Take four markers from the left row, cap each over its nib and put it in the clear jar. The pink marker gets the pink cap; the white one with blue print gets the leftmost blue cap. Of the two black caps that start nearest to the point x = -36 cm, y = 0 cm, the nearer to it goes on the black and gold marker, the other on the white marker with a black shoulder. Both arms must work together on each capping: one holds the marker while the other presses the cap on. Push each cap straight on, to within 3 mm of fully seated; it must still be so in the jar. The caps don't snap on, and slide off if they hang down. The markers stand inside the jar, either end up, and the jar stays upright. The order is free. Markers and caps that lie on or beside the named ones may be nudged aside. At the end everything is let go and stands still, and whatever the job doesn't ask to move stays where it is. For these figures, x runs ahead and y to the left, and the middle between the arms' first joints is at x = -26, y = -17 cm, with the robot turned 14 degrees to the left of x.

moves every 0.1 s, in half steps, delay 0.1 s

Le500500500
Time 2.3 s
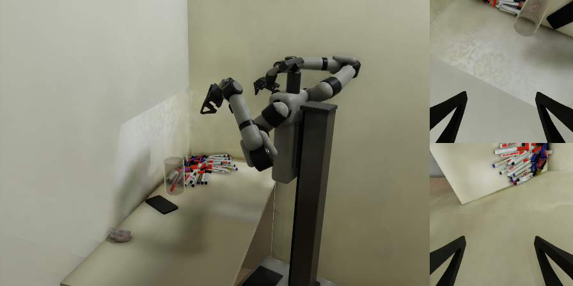C520 R565615743475595521423467554089e666570714 L490603655441564549476544414089e545629571

L498500504505502496500e498500501
L497500510507502493500e494500502
L496498515510504490500e488500504
L496492522515506489500e484500505
L497492530518508484500e481500504
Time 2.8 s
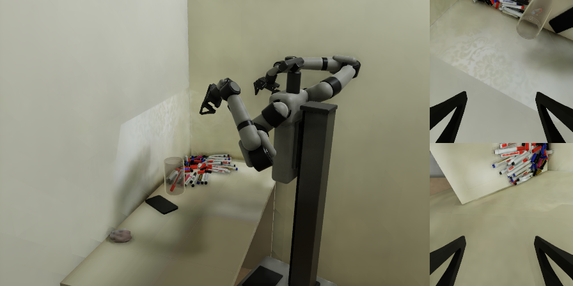C520 R565615743475595521423467554089e666570714 L489603656445565552477548416090e543629572

L495490534522510482500e476498505
L493488537523512481500e473498507
L491484539524510478500e469498508
L491478541527510476500e467496509
L490476544528510474500e465494510
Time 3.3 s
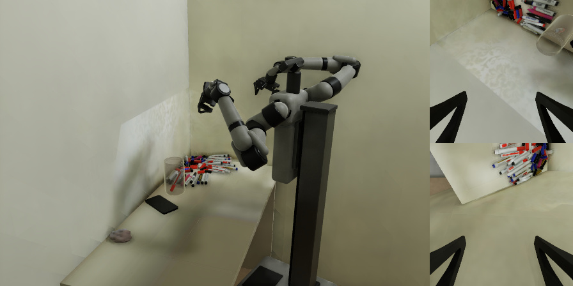C520 R565615743475595521423467554089e666570714 L487602666461563567480566427090e537629573

L488476545529510472500e464494511
L487474547528510470500e462490513
L484472549528508467500e461488514
L482472550529506464500e461488514
L480472551529506464500e462486515
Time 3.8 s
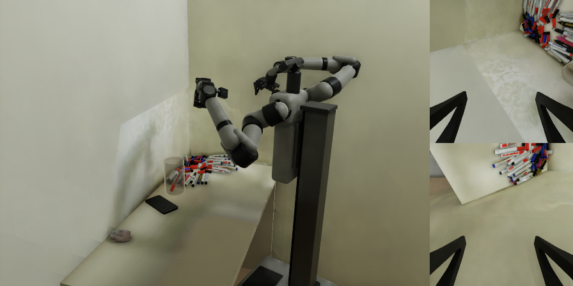C520 R565615743475595521423467554089e666570714 L484598678483553583496584446090e528627576

L479472550526504464500e460484517
L476478552523502461500e461482518
L476480552522502462500e461480518
L473486552519500462500e463476517
L472490553518496460500e466474517
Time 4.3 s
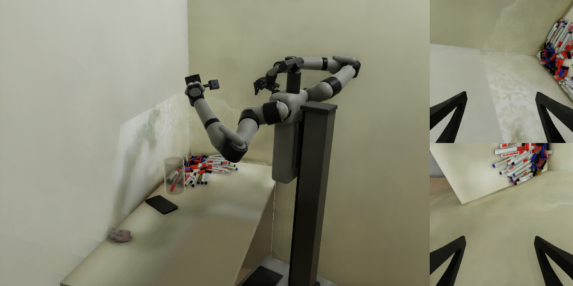C520 R565615743475595521423467554089e666570714 L479595692501538593525589463090e519623580

L472500553512494459500e468474518
L472508550511492460500e470472517
L472514547506490461500e473470517
L474524546502488462500e475470516
L476532542500486463500e477468516
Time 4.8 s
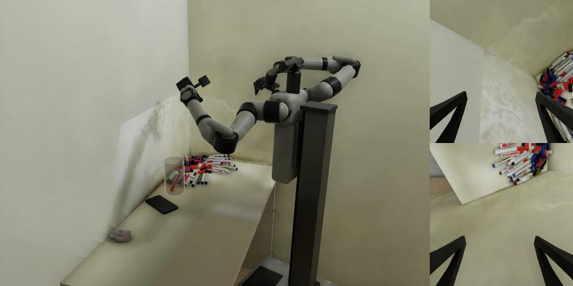C520 R565615743475595521423467554089e666570714 L473600705508529595558577472090e511617585

L480538537497484465500e481466514
L483550532493482466500e485466513
L487558527489482468500e487466512
L490564520486482471500e488466511
L493568510484480472500e491466511
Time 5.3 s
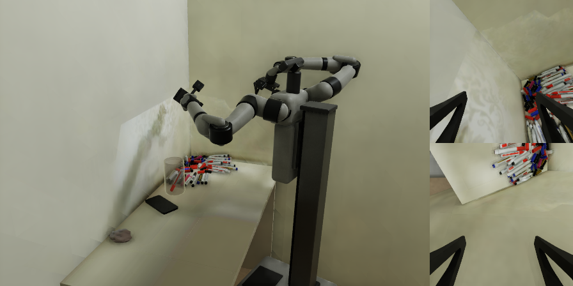C520 R565615743475595521423467554089e666570714 L470615714505533594582553477090e507609588

L497570502481480474500e494466509
L501576494478480476500e496468508
L502576486478480479500e499468506
L505574479478480484500e501468504
L509574471477482485500e502470503
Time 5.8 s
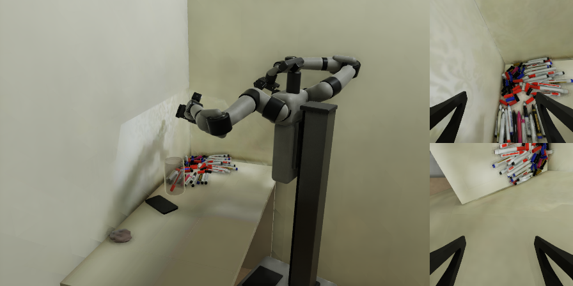C520 R565615743475595521423467554089e666570714 L472635713499550587594529484090e506601590

L513572466475482486500e504472502
L512566462476482488500e504474502
L514562458477484489500e506476501
L513558456477486492500e506476501
L514554455477488492500e506478501
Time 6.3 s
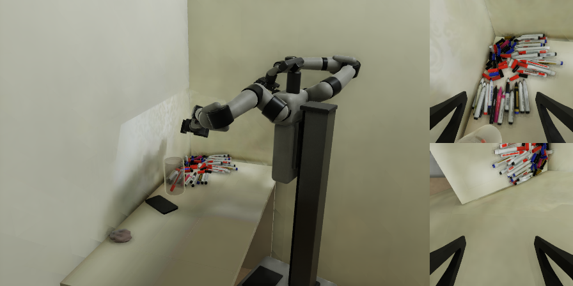C520 R565615743475595521423467554089e666570714 L477654704495567574599515492090e507595590

L513546456479488495500e507482500
L509538459482488496500e506484498
L513536461484490495500e506486498
L511528467488492497500e506488498
L506522471489494498500e504490499
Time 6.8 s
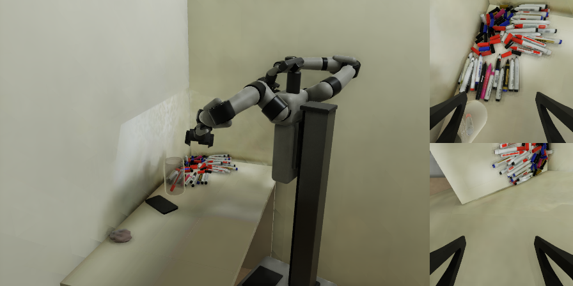C520 R565615743475595521423467554089e666570714 L482665695494578562600510498090e509591590

L502518476492496499500e503492500
L499510486494496499500e503496500
L494504492e500498500
L495502496
L496502498
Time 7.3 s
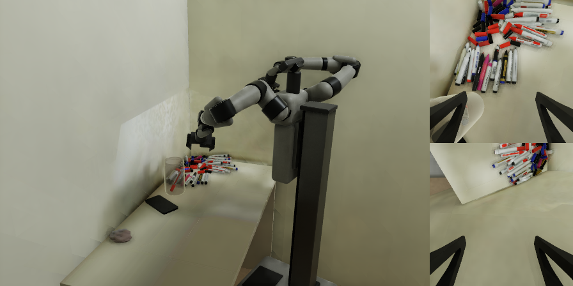C520 R565615743475595521423467554089e666570714 L483667691493581558600509500090e509590590

L496502498
L496502498
hold
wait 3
R496502501512502489487
R492504503522506476487
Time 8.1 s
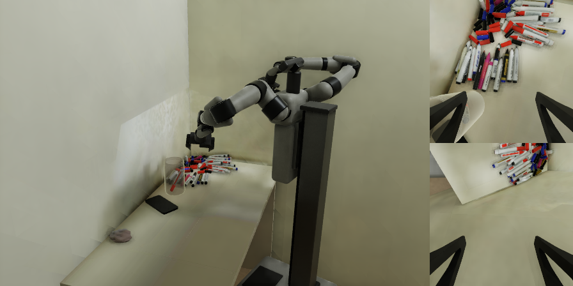C520 R566615744476595522423468555086e664568714 L483668691493582557600509501090e509590590

R488506501529506469480
R487510499529504469488
R487510502529504469479
R485508503529504469487
R478512504527508468479
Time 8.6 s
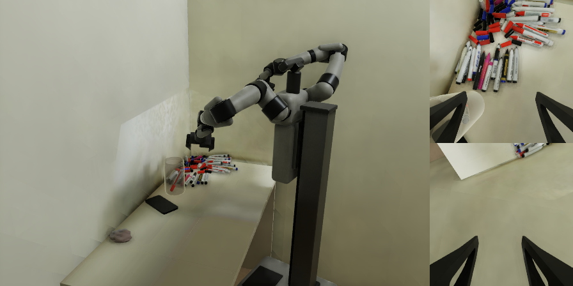C520 R563616745500590544419474553052e646552717 L483668691493582557600509501090e509590590

R470514507525510470487
R456528507510514476488e351458509
R447544506497518482500e358482522
R441542511495520489500
R441546508491520491500
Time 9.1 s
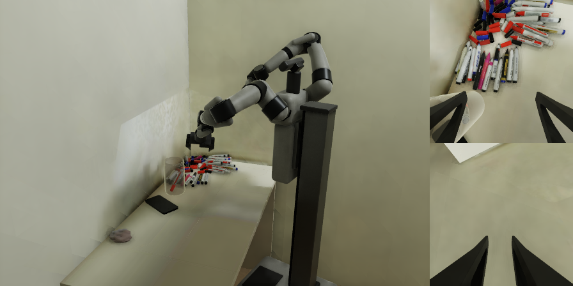C520 R554621747523582552422483561030e615541720 L483668691493582557600509501090e509590590

R443548507487520492500
R441548508485520493500
R464534501489514495500
R461534501490514497493
R452538502488520497493
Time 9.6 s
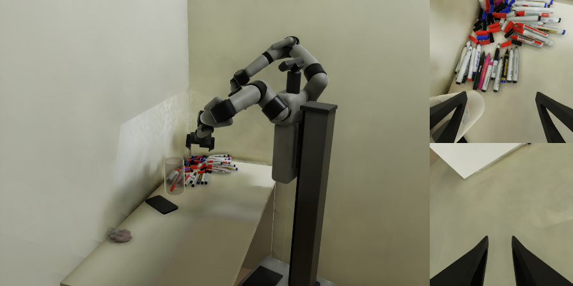C520 R540630750533585541432491573029e593547726 L483668691493582557600509501090e509590590

R443544507485520496500e422534502
R464534501489514495500e446522494
R466526500493508497500
R468524501493508497500
R471526501492510496500
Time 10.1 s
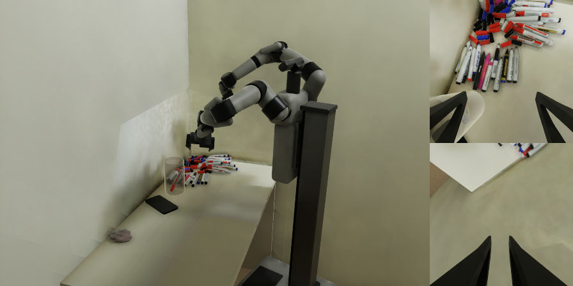C520 R530637752539587529443499582022e581553727 L483668691493582557600509501090e509590590

R473520500493508497500
R477518499494504499500
R483514500494504499500
R484512499e481506487
R484510499497502500500e480506482
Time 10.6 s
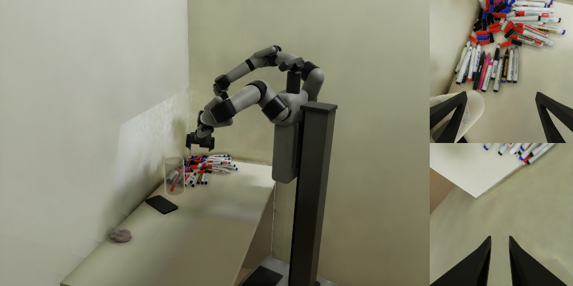C520 R525641753542588522449503586022e574557727 L483668691493582557600509501090e509590590

R486510498499502498500
R484506502498504501500
R490506500
R498508497
R498504497
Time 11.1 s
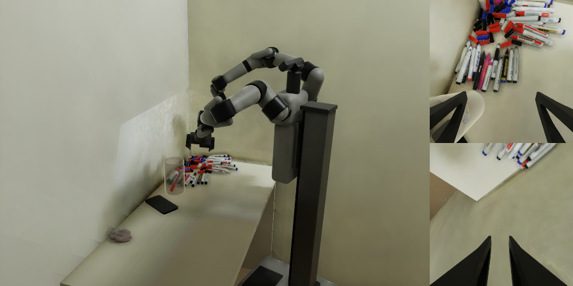C520 R522642753542588520451504587022e571559725 L483668691493582557600509501090e509590590

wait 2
R500502497
R498504497499498498500e497504500
R490512493497494500500e494510505
R477524485494488499500e488520511
R468538476491484501500e483530517
R459550468488480501500e479540522
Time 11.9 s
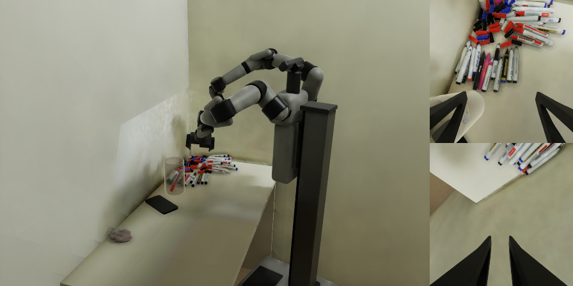C520 R519645751541589519447507584022e569562727 L483668691493582557600509501090e509590590

R453558462487476502500e477550526
R446564453484474505500e476560528
R441568446480474507500e477568529
R439570440479472508500e477576529
R437570437478474511500e478584528
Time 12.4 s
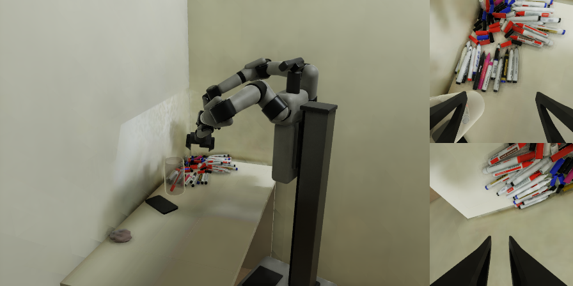C520 R504659741532593516430512570022e564575733 L483668691493582557600509501090e509590590

R435568438478478514500e482592526
R435566441477482516500e486598522
R440562447478486518500e491602519
R444560457480490520500e498604514
R449556468481496518500e501606509
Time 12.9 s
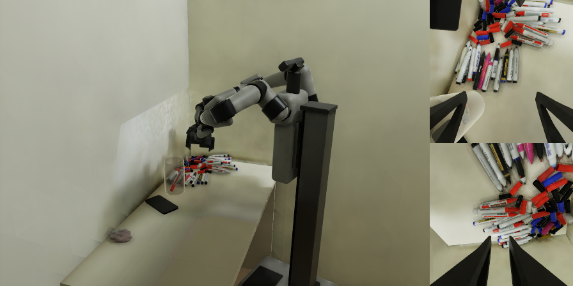C520 R487673729515599503417511555022e560598738 L483668691493582557600509501090e509590590

R457558482483500517500e507606503
R466560495485504516500e512604496
R477562506488510514500e516598491
R488564518490514510500e519594486
R498566521492514506500e520588480
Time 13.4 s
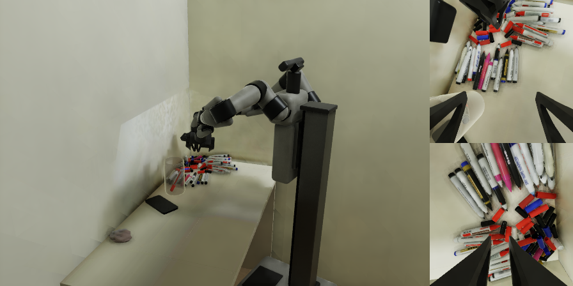C520 R477686729500600492419504558022e562622738 L483668691493582557600509501090e509590590

R509568526495514504500e522580479
R516566525496514501500e524572478
R523562525497514500500e524562478
R524554522497514500500e523552481
R525546517499510498500e520540483
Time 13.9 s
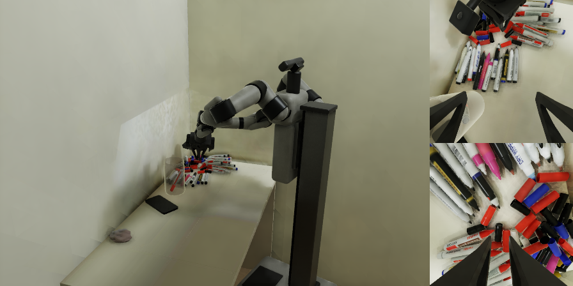C520 R480702737497599490427504568022e567640734 L483668691493582557600509501090e509590590

R518532514499508498500e513528488
R509518506e509516491
R501504502e502506496
R497498500
R496494501
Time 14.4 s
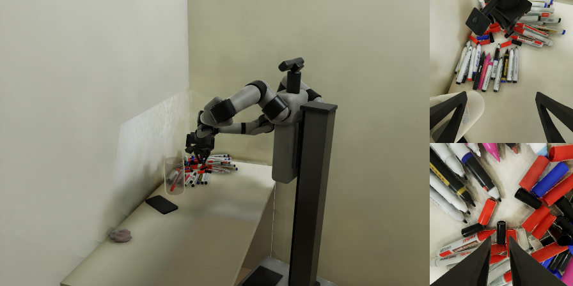C520 R483709740498599489431506572022e570645731 L483668691493582557600509501090e509590590

R496494501
R496494501
R496494501
R496496501
R498496501
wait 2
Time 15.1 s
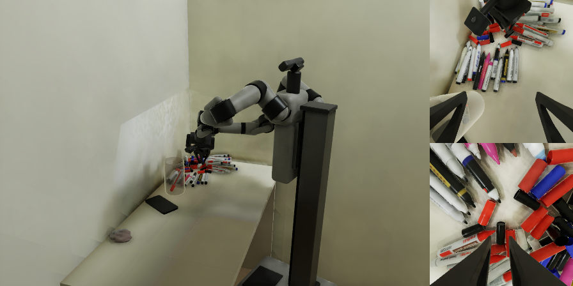C520 R483708739497599489430506572022e570645731 L483668691493582557600509501090e509590590

hold
hold
R498522497502502499500
R497538492502504499500
R496540488500504500500
R499524491
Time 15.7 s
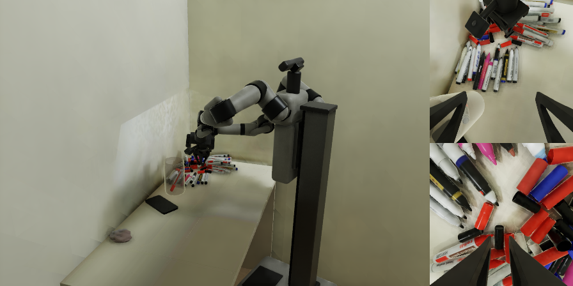C520 R482711739497599490431505573022e569645730 L483668691493582557600509501090e509590590

R499508498e495492504
R498512501e494490505
R498518501
R501524504
R500520500
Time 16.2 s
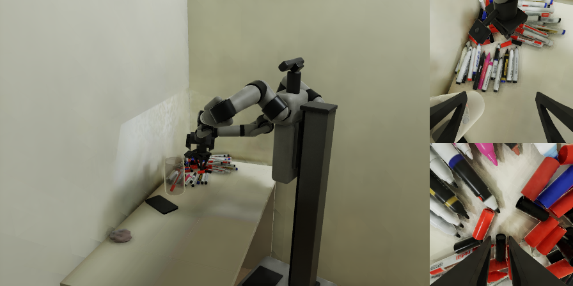C520 R482716739497599490432505573022e568645729 L483668691493582557600509501090e509590590

R497516492
R501514494
R502510496
R500506497e495492504
R504506502e500494507
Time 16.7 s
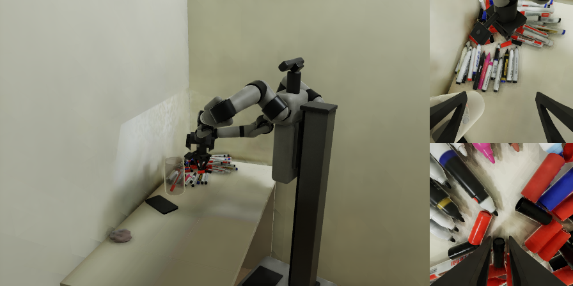C520 R482718739497599490432505573022e567646728 L483668691493582557600509501090e509590590

R510504507
R511502512
R510504507
R504504502
R503504500
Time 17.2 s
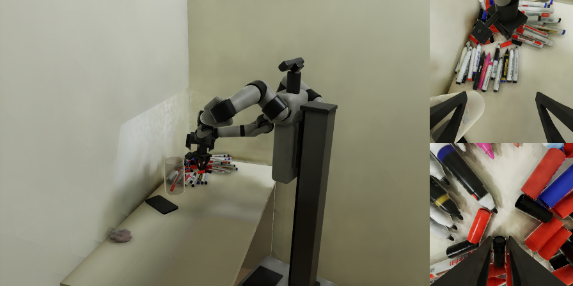C520 R483718739496599490432505573022e568645729 L483668691493582557600509501090e509590590

R503502500
hold
R504504499
R504504499
R503502500
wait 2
R500500500500502500478 L500500500500500500460
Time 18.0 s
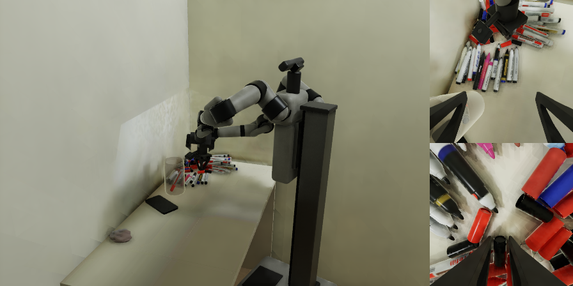C520 R483718739496599489432505573022e568645729 L483668691493582557600509501090e509590590

R500500500500502500478 L500500500500500500460
R500500500500500500487 L500500500500500500460
R499500498500500500487 L500500500500500500472
R500500500500500500487 L500500500500500500487
hold
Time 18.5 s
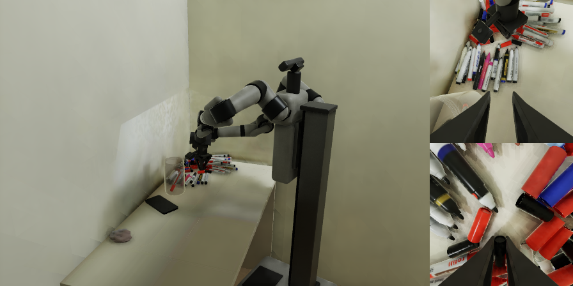C520 R483718739496599489432505573014e568645729 L483668691493582557600509501027e509590590

hold
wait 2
R500494500
R500486500
R500476503
R497468502
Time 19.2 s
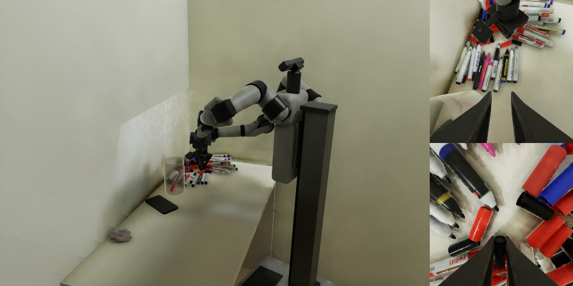C520 R483717739496599490432505573014e569645730 L483668691493582557600509501025e509590590

R494448505500500503490
R490430503497502507490
R483442493490506517490e519490526 Le502488506
R478464484482510526490e529510516 Le502486506
R488482487481512528490 L498494504
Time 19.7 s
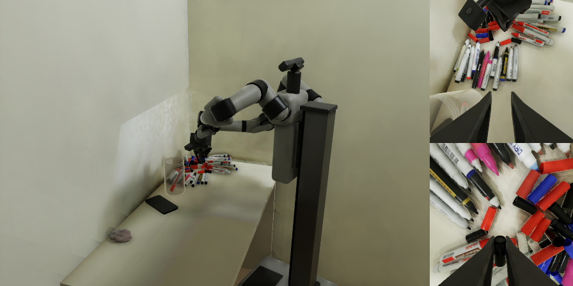C520 R481706737488598483434505575014e572644734 L483669690493582556600508501025e509590591

R496490488480514530490 L499494506
R513498491483512527490 L492524516492504496505
R521500492484510526490 L477546529484508495505
R519502496490506520490 L477544529485508496500
R523504501490508520490 L482542533488510497500
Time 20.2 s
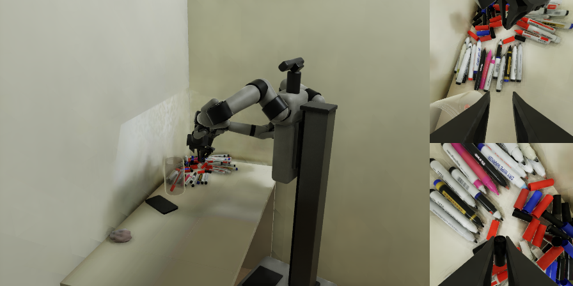C520 R481702734463589472441501581014e585655732 L479673694495585552600507498029e506594596

R526496498487508527490 L477552534484510495500
R526500501490506520490 L478544528485508496500
R528506497488506518490 L490544534485508496500
R522496496486508525490 L484552536480510497500
R520496500488508521490 L485546531483508497500
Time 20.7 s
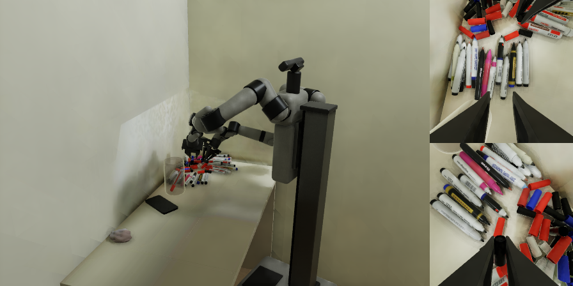C520 R486701734445576466446499584014e598664726 L473684701501591541600503491029e500604609

R523502494486506518490 L495542538484508499494
R517490493483508525490 L497554537478508501494
R513490501488508521490 L498548531481506501500
R512496489486506518490 L510542537483506500500
R505484489483506525490 L505544538482504503500
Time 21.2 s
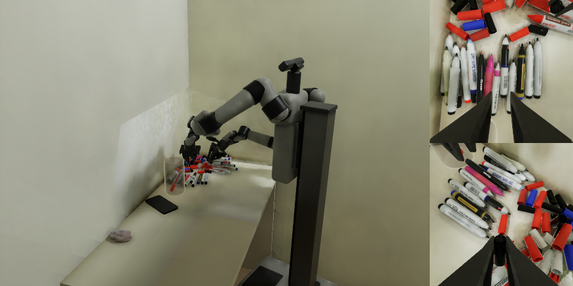C520 R492701734432562461452501588014e607670717 L471695710503596528599500488023e497612625

R506484498486508522490 L507544534482504503500
R506492495489508515490 L516534533488506501500
R501488494489506515490 L512526526490504503500
R499486498491506514490 L508524519490502503500
R500490500493506510490 L509522513490504503500
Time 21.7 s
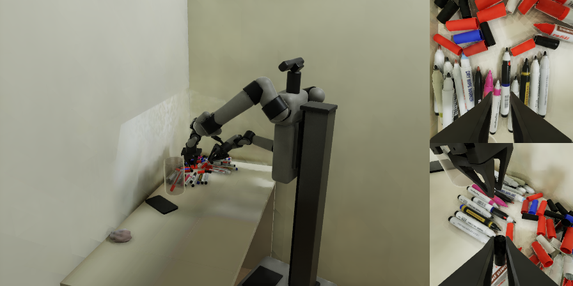C520 R493699732422547459455504589014e611673709 L472703718502598519599500487023e499617639

R500492497494504509490 L508518511491504501500
R498490501496504508490 L505514506492502503500
R498490504496504508490 L502512503494502502500
R498490504497502507490 L500508500495502504500
R503490500494506512490 L498504497495502504500
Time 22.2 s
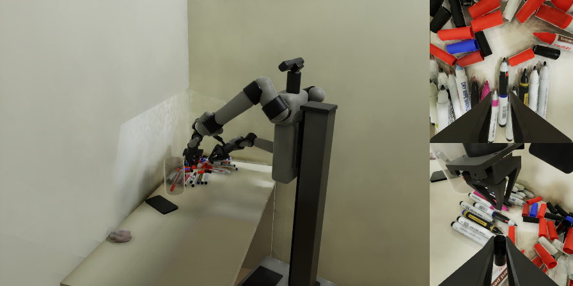C520 R494698731419541459457507590014e612673705 L473706722502599516599500487023e500618646

R504486495487508519490 L496502495
R505490494484508519490 L495504494
R502494499491506511490 L494504492
R500498503498504504490 L497502492
R498496504 L499502496
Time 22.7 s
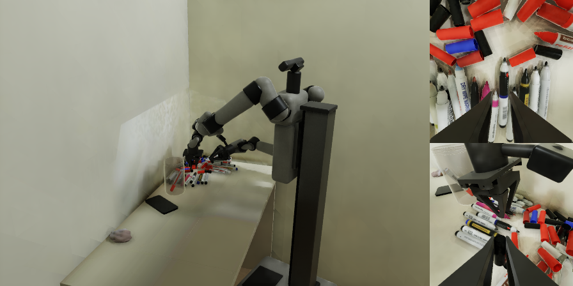C520 R494696730413528459460509591014e613674700 L473707722502599515599500486023e500619646

R498496504
R498496504
R498498504
R500498503
R500498503
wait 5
L500516500
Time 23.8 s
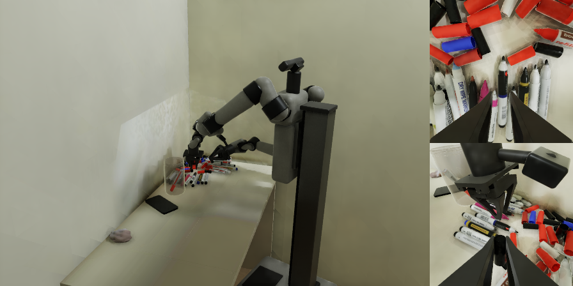C520 R494696730413528460461509592014e613674699 L474707721501599514599501486023e500619647

L503528500502502499500
L506534501
L510524500
L508512501
L505504504
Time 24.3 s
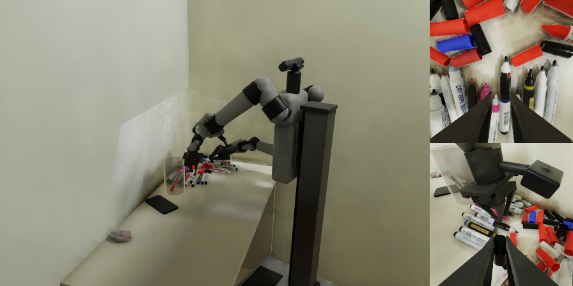C520 R494696730413528460461509592014e613674699 L473711721501599514599501486023e501620647

L504510505
L502518503
L505522504
L507520503
L505518504
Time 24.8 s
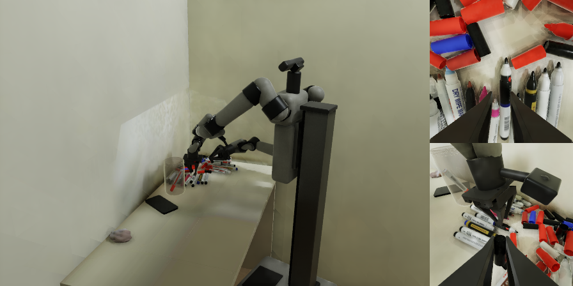C520 R494696730413528460461509592014e613674699 L473714721501599513599501485023e502622648

L504518505
L504516505
L505508506
L504502505
L501502504
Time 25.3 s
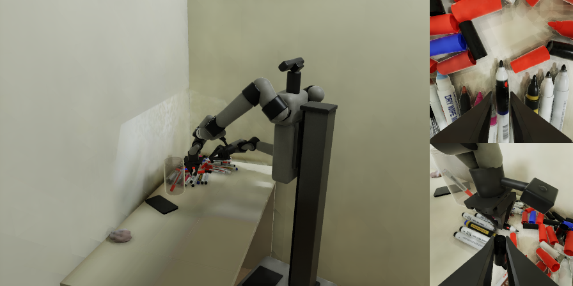C520 R494696730413528460461509592014e613674699 L473717721501599513599501485023e503623649

L502502503
L502502503
hold
hold
hold
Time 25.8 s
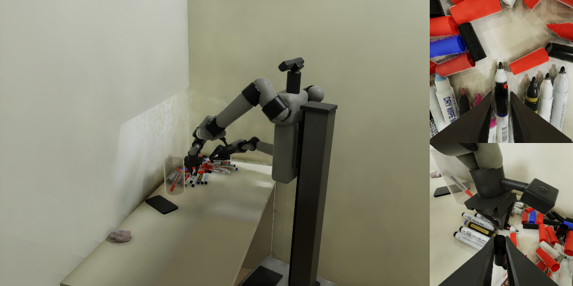C520 R494696730413528460461509592014e613674699 L473717721501599514599501485023e503623649

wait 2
L500500500500500500478
L500500500500500500478
L500498500500500500486
L500500500500500500486
L499500498500500500486
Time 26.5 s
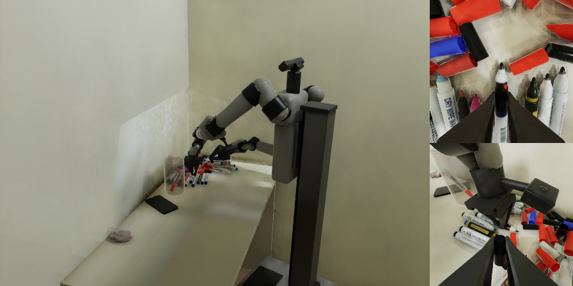C520 R494696730413528460461509592014e613674699 L473717721501599514599501485015e503623649

L500492500
L500484500
L499476498
L501472494
L498448494503500500490
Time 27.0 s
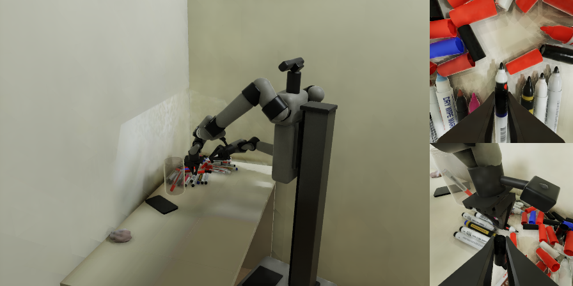C520 R494696730413528460461509592014e613674699 L474715721502599515599500485015e502623647

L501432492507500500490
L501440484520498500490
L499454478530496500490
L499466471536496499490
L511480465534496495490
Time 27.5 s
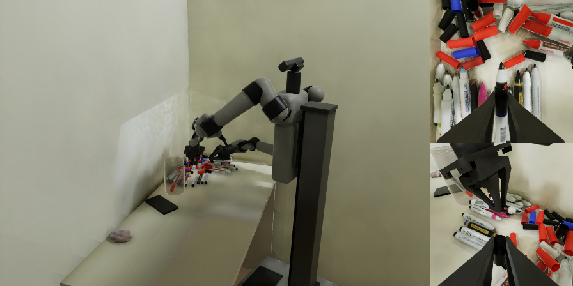C520 R494696730413528460461509592014e613674699 L475700721503595533599502485015e498618633

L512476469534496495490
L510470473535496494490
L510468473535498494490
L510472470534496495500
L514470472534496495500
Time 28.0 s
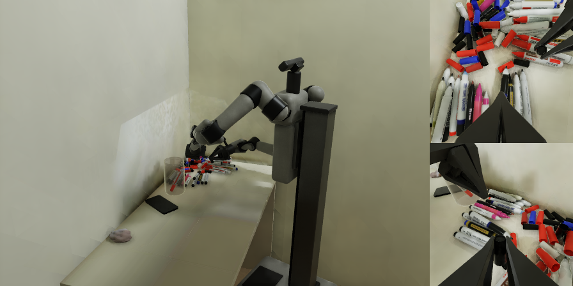C520 R494696730413528460461509592014e613674699 L479692716506579561599503487000e500618612

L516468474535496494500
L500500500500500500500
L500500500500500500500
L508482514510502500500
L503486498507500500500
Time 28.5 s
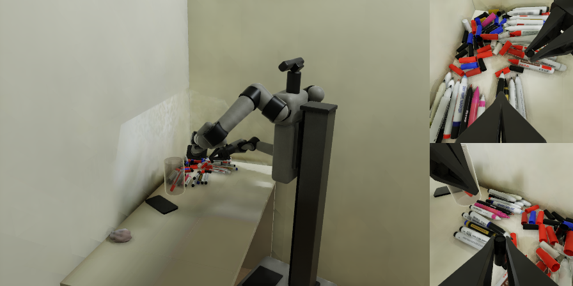C520 R494696730413528460461509592014e613674699 L481687715507568573599504488000e502617605

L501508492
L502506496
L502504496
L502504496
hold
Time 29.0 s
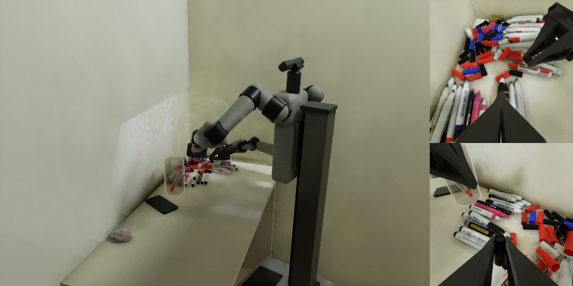C520 R494696730413528460461509592014e613674699 L481686715507566574599504488000e502617604

hold
L497522507485504496523
L492540513470508492523
L493542525465510493518
L493528535469512495500
L498516524482508498500
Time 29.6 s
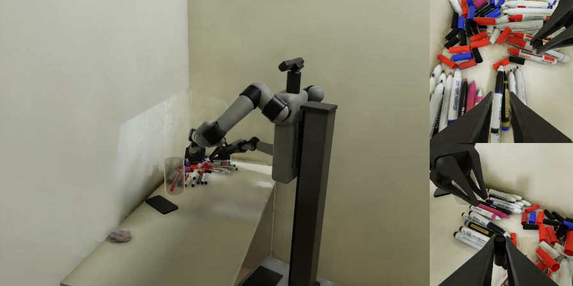C520 R494696730413528460461509592014e613674699 L479695715513580558599495485023e500619612

L497516517480508497500
L495522511475510496500
L493516515479508498500
L500508520480508497500
L498512511478508496500
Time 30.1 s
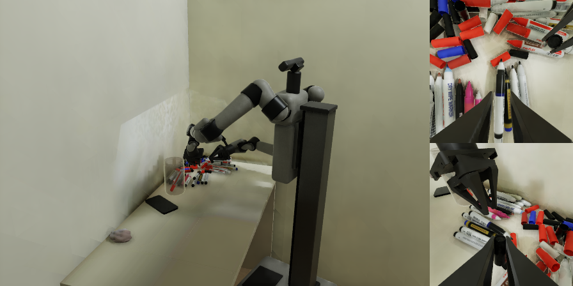C520 R494696730413528460461509592014e613674699 L479701718520589541597487481023e498619626

L495512511479508498500
L498502511489506498500
L499504508483508497500
L497508502472510496500
L495504506479508498500
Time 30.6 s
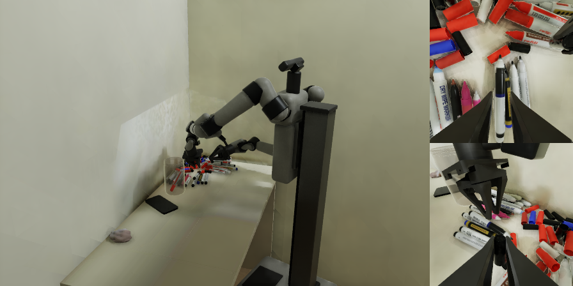C520 R494696730413528460461509592014e613674699 L478705718526594523595479479023e499617638

L500496517480510497500
L499502506469512495500
L498500504478508496500
L505492516496506501500
L501494509
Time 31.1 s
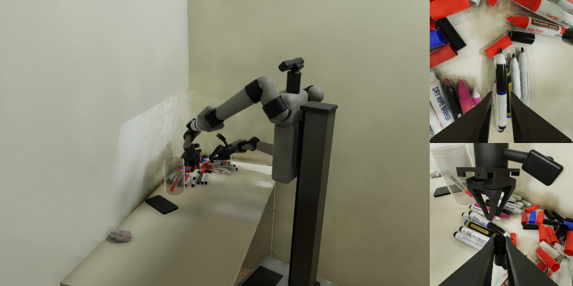C520 R494696730413528460461509592014e613674699 L478706718530595503593471478023e502614653

hold
hold
hold
L500496503
L498498501
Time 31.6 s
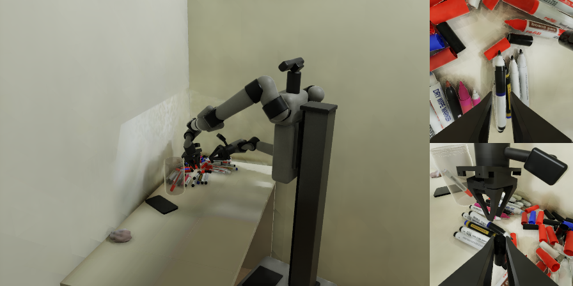C520 R494696730413528460461509592014e613674699 L478706719530595502593471477023e502614654

hold
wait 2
L504514505496498501500
L507524510492496503500
L513522515494496502500
L514510512
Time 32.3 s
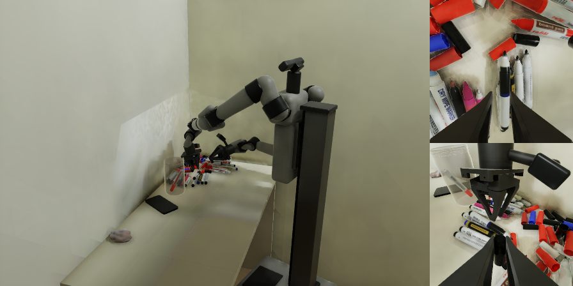C520 R494696730413528460461509592014e613674699 L477707720527596500594473478023e503614656

L504506502
L499514496
L502520496
L505524496
L508520501
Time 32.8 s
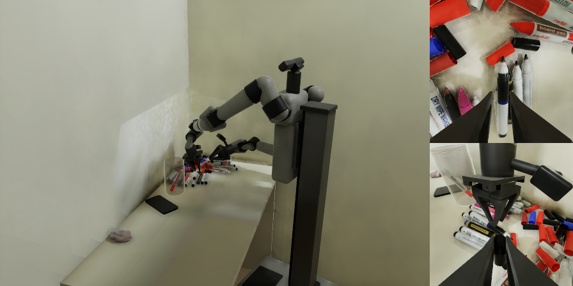C520 R494696730413528460461509592014e613674699 L479710720528596499594473479023e504616658

L507518503
L507518503
L506518501
L504514502
L502508503
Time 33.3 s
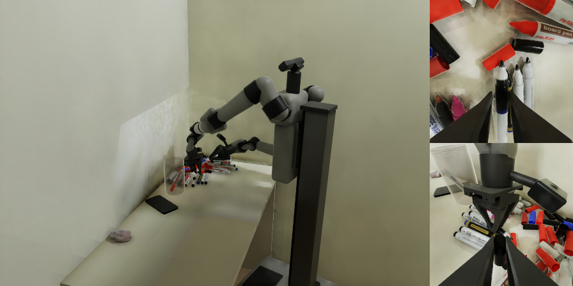C520 R494696730413528460461509592014e613674699 L480713720528596499594473479023e505618659

L500504503
L501504502
L501504502
hold
hold
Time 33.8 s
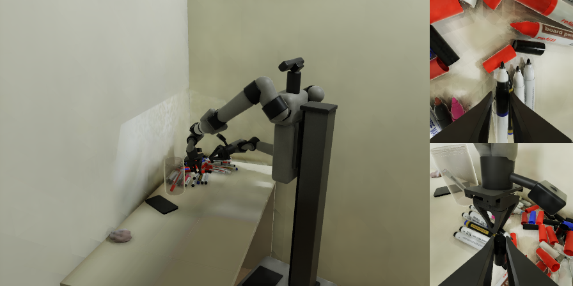C520 R494696730413528460461509592014e613674699 L480714720528596499594473480023e505618659

hold
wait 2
L500502500
L500502500500500500478
L500502500500500500478
L500502500500500500486
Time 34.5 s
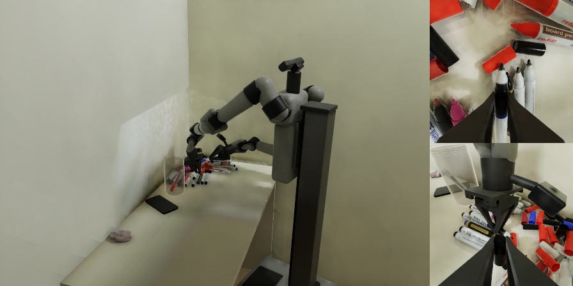C520 R494696730413528460461509592014e613674699 L480714720528596499594472480015e505619659

L502502499500500500486
L502502499500500500486
L499494498
L497484500
L493474500
L493468500
L487448502506500501490
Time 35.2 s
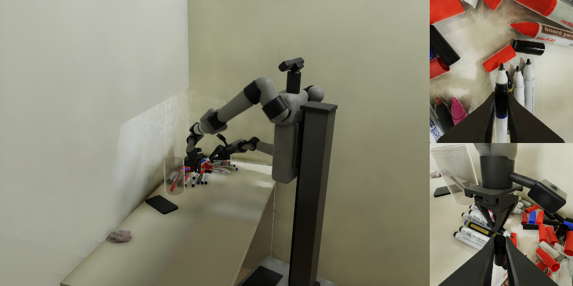C520 R494696730413528460461509592014e613674699 L479713720528596500594473480015e504618658

L485432503512498499490
L485444496522494499490
L487464489533492501490
L494476485539490499490
L501488477536490496490
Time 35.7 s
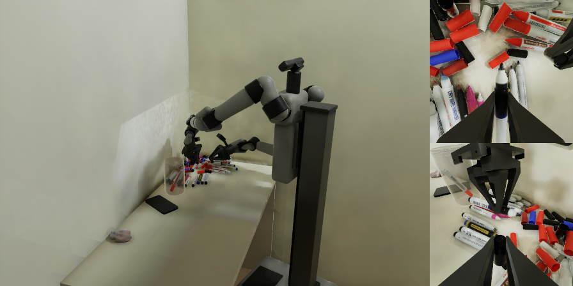C520 R494696730413528460461509592014e613674699 L478700723528594520595477477015e499614644

L502486476536490496490
L504480482538492497490
L507478483538492497490
L509478481538492497490
L510474480538492497490
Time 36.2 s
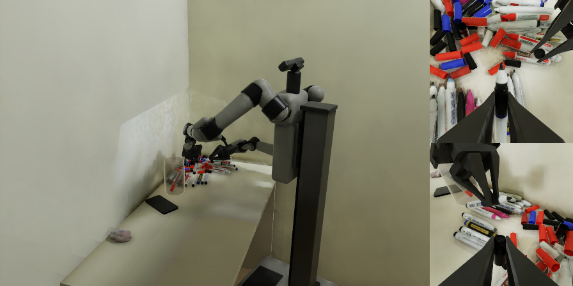C520 R494696730413528460461509592014e613674699 L479695720527581553596484476015e498618622

L511472477538490497490
L511472477538490497490
L514472478538492497490
R495472489496494505490 L513476481533494498490
R489444478492486513490 L513478483528494497490
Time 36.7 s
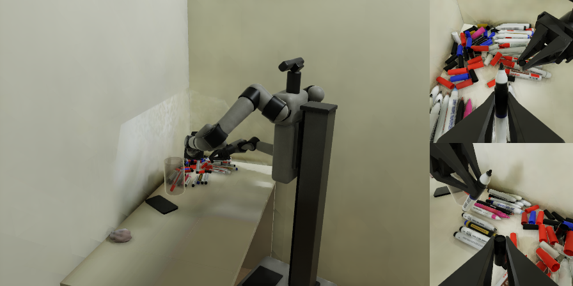C520 R494696730413527460461509592014e612674699 L481687716523557579597491478015e503620605

R487430472491484514490 L509480486525494497490
R485426476493484515490 L509478489526494498490
R484424472492482516490 L509478489526494498490
R486428473492482516490 L512478489525496497490
R486426473493482515490 L510478490526496498490
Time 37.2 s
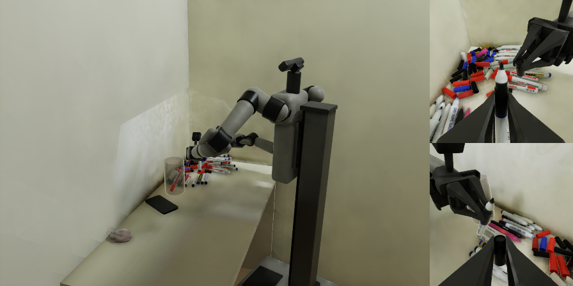C520 R492681725416514448449510585014e610674701 L483682713519537591598495481015e506622598

R486424473493482515490 L509478491529494499490
R486426473493482517490 L510482493526494498490
R486428471493482517490 L507486493525494497490
R488434469493482515490 L503484493523494498490
R489440471493484515490 L500488493520494498490
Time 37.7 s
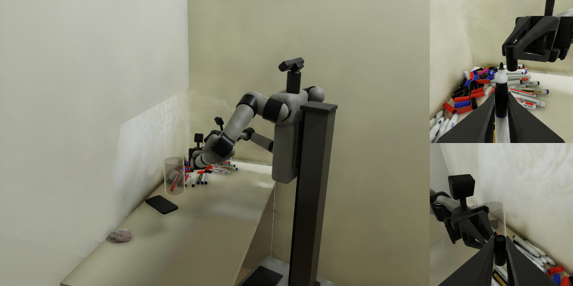C520 R489664718423499436436508576014e605674703 L486677712516514598599499484015e509627596

R490456480494490509490 L502492496516496498490
R493466480496490508490 L500492497514496499490
R493472480496490508490 L499492498513498498490
R493474483497490507490 L499494498513498498490
R494480485496492505490 L499494498510498497490
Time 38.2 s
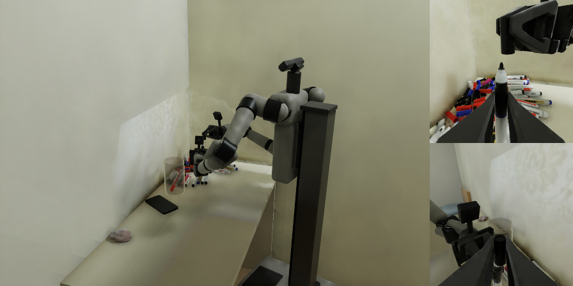C520 R487655714429490430429506571014e601673703 L485675711512501599599500488015e512631595

R496482488498494504490 L503494500509500499490
R495486486498494504490 L502494499507500500490
R496486488498494504490 L499494498507498500490
R496484488498494504490 L502496499507498500490
R496484488498494504490 L500496500507500500490
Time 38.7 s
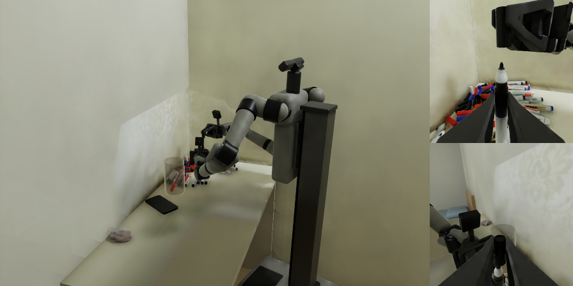C520 R486651711432487428427505568014e599673704 L486674710510493599599501490015e513634596

R499490491500494503490
R499496496
L500496500
R500498497
R500498497
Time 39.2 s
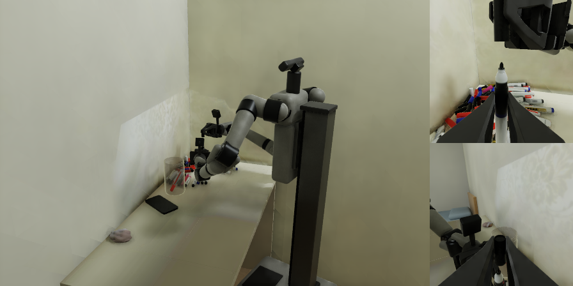C520 R485650711434485427425505566014e598672704 L486674710510491599599501490015e514635596

R500498497
hold
hold
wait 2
R501518494
R500536490
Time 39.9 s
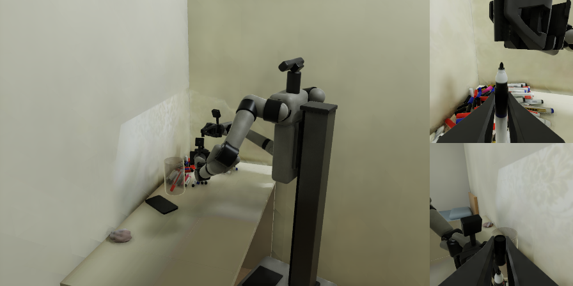C520 R485650710434485426425504566014e598672704 L486674710510491599599501490015e514635596

R500546490
R503546493
R502538496
R502524499
R502522499
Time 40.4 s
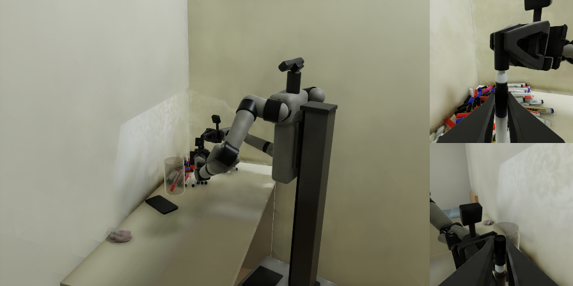C520 R485657709435484426424504565014e598673703 L486674710510491599599501490015e514635596

R502522499
R500524497
R502524499e509500506
R500522500e510500507
R500524500
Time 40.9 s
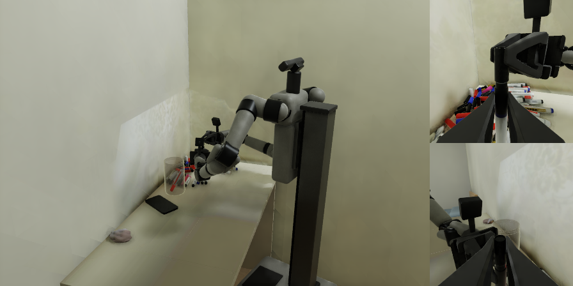C520 R485661708435484426424503565014e599673703 L486674710511491599599501489015e514635596

R500514500
R500506500
R500506500
R500506500
R500506500
R500506500
R500506500
R500504500
R500504500
R500504500
R500502500500502500519
R500502500500502500519
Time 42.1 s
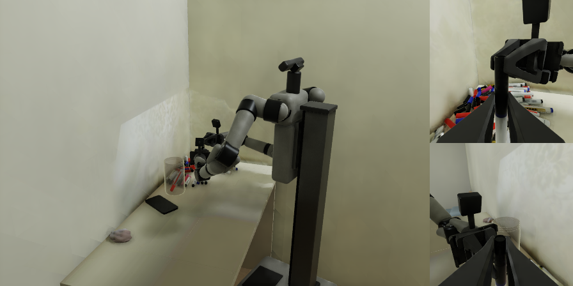C520 R485663708435484426424504565015e599673703 L486674710511491599599501489015e514635596

R500502500500500500517
hold
hold
R500494500
R500496500
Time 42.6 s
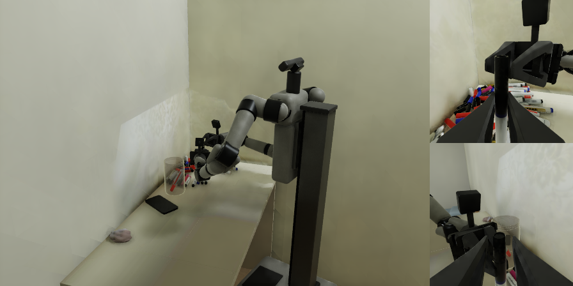C520 R485664708434485426425504566032e600673703 L486674710511491599599500489015e514635596

R521504522
R539510543
R535514539
R515534507
R501554487e506498508
R498562487e504498512
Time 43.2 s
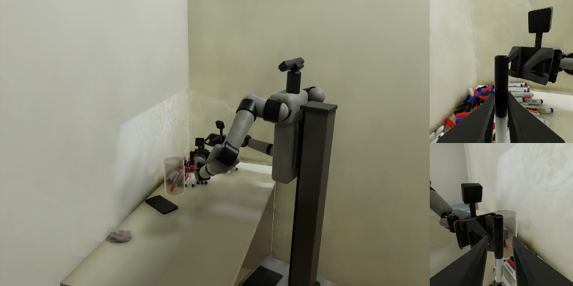C520 R490669714434485426425503566032e602673704 L486674710511491599599500489015e514635596

R495560486
R490552493
R490550490
R482522481
R474498474e487496509
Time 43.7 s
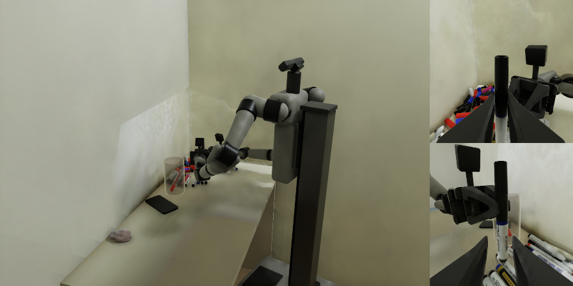C520 R490684711434485426425505566032e601673705 L486674710511491599599501489015e514635596

R470490472e485496511
R475496483
R483500490
R488496494
R492492496501500502468
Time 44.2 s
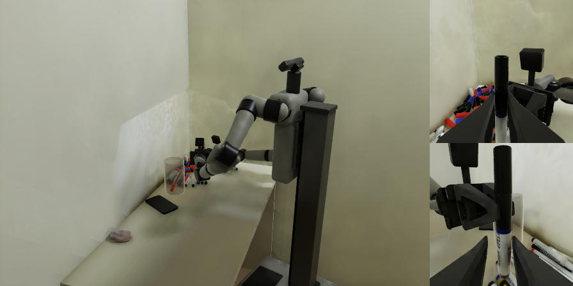C520 R485684705435485426424505565032e599672705 L486674710511491599599501489015e514635596

R494496502501502502468
R497496500501500502482
R498496497500498500485
R498496497500498500485
R498496497500498500485
R499496498 L498502501499498498518
R499496498 L498500501499498498518
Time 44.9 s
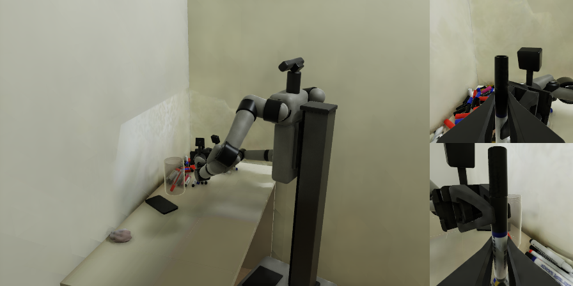C520 R484684706434485427425504566016e598672705 L486674710511491599599501489016e514635596

L500502500500500500516
L506500501
hold
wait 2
L501500502484500502500
L502500503467500502500
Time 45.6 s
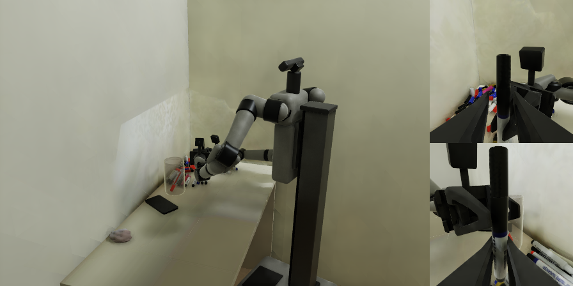C520 R484684705435485426425504566016e598672705 L486674710510493599600500490032e513634596

L500492503460500507500
L494486502461502508500
L498490501460502507500
L500492500460500507500
L497488502462500505500
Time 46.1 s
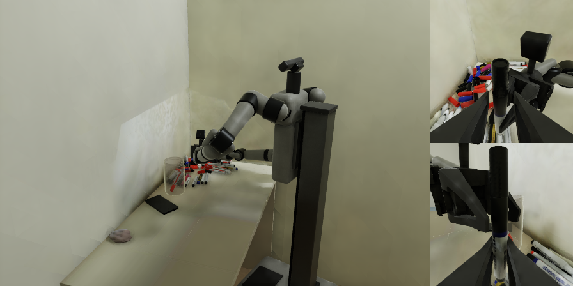C520 R484684705435485426425504566016e598672705 L487674711510527596599499489032e508619593

L498490504462500505500
L500490503462500505500
L502488503462500505500
L501490504462500505500
L503488508465502506500
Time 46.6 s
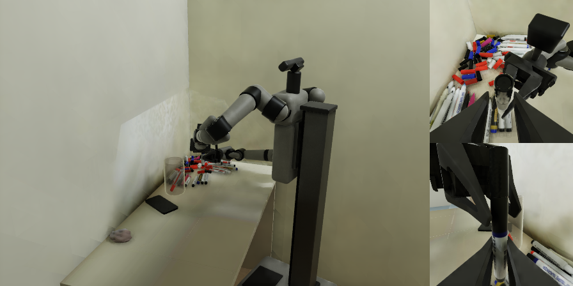C520 R484684705435485426425504566016e598672705 L486674710508560580600499491032e505608596

L506492508464502504500
L505494506464502504500
L503492508464502504500
L498496504464500504500
L498498504462500505500
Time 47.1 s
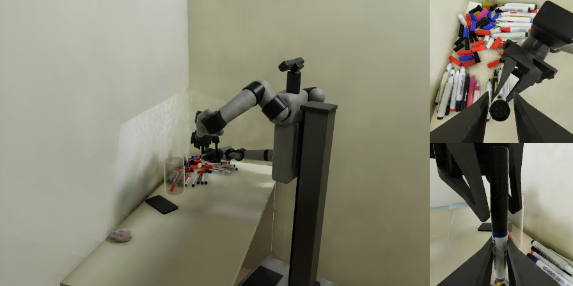C520 R484684705435485426425504566016e598672705 L486674710506583555599499490032e500605606

L502498506462500505500
L502496506464500504500
L502494506464502504500
L502496503462502505500
L502496506462502505500
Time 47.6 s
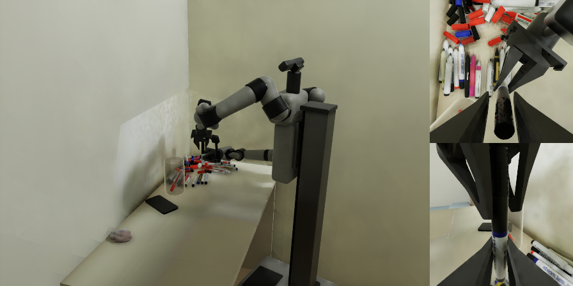C520 R484684705435485426425504566016e598672705 L485674709502597523600500491032e497604622

L503496508478502504500
L501494509494502502500e502478523
Le501482504
L496500501
L493498500
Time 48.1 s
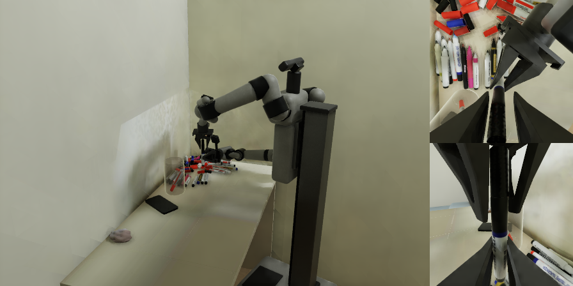C520 R484684705435485426425504566016e598672705 L487674710502599510599499490032e496600632

L494500499
hold
hold
hold
hold
hold
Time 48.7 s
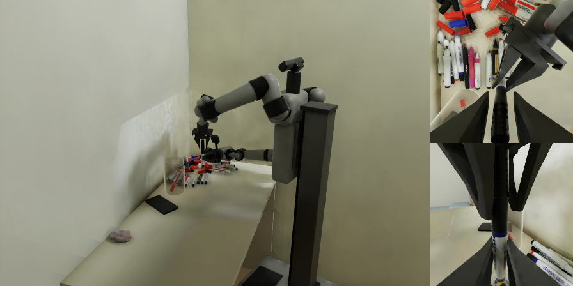C520 R484684705435485426425504566016e598672705 L486673710501599510600500490032e496600632

hold
L498500497500500500491
L494498492500500500491
L495498494500500500473
L498498497500500500479e502484499
L498498497498500501486e501486502
L496498498498500501486
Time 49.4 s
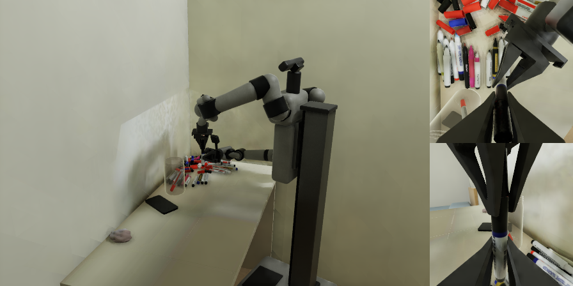C520 R484684705435485426425505566016e598672705 L486674709502599510599499490016e496598632

L497498500500500500486
R502500499500500500519
R500500500500500500519 L496498501
R499500498500500500517
hold
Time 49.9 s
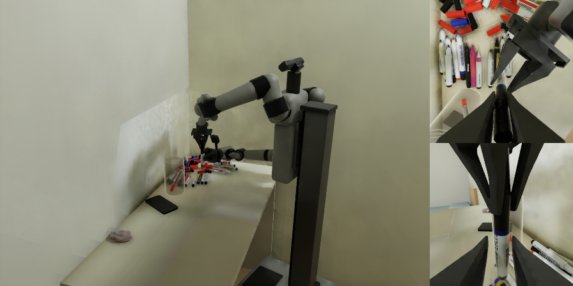C520 R484684705435485426425505566032e598672706 L485673709501599510600500490016e497598632

hold
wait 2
R522500521498502497500
R545498542496504495500
R557502555496506491500
R561504540489508478500 L492486489503504500490e506462488
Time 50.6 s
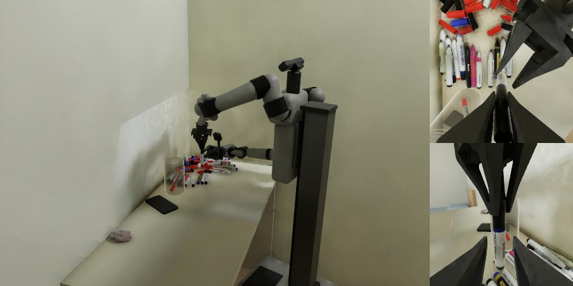C520 R488682711432485428427506568033e602673706 L485673709501599510600500490016e497596631

R561492530483512470500 L481472477504508502490e510440473
R560486528484516467500 L468460469505508504490
R559492527484518467500 L464456471507508507490
R554494523485518466500 L479462471505512504490
R550496521485518466500 L481466470505512504490
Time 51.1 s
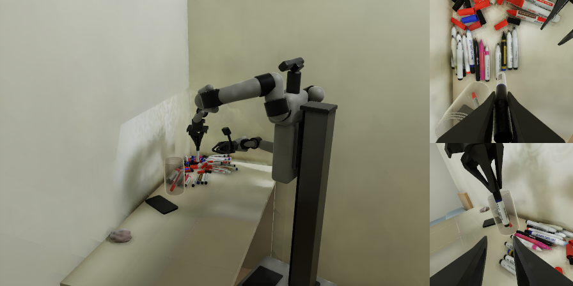C520 R502679720422495438440532573033e618673704 L480666703500599513599502484016e499586625

R541496519488520467500 L476464470505510504490
R536496516491520467500 L479464471505510504490
R527502513494522467500 L479464471504512505490
R519506513497524468500 L481462470504512505490
R509512509499524468500e501500494 L479462471504510505490
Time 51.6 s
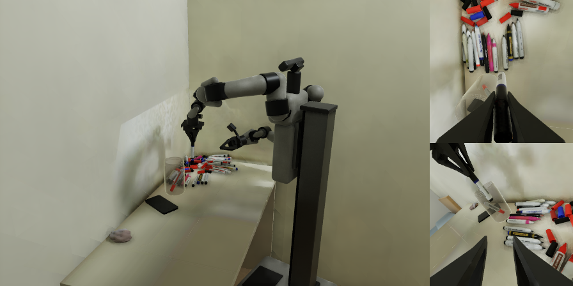C520 R510678725413515453467552579033e625673700 L474658696499599517597506476016e503577615

R501514509502524469500e499498513 L479464471504510505490
R491520504507520468500 L481466470504512505490
R485522506511518467500 L481468467502514506490
R476526508514516468500 L477472465500514507490
R471530508515516469500 L475476466499512506490
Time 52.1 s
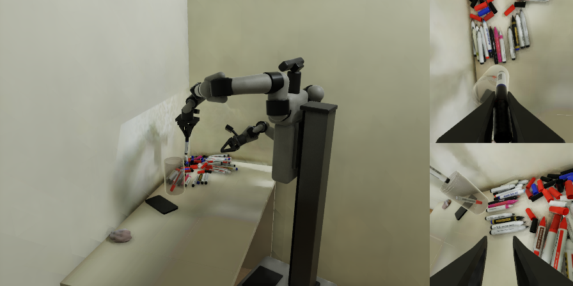C520 R509684727414543473500553585033e622673702 L467649688496598520594511467016e509571607

R467538512517514468500 L473484466499512506490
R466544515518514467500 L467492465498512504490
R462544515519512469489 L459500461496510505490
R461544514519510469489 L459504461496510505490
R463542514520508470493 L480506475498506501490
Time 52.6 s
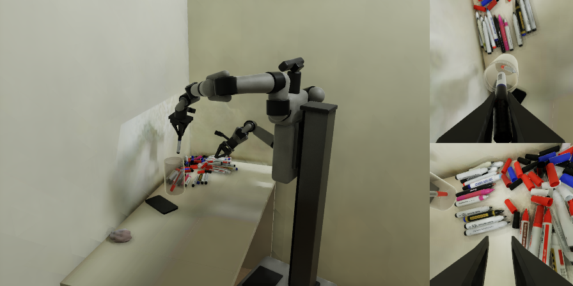C520 R502695729428569490523536591025e608673703 L459645680493598519589515456016e512569602

R467532512517506475500 L495506489
R473526510513506481500 L504506499
R485512506507504490500 L503506500
R488510504507502493500 L503504500
R489514505509502489500 L503504500
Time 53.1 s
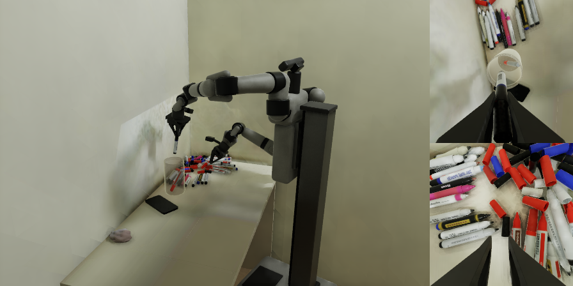C520 R496703732441581502532521592021e596672704 L457645678492598519588516456016e513569601

R486516505509502489500 L502504499
R488510504507502493500 L502504499
R489508505507502493500 L502504499
R490510503505502494500
R488508504505502494500e475496483
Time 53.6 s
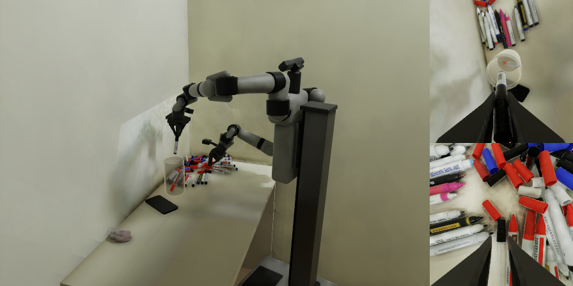C520 R494707733448585508535513593021e592670704 L457645678492598519588516455016e513569601

R491508504505502494500e477496482
R491502491
R500504490
R502504496
R502504496
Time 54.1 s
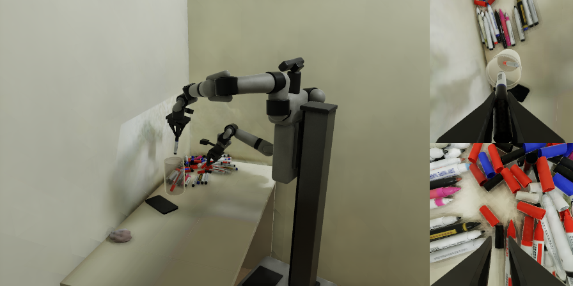C520 R492707734450586511536509593021e588670702 L457645678492598519588515455016e513569601

R502504496
R502504496
R502504496
hold
hold
hold
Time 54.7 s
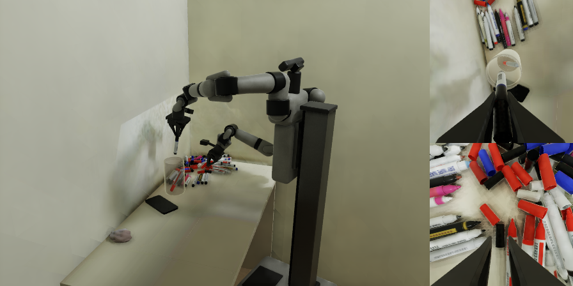C520 R492708733450586511536509593021e588670702 L457645678492598519588515455016e513569601

hold
L507508503495504506490
L512516503492506513490
R496518495 L510528507494504509490
R492536489 L498534511
R495540489 L486548505
R498530497 L483568500
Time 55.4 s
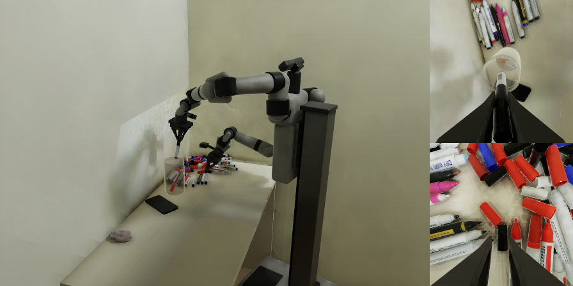C520 R492712732451587510536509593021e588670701 L459652678489598515586517452016e511571603

R498514504 L486558501
R501510504e498500487 L490560503
R503508500e498500487 L484562505
R500504497 L488556504
R494500502 L489556505
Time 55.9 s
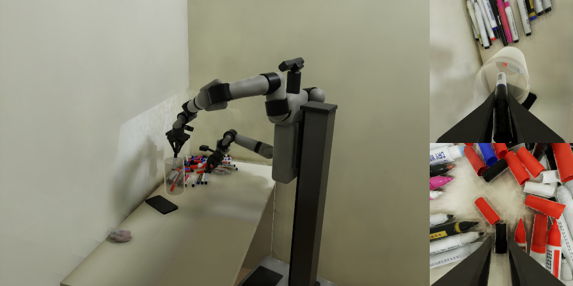C520 R492715732451586511536508593021e588670699 L455668678489598515586517453016e506578606

R492500506 L485554506
R491498509 L487556502
R491492511 L492530506
R490496507 L490518510
R491500504 L487518509
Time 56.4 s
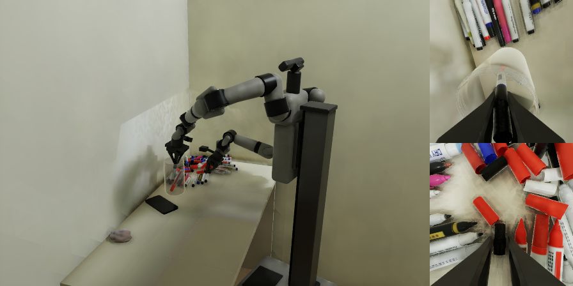C520 R491716732452587511536508593021e588670699 L454680677490598514586516452016e503585609

R494504505 L486522505
R492500506 L492520503
R494500505 L490512507
R494502505 L492512506
R496504505 L494516502
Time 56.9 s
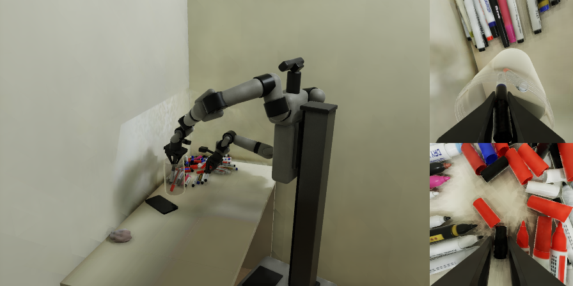C520 R491717732451587511536508593021e588670699 L452685678489598515586517452016e502588611

R496504505 L492514503
R496506505 L491510504
R498506504 L492504506
R501506504 L492498506
R501504504 L492494506
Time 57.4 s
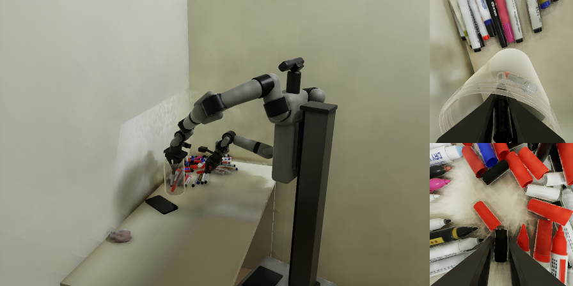C520 R490717732451586511536508593021e587670699 L452688678490598514586516452016e501590612

R500504503 L493494507
R500504503 L492494506
L495496504
L496498501
hold
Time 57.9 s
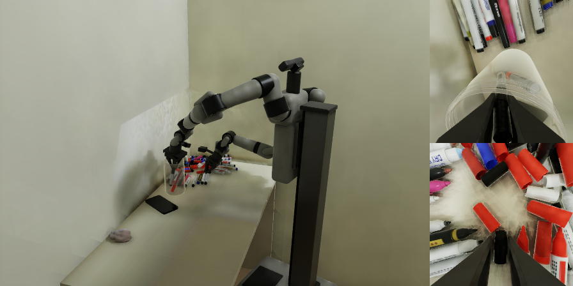C520 R489717732450586511536509593021e587670699 L451688678489598515586517452016e501590612

hold
hold
hold
R504502499 L501500502500500500514
R506502498 L501500502500500500511
R506502498500500500479 L500474500500500500509
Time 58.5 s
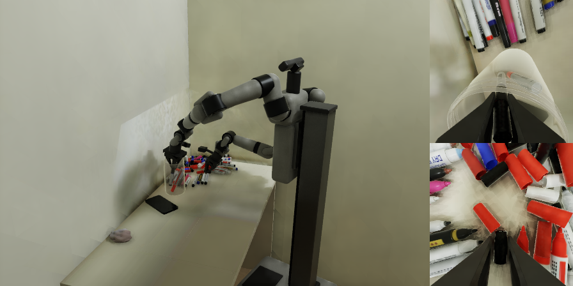C520 R489717732450586511536509593021e587670699 L451688678488598515586517452021e501589612

R506502498500500500479 L500450500
R505496496500500500486 L502430499
R506492498500500500486 L502420499
R508490497500500500486 L503430498
R508482497 L521456522501492494500
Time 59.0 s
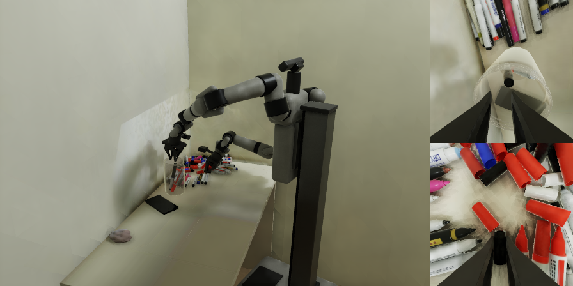C520 R490717733450586511536509593015e587670699 L450675679488598516586519452025e503584610

R506474498 L540478545500484490500
R502472499 L548488556501488487500
R506460498500498503490 L550506562502490489500
R509448499499496506490 L544522554501484492500
R507442500500496507490 L544530550500486493500
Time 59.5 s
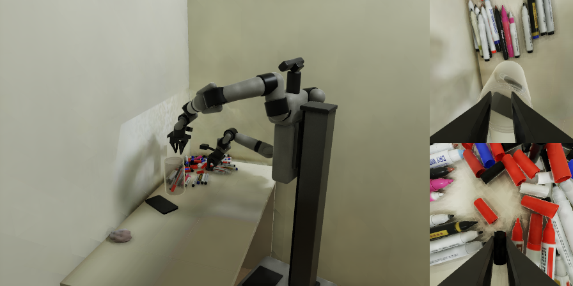C520 R492712733450586510536510593015e589670700 L457671688492599515592513464025e502584615

R510458497496492515490 L550548545499488491500
R513470498494488522490 L544554540500488493500
R518480502495488524490 L540556535500488493500
R522486504494488522490 L538558529497490492500
R519478499493486525490 L537560530498490494500
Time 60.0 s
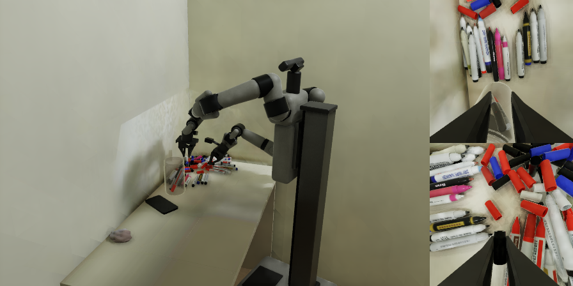C520 R495705733438578502526519595015e598672703 L466682699494599514596510473025e498593624

R518478502495488524490 L537558530500490493500
R518478497495486524490 L541560529499492491492
R518478497493486525490 L541560529499492491492
R518478497495488524490 L544556530500492493500
R516480495494488522490 L543554528500494493500
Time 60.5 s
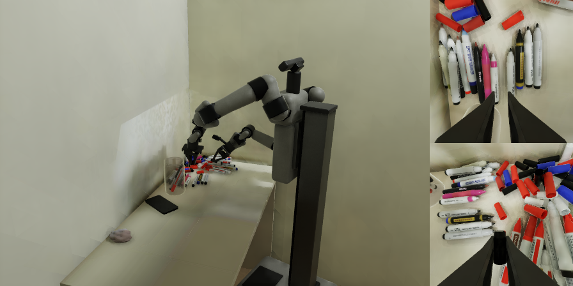C520 R499701734423563490511529595015e611673706 L474696708497599514598506480017e497605632

R514480492492488520490 L536548523499494491500
R513480498496490518490 L531540519500494493500
R510482493496492515490 L526532516499496496500
R506486495498494511490 L521524509
R506484495498494511490 L512522503
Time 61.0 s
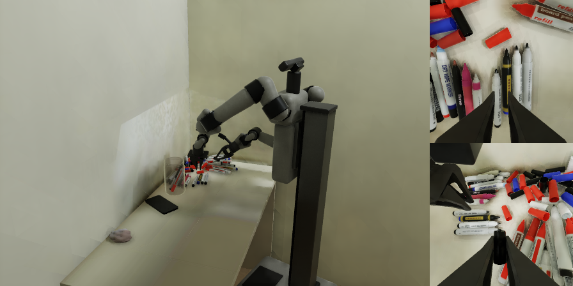C520 R502698734416551480499535594015e619673706 L480705713500599515599502484017e498614638

R506482495497494512490 L504520499499498498500
R506482495497494512490 L503520498
R505484494498494511490 L504518499
R505484496498494511490 L505516504
R506486495497494510490 L502516503
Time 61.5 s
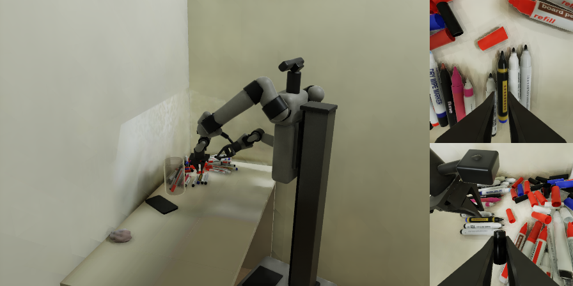C520 R504696734413543475492537593015e622672706 L482710713501599514599501485017e499617639

R506488495497496510490 L501516502
R503490493497496507490 L503510500
R501494494e511496512 L504506499
R499494496e509496513
R499494498
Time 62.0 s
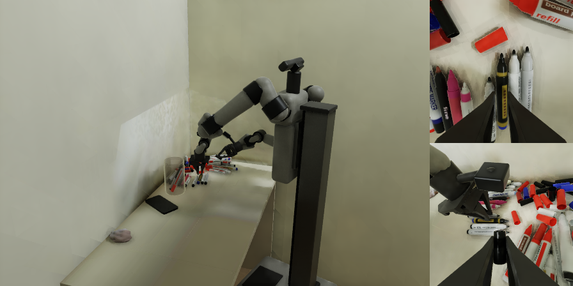C520 R505695733412537471487539591015e624672706 L482712714501599514599501485017e500619640

R496490501
R496492501
R497492500
R497494500
R499496498
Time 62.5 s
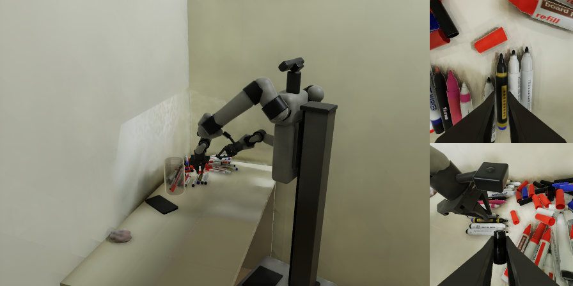C520 R505695733412538471487539591015e625672706 L482712714501599514599501485017e500619640

hold
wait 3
L501504502499496498500
L502510503499494498500
L504508502
L504510499
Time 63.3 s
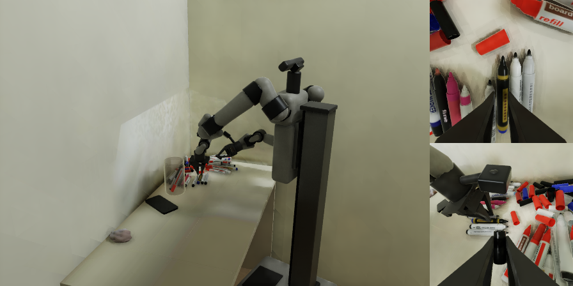C520 R505694733412538471487538591015e625672707 L482713715501599514599501487017e500620641

L500512497
L500508500
hold
hold
hold
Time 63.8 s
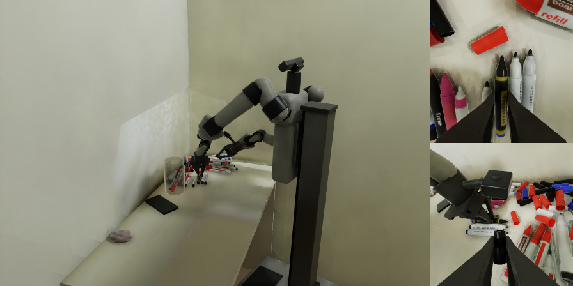C520 R505694733412538471487538591015e625672707 L482715714501599513599501488017e500621641

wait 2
L497500502
L492500503
L488498504502498499500
L485498503502496499500
L484498502
L490498503500498500500
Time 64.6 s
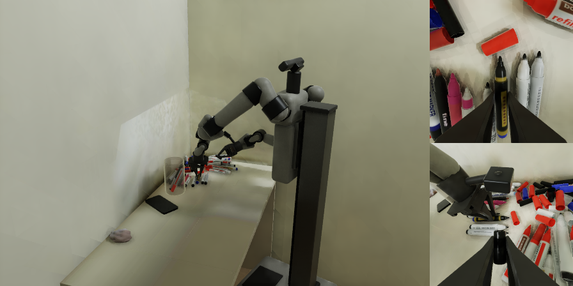C520 R505694733412538471487538591015e625672707 L480715715501599514599501490017e500621642

L497498502
hold
L504498499
L510498497
L513500498
L514500499
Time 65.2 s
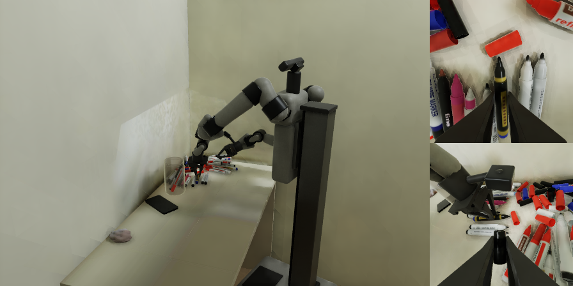C520 R505694733412538471487538591015e625672707 L479715715501599515599501490017e500621643

L509502496
L508500497
L505500496
L505500496499498498505
L503500498499498498505
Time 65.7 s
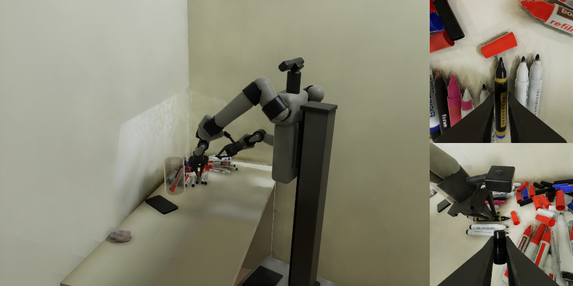C520 R505694733412538471487538591015e625672707 L480715715501599514600500490018e500621642

hold
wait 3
L500504500
L500508500
L500512500
L498512501
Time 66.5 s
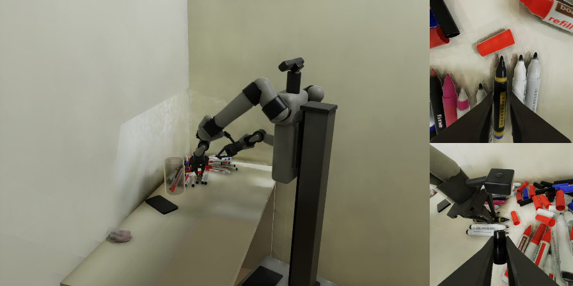C520 R505694733412538471487538591015e625672707 L481716715502599514600499491021e501622642

L496508501
L495504504
L495502504
L495502504
L496502501
L497502502
L496500501
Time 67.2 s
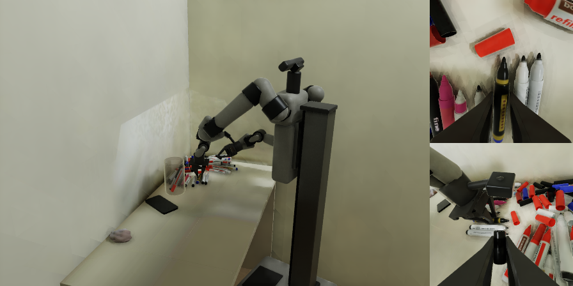C520 R505694733412538471487538591015e625672707 L481717715502599514600499491021e501622643

hold
hold
hold
hold
L498500501501502502479
L500500500501500502479
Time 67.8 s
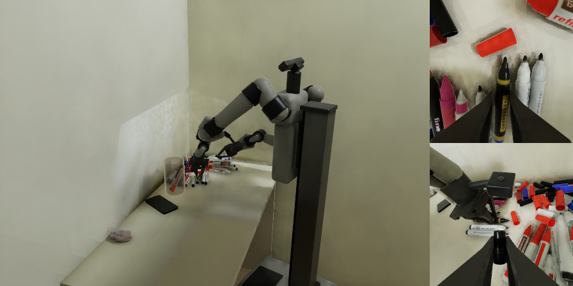C520 R505694733412538471487538591015e625672707 L481717715501599514600500491019e501622643

L500500497498500501485
L503500498497500500485
L503500498499500498486
L503494500
L500486500
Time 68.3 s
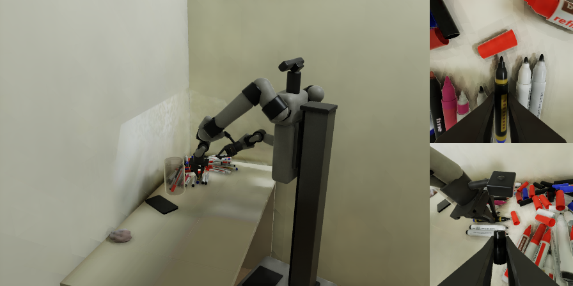C520 R505694733412538471487538591015e625672707 L481717715501599514600500491017e501622643

L502478499
L500470497
L500448497504500499490
L504432495508500497490
L505444494519496489490
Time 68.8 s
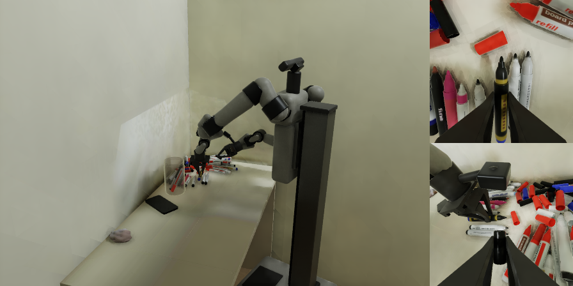C520 R505694733412538471487538591015e625672707 L483710715504599516599497490017e500620639

Re507496513 L504462492530492483490
Re508494514 L509478486532492479490
L519486479531492478490
L524484485532492477490
L522480489534494475490
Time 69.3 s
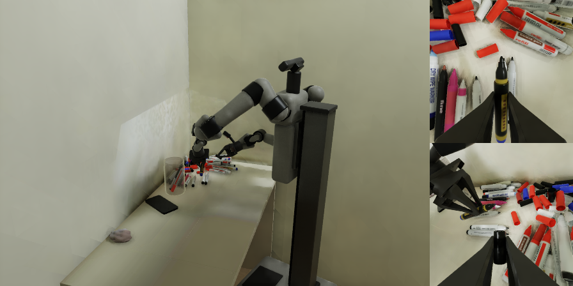C520 R505694733412537471486538591015e626671708 L485700714516590541599486493017e498616623

L522480486532494477490
L522480486532494477490
L523480488532494477490
L523480488531494475490
Re508494514 L525480487531494475490
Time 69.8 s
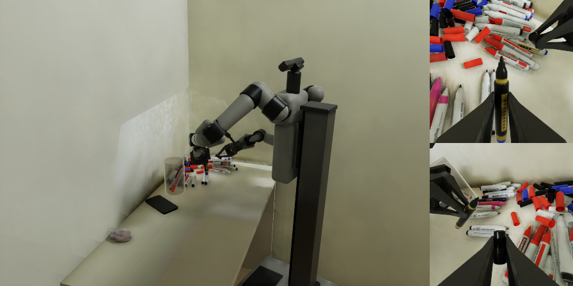C520 R505694733412537472487538592015e626671709 L490695713529569566595469491017e501617609

Re508494514 L525478490534494475490
L525478490534494475490
L525480490532494477490
L524478492532494477490
L524476492534494475490
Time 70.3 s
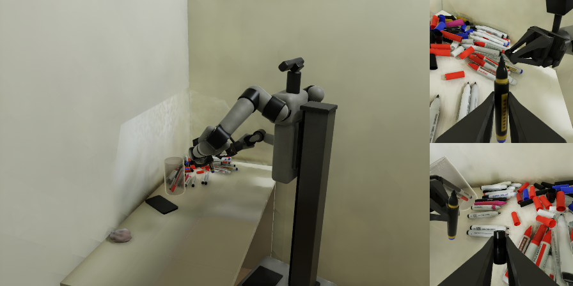C520 R505694733412537471486538591015e626671710 L495689711536540584587454484017e505620600

L525476490535494477490
L523478488534494478490
R488476487497498510490e502498506 L520482490528494480490
R476452470493496517490e497500502 L515484494524496482490
R469438461489494523490 L514484495523496484490
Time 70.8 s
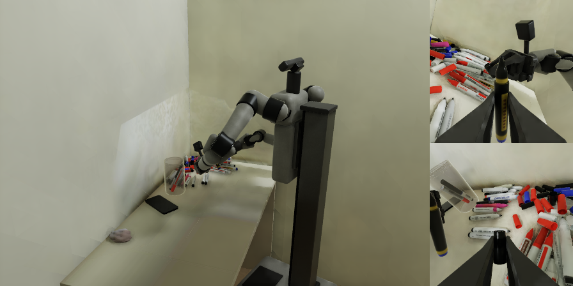C520 R503692731411534470485539591015e626671710 L501683709536508593579444474017e509626596

R481458477493496515490 L508490497515498489490
R480450475492496516490 L509494496515498489490
R474440467490496520490 L506486495519496489490
R468424456486494525490 L511486495521494485490
R480448472492496516490 L509494496515496489490
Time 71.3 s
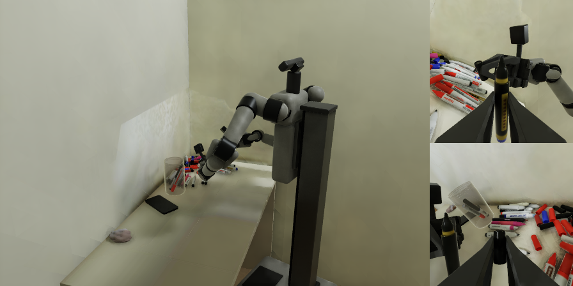C520 R498681724408519466476543587015e624671709 L503680708534489594574441467017e512630595

R481450477492496516490 L503498500506500495490
R477444472490496517490e486502501
R475440466488494518490e482502503 L496498501
R481454477492496513490
R487470489496498508490
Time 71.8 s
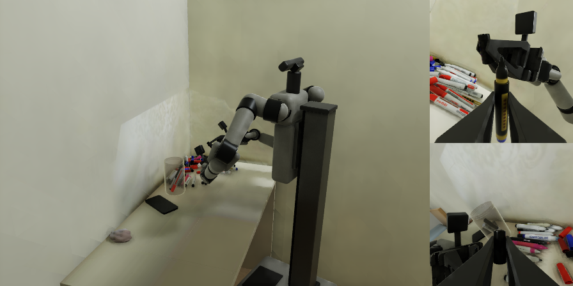C520 R493669717408504461467546582015e621672707 L504679708533484593572440464017e513632595

R491474487494498509490
R492476486494500509490
R494480482493498507490
R497484485495498506490e500498503
R498486487495498506490e504498505
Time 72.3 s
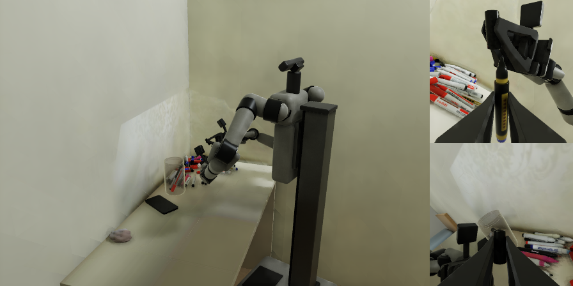C520 R491664714408497460463547580015e619672706 L504679708533484593572440464017e513632595

R498490487495498504490
R497492490497498502490
R496488488496498505490
R497488492
R499494496
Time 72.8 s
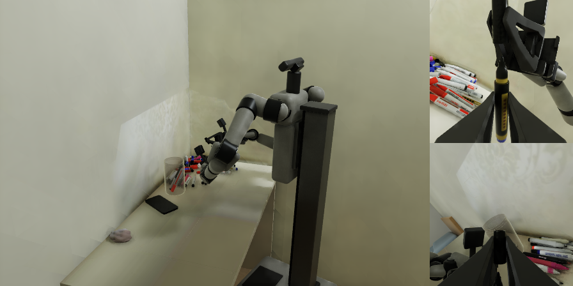C520 R490662711409493459461548579015e619672706 L504679708533484593572440464017e513632595

R500496497e503498508
R500496497e502498506
R499498498
hold
hold
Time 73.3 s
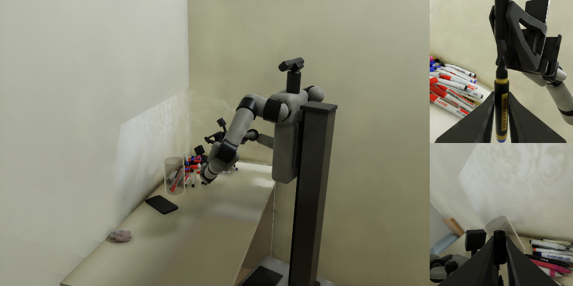C520 R490661711409491459460548578015e619672707 L504679708533484593572440464017e513632595

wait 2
R506508498
R513518498
R519528496
R524536492
R523534494
R515522497
R510516497e517494510
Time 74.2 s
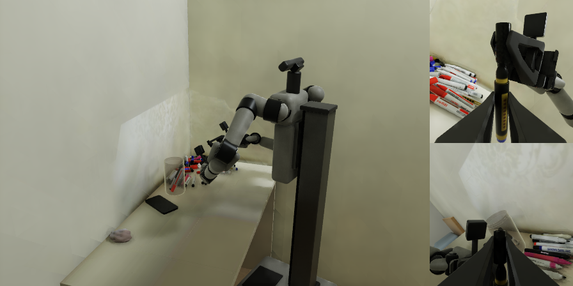C520 R494666710409491459460548578015e623672706 L504679708533484593572440464017e513632595

R512516499e518494512
R512518496
R510514497
R512516496
R514522495
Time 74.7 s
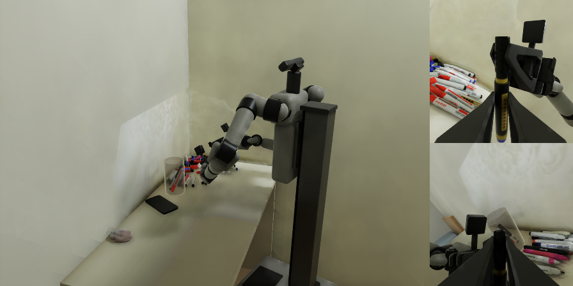C520 R495668709409491459460547578015e626671707 L505679708533483593571440464017e513632595

R511516495
R508508497e510496507
R506506498e507496510
R504506499
R502504499
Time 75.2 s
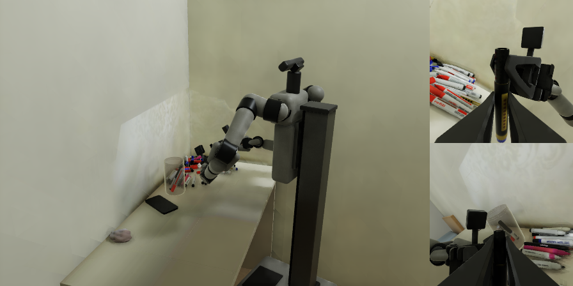C520 R497670709409491459460548578015e628671707 L505679708534483593571440463017e513632595

R502504499
R502504499
R502504499
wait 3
R500502500500500500518
R500502500499500498518
R500500500499500498516
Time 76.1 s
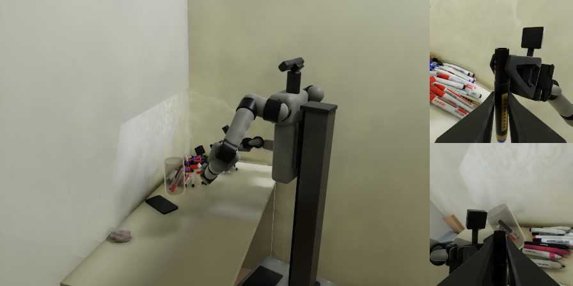C520 R497671709409491459460548578022e628671707 L505679708533483593571440464017e513632595

R498494501
R498496501
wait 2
R525490517
R549486534
R542492527
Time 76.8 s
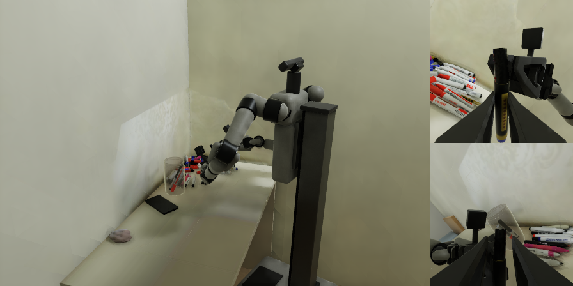C520 R500669712409491460461549578031e630670707 L505679708533483593571440464017e513632595

R533530491
R534550475
R534552478
R534562478e531488492
R532560477e528488494
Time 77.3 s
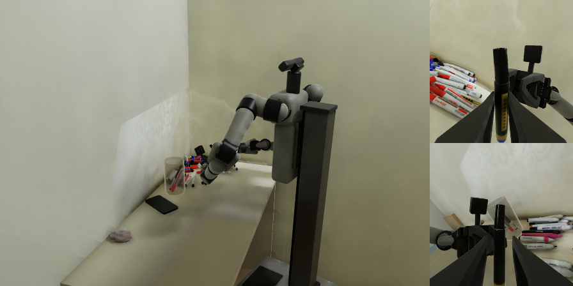C520 R508676711409491460461549578031e637668705 L505679708533483593571440464017e513632595

R528556477
R502542472
R478524469
R470518472
R476504490
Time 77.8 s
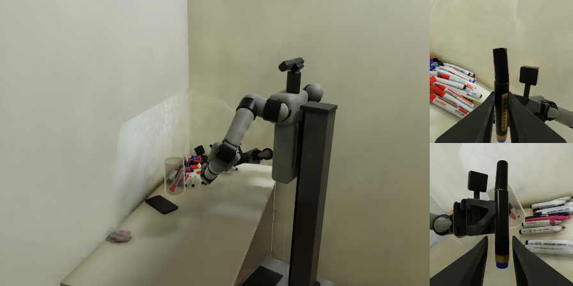C520 R510687704410493458460550577031e639668703 L505679708533483593571440464017e513632595

R487498499502502503469
R496498501504502502469
R497498500502500503482e500498510
R497498500501500502485e500498510
R497496500501500502485
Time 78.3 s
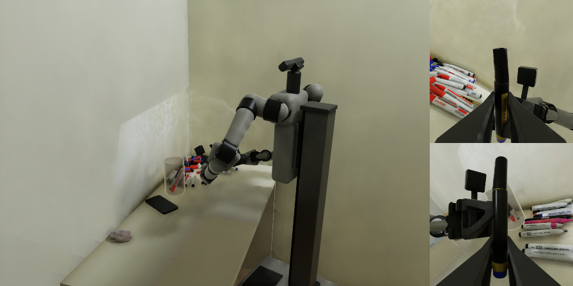C520 R507688703409492459460549578017e636669703 L505679707533483593571440464017e513632595

R498496501501500502484
L500500500500500500517
L500500500500500500517
L500502500500500500515
hold
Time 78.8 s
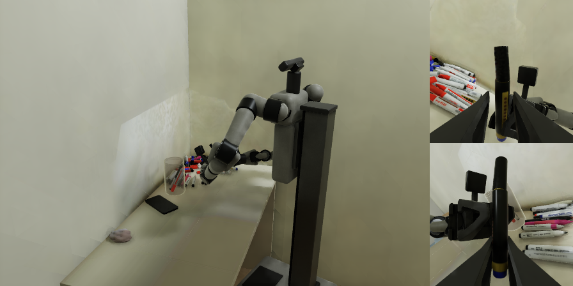C520 R507687703409491459460549578017e636669703 L505679707533483593571440464031e513632595

hold
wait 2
L498498501487510507500
L498494504477518512500
L492486506472524516500
L495480506473526517500
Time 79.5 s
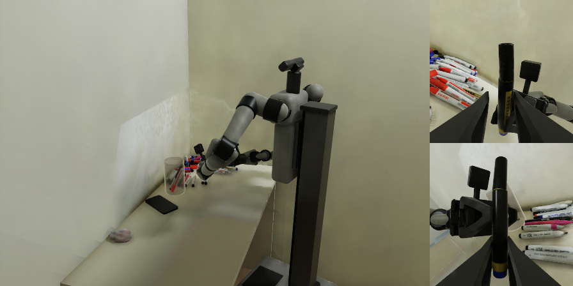C520 R507687703409491459460548578017e636669703 L504680708540495591571439465032e510628596

L499486506472526516500
L499486506473524514500
L497486507473526514500
L499486508473526514500
L497486510475526516500
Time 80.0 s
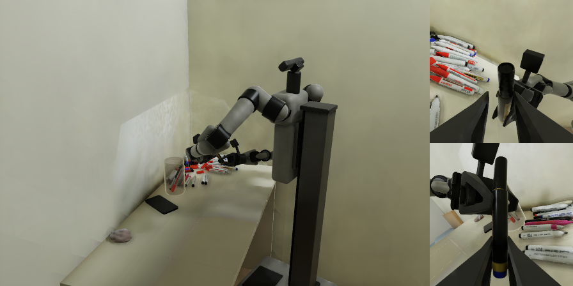C520 R507687703409491459460548578017e636669703 L503677709558523579571439465032e505618600

L496488505473526514500
L500492503473526514500
L501496502473526514500
L503498500473526514500
Re503496510 L503498500471526514500
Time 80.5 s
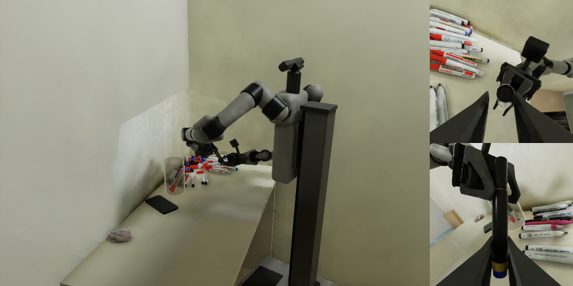C520 R507687703409491459460548578017e636669703 L502677709568547556571439465032e500612609

Re503496510 L504496502473526514500
L502496503473526514500
L503498500473524514500
L500498500473524514500
L500496500472526513500
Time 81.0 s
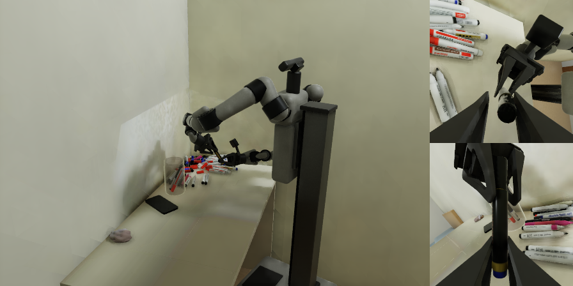C520 R507687703409491459460548578017e636668705 L502677708570566527571439465032e497606622

L500496500471526514500
L502494503473526514500
L502494503473526514500
L500496503484516509500
L501496504495504504500
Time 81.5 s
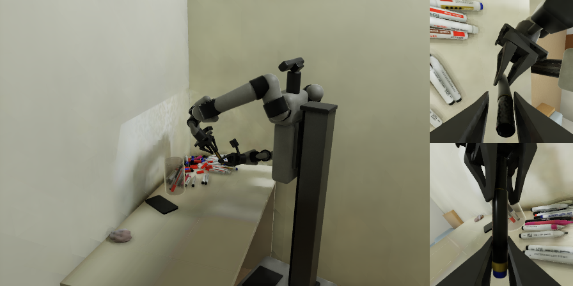C520 R507687703409491459460549578017e636668705 L503677708565576496570438464032e497600637

hold
L495500494
L496500495
L496500495
hold
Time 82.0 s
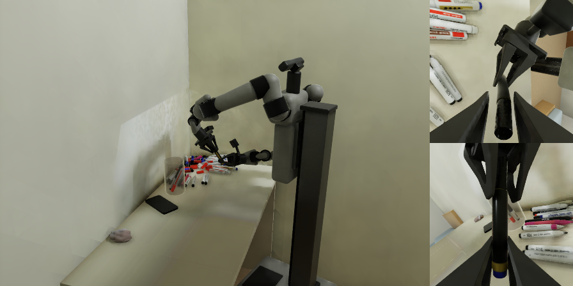C520 R507687703409491459460548578017e636668705 L503677709564577495570439464032e497600639

hold
hold
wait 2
L501500494500502500490
L503498490500502500490
L501498492500500500473
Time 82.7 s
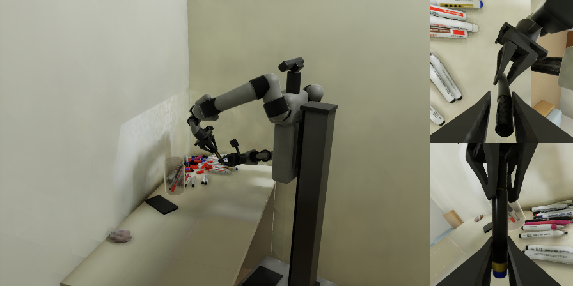C520 R507687703409491459460548578017e636668705 L502677708564577494571439465024e497599638

L502498499500500500479
L503498500500500500485
L503498500500500500485
L503498500500500500485
R502500499500500500518
R502500499502500499518
R502502499502500499516
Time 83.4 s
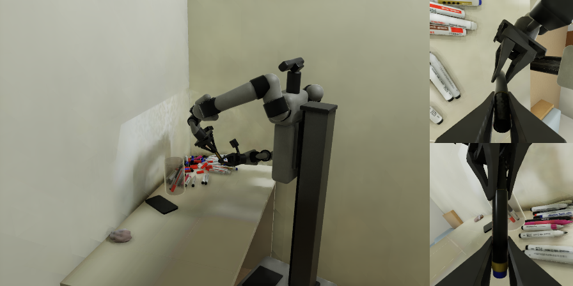C520 R507687703409491459460549578024e637668705 L502676707564577494571438465017e497599637

hold
hold
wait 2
R525494514506500501500
R550488528511500505500
R550492525510500503500
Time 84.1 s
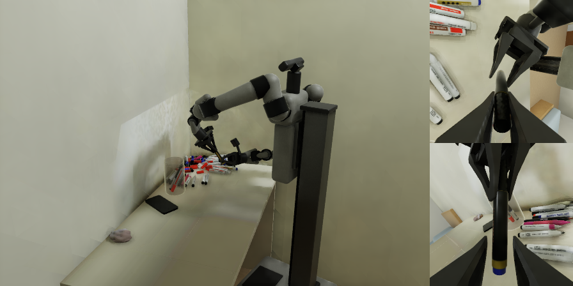C520 R510686705409492459460545580033e638667705 L502676707564576494570438465017e497598637

R540512493518498504500 L489494495502504506490
R532522477529498509500e525486507 L479486491502508513490e503466498
R531534475536498509500e521486509 L466480487503508518490e505456494
R528540477535500504500 L463474490503508518490
R523540484535504504500 L463474487503508518490
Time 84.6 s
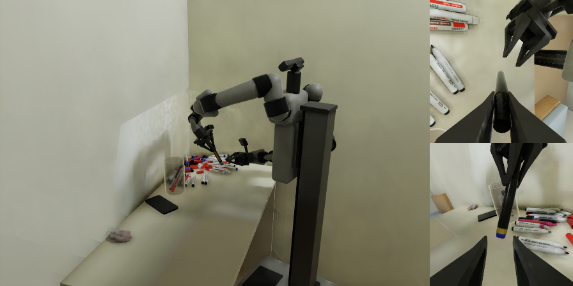C520 R518689705410496458458522588033e646664708 L499674705558581492573444461017e498593637

R515534484535504504500 L468476483503508518490
R507534490534506500500e504494512 L468472486503508518490
R499528496536506499500e500494520 L465468486501508519490
R490528503539504496500 L467464485501508519490
R478524514538506495500 L471460484503510518490
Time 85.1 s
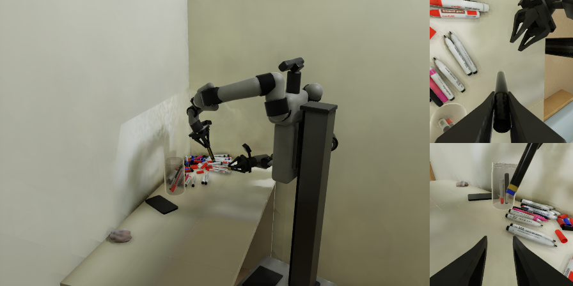C520 R520696702408508462461492592033e647663708 L492667701545589490578455455017e499586633

R468520518536508491500 L467460482503510518490
R461514521535508490500e475508516 L464462481503508518490e517456483
R448506530533508488500e465510520 L463466480503508518490e517458483
R443504537535508487500 L462464481503508518490
R437500546534510485500 L458468479503508518490
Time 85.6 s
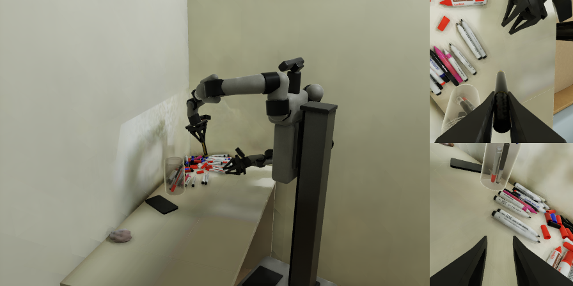C520 R513703706408529473464466587033e642664711 L485659697531594489579468448017e502577628

R434498545532510482500 L461476477501510519490
R455494530517506490500 L474488484501506512490
R456494532515504489500 L475488486503504510490
R453506537522506482500 L469488485502506513490
R454502536518504484500 L469488485501506512490
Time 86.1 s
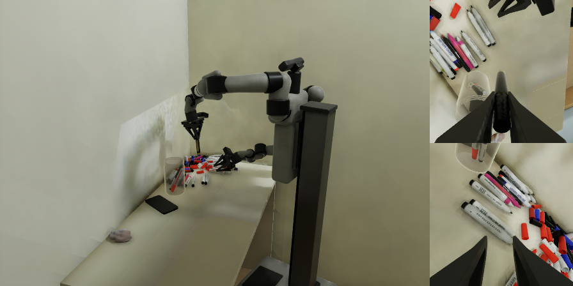C520 R501704716412545488464452580033e631667714 L479654693520597489579477443017e504573624

R451492538515504487500 L469488485501506512490
R451506545518506480500 L468490483502508513490
R454502538516506481500 L470492482502506513490
R451492545514506482500 L470492482501506512490
R452500550515506479500 L468492483501506512490
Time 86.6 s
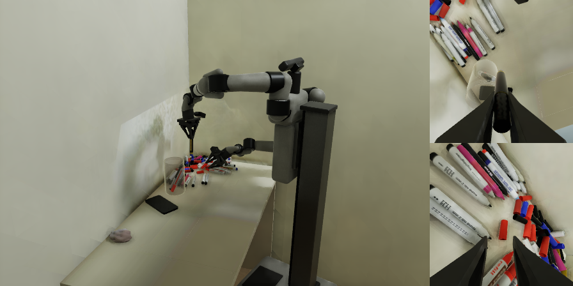C520 R490704726419559500460446574033e616667719 L472652689510599489578486439017e506570620

R456500549513506481500 L469492485501506512490
R458492551512506482500 L468492483501506512490
R459496557511508477500 L467494482502506513490
R462496557511508477500 L470494482502506513490
R465490557509508479488 L470494482501506512490
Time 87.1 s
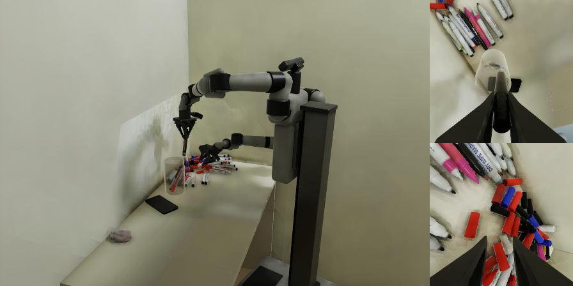C520 R481705740433573513455446571033e601663726 L465651685500600491576494435017e507569617

R472494560505508476488 L468492483501508512490
R476496562505508476493 L468492483501506512490
R480492564504508478500 L479494488500502507490
R486492569501510477500 L489496495
R492492570501510477500 L494498499
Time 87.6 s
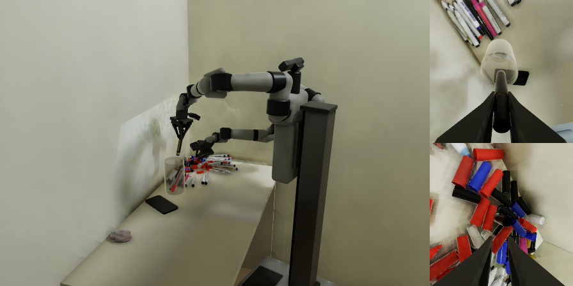C520 R476706755450584520449452572020e586655732 L460650682493599491574499432017e508569614

R493492542501506487500 L494498499
R495494531500504490500 L494498499
R501502529496504488500 L494498499
R502500533498504487500 L494498499
R497492527499502491500
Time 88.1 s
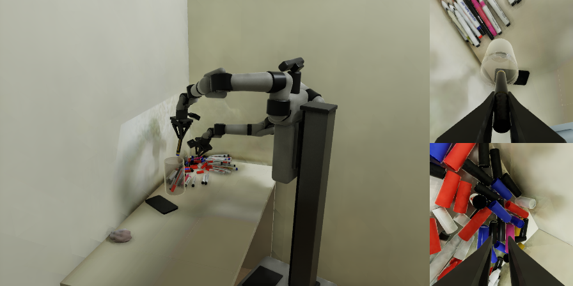C520 R476706766462590523447459574020e579648735 L460650682493599491573500432017e508569614

R495494516497500492500
R498498514498500494500
R498498514498502494500
R498498511498502494500
R497496512
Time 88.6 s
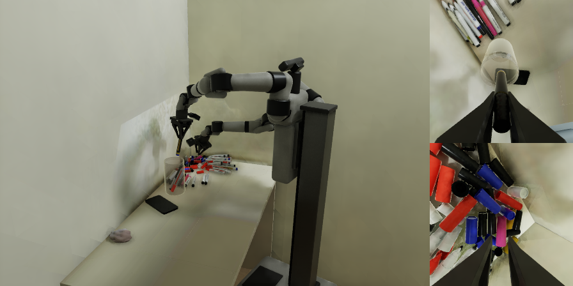C520 R477705772468592523446462576020e575645737 L460650682492599491573500432017e508569614

R495496511498500497500
R499500506
hold
R496498495
R496498495
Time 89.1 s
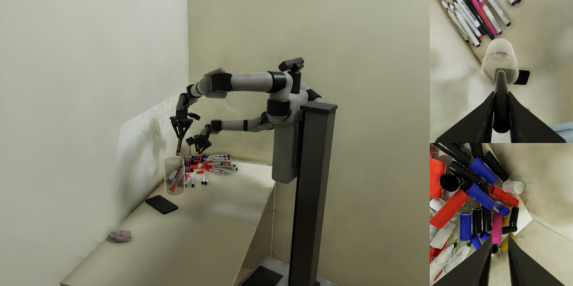C520 R477705774470593523446464576020e573643737 L460650682492599491573500432017e508569614

R498500497
hold
hold
hold
hold
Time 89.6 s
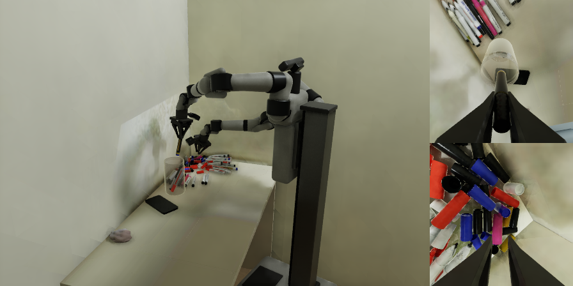C520 R476705773470593522446464576020e573643737 L460650682492599491573500432017e508568614

hold
L499504496504508502490
L499508491508514504490
R496518508502504499500 L498510484511516505490
R492536516504510499500 L503516483510516503490
R493538510506508501500 L499528488506510501490
R490530497 L496544491
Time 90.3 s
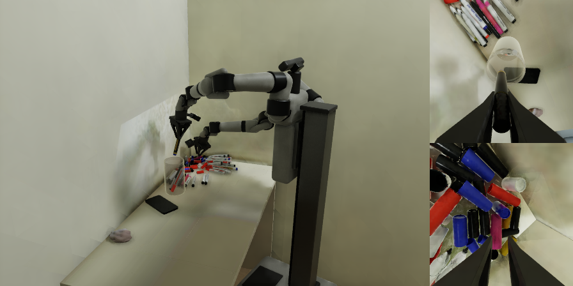C520 R476710776473593524449464578020e570642735 L457650680486599500565509424017e510569609

R495516496 L496568491
R502510499 L490580490
R503504500 L494566492
R502504503 L495566494
R502504506 L490570497
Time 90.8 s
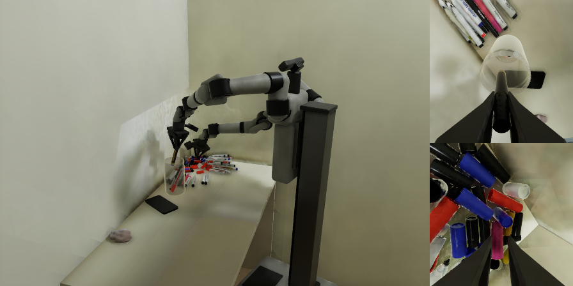C520 R475712775472593525449463578020e567642733 L454663678487599500564509424017e507574611

R502504506 L494564495
R499508506 L496564495
R496510505 L493562497
R496510505 L493562493
R498506501 L500540500
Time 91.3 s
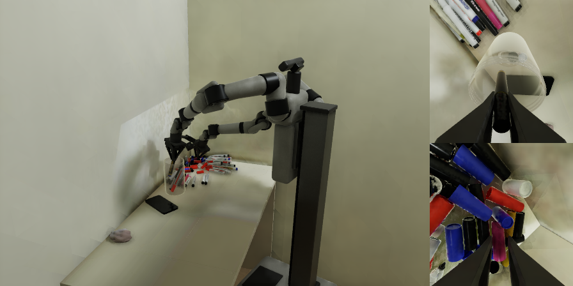C520 R475714777472593525449463578020e567642732 L451677676487599500564508424017e503581614

R500508500 L498528504
R498508501 L496526505
R498508501 L496530501
R495502504 L500530500
R495500504 L500522503
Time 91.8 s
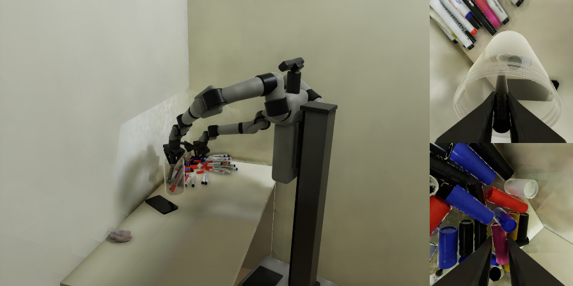C520 R475716777472593525449464578020e565641731 L449684676487599499564508424017e501585615

L501518504
R500502503 L500518503
R500504503 L500518503
R500504503 L501520502
L502514503
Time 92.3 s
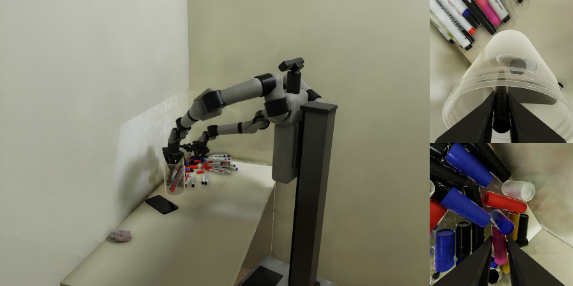C520 R474716777471592525449463578020e564640731 L448688675487599500564508424017e501588616

L504508505
L502502506
L504502505
L502504503
L502504503
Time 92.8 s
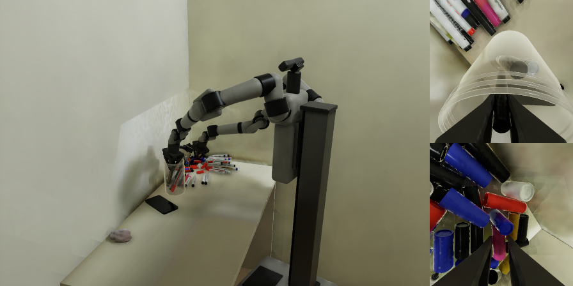C520 R474716777471592525449463578020e564640731 L448689675487599500564508423017e500588617

hold
hold
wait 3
R497504500 L500500500500500500514
R492508499 L500500500500500500510
R494508495499500498480 L500482500500500500508
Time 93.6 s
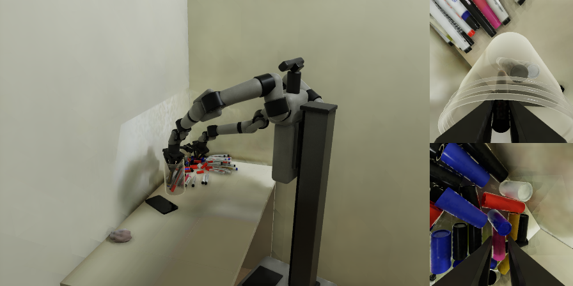C520 R474716778471592526449462578020e563639731 L449689676488599500564508423021e501588617

R497508490497498500480 L500464500
R502500489497498500486 L502444499
R503492488497500500486 L503426500
R509484489497502500486 L505422504
R508474494 L509422509499496498500
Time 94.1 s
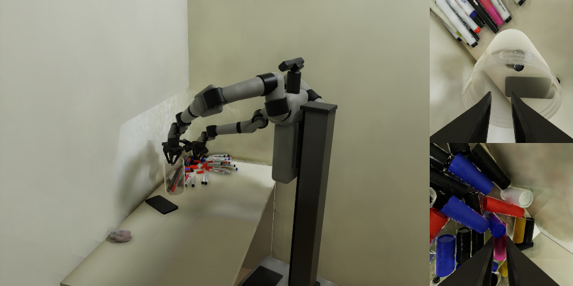C520 R473715776471592526449462577015e563639730 L448679676487599500564508424026e502584615

R506484495 L507450507
R512472489 L518476532502490496500
R518452480 L532492551504482492500
R509460486 L534496550503490493500
R501480484495500514490 L537504557503490493500
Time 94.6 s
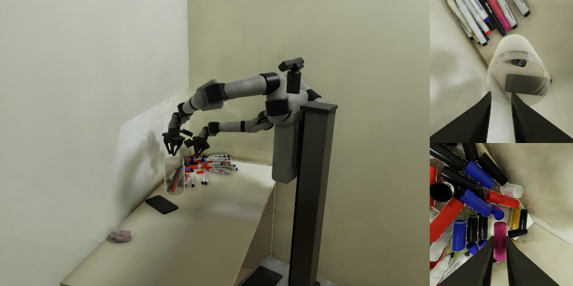C520 R474706774471592526449462577015e570643734 L450670682488599501570509430026e503580616

R497492472489498523490 L535514556501480492500
R498496477491498519490 L529512543501486492500
R496504481491498521490 L533526545503488490500
R485502476488498531490 L525536541503478490500
R491506477489498523490 L522532531503482493500
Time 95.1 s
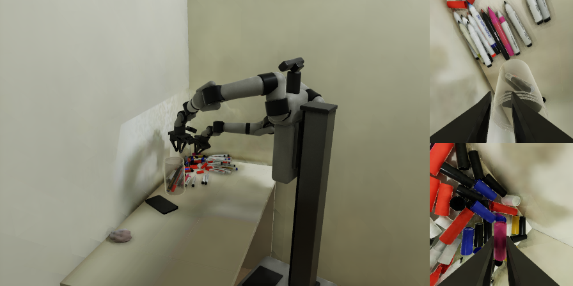C520 R473704769455587519455459579015e577649734 L456673694493600502579507440026e500584624

R495510476488498521490 L527540534503488493500
R486498478488498531490 L520550535503482493500
R491496484492498523490 L517542527503486493500
R496504481488498521490 L526548528503488493500
R489494481487498529490 L516554533504482495500
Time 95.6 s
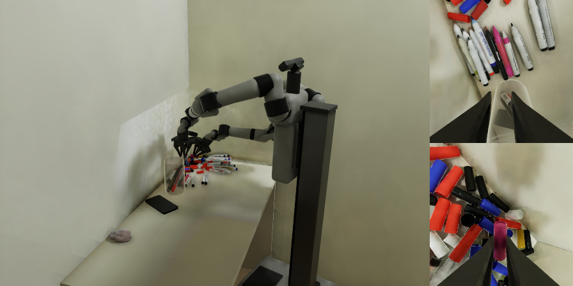C520 R471706765438578511462458582015e584657730 L461683703497600505587505450026e498592632

R492492486490500524490 L512544521503486493500
R496496481489502523490 L525550524503488490500
R490484483485502531490 L516554533505482494500
R492486489488502524490 L512544523502486496500
R491488484486502522490 L527550527501488492492
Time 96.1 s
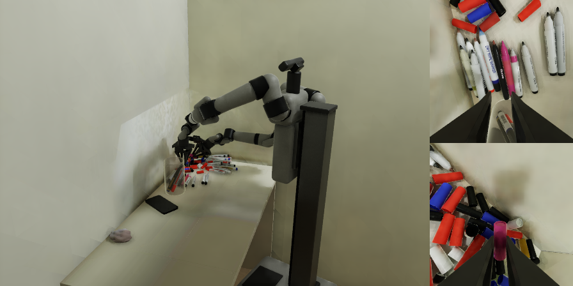C520 R470705763423564505472458586015e588662725 L462694710499600508593504463026e498602638

R486480481484502529490 L516550533505484494492
R491484487488502524490 L513540528505488494500
R488492484488502521490 L521542519503492493500
R483490483488502521490 L511536519502490496500
R484492482487502519490 L511534519502492496500
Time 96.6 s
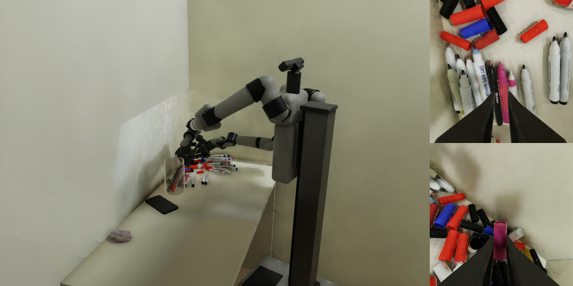C520 R467703760412548501480462591015e589665721 L464704716502599512596502472017e499611644

R489492485489502515490 L512526513502494496500
R489494488489502513490 L505520506
R485496486491502511490 L501516502
R484496485491502511490 L502514499
R485494486491502511490 L504512502
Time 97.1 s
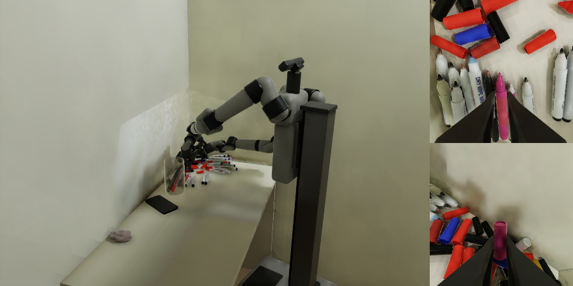C520 R464703757408538498485468593015e587665718 L465710718503599513597500476017e500616648

R487494489491502511490 L502510503
R487496489493502510490 L501512502
R487494489493502510490 L501512502
R491492494496502508490 L501506502
R494490499
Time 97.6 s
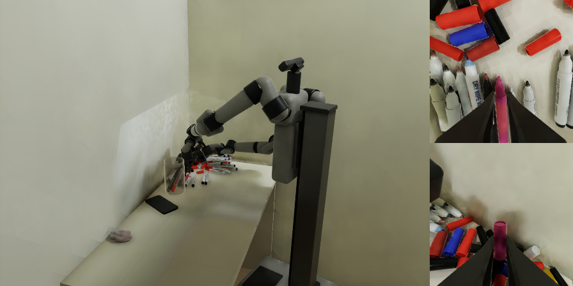C520 R462703754405531497488472595015e585665716 L465712718503599513597500476017e501617648

R497492500
R497494500
R497494500
R498494501
hold
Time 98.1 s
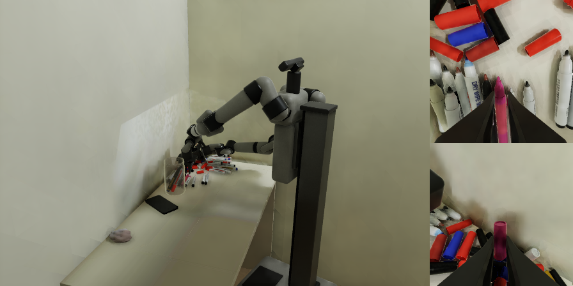C520 R461702754405530498489472595015e584665716 L465712718503599513597500476017e501617649

hold
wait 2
L497500502500494500500
L495502504500488500500
L498504501500490500500
L504508495
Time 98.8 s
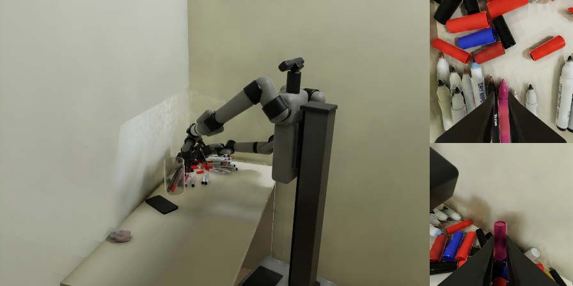C520 R461702754405530498489472595015e584665716 L464712720501599515598502479017e501618649

L504508492
L501504494
L501504494
L503504493
L501504494
L500502497
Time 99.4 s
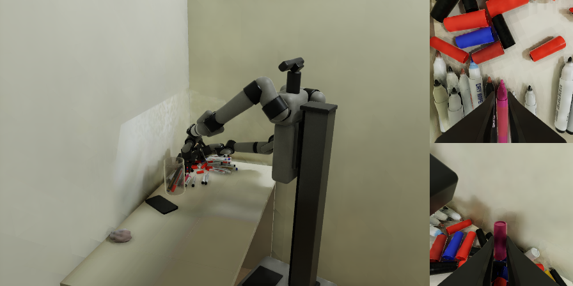C520 R461702754405530498489472595015e584665716 L465712720502599514598501481017e501618650

L500502497
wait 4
L502508499500496500500
L500518497497492500500
L500520497499494498500
L501514502
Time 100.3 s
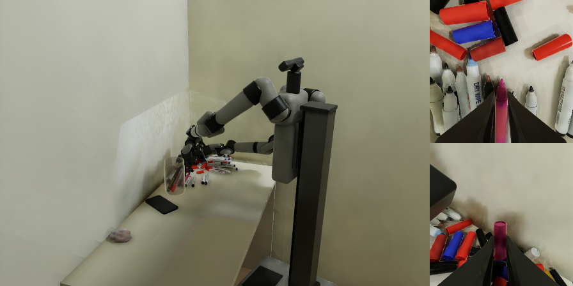C520 R461702754405530498489472596015e584665716 L465715718502599513599500484017e502619650

L497506502
L494500502
L506500501
L514500499
L513500501
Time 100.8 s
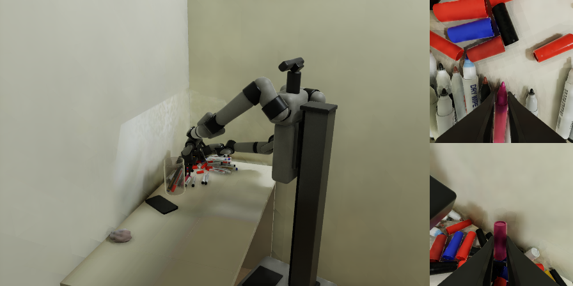C520 R461702754405530498489472596015e584665716 L466716719502599514599500485017e502620650

L506502498
hold
L500502497
L500502497498500501521
L500502497498500501521
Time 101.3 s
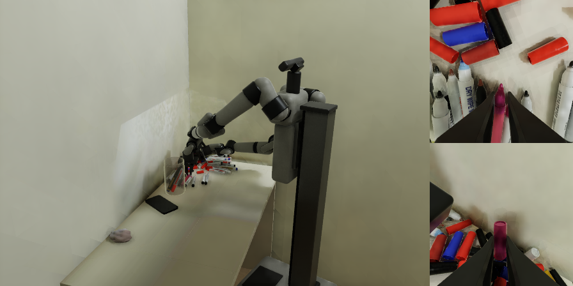C520 R461702754405530498489472596015e584665716 L467716719502599514599500485021e502621650

L502502499498500501512
hold
hold
hold
L499494498
L500490500
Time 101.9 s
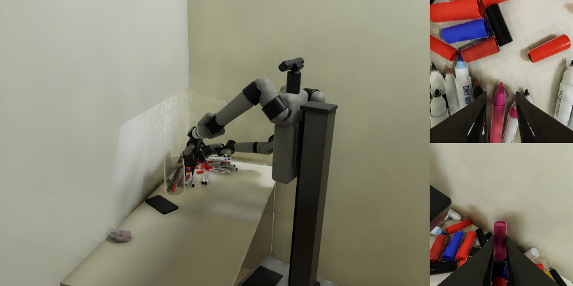C520 R461702754405530498489472596015e584665716 L467716718502599513599500485037e502621649

L499486491503508500485
L493488480503512500485
L487490472500510500493
L487488485
L495488496
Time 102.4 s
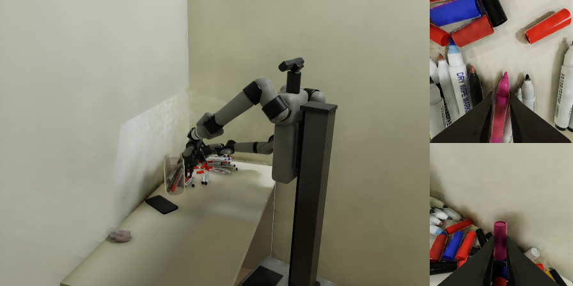C520 R461702754405530498489472596015e584665716 L466716713502599512598500481022e500619645

L498492497
L497494492
L493494487
L496494491
L496494495
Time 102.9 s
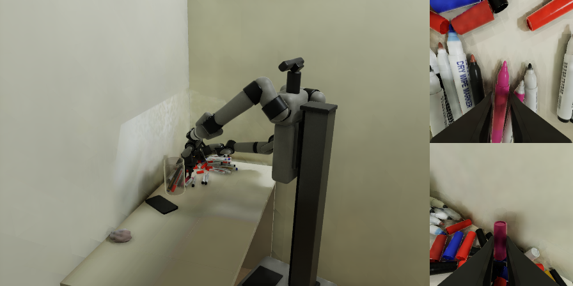C520 R461702754405530498489472596015e584665716 L466716710502599512598500480022e500619643

L497494500
L500494503
L502492506
L502492506
L499494506
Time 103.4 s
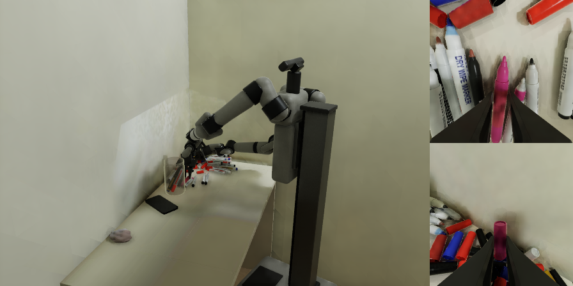C520 R461702754405530498489472596015e584665716 L465716709503599512598500480022e500618642

L499494506
L499494506
L500496503
hold
hold
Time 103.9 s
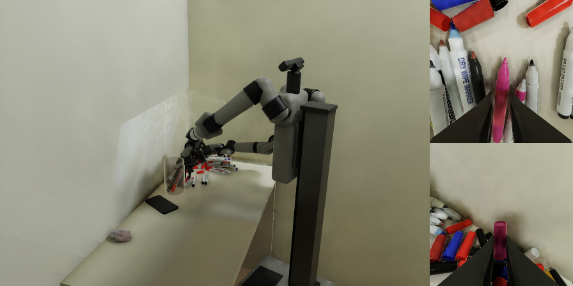C520 R461702754405530498489472596015e584665716 L465715710502599513598500479022e499618641

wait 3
L499500498500510500500
L501500494500518500500
L497506492498512501500
L494512492
L498516497
L498518497
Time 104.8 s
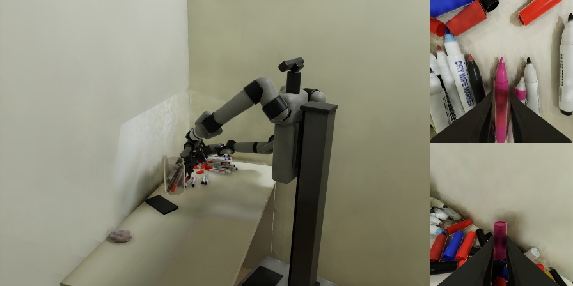C520 R461702754405530498489472596015e584665716 L465715710503599513596501472022e499617641

L498514497
L500510497
L498506497
L498504497
L498504497
L498504497
L498504497
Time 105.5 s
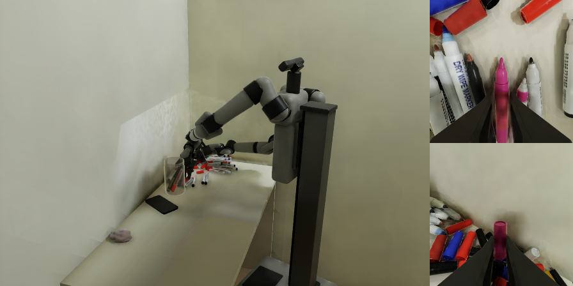C520 R461702754405530498489472596015e584665716 L465716710503599513596501471022e499618641

hold
hold
hold
hold
L500500500500500500479
L500500500500500500479
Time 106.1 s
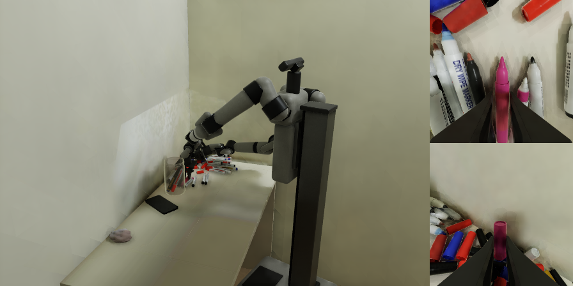C520 R461702754405530498489472596015e584665716 L465717709503599513596501471019e500618641

L500500500500500500486
L498500501500500500486
L500500500500500500486
L500494500
L502486499
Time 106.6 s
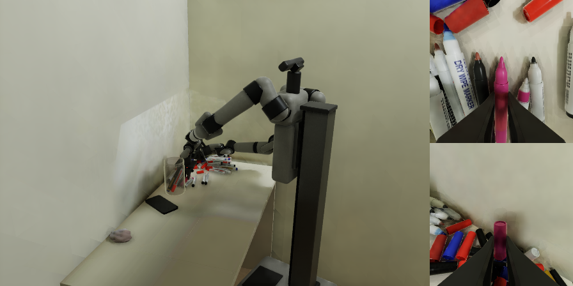C520 R461702754405530498489472596015e584665716 L465717709503599513596501472016e499618641

L500476500
L502470499
L502446499503500498490
L502430499508500497490
L501432502520500493490
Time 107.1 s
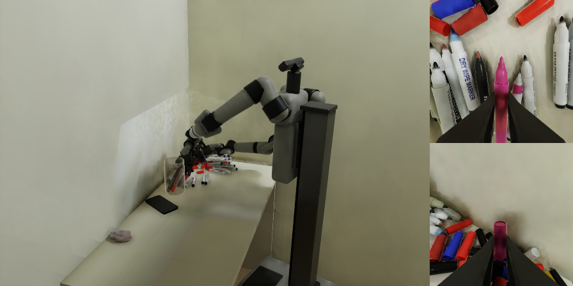C520 R461702754405530498489472596015e584665716 L466710710504599515596500472016e498615638

L503444500529500489490
L503452500535500487490
L507458500535500487490
L512462499535500487490
L511462502535500487490
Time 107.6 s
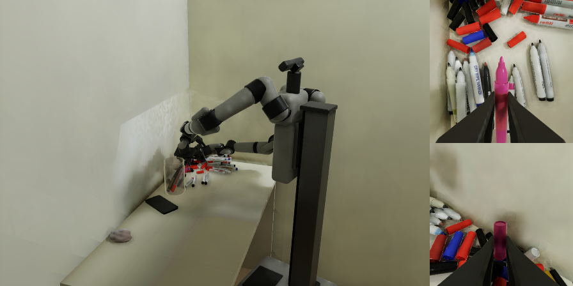C520 R461702754405530498489472596015e585665716 L467696711514591540595498470016e497609624

R507474485492494503490 L510464503531500488490
R512448472486488508490 L508470501526500488490
R514438465485484511490 L512472503525500490490
R519450464486484508490 L512470503525500490490
R519452462485482506490 L512470503525500490490
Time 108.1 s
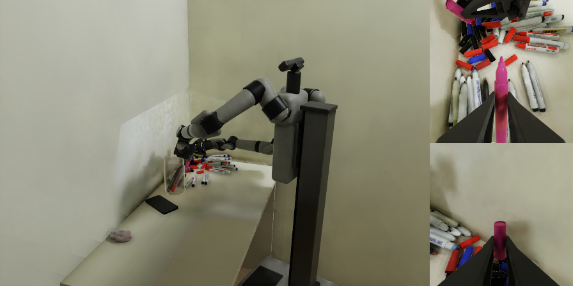C520 R462690750403522489485480597015e588667714 L469688712522576561595497469016e498609614

R517446463485484506490 L508470504523500491490
R516442464484484509490 L511470505523500491490
R516444461484482509490 L514468505525502490490
R517450463486484508490 L514470505525502490490
R516446464484484509490 L512470503523502488490
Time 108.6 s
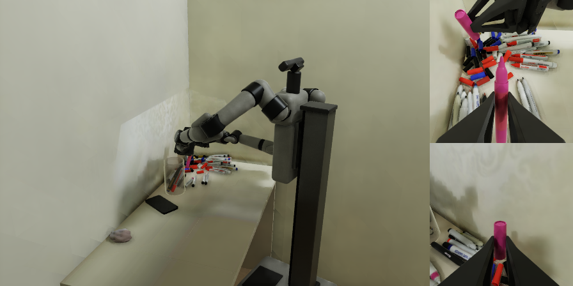C520 R466675742404511474473491596015e593669713 L470681714527560575595497469016e500611609

R516442461484482509490 L514468505525502487490
R515444462484484509490 L512468506525502490490
R516442464484484509490e501506484 L511470505525500490490
R516444461483484507490 L512470503525500490490
R515440462483484510490 L512468503525502490490
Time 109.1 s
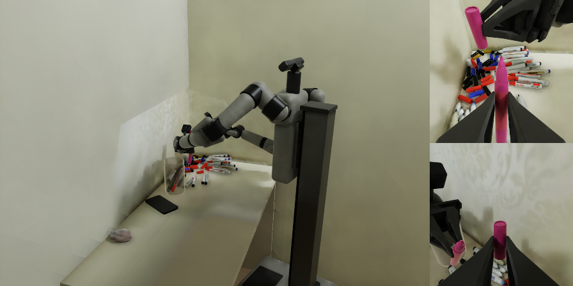C520 R470660733408499460460501592015e595670711 L472674715531541586594496467016e501614606

R513434466485484511490 L514466505525502490490
R513440466484484509490 L511468505525502490490
R512446469486486508490 L510474503521502492490
R508462474489490505490 L507482503515500494490
R506472478491492504490 L505482504513500493490
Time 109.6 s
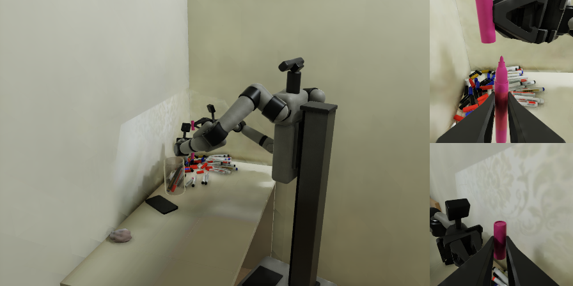C520 R473645726414486451450509586015e594670709 L474667716535521591594495465016e502617604

R506474478492490506490 L505480504514500495490
R505476479494490505490 L505480504514502495490
R504480482495492504490 L505486504511502495490
R504482485495494504490 L504488505509500496490
R502482486495496504490 L501488502508500497490
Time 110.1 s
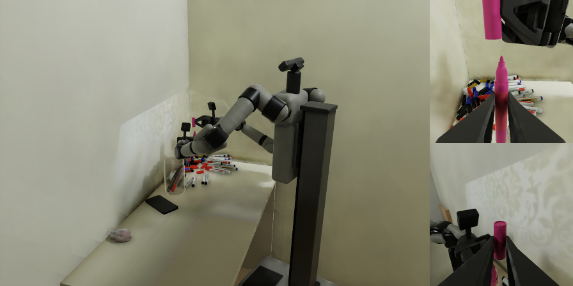C520 R475640723417480448445512583015e594671708 L475664716536512592593495464016e503620604

R504486485496494501490 L501488502508500497490
R505488486496494501490 L501488502508500497490
R503486488497494502490 L501488502508500497490
R503490490 L501492502505500496490
R501494492 L500494503
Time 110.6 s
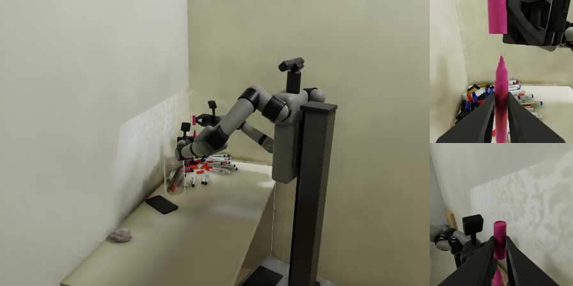C520 R475637721419478446443514581015e593671707 L475662716536507593593495464016e503621604

R501496494 L501496502
R500498493
R500498493
R501498494 L500496500
hold
hold
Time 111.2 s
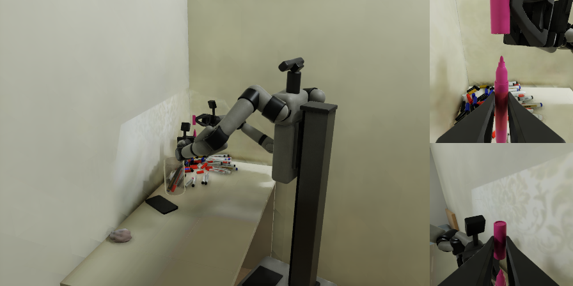C520 R475637720419477445442514580015e593671707 L475662716536506593593494464016e503621604

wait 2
R501504502
R501510502
R502516503
R505518504
R504518505
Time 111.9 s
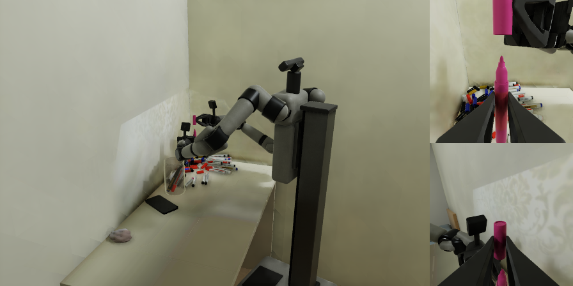C520 R476637720420477444441513580015e593671707 L475661716536505593593495464016e503621604

R501512504
R500508503
R500508503
R500508503
R500508503
R500506503
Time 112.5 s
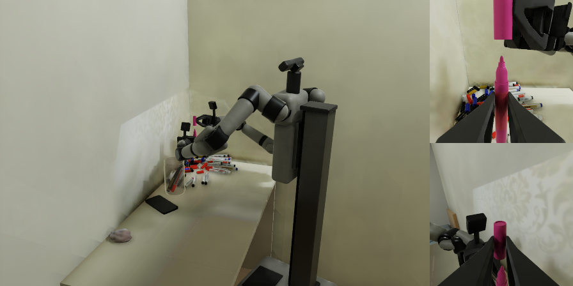C520 R476638720420476445441513580015e594671707 L475661716536505593593495464016e503621604

R501504502
R501504502
hold
hold
hold
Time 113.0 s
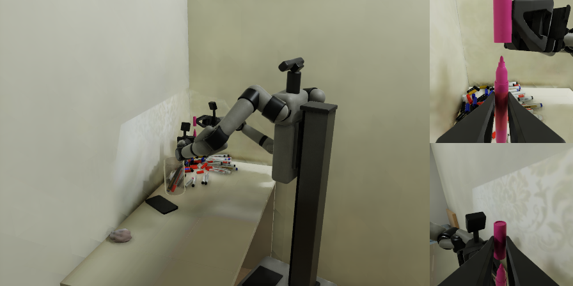C520 R476638720420477445441514580015e594671707 L475661716536505593593495464016e503621604

hold
R500510500
R500518503
R500532497
R501534494
R500532493
R498520494
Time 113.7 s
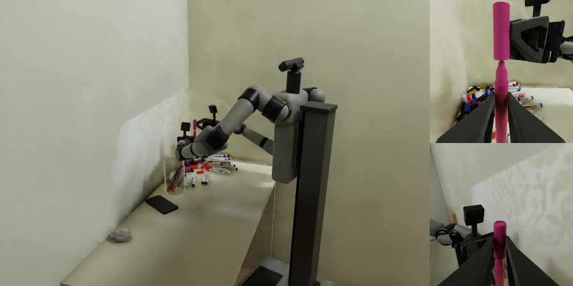C520 R476644720420476445442514580015e595671706 L475661716536505593593495464016e503621604

R498514494
R500512493
R499518491
R500520493
R498520494
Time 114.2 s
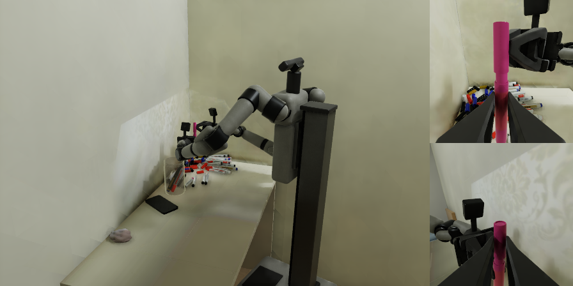C520 R476647720420476445441514580015e596672705 L475661716536505593593494464016e503621604

R498520494
R499514496
R499508498
R499504498
R498504497
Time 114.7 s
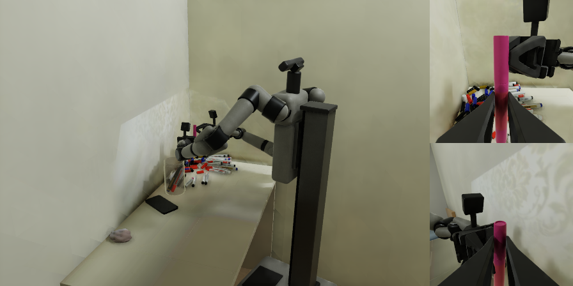C520 R476649719420476445441514580015e596672704 L476662716536505593593494464016e503621604

R498504497
R499504498
R499504498
R499504498
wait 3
R499502498500500500518
R500500500500500500518
R500500500500500500516
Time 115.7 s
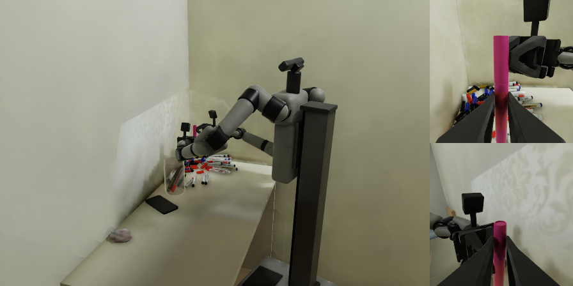C520 R476650719420477445441514580022e596672704 L475662716536505593593494464016e503621604

R502492499
R500492500
R500494500
R500494500
R523506515
R547518530
R543522528
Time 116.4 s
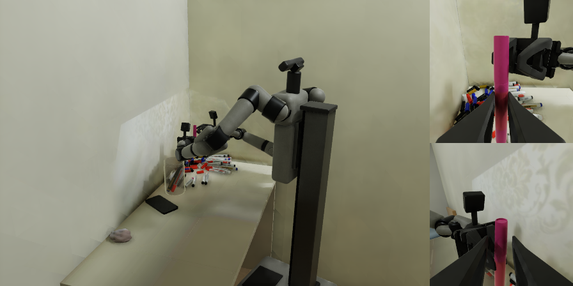C520 R478651720420476445441513580031e597672704 L475662716536505593593494464016e503621604

R516544501
R496554481
R492564481
R492568481
R488562479
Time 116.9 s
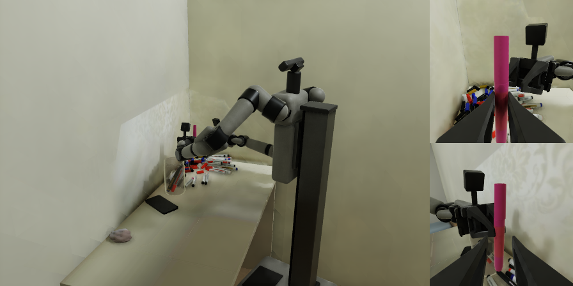C520 R481663720420477445442513580031e600673703 L475662716536505593593494464016e503621604

R488556479
R475530476
R467506475
R462494475
R467490489
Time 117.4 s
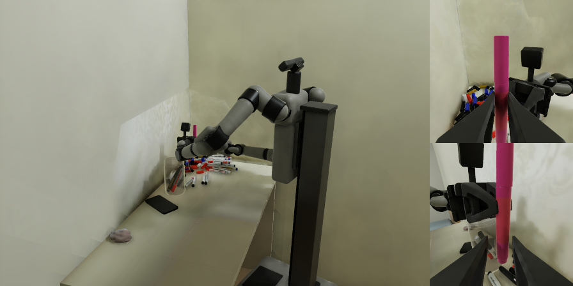C520 R476672714420477444440514579031e597673701 L475662716536505593593494464016e503621604

R482494496500502500469
R492496499500502500469
R497498502500502500482
R498498501500500500485
R497498502500500500485
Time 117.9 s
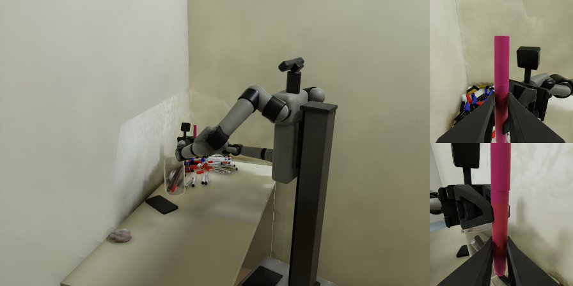C520 R473671712420477445441514579016e595672700 L476662716536505593593494464016e503621604

R496498501500500500485
R498498501 L500500500500500500518
L500500500500500500518
L498500501500500500516
hold
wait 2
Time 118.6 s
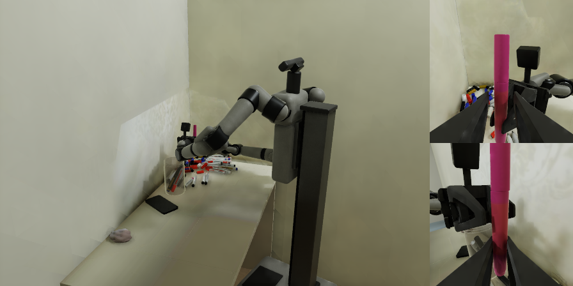C520 R473671712420476445441514580016e594672700 L476662716536505593593494464032e503620604

hold
L501498502485500506500
L501494504471502511500
L501484504464504519500
L494480505465502520500
L500488503464502519500
L501492502463502517500
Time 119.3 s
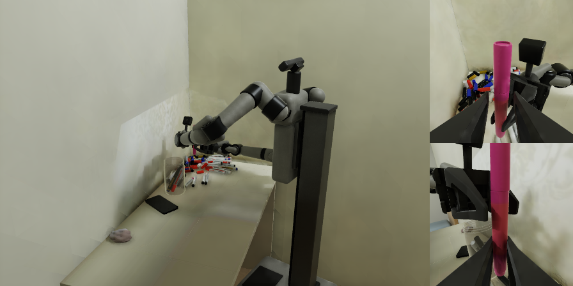C520 R473671712420476445441514580016e594672700 L476661717536532588593494464032e501610604

L500488503463504517500
L498484504463504517500
L499486506466502517500
L507486510466504517500
L505492506465504516500
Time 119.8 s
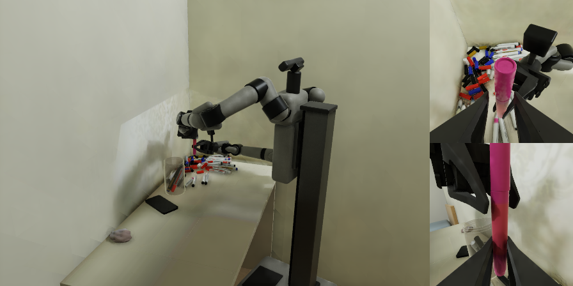C520 R473671712420476445441514580016e594672700 L475660717531563572594493465032e500598608

L502492503465504516500
L501494502466504517500
L501498502465506516500
L497500500465504516500
L496498501465502516500
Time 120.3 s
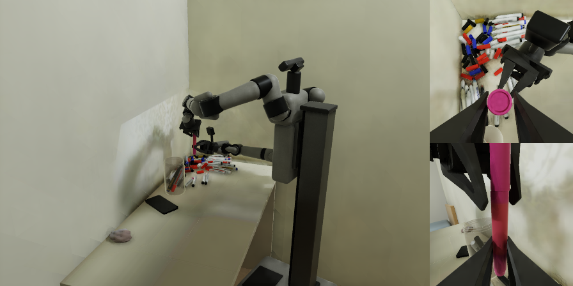C520 R473671712420476445441514580016e594672700 L476659718522585547593495465032e498591618

L498496501465502516500
L497496502463504517500
L498496501462504515500
L498494501465504516500
L497494502465504516500
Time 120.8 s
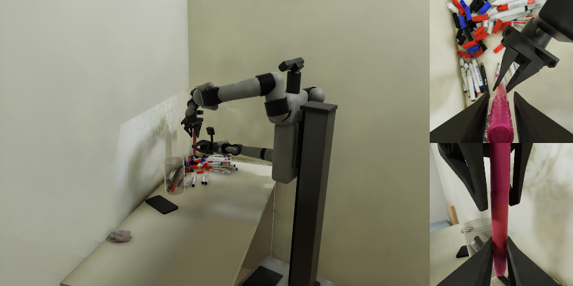C520 R473671712420476445441514580016e594672700 L476660717512598517593495465032e499585633

L496494501465502516500
L498494504478502511500
L500494507494502505500
L493498497
L489500491
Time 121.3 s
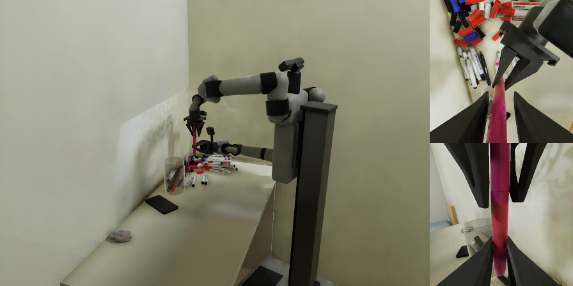C520 R473671712420476445441514580016e594672700 L477659718504600499593495463032e502581645

L493500493
L493500493
L494500495
L495500496
hold
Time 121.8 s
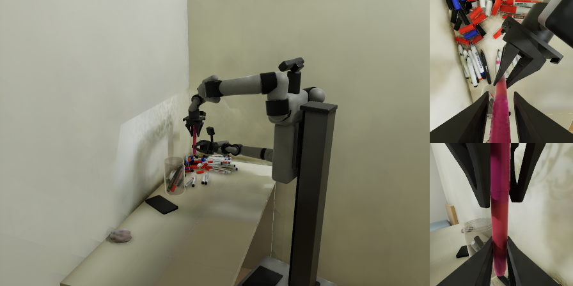C520 R473671712420476445441514580016e594672700 L476659717504600498593496464032e502581644

hold
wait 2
L500500497500500500490
L499500496500500500490
L500500497500500500473
L503500500500500500479
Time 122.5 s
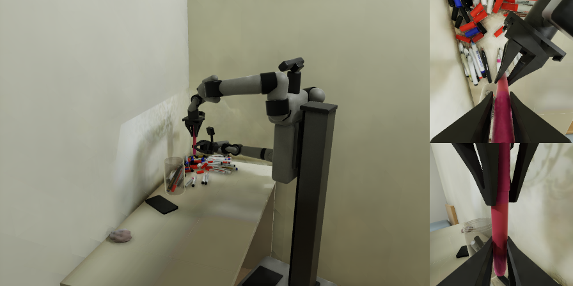C520 R473671712420476445441514580016e594672700 L475659716504600498593495464019e502581644

L501500502501500502485
L501500502501500502485
L501500502500500500485
R500500500501500502519
R500500500501500502519
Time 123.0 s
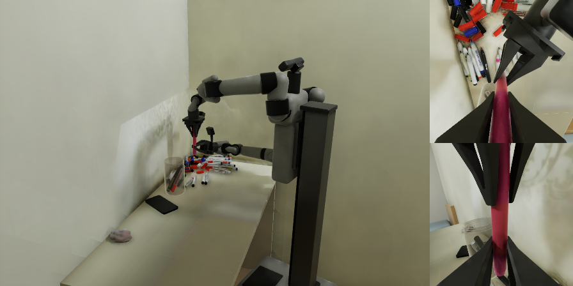C520 R473671712420476445441514580016e594672700 L475659716504600497593495465017e502581644

R500500500500500500517 L504500502
hold
hold
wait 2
R523504518502502496500
R547508535505504489500
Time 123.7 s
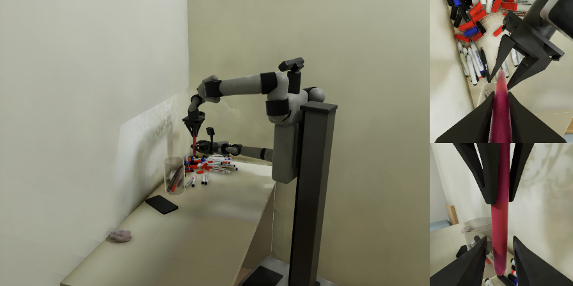C520 R473671713420477445441514580033e595672700 L475659716504600497593495465017e502581644

R547512535505506489500
R527520513504508478500 L488490484500510500490
R507514500507510468500 L477482465498518501490
R502502499513512466500 L465472451497520502490
R501504502514512465500 L465470451498518501490
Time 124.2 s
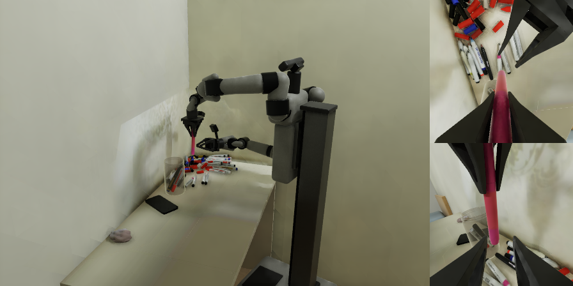C520 R479673718414495450450519584033e603673702 L473658712503600496590495457017e502578640

R500508503513512463500 L470472455498520501490
R497504507514512465500 L469472453498520501490
R488508514515512467500 L468472452498520501490
R481516521515514467500 L468472452497520502490
R471532531516512471500 L473478456497518502490
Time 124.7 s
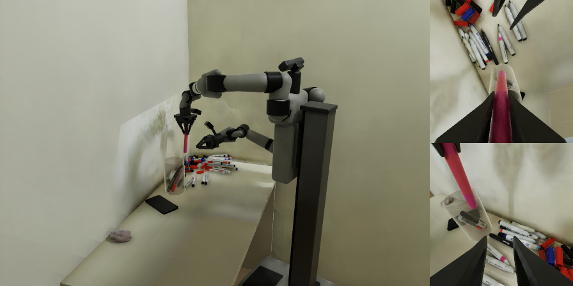C520 R478676720412528461466522591033e602672707 L465651701502600495582495442017e504572630

R465544533515510477500 L481484460498516501490
R465550533514510478500 L484488465498514501490
R466550527514508478500 L485492462497514502490
R462550530515508477500 L487494458497516502490
R470542527513508481500 L489496461496514501490
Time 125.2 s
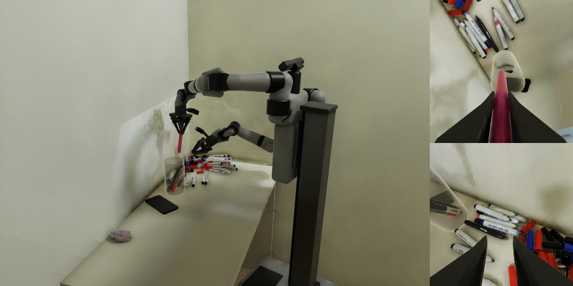C520 R470688728418551473478516596033e592668713 L460648692499600493573496432017e506570622

R469542525515508479486 L486498456496514501490
R468550528516510474486 L485500452497518502490
R475538520510508480492 L488500459497512502490
R476526518511508485500 L495500479
R477534519513508481500
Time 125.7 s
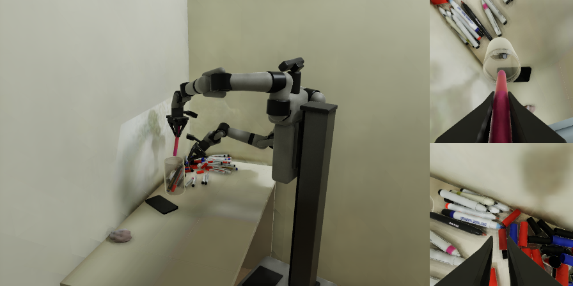C520 R464700734428568486488508599018e580662716 L456647682497600490566495425017e508568616

R479536515510506480500 L504500502
R483516510506504488500
R487512507505504494500
R493518507504502495500
R496524505
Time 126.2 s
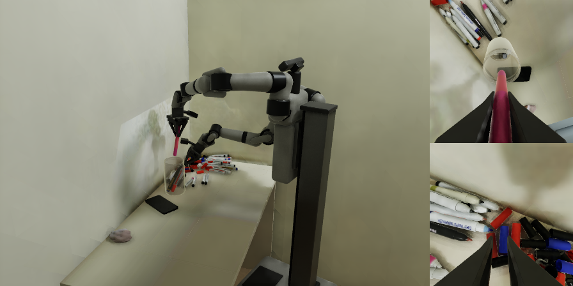C520 R460707737436577493492502600018e572657717 L457647682497600490565495424017e508568616

R496516505502502499500e490498490
R495510504e489498488
R493510497502502499500
R499522496
R500520500
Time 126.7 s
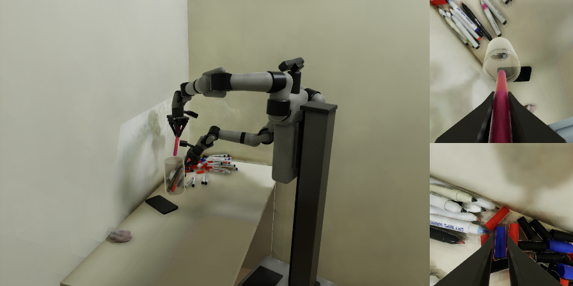C520 R459711738438578495493500600018e569656715 L457647682497599490565495424017e508568616

R498510504
R498504501
hold
hold
hold
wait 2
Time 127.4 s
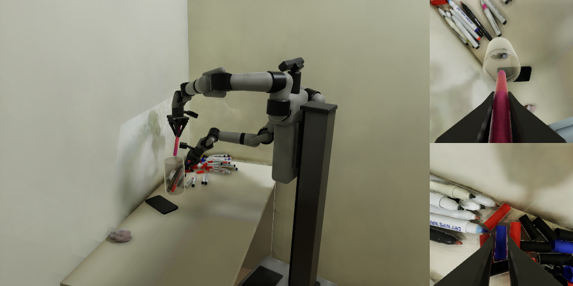C520 R459713738438578495493501600018e569656715 L457647682497599490565495424017e508568616

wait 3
L505504496500510500490
L511506495500522500490
L515510489500526500490
L509508486501524502490
R503510500500502497500 L501522487501514502490
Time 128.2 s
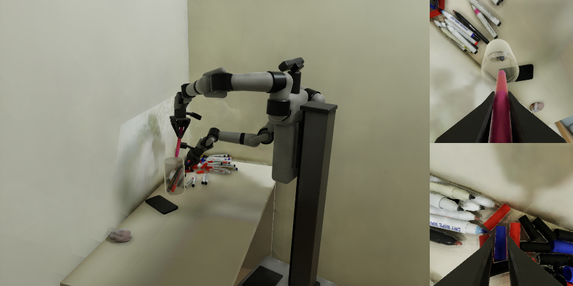C520 R459713738438578496493500600018e569656715 L460649681496599490552494415017e508569614

R506518501500506497500 L490536490
R504516499 L485556489
R502512499 L485576483
R505512496 L488566484
R506512498 L488564487
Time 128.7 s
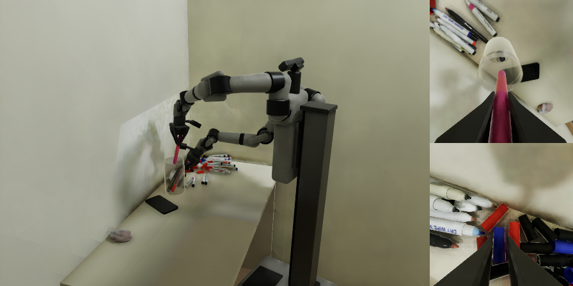C520 R459714738438578498496500600018e568656714 L457659679494599491548495413017e507572614

R506508498 L482568488
R504506499 L486562488
R497504500500500500507 L491564487
R494506499500500500507 L486560491
R492502499 L486560488
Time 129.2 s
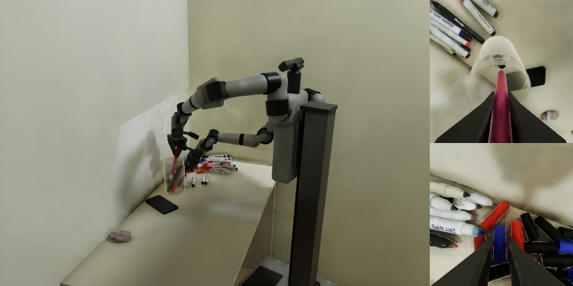C520 R459716738439579497496500600023e568656714 L454673676494599491548495412017e504578616

R490494500 L493536493
R490494503 L494528495
R494498502 L489530495
R497504502 L490534493
R496502501 L494528495
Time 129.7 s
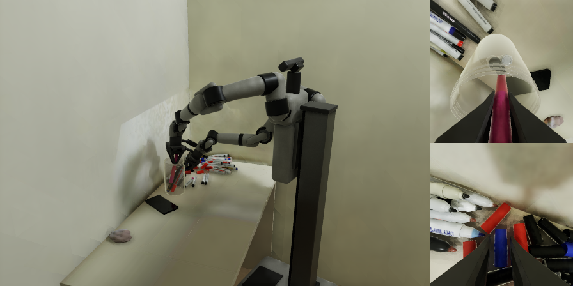C520 R458717738439579497496500600025e566655714 L453682674494599490548494412017e502583617

L493518500
R496498501 L492516499
L492516499
R497500502 L492518499
R498502501 L492516499
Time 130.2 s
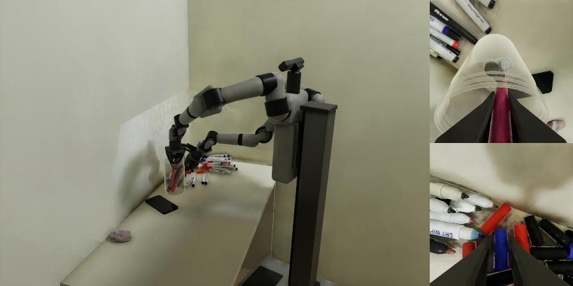C520 R458717738439579497496500600025e566654713 L452686673494599490548494412017e501585618

L493510500
L496506501
L494502502
L494502502
L496502501
L494502499
L496502498
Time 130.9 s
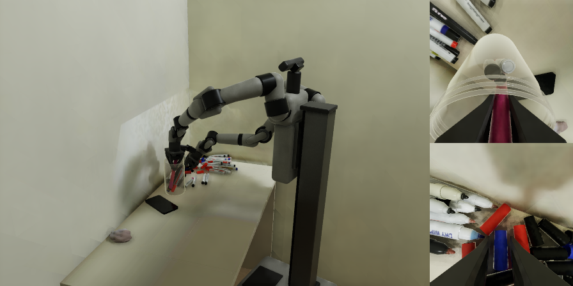C520 R458717738439579497496500600026e566654714 L452688673495599491548494413017e501587619

hold
hold
hold
R501502502 L498500501500500500514
R506502501 L498500501500500500510
R504500502500500500475 L500472500500500500508
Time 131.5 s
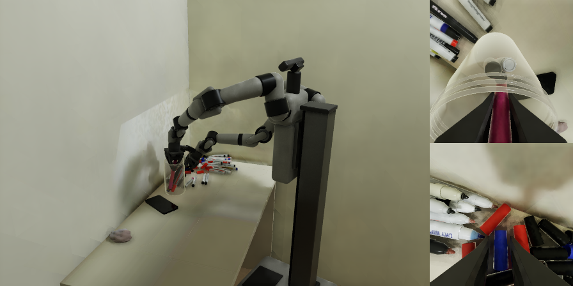C520 R458717738439579497496500600026e566654714 L451688673494599491549495413022e501586619

R503500500500500500475 L503446500
R507492503500500500486 L502426503
R507490500500498500486 L502418506500496500500
R506486501500498500486 L506426508
R509488496 L514452537506484501500
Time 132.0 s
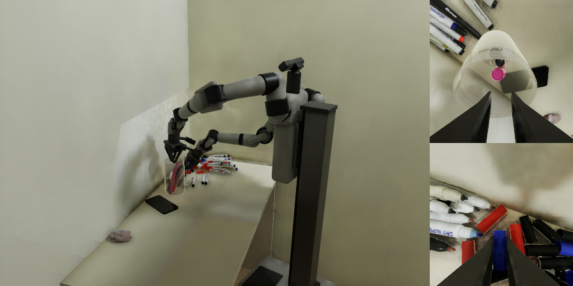C520 R458715739438578499496499600015e567655714 L451676674495599491549494413026e502581617

R511480495 L519474560510472503500
R506484495 L522492551507480500500
R517472493497496502490 L526502560509482499500
R533454491498494504490 L523506565511470502500
R526466496 L520504548507480500500
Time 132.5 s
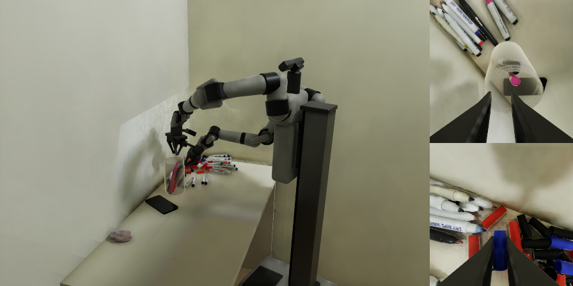C520 R460708739437578498495498600015e571658715 L453670684493600496567501426026e502580620

R543496491498490511490 L528518549508486497500
R568510481498482521490 L520526548509476499500
R564516483497484517490 L517524540506478498500
R568522481499488513490 L521532539506482498500
R564500473499486523490 L510536535507476500500
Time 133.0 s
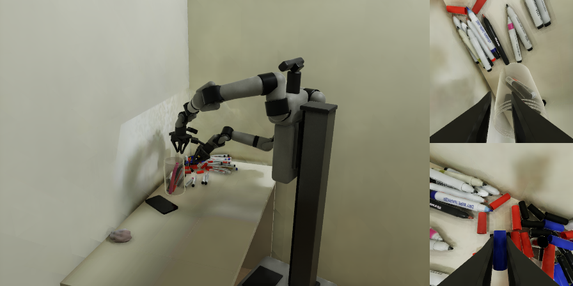C520 R472705738428569493487496599015e589666716 L457674697493600502578507438026e500584627

R567494474500486524490 L508544531506476498500
R580516474499490516490 L512550533508478497500
R578508468498490518490 L509552533508478497500
R576498465501490522490 L506558528508478497500
R554506473499492513490 L506542518503484498500
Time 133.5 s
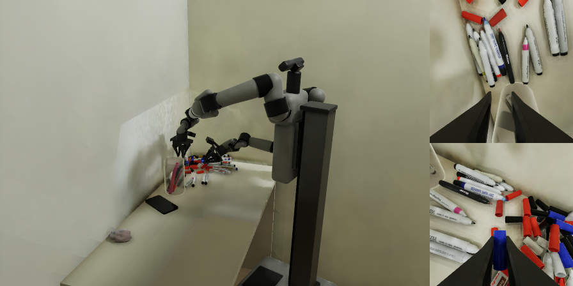C520 R487702732415552487479490597015e611671711 L457685705491599508589511456026e498594633

R554508468498492511490 L507542520503484498491
R560496467498492518490 L500548530507480500491
R572496460497490520490e581494459 L502560533509478499500
R556510465495492511490 L512550521504486495500
R550504464495490511490 L508546521503486498500
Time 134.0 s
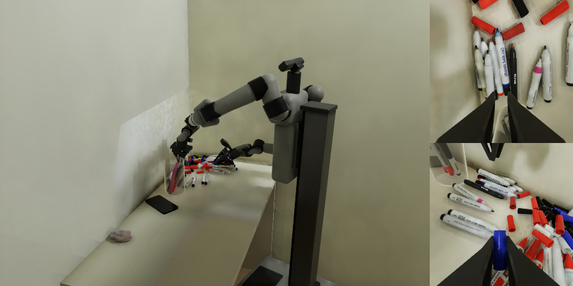C520 R501702726410539483476487596015e628671704 L456696712490599512595514471016e498605640

R554492458495488516490 L496546532507482500500
R564498456495488516490 L499552536507480500500
R551506458493490510490 L509546523503486498500
R540502466493490507490 L507532513500494497500
R533494471494490509490e532484514 L496520505
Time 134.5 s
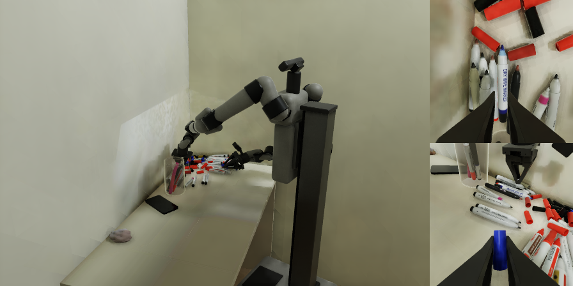C520 R513702719407528475471487595015e640668699 L456706718488598516598514484016e500615647

R532494472494490509490e532482521 L496518501
R528502474495492506490 L501518502
R525504480495496504490 L504514505
R520506483495496504490 L501510504
R517502485495496504490e516486525 L502508503502498499500
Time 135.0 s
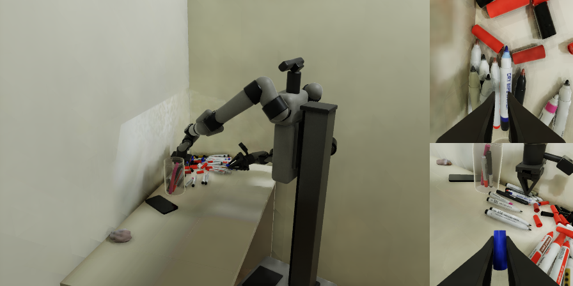C520 R519700714407520469466487593015e645665701 L454710718487598515598515485016e501617649

R516502488e516484535 L502508503
R515502487498494501490 L504510502
R511496487498494504490 L502508503
R507498490 L501506502
R505502494e505492521
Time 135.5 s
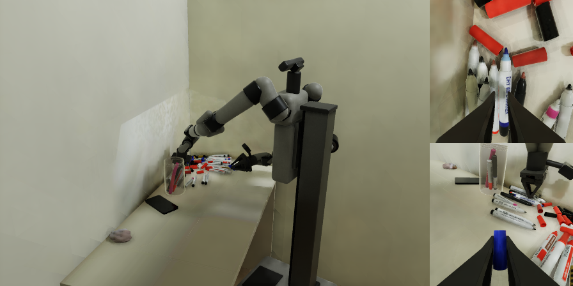C520 R522700712407517467465487593015e648663704 L454712719488598516598515486016e501619650

R505502494e504492522
R502502496
R499496498
R499496498
R499496498
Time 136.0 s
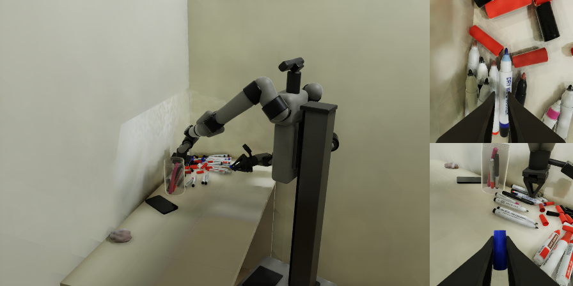C520 R523701711408517466464488593015e649662707 L454712719488598516598515486016e501619651

hold
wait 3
L504502499
L507506500
L509508499
L504508499
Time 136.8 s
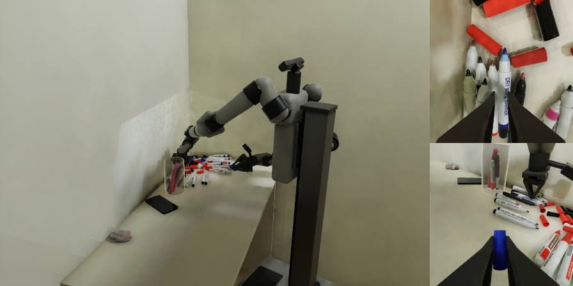C520 R523701711408517466464489592015e649662707 L455713718488598516598514486016e502619651

L502504499
hold
L500506500
L500512500
L500510500
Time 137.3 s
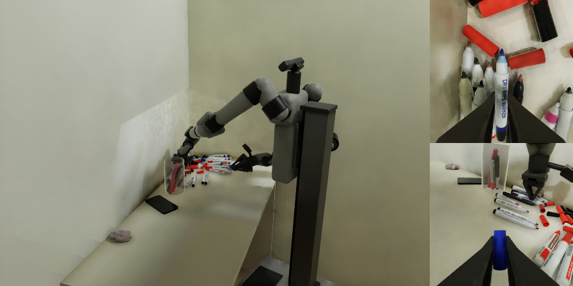C520 R523701711408517466464489592015e649662707 L455714719488598516598514486016e502620651

hold
hold
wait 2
L504500499498506501500
L507500500497512502500
L513500498496516501500
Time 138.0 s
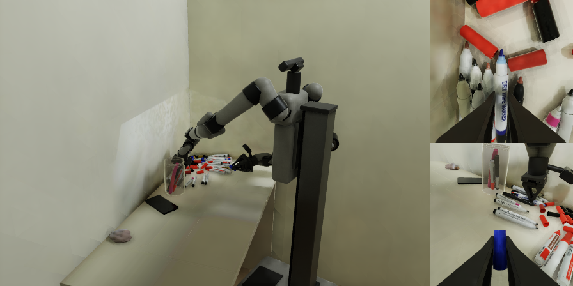C520 R523701711408517466464489592015e649662707 L455715719488598516598515484016e502620651

L516498498497514500500
L516498498499510498500
L509498499499510498500
L506500498499512498500
L505502496499508498500
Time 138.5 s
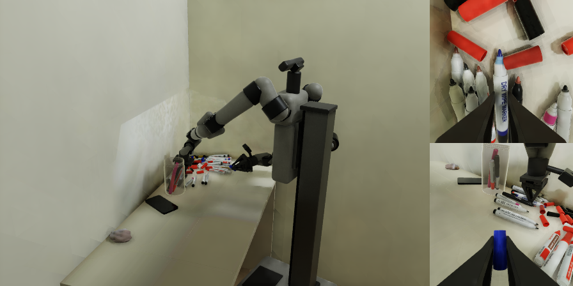C520 R523701711408517466464489592015e649662707 L457715719489598516596515475016e502620650

L504502495
L504500495499502498514
L504500495499502498514
L505500496499502498508
L504498502
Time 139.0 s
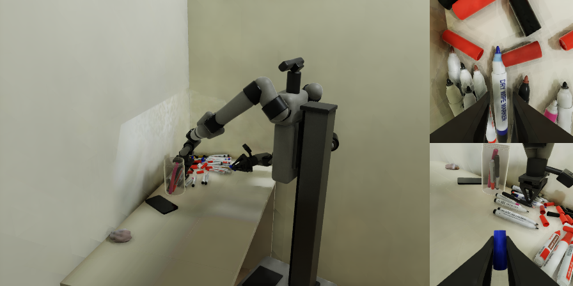C520 R523701711408517466464489592015e649662707 L458716718489598516595515473029e502619649

L504498502
hold
hold
hold
hold
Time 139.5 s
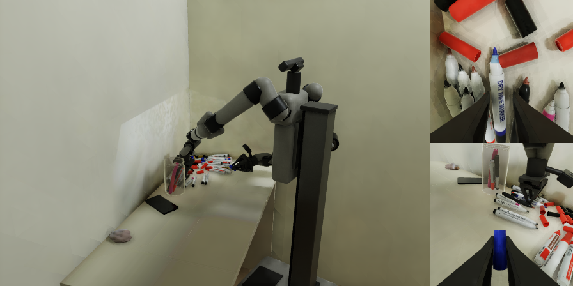C520 R523701711408517466464489592015e649662707 L458716718490598516595514472030e502619649

hold
L498504501500500500495
L498508501500500500495
L498512501
L497512500
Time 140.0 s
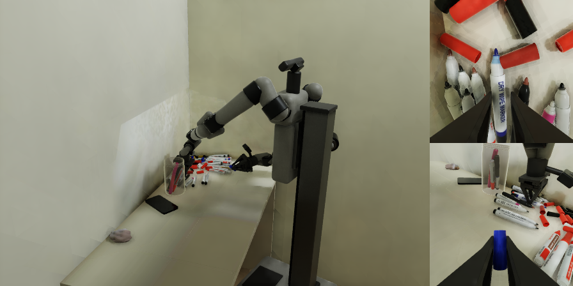C520 R523701711408517466464489592015e649662707 L458716719490598516595514471024e502619649

L497508500
L498506501
L499506498
L499504498
L499504498
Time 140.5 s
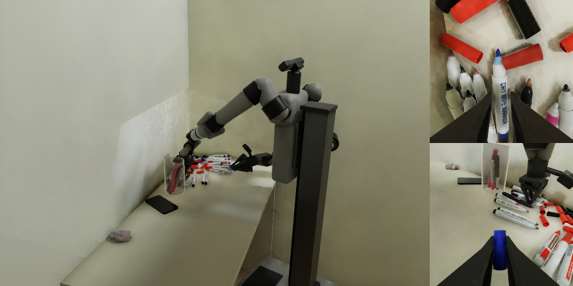C520 R523701711408517466464489592015e649662707 L458716719489598516595515471024e502620650

L499504498
hold
hold
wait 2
L498502501
hold
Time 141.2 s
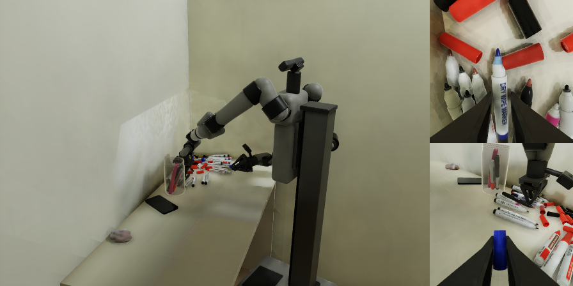C520 R523701711408517466464489592015e649662707 L457717719489598516595515472024e502620650

L500502500500500500476
Re499496513 L500502500500500500476
Re499496513 L501502502500500500485
L501502502500500500485
L502502499500500500485
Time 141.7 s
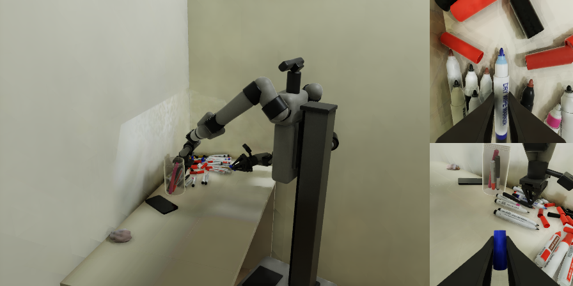C520 R523701711408517465463488592015e649662709 L457717719489598516595515472016e502620650

L502492499
L503484498
L503474498
Re500490527 L504470495
Re499490533 L501442494503500500490
L505424494507500500490
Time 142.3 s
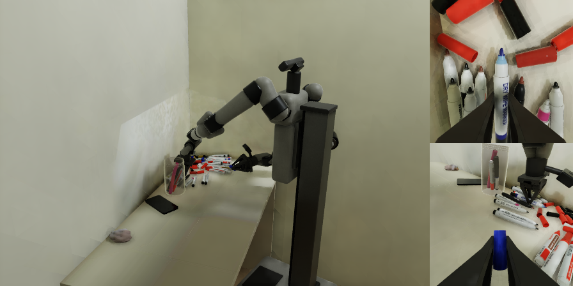C520 R523701711408517466464489593015e649661710 L460714718492598516595513472016e501618647

L503426488519500496490
L504440482529498492490
Re497490527 L504450475533498488490
Re497490530 L508452477535498487490
L515456479534498485490
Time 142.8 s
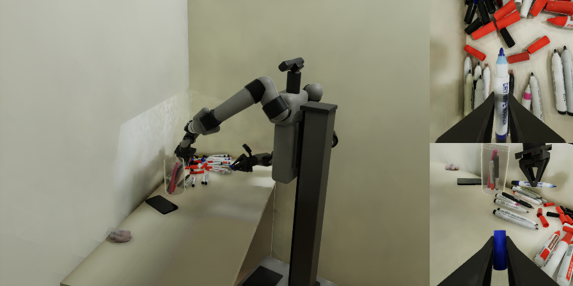C520 R523701711408517466464489592015e649660713 L463698717499593538596512473016e497611630

L516456481534498485490
R485474496493496507490 L513460483529498489490
R469448495487492512490 L510466483525498490490
R459430495485490516490e473504527 L511468487523500491490
R473454497491494511490 L505478494514500495490
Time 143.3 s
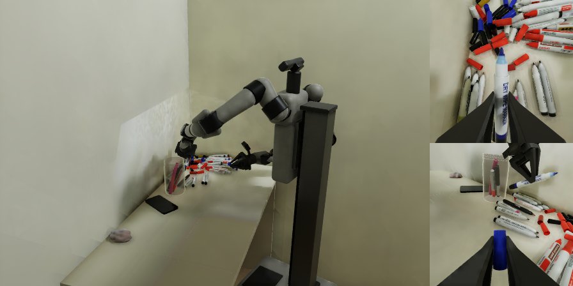C520 R520695711408511462461492592015e647660716 L467688714508579561597508476016e498608615

R473454497491492511490 L508478494514500495490
R469446495487490512490 L512470496521500492490
R458428496485490516490 L514464492525500490490
R473454497491494511490 L503482488513498493490
R474456494490494510490 L507480493513498493490
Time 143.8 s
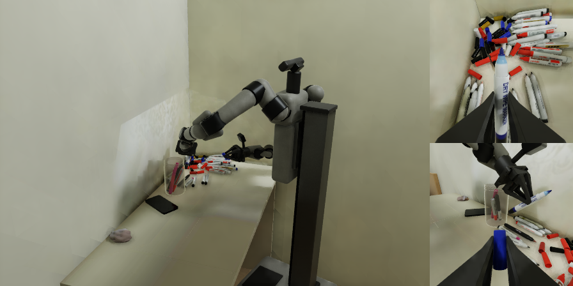C520 R512682710410496456456497590015e641662720 L469683712513568572597506477016e500608608

R468450493485492511490 L513470498521500492490
R458430493485490516490 L515464494525500490490
R473456500491494511490 L507482490513500493490
R475462496489494508490 L510480493513500493490
R470452492485492511490 L513466498521502492490
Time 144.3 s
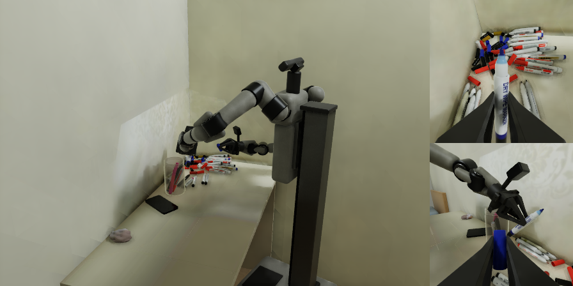C520 R506670710414483452451501587015e634664720 L471677711516556581598504478016e502607603

R460430492485488516490 L515462494525502490490
R473454497491492509490 L507482490513500493490
R473458497490494507490 L511480492513500493490
R469448491485492511490 L515468497521500492490
R460432489485490516490 L515464494525500490490
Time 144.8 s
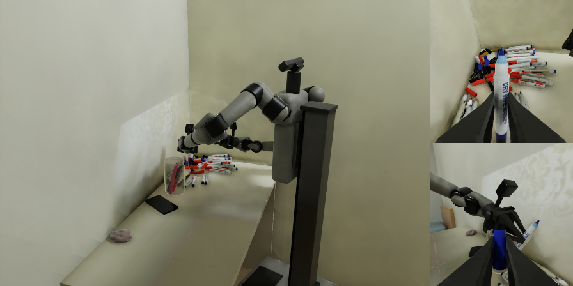C520 R499658709419469450446506584015e627666720 L473671710519541589598502478016e503607600

R474454494491494511490 L510482493514500492490
R475458496491492509490 L511478495514502492490
R468450493487490509490 L512466496521502492490
R460432492485490513490 L514462492523500491490
R474450492490494510490 L511480495513500493490
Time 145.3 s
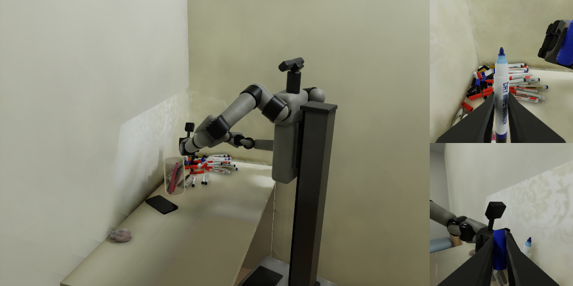C520 R491645709426456449440508580015e616668720 L476664708522524595598499478016e505609597

R475460493490494507490 L511480495513502493490
R473458493489492508490 L512472496519502492490
R470450490490490510490 L511472495519500492490
R476452490493492510490 L509478496514500495490
R483472493494494505490 L508482497509502496490
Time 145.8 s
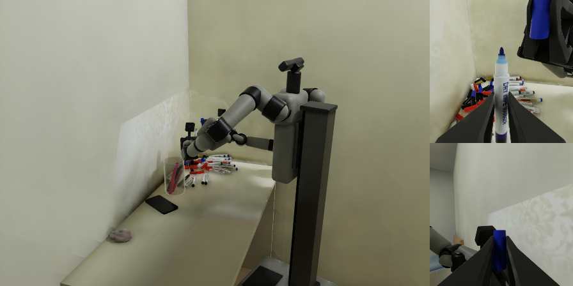C520 R485634708433445450436510576015e606668718 L478660707523510597597496477016e506610595

R474470492489492508490 L511468495521502492490
R463460490485490513490 L516452491532500487490
R472466488490492510490 L515470494520500490490
R490476493497496507490 L508492497505500496490
R499494496 L503494500
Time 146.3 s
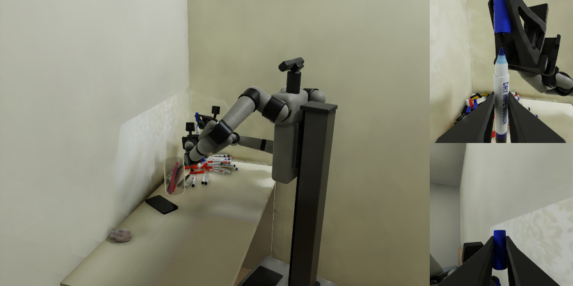C520 R479627707440436452431511572015e597668716 L480654705523493597597494476016e507612594

R502500496 L503494500
R500500497 L504494502
R499500496 L503496500
Re500502493 L501496502
hold
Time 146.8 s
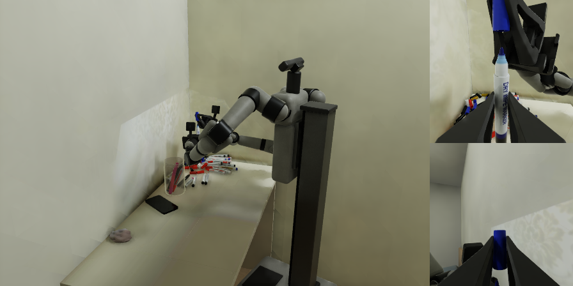C520 R479626707440436452431511571015e596668716 L481653705524493597597494476016e507612594

hold
R500504497
hold
hold
hold
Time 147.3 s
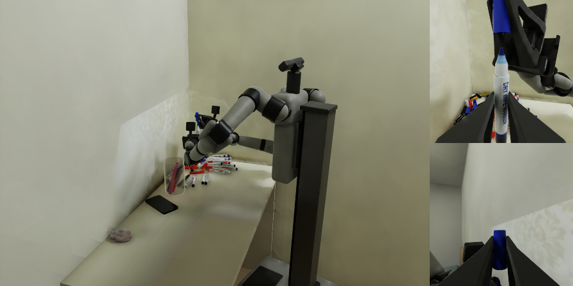C520 R479627706440436451430511571015e596668716 L481653705524493597597494476016e507612594

hold
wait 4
R499510498
R499520496
R501532494
R501538494
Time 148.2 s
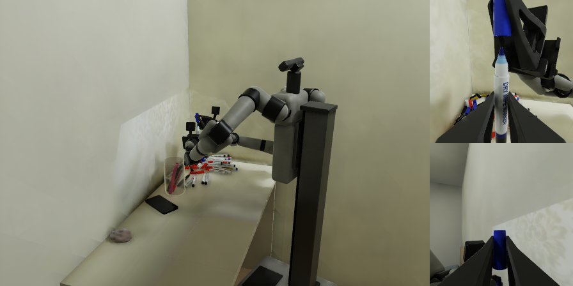C520 R479628706441436451430510571015e596668715 L481653705524493597597494476016e507612594

R501536494
R500520497
R500516497
R502514496
R502520496
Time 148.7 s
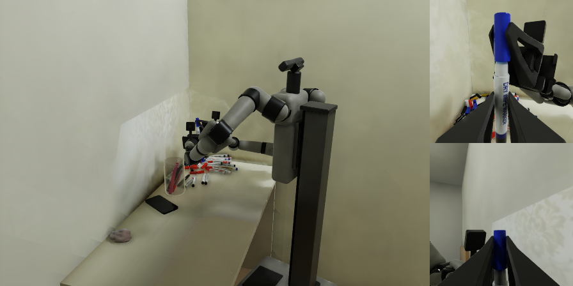C520 R479634705441436451430511571015e597669713 L481653705524493597597494476016e507612594

R500520497
R500520497
R500518497
R502514499
R502508499
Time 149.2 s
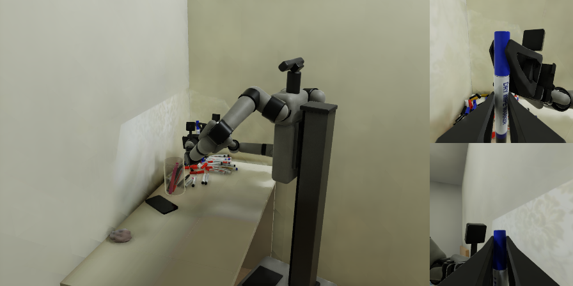C520 R479637705441436451430511571015e597669712 L481653705524493597597493476016e507612594

R502506499
R502506499
R502506499
R502506499
R500506500
R499506498
R499506498
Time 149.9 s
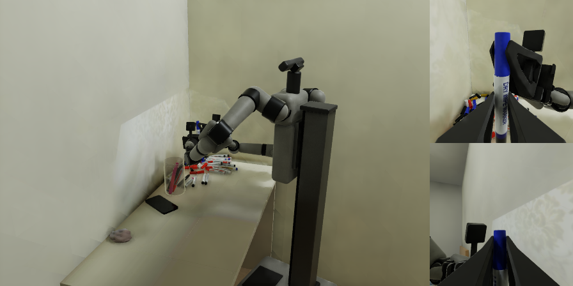C520 R480637705441436451430510571015e597669712 L481653705524493597597493476016e507612594

R499504498
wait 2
R498502501499500498518
R500502500499500498518
R500500500500500500516
hold
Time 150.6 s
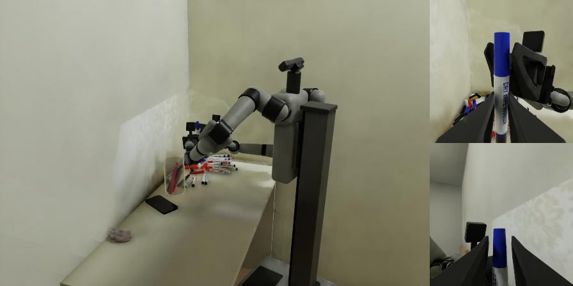C520 R479638705441436452431511571030e597670712 L481653705524493597597493476016e507612594

R498496501
R500496500
hold
R522506521
R542514541
R540516538
R517542507
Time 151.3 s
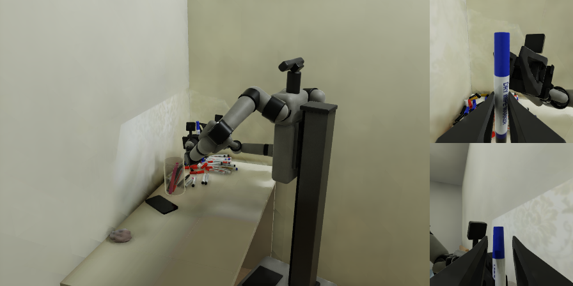C520 R484640710440436452431510572032e600670713 L481653705524493597597493476016e507612594

R505558486
R502566489
R501566487
R501564487
R499560491
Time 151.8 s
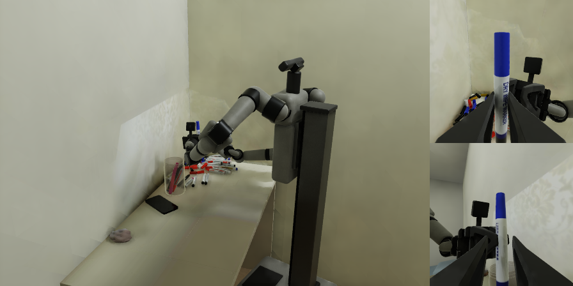C520 R485655708441436451430511571032e600671710 L481653705524493597597493476016e507612594

R482534478
R468510466
R464496464
R476492478
R488492494501502502468e489500488
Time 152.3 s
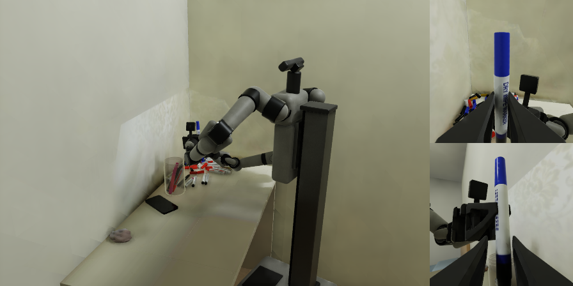C520 R480663701440436451430512571032e593671705 L481653705524493597597493476016e507612594

R497492500501502502468e499502491
R500494497498500501481
R502496499498500501485
R502496499498500501485
R502496499498500501485
R502496499 L500500500500500500517
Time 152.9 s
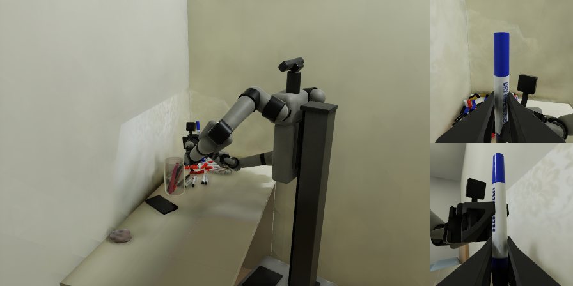C520 R479662701439437452431511572016e592670704 L481653705524493597597493475016e507612594

R500496497 L500500500500500500517
L500500500500500500516
hold
hold
hold
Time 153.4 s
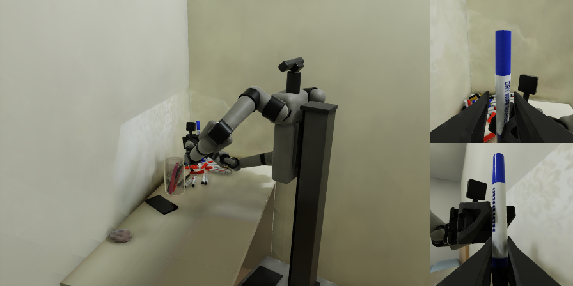C520 R480662701440436452431511572016e592671704 L481653705524493597597493475032e507611594

hold
L501496502484502505500
L500490503469504508500
L500480503462506513500
L498478504463504514500
L502486503462504513500
L504486502461504511500
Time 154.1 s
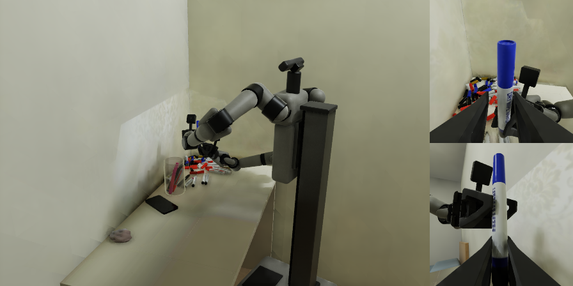C520 R480662701440436452431511572016e592671704 L481652706526521594597493475032e507599592

L501486502479502508500
L501486502479504508500
L503494500469504508500
L504490502477504506500
L504478509480504510500
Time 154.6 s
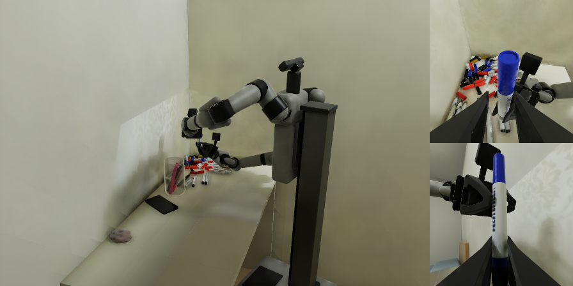C520 R480662701440436452431511572016e592671704 L480650705525546585597492475032e508590593

L504488505468504511500
L506488505464506511500
L506486508465508513500
L504494505464506511500
L505494506464506511500
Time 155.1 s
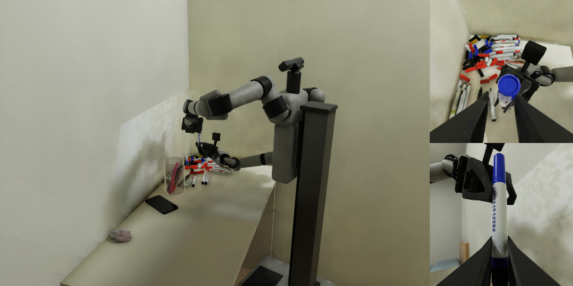C520 R480662701440436452431511571016e592671704 L480649705522571567597493476032e506585598

L504494505464506511500
L500496503463506510500
L501500502461506508500
L502500503463504510500
L502498503463504510500
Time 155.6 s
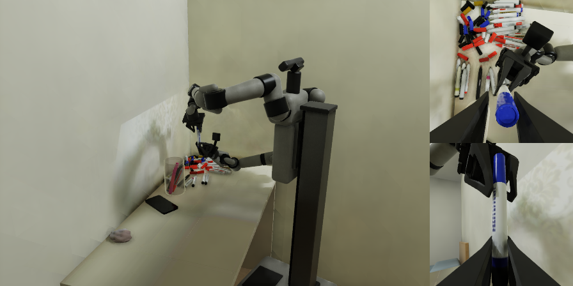C520 R480662701440436452431511571016e592671704 L480649705517590539596493475032e502582609

L502498503463506510500
L501498502461506511500
L502496503461506511500
L502494506479504508500
L503494508495502504500
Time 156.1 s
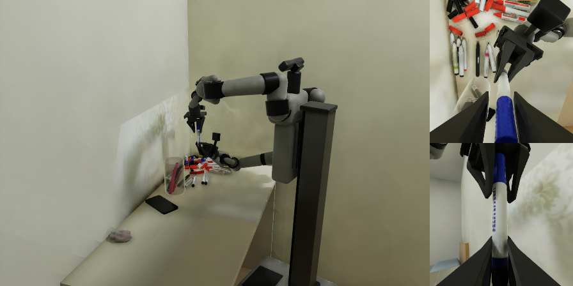C520 R480662701440436452431511571016e592671704 L480649705511599508596492473032e501577625

hold
L498502494
L499502496
L499502496
hold
hold
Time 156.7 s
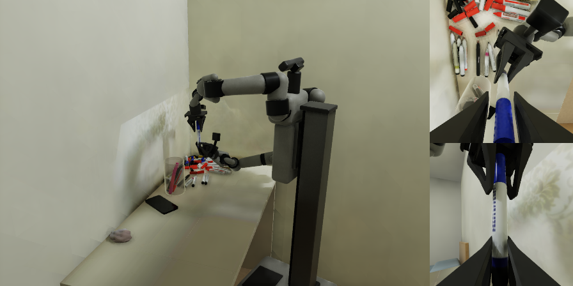C520 R480662701440436452431511571016e592671704 L480649705510599507596492473032e502576626

L487498472498502501500
L475496444
L468494432498502501500
R504500505 L453500452494510502500
R509500509 L441510473491522501500
R511498512 L431514483491524504500
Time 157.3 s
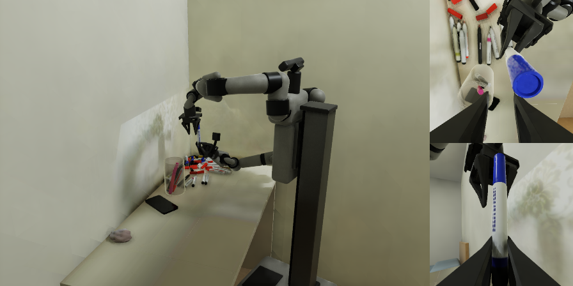C520 R480661701440436452431511571016e593671704 L472649694510599503595492469032e504574619

R517502513 L434520481491522504500
R520504518 L439524480492522503500
R521506519 L440528479492522503500
R520506518 L461548469492522506493
R521506515 L481564464493522507493
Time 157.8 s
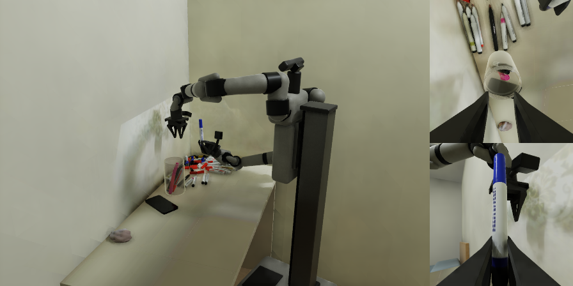C520 R483661704440436452431511571016e596671705 L456653689504600496588494452031e503575621

R518504514 L494566465494522509500
R513504511 L495540476496514505500
R508504504 L501530484499512506500
R504504502 L505530486497512507500
R504502502 L509534481496512505500
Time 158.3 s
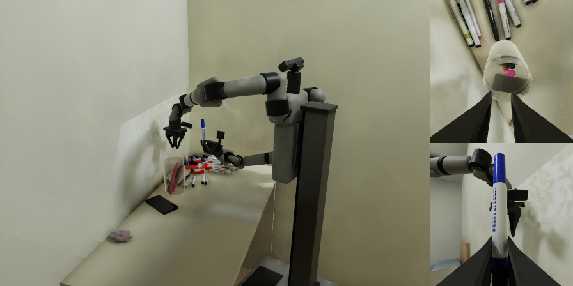C520 R485661706440436452431511571016e598671706 L453663682497600492581498441025e503578619

R504502502 L509532486498510504500
R502504503 L507522490498508504500
R502504503 L507518493497508502500
L505518494497508502500
L506518495500508503500
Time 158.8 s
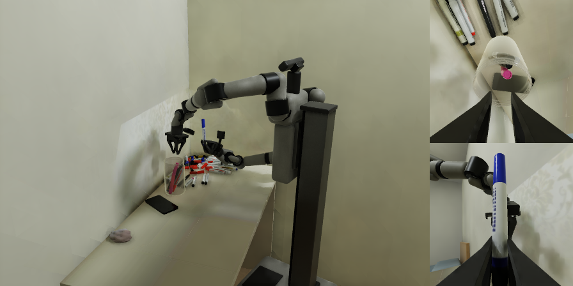C520 R486661706440436452431511571016e598672706 L454669679493599490578499437025e503579617

L510518493500506503500
L509518491498506501500
L504512495
L503508498
L503504500
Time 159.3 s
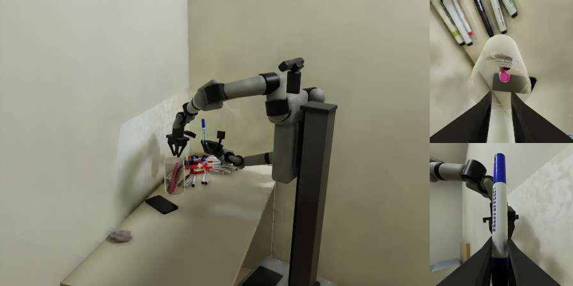C520 R486661706440436452431511571016e599672706 L455671678491599490576500435025e503580616

L503504500
L503504500
L503504500
L503504500
L503504500
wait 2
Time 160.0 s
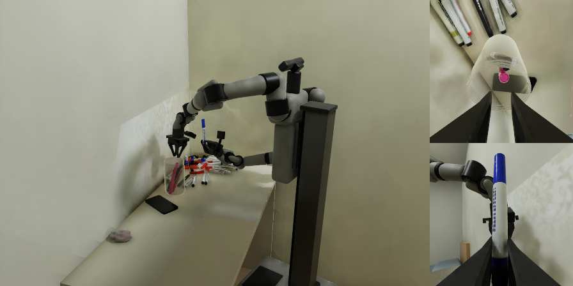C520 R486661707440436452431511571016e599672706 L455672678491599490575500434025e503580616

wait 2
L498516494504512492500
L496534488509524486500
L489544481507512490500
L483538480
L489522495
L492516503
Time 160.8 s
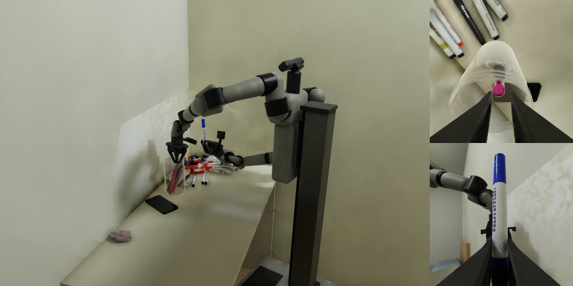C520 R486661707440436452431511571016e599672706 L456681675498600495567498426025e502584614

L490516503
L490512500
L492502499498498501476
L490496500500498503476
L490494500500498503486
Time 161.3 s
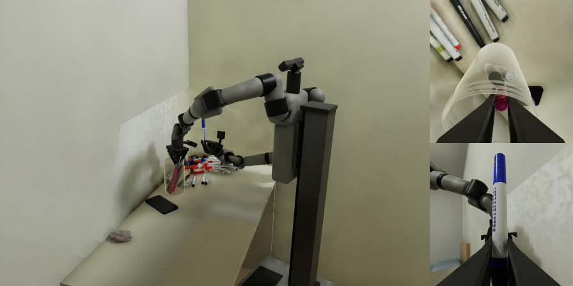C520 R486661707440436452431511571016e599672706 L456684676498600495567498426015e501586615

L490494500501498502486
L491494501501498502486
L489494498507498493490
L490494497515498484490
L493498490518498480490
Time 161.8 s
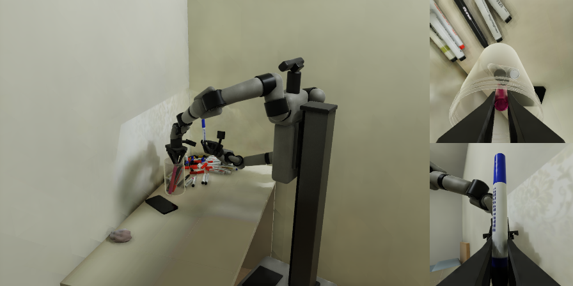C520 R486661707440436452431511571016e599672706 L454683677500600499566499425015e501586615

L496506481516496478490
L499510486509498486490
L500510490503498493490
L504512495
L500512497
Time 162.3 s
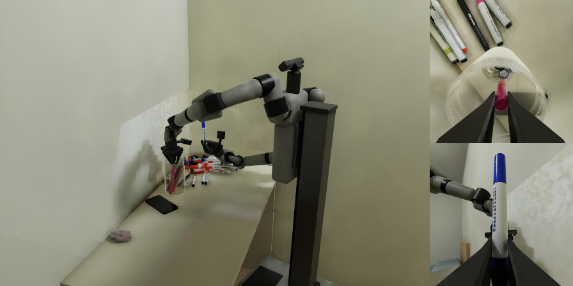C520 R486661707440436452431511571016e599672706 L453683675510599508568500426015e501589612

L503512498
L505510496
L506510495
L506510495
L506510495
L506510495
L506508495
L505508494
L504508495
L504508495
L504508495
L504508495
L505508494
L509506496499502506490
L515504497501504512490
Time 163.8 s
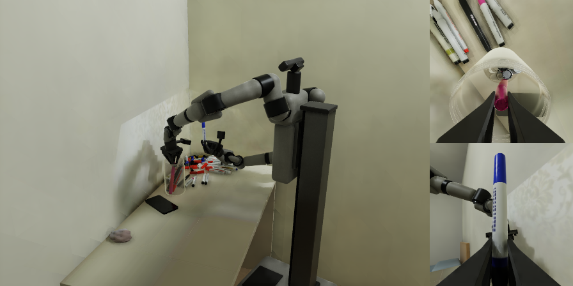C520 R486661707440436452431511571016e599672706 L452683676509599509567500426015e501589613

L514506495499504508490
L505504489
L497502490498498501514
L499502491498498501508
L499502488498498501506
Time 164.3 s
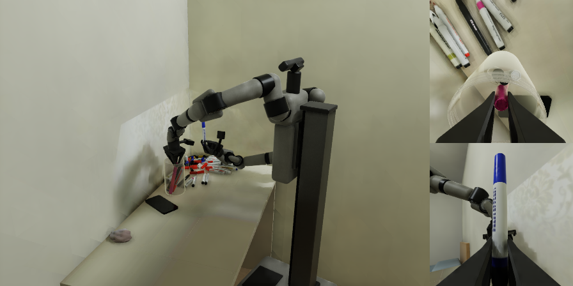C520 R486661707440436452431511571016e599672706 L455684676506599510565503424020e501588611

L496496495
L496494501
L495494504
L498468504
L500442503
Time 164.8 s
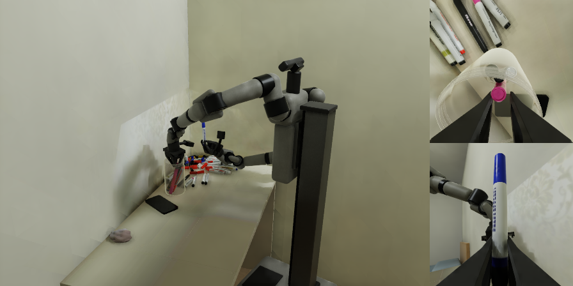C520 R486661707440436452431511571016e599672706 L455685675506599509566503425022e502587611

L509408513500494500506
L518390519499486498506
L544392540501476494509
L558404549501466492506
L570418556500464490500
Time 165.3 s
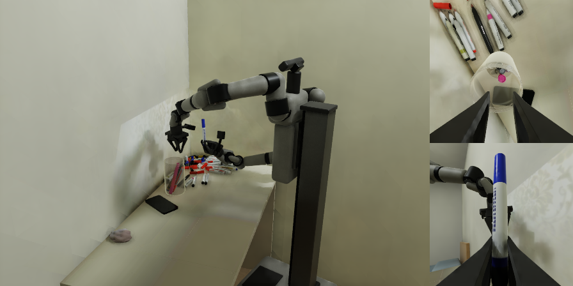C520 R486661707440436452431511571016e599672706 L459663679506599510577501436031e506577608

L572424559499464491500
L570444563497470492500
L565460562496478495500
L561472557496480498500
L544482540499488498500
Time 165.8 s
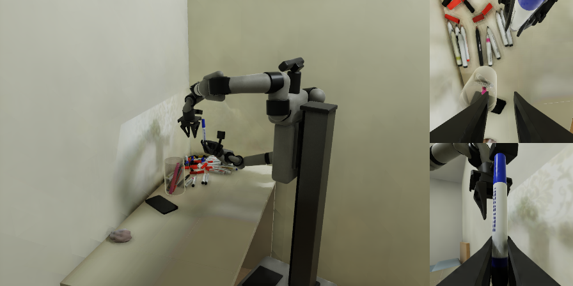C520 R486661707440436452431511571016e599672706 L475651691510599508592494462032e506571614

L540486545499490498500
L537490545496488498500
L542490551496490498500
L535492541499492498500
L519496533
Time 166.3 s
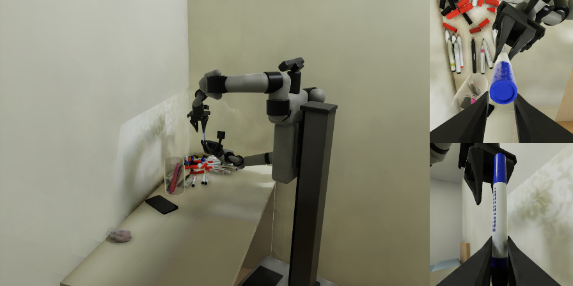C520 R486661707440436452431511571016e599672706 L485647701509599506596493471032e504572624

L513502528
L510506525
L509502523
L507502520
L506502518
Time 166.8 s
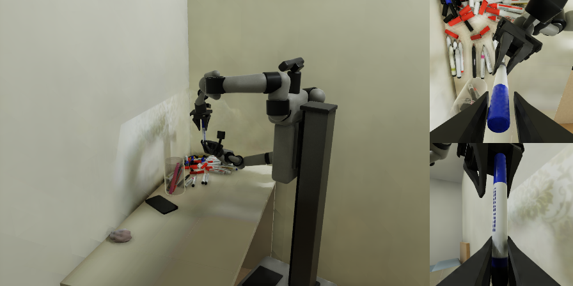C520 R486661707440436452431511571016e599672706 L487647707509599506596493473032e503574629

L507502517
L507500517
L505500514e505492516
L504500509e505490511
hold
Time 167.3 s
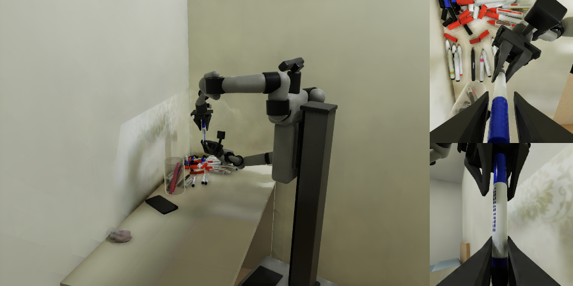C520 R486661707440436452431511571016e599672706 L488649709510599506596492474032e502574632

L502492506
L502494506
L502496506
L501498504
hold
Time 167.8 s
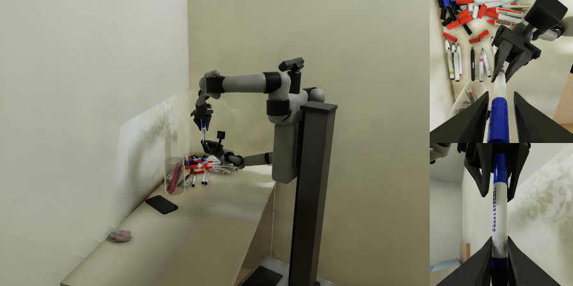C520 R486661707440436452431511571016e599672706 L488649710510599506596492474032e503574632

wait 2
L498498501500500500490
L496500501500500500490
L496500501500500500473
L498500501498500501479
L500500500498500501485
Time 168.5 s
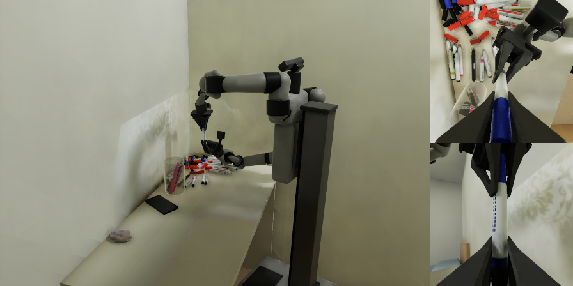C520 R486661707440436452431511571016e599672706 L487648710510599507596492474016e503573632

L499500498498500501485
L499500498500500500485
R499500498500500500519
R499500498500500500519
R500498500500500500517
hold
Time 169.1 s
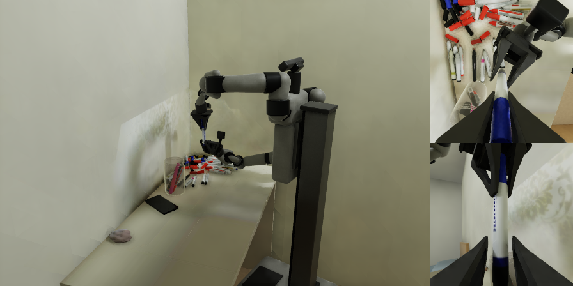C520 R486661707440436452431511572032e599672706 L487648710509599507596493474016e503573633

hold
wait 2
R521502522
R541502542
R552504558
R535504539
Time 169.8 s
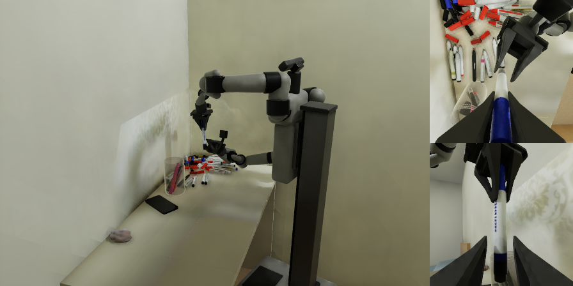C520 R491662712440436452431511571033e602672708 L487648710510599507596493474016e503573632

R533500535 L483498480498510501490
R540496548 L466496463498522504490
R545498566 L451494446499524506490
R532500544 L466492463501514504490
R512498513 L467490462498520504490
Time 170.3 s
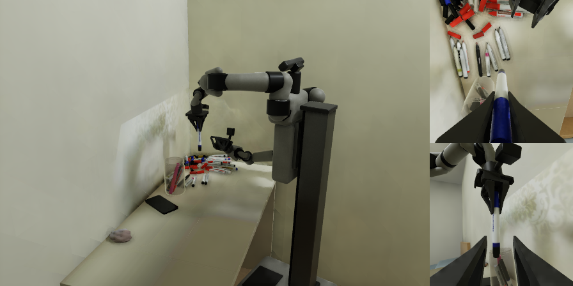C520 R500662724439436452431512572033e609671712 L480648704508600505592494462016e505570627

R502496499 L462488458496532505490
R500496500 L463488463498524504490
L458488459499522506490
L450492452499532508490
L462496461497520507490
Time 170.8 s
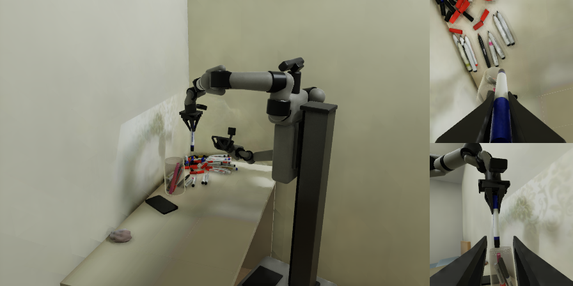C520 R501663725439437452431511572033e610671713 L473645696505600502580497440016e508567619

L461496459497514507490
L466500463497522507490
L462500458498522504490
L472500468500510503490
L481502477500508503490
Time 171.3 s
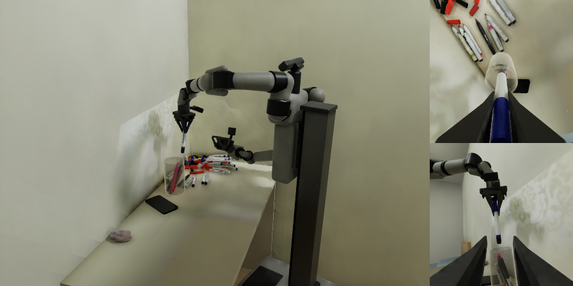C520 R501662725440437452431511572033e610671713 L464644687500600500568500427016e510566613

L483504480500512503490
L482506478500512503490
L480504475497506502490
L486506481498506501490
L488508484498506501490
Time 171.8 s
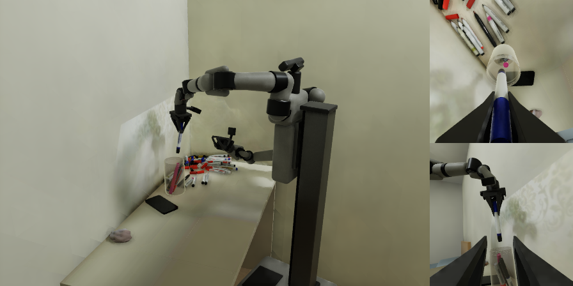C520 R501662725440437452431511572033e610671713 L460643683497600500561502421016e511566611

L488508484498506501490
L487506482498506501490
L489506485
L492506489
L495506494
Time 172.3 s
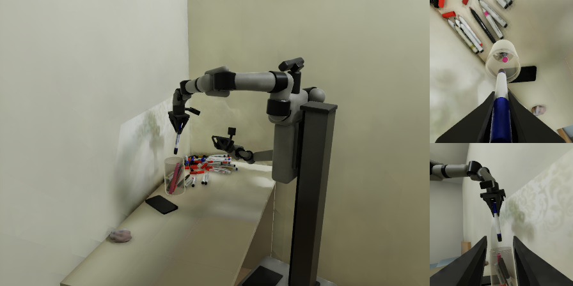C520 R501662725440437452431511572033e610671713 L458643680496600499557502418016e511566609

L498506497
L498506497
L498504497
L498504497
L499504498
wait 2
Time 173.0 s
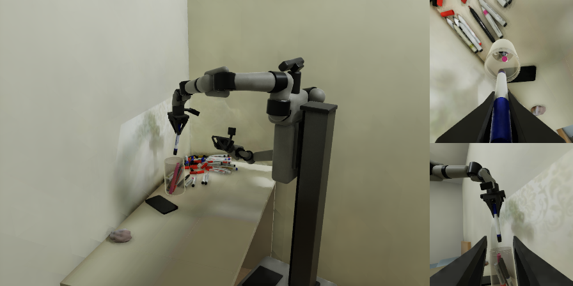C520 R501662725440437452431511572033e610671713 L457644680496600499557501418016e511567609

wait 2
L499504498499512498490
L500508497498522497490
L499512496495524496490
L497508500495524496490
L496520501498514497490
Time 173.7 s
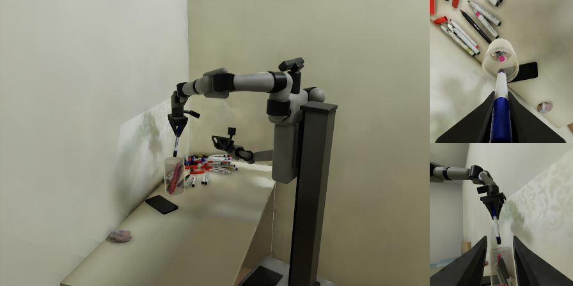C520 R501662725440437452431511572033e610671713 L457646678498600497545498411016e510568610

L496536501
L493558497
L489570495
L495562496
L496560495
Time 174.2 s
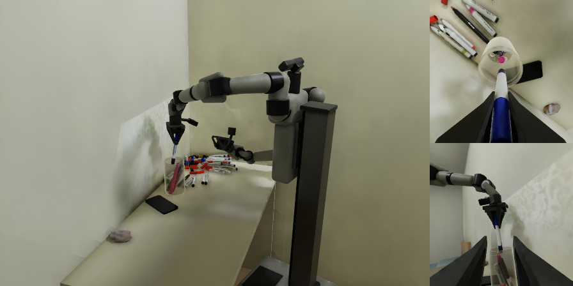C520 R501662725440437452431511572033e610671713 L455657677499600496542496409016e507573612

L492564499
L493556497
L496560495
L494558499
L493556497
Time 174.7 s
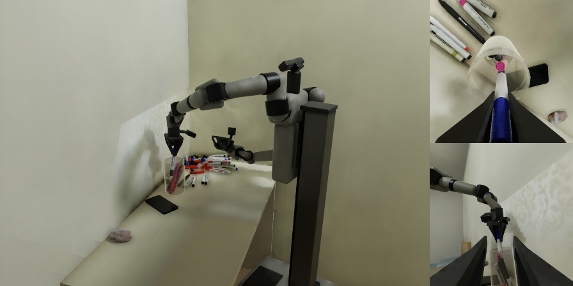C520 R501662725440437452431511572033e610671713 L452671675499600495542496409016e503579614

L498534501
L498524504
L495524504
L497528502
L498522504
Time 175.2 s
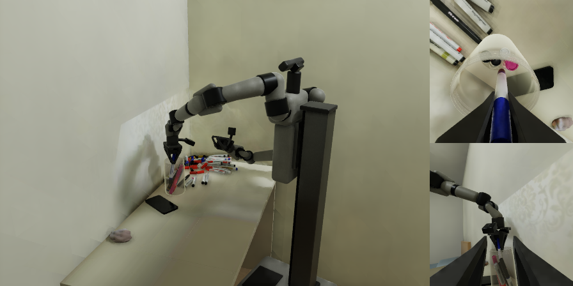C520 R501662725440437452431511572033e610671713 L451680673499600495542496409016e502584616

L497516507
L497512507
L497510507
L497510507
L496512508
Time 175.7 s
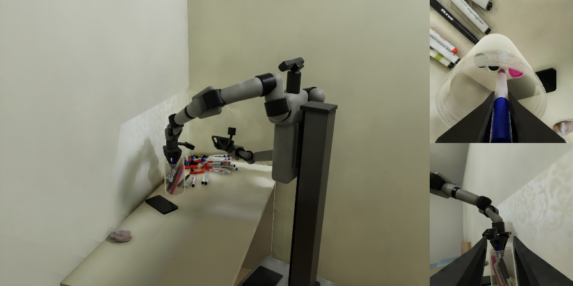C520 R501662725440437452431511572034e610671713 L450684673499600495542495409016e501586617

L497508507
L499502508
L499496508
L499496508
L499496508
L499496508
L500496507
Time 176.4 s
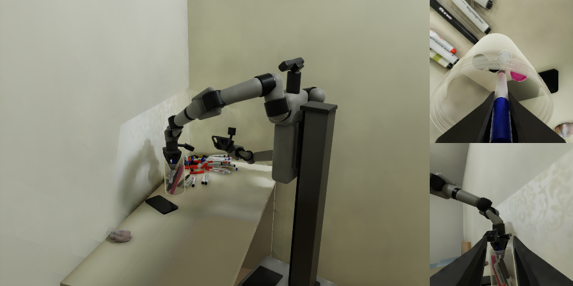C520 R501662725440437452431511572034e610671713 L450686673499600495542496409016e500587618

L501498504
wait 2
L505506506495500506490
L507512507491500511490
L513514508492502506490
L509510506495502504490
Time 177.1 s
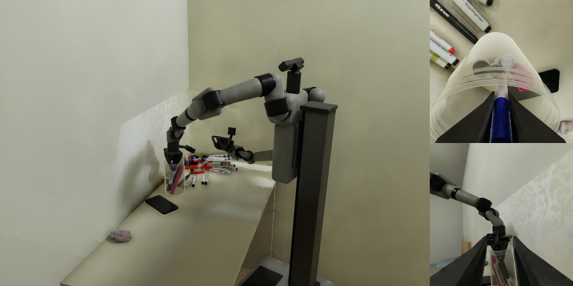C520 R501662725440437452431511572034e610671713 L451688674496600492542494409016e500588619

L500508497
L501508492494498499490
L507506493493498493490
L508504494491498491490
L504500492493496490490
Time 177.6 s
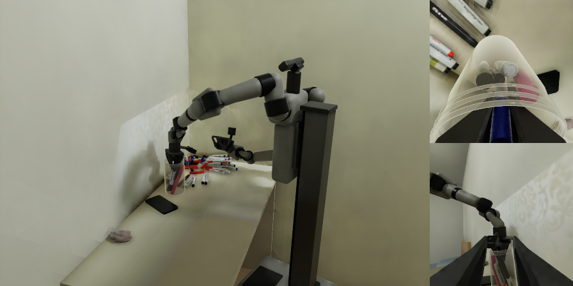C520 R501662725440437452431511572034e610671713 L451689674495599488542491410016e500589621

L507500493495498489490
L510502493495498489490
L511504492495496489490
L511504495496496488490
L506504495499498491490
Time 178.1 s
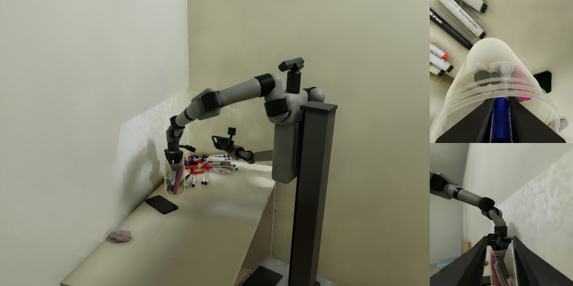C520 R501662725440437452431511572034e610671713 L452688674503599485543485411016e499589622

L505504494
L505504494
L504504495
L504504495
L504502495
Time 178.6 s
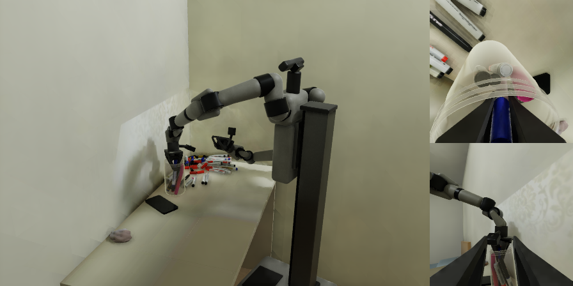C520 R501662725440437452431511572034e610671713 L453689674505599485543484411016e499590623

hold
hold
hold
L502500499501500494490
L500498497500500490490
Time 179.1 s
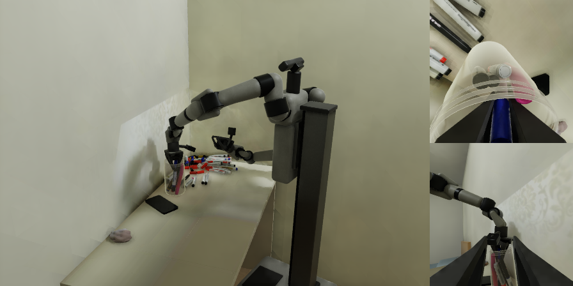C520 R501662725440437452431511572034e610671713 L453689674507599484542483411016e499590623

L500496497500498490490
L505498504502500489490
L507498507505500489490
L505498504505500489490
L504498502505500489490
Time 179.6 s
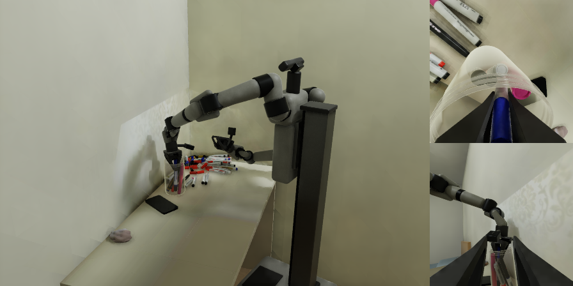C520 R501662725440437452431511572034e610671713 L454688673515598486541481411017e499592623

L501498502505498489490
L504500502503500493490
L504500502
L500500503497502507490
L498500504495502516490
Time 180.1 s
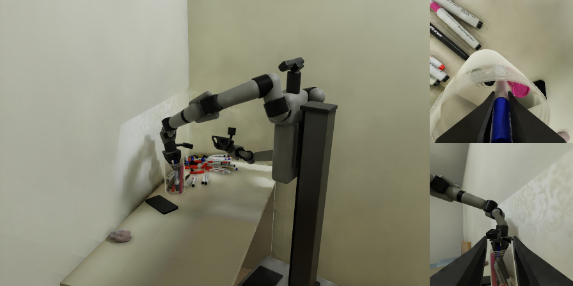C520 R501662725440437452431511572034e610671713 L454688673520597487541480411017e498593623

L496504501494502519490
L487498507497502520490
L483498500498502518490
L490502500501504514490
L494498502501502509490
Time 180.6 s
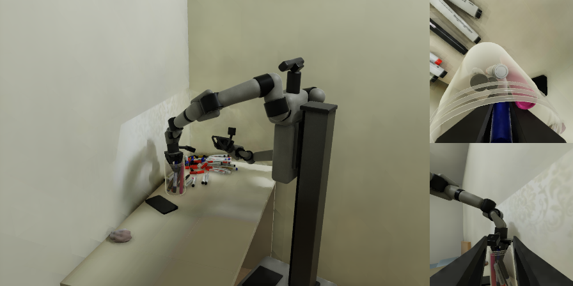C520 R501662725440437452431511572034e610671713 L454690673507598483543482411017e499591623

L494496502
L496496501
L496496501
L496496501
L497496502
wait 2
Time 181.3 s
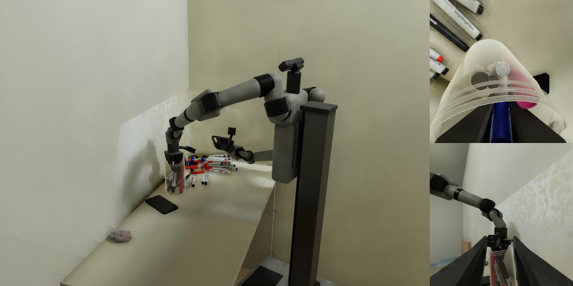C520 R501662725440437452431511572034e610671713 L453690673505599484543483411017e499590623

hold
hold
L500500500500500500514
L500500500500500500510
L500500500500500500508
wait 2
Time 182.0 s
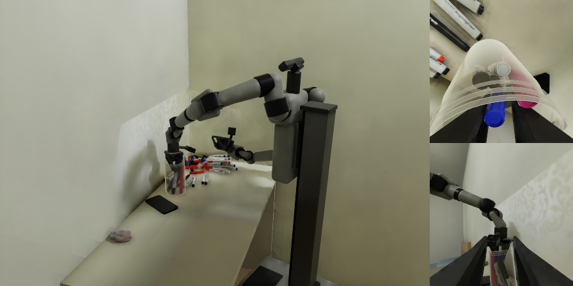C520 R501662725440437452431511572034e610671713 L453690673504599484543483411026e499590623

hold
L498470504
L499440508
L495402514
L495384514
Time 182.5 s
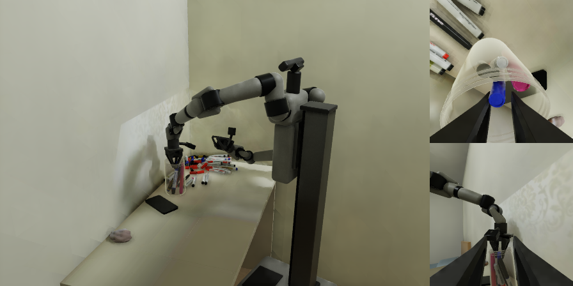C520 R501662725440437452431511572034e610671713 L453683674504599484543483411025e500586621

L495374514
L495372516
L498422511
L500472507
L506500501
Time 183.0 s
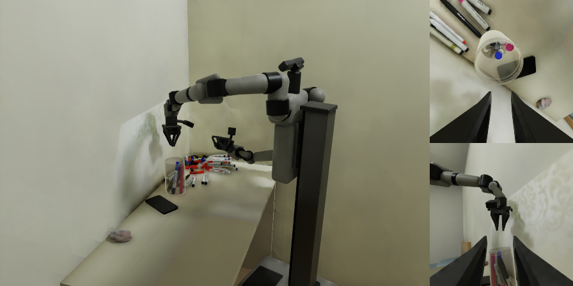C520 R501662725440437452431511572034e610671713 L450657677501599485544486411025e504575618

L509508499
L509506499
L509506499
L506506498
L504502499
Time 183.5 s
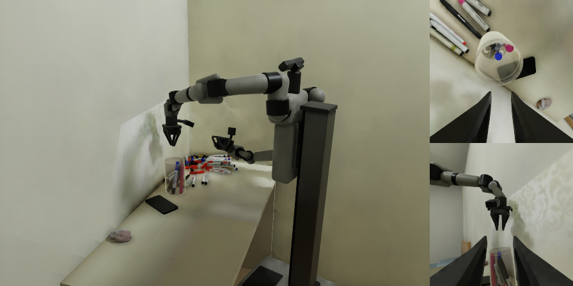C520 R501662725440437452431511572034e610671713 L451657677503599485543485411025e504575618

hold
hold
hold
hold
hold
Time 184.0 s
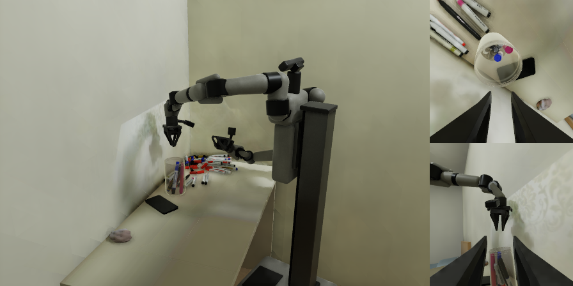C520 R501662725440437452431511572034e610671713 L451657677503599484543485411025e504575618

hold
hold
hold
hold
hold
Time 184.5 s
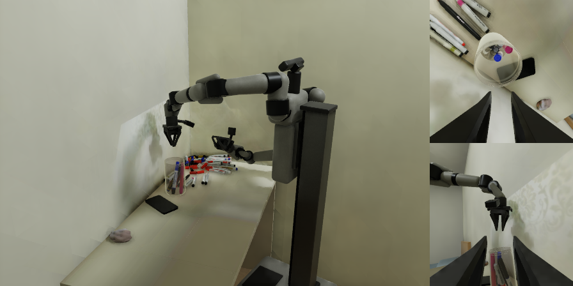C520 R501662725440437452431511572034e610671713 L451657677503599484543485411025e504575618

hold
hold
hold
hold
hold
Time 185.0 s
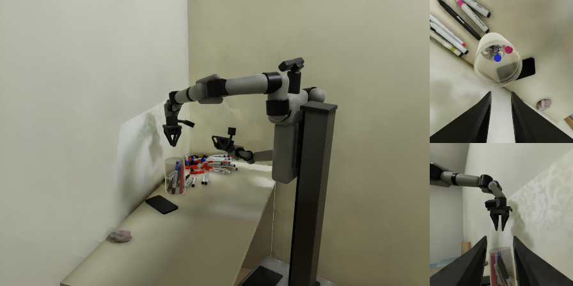C520 R501662725440437452431511572034e610671713 L451657677503599484543485411025e504575618

done
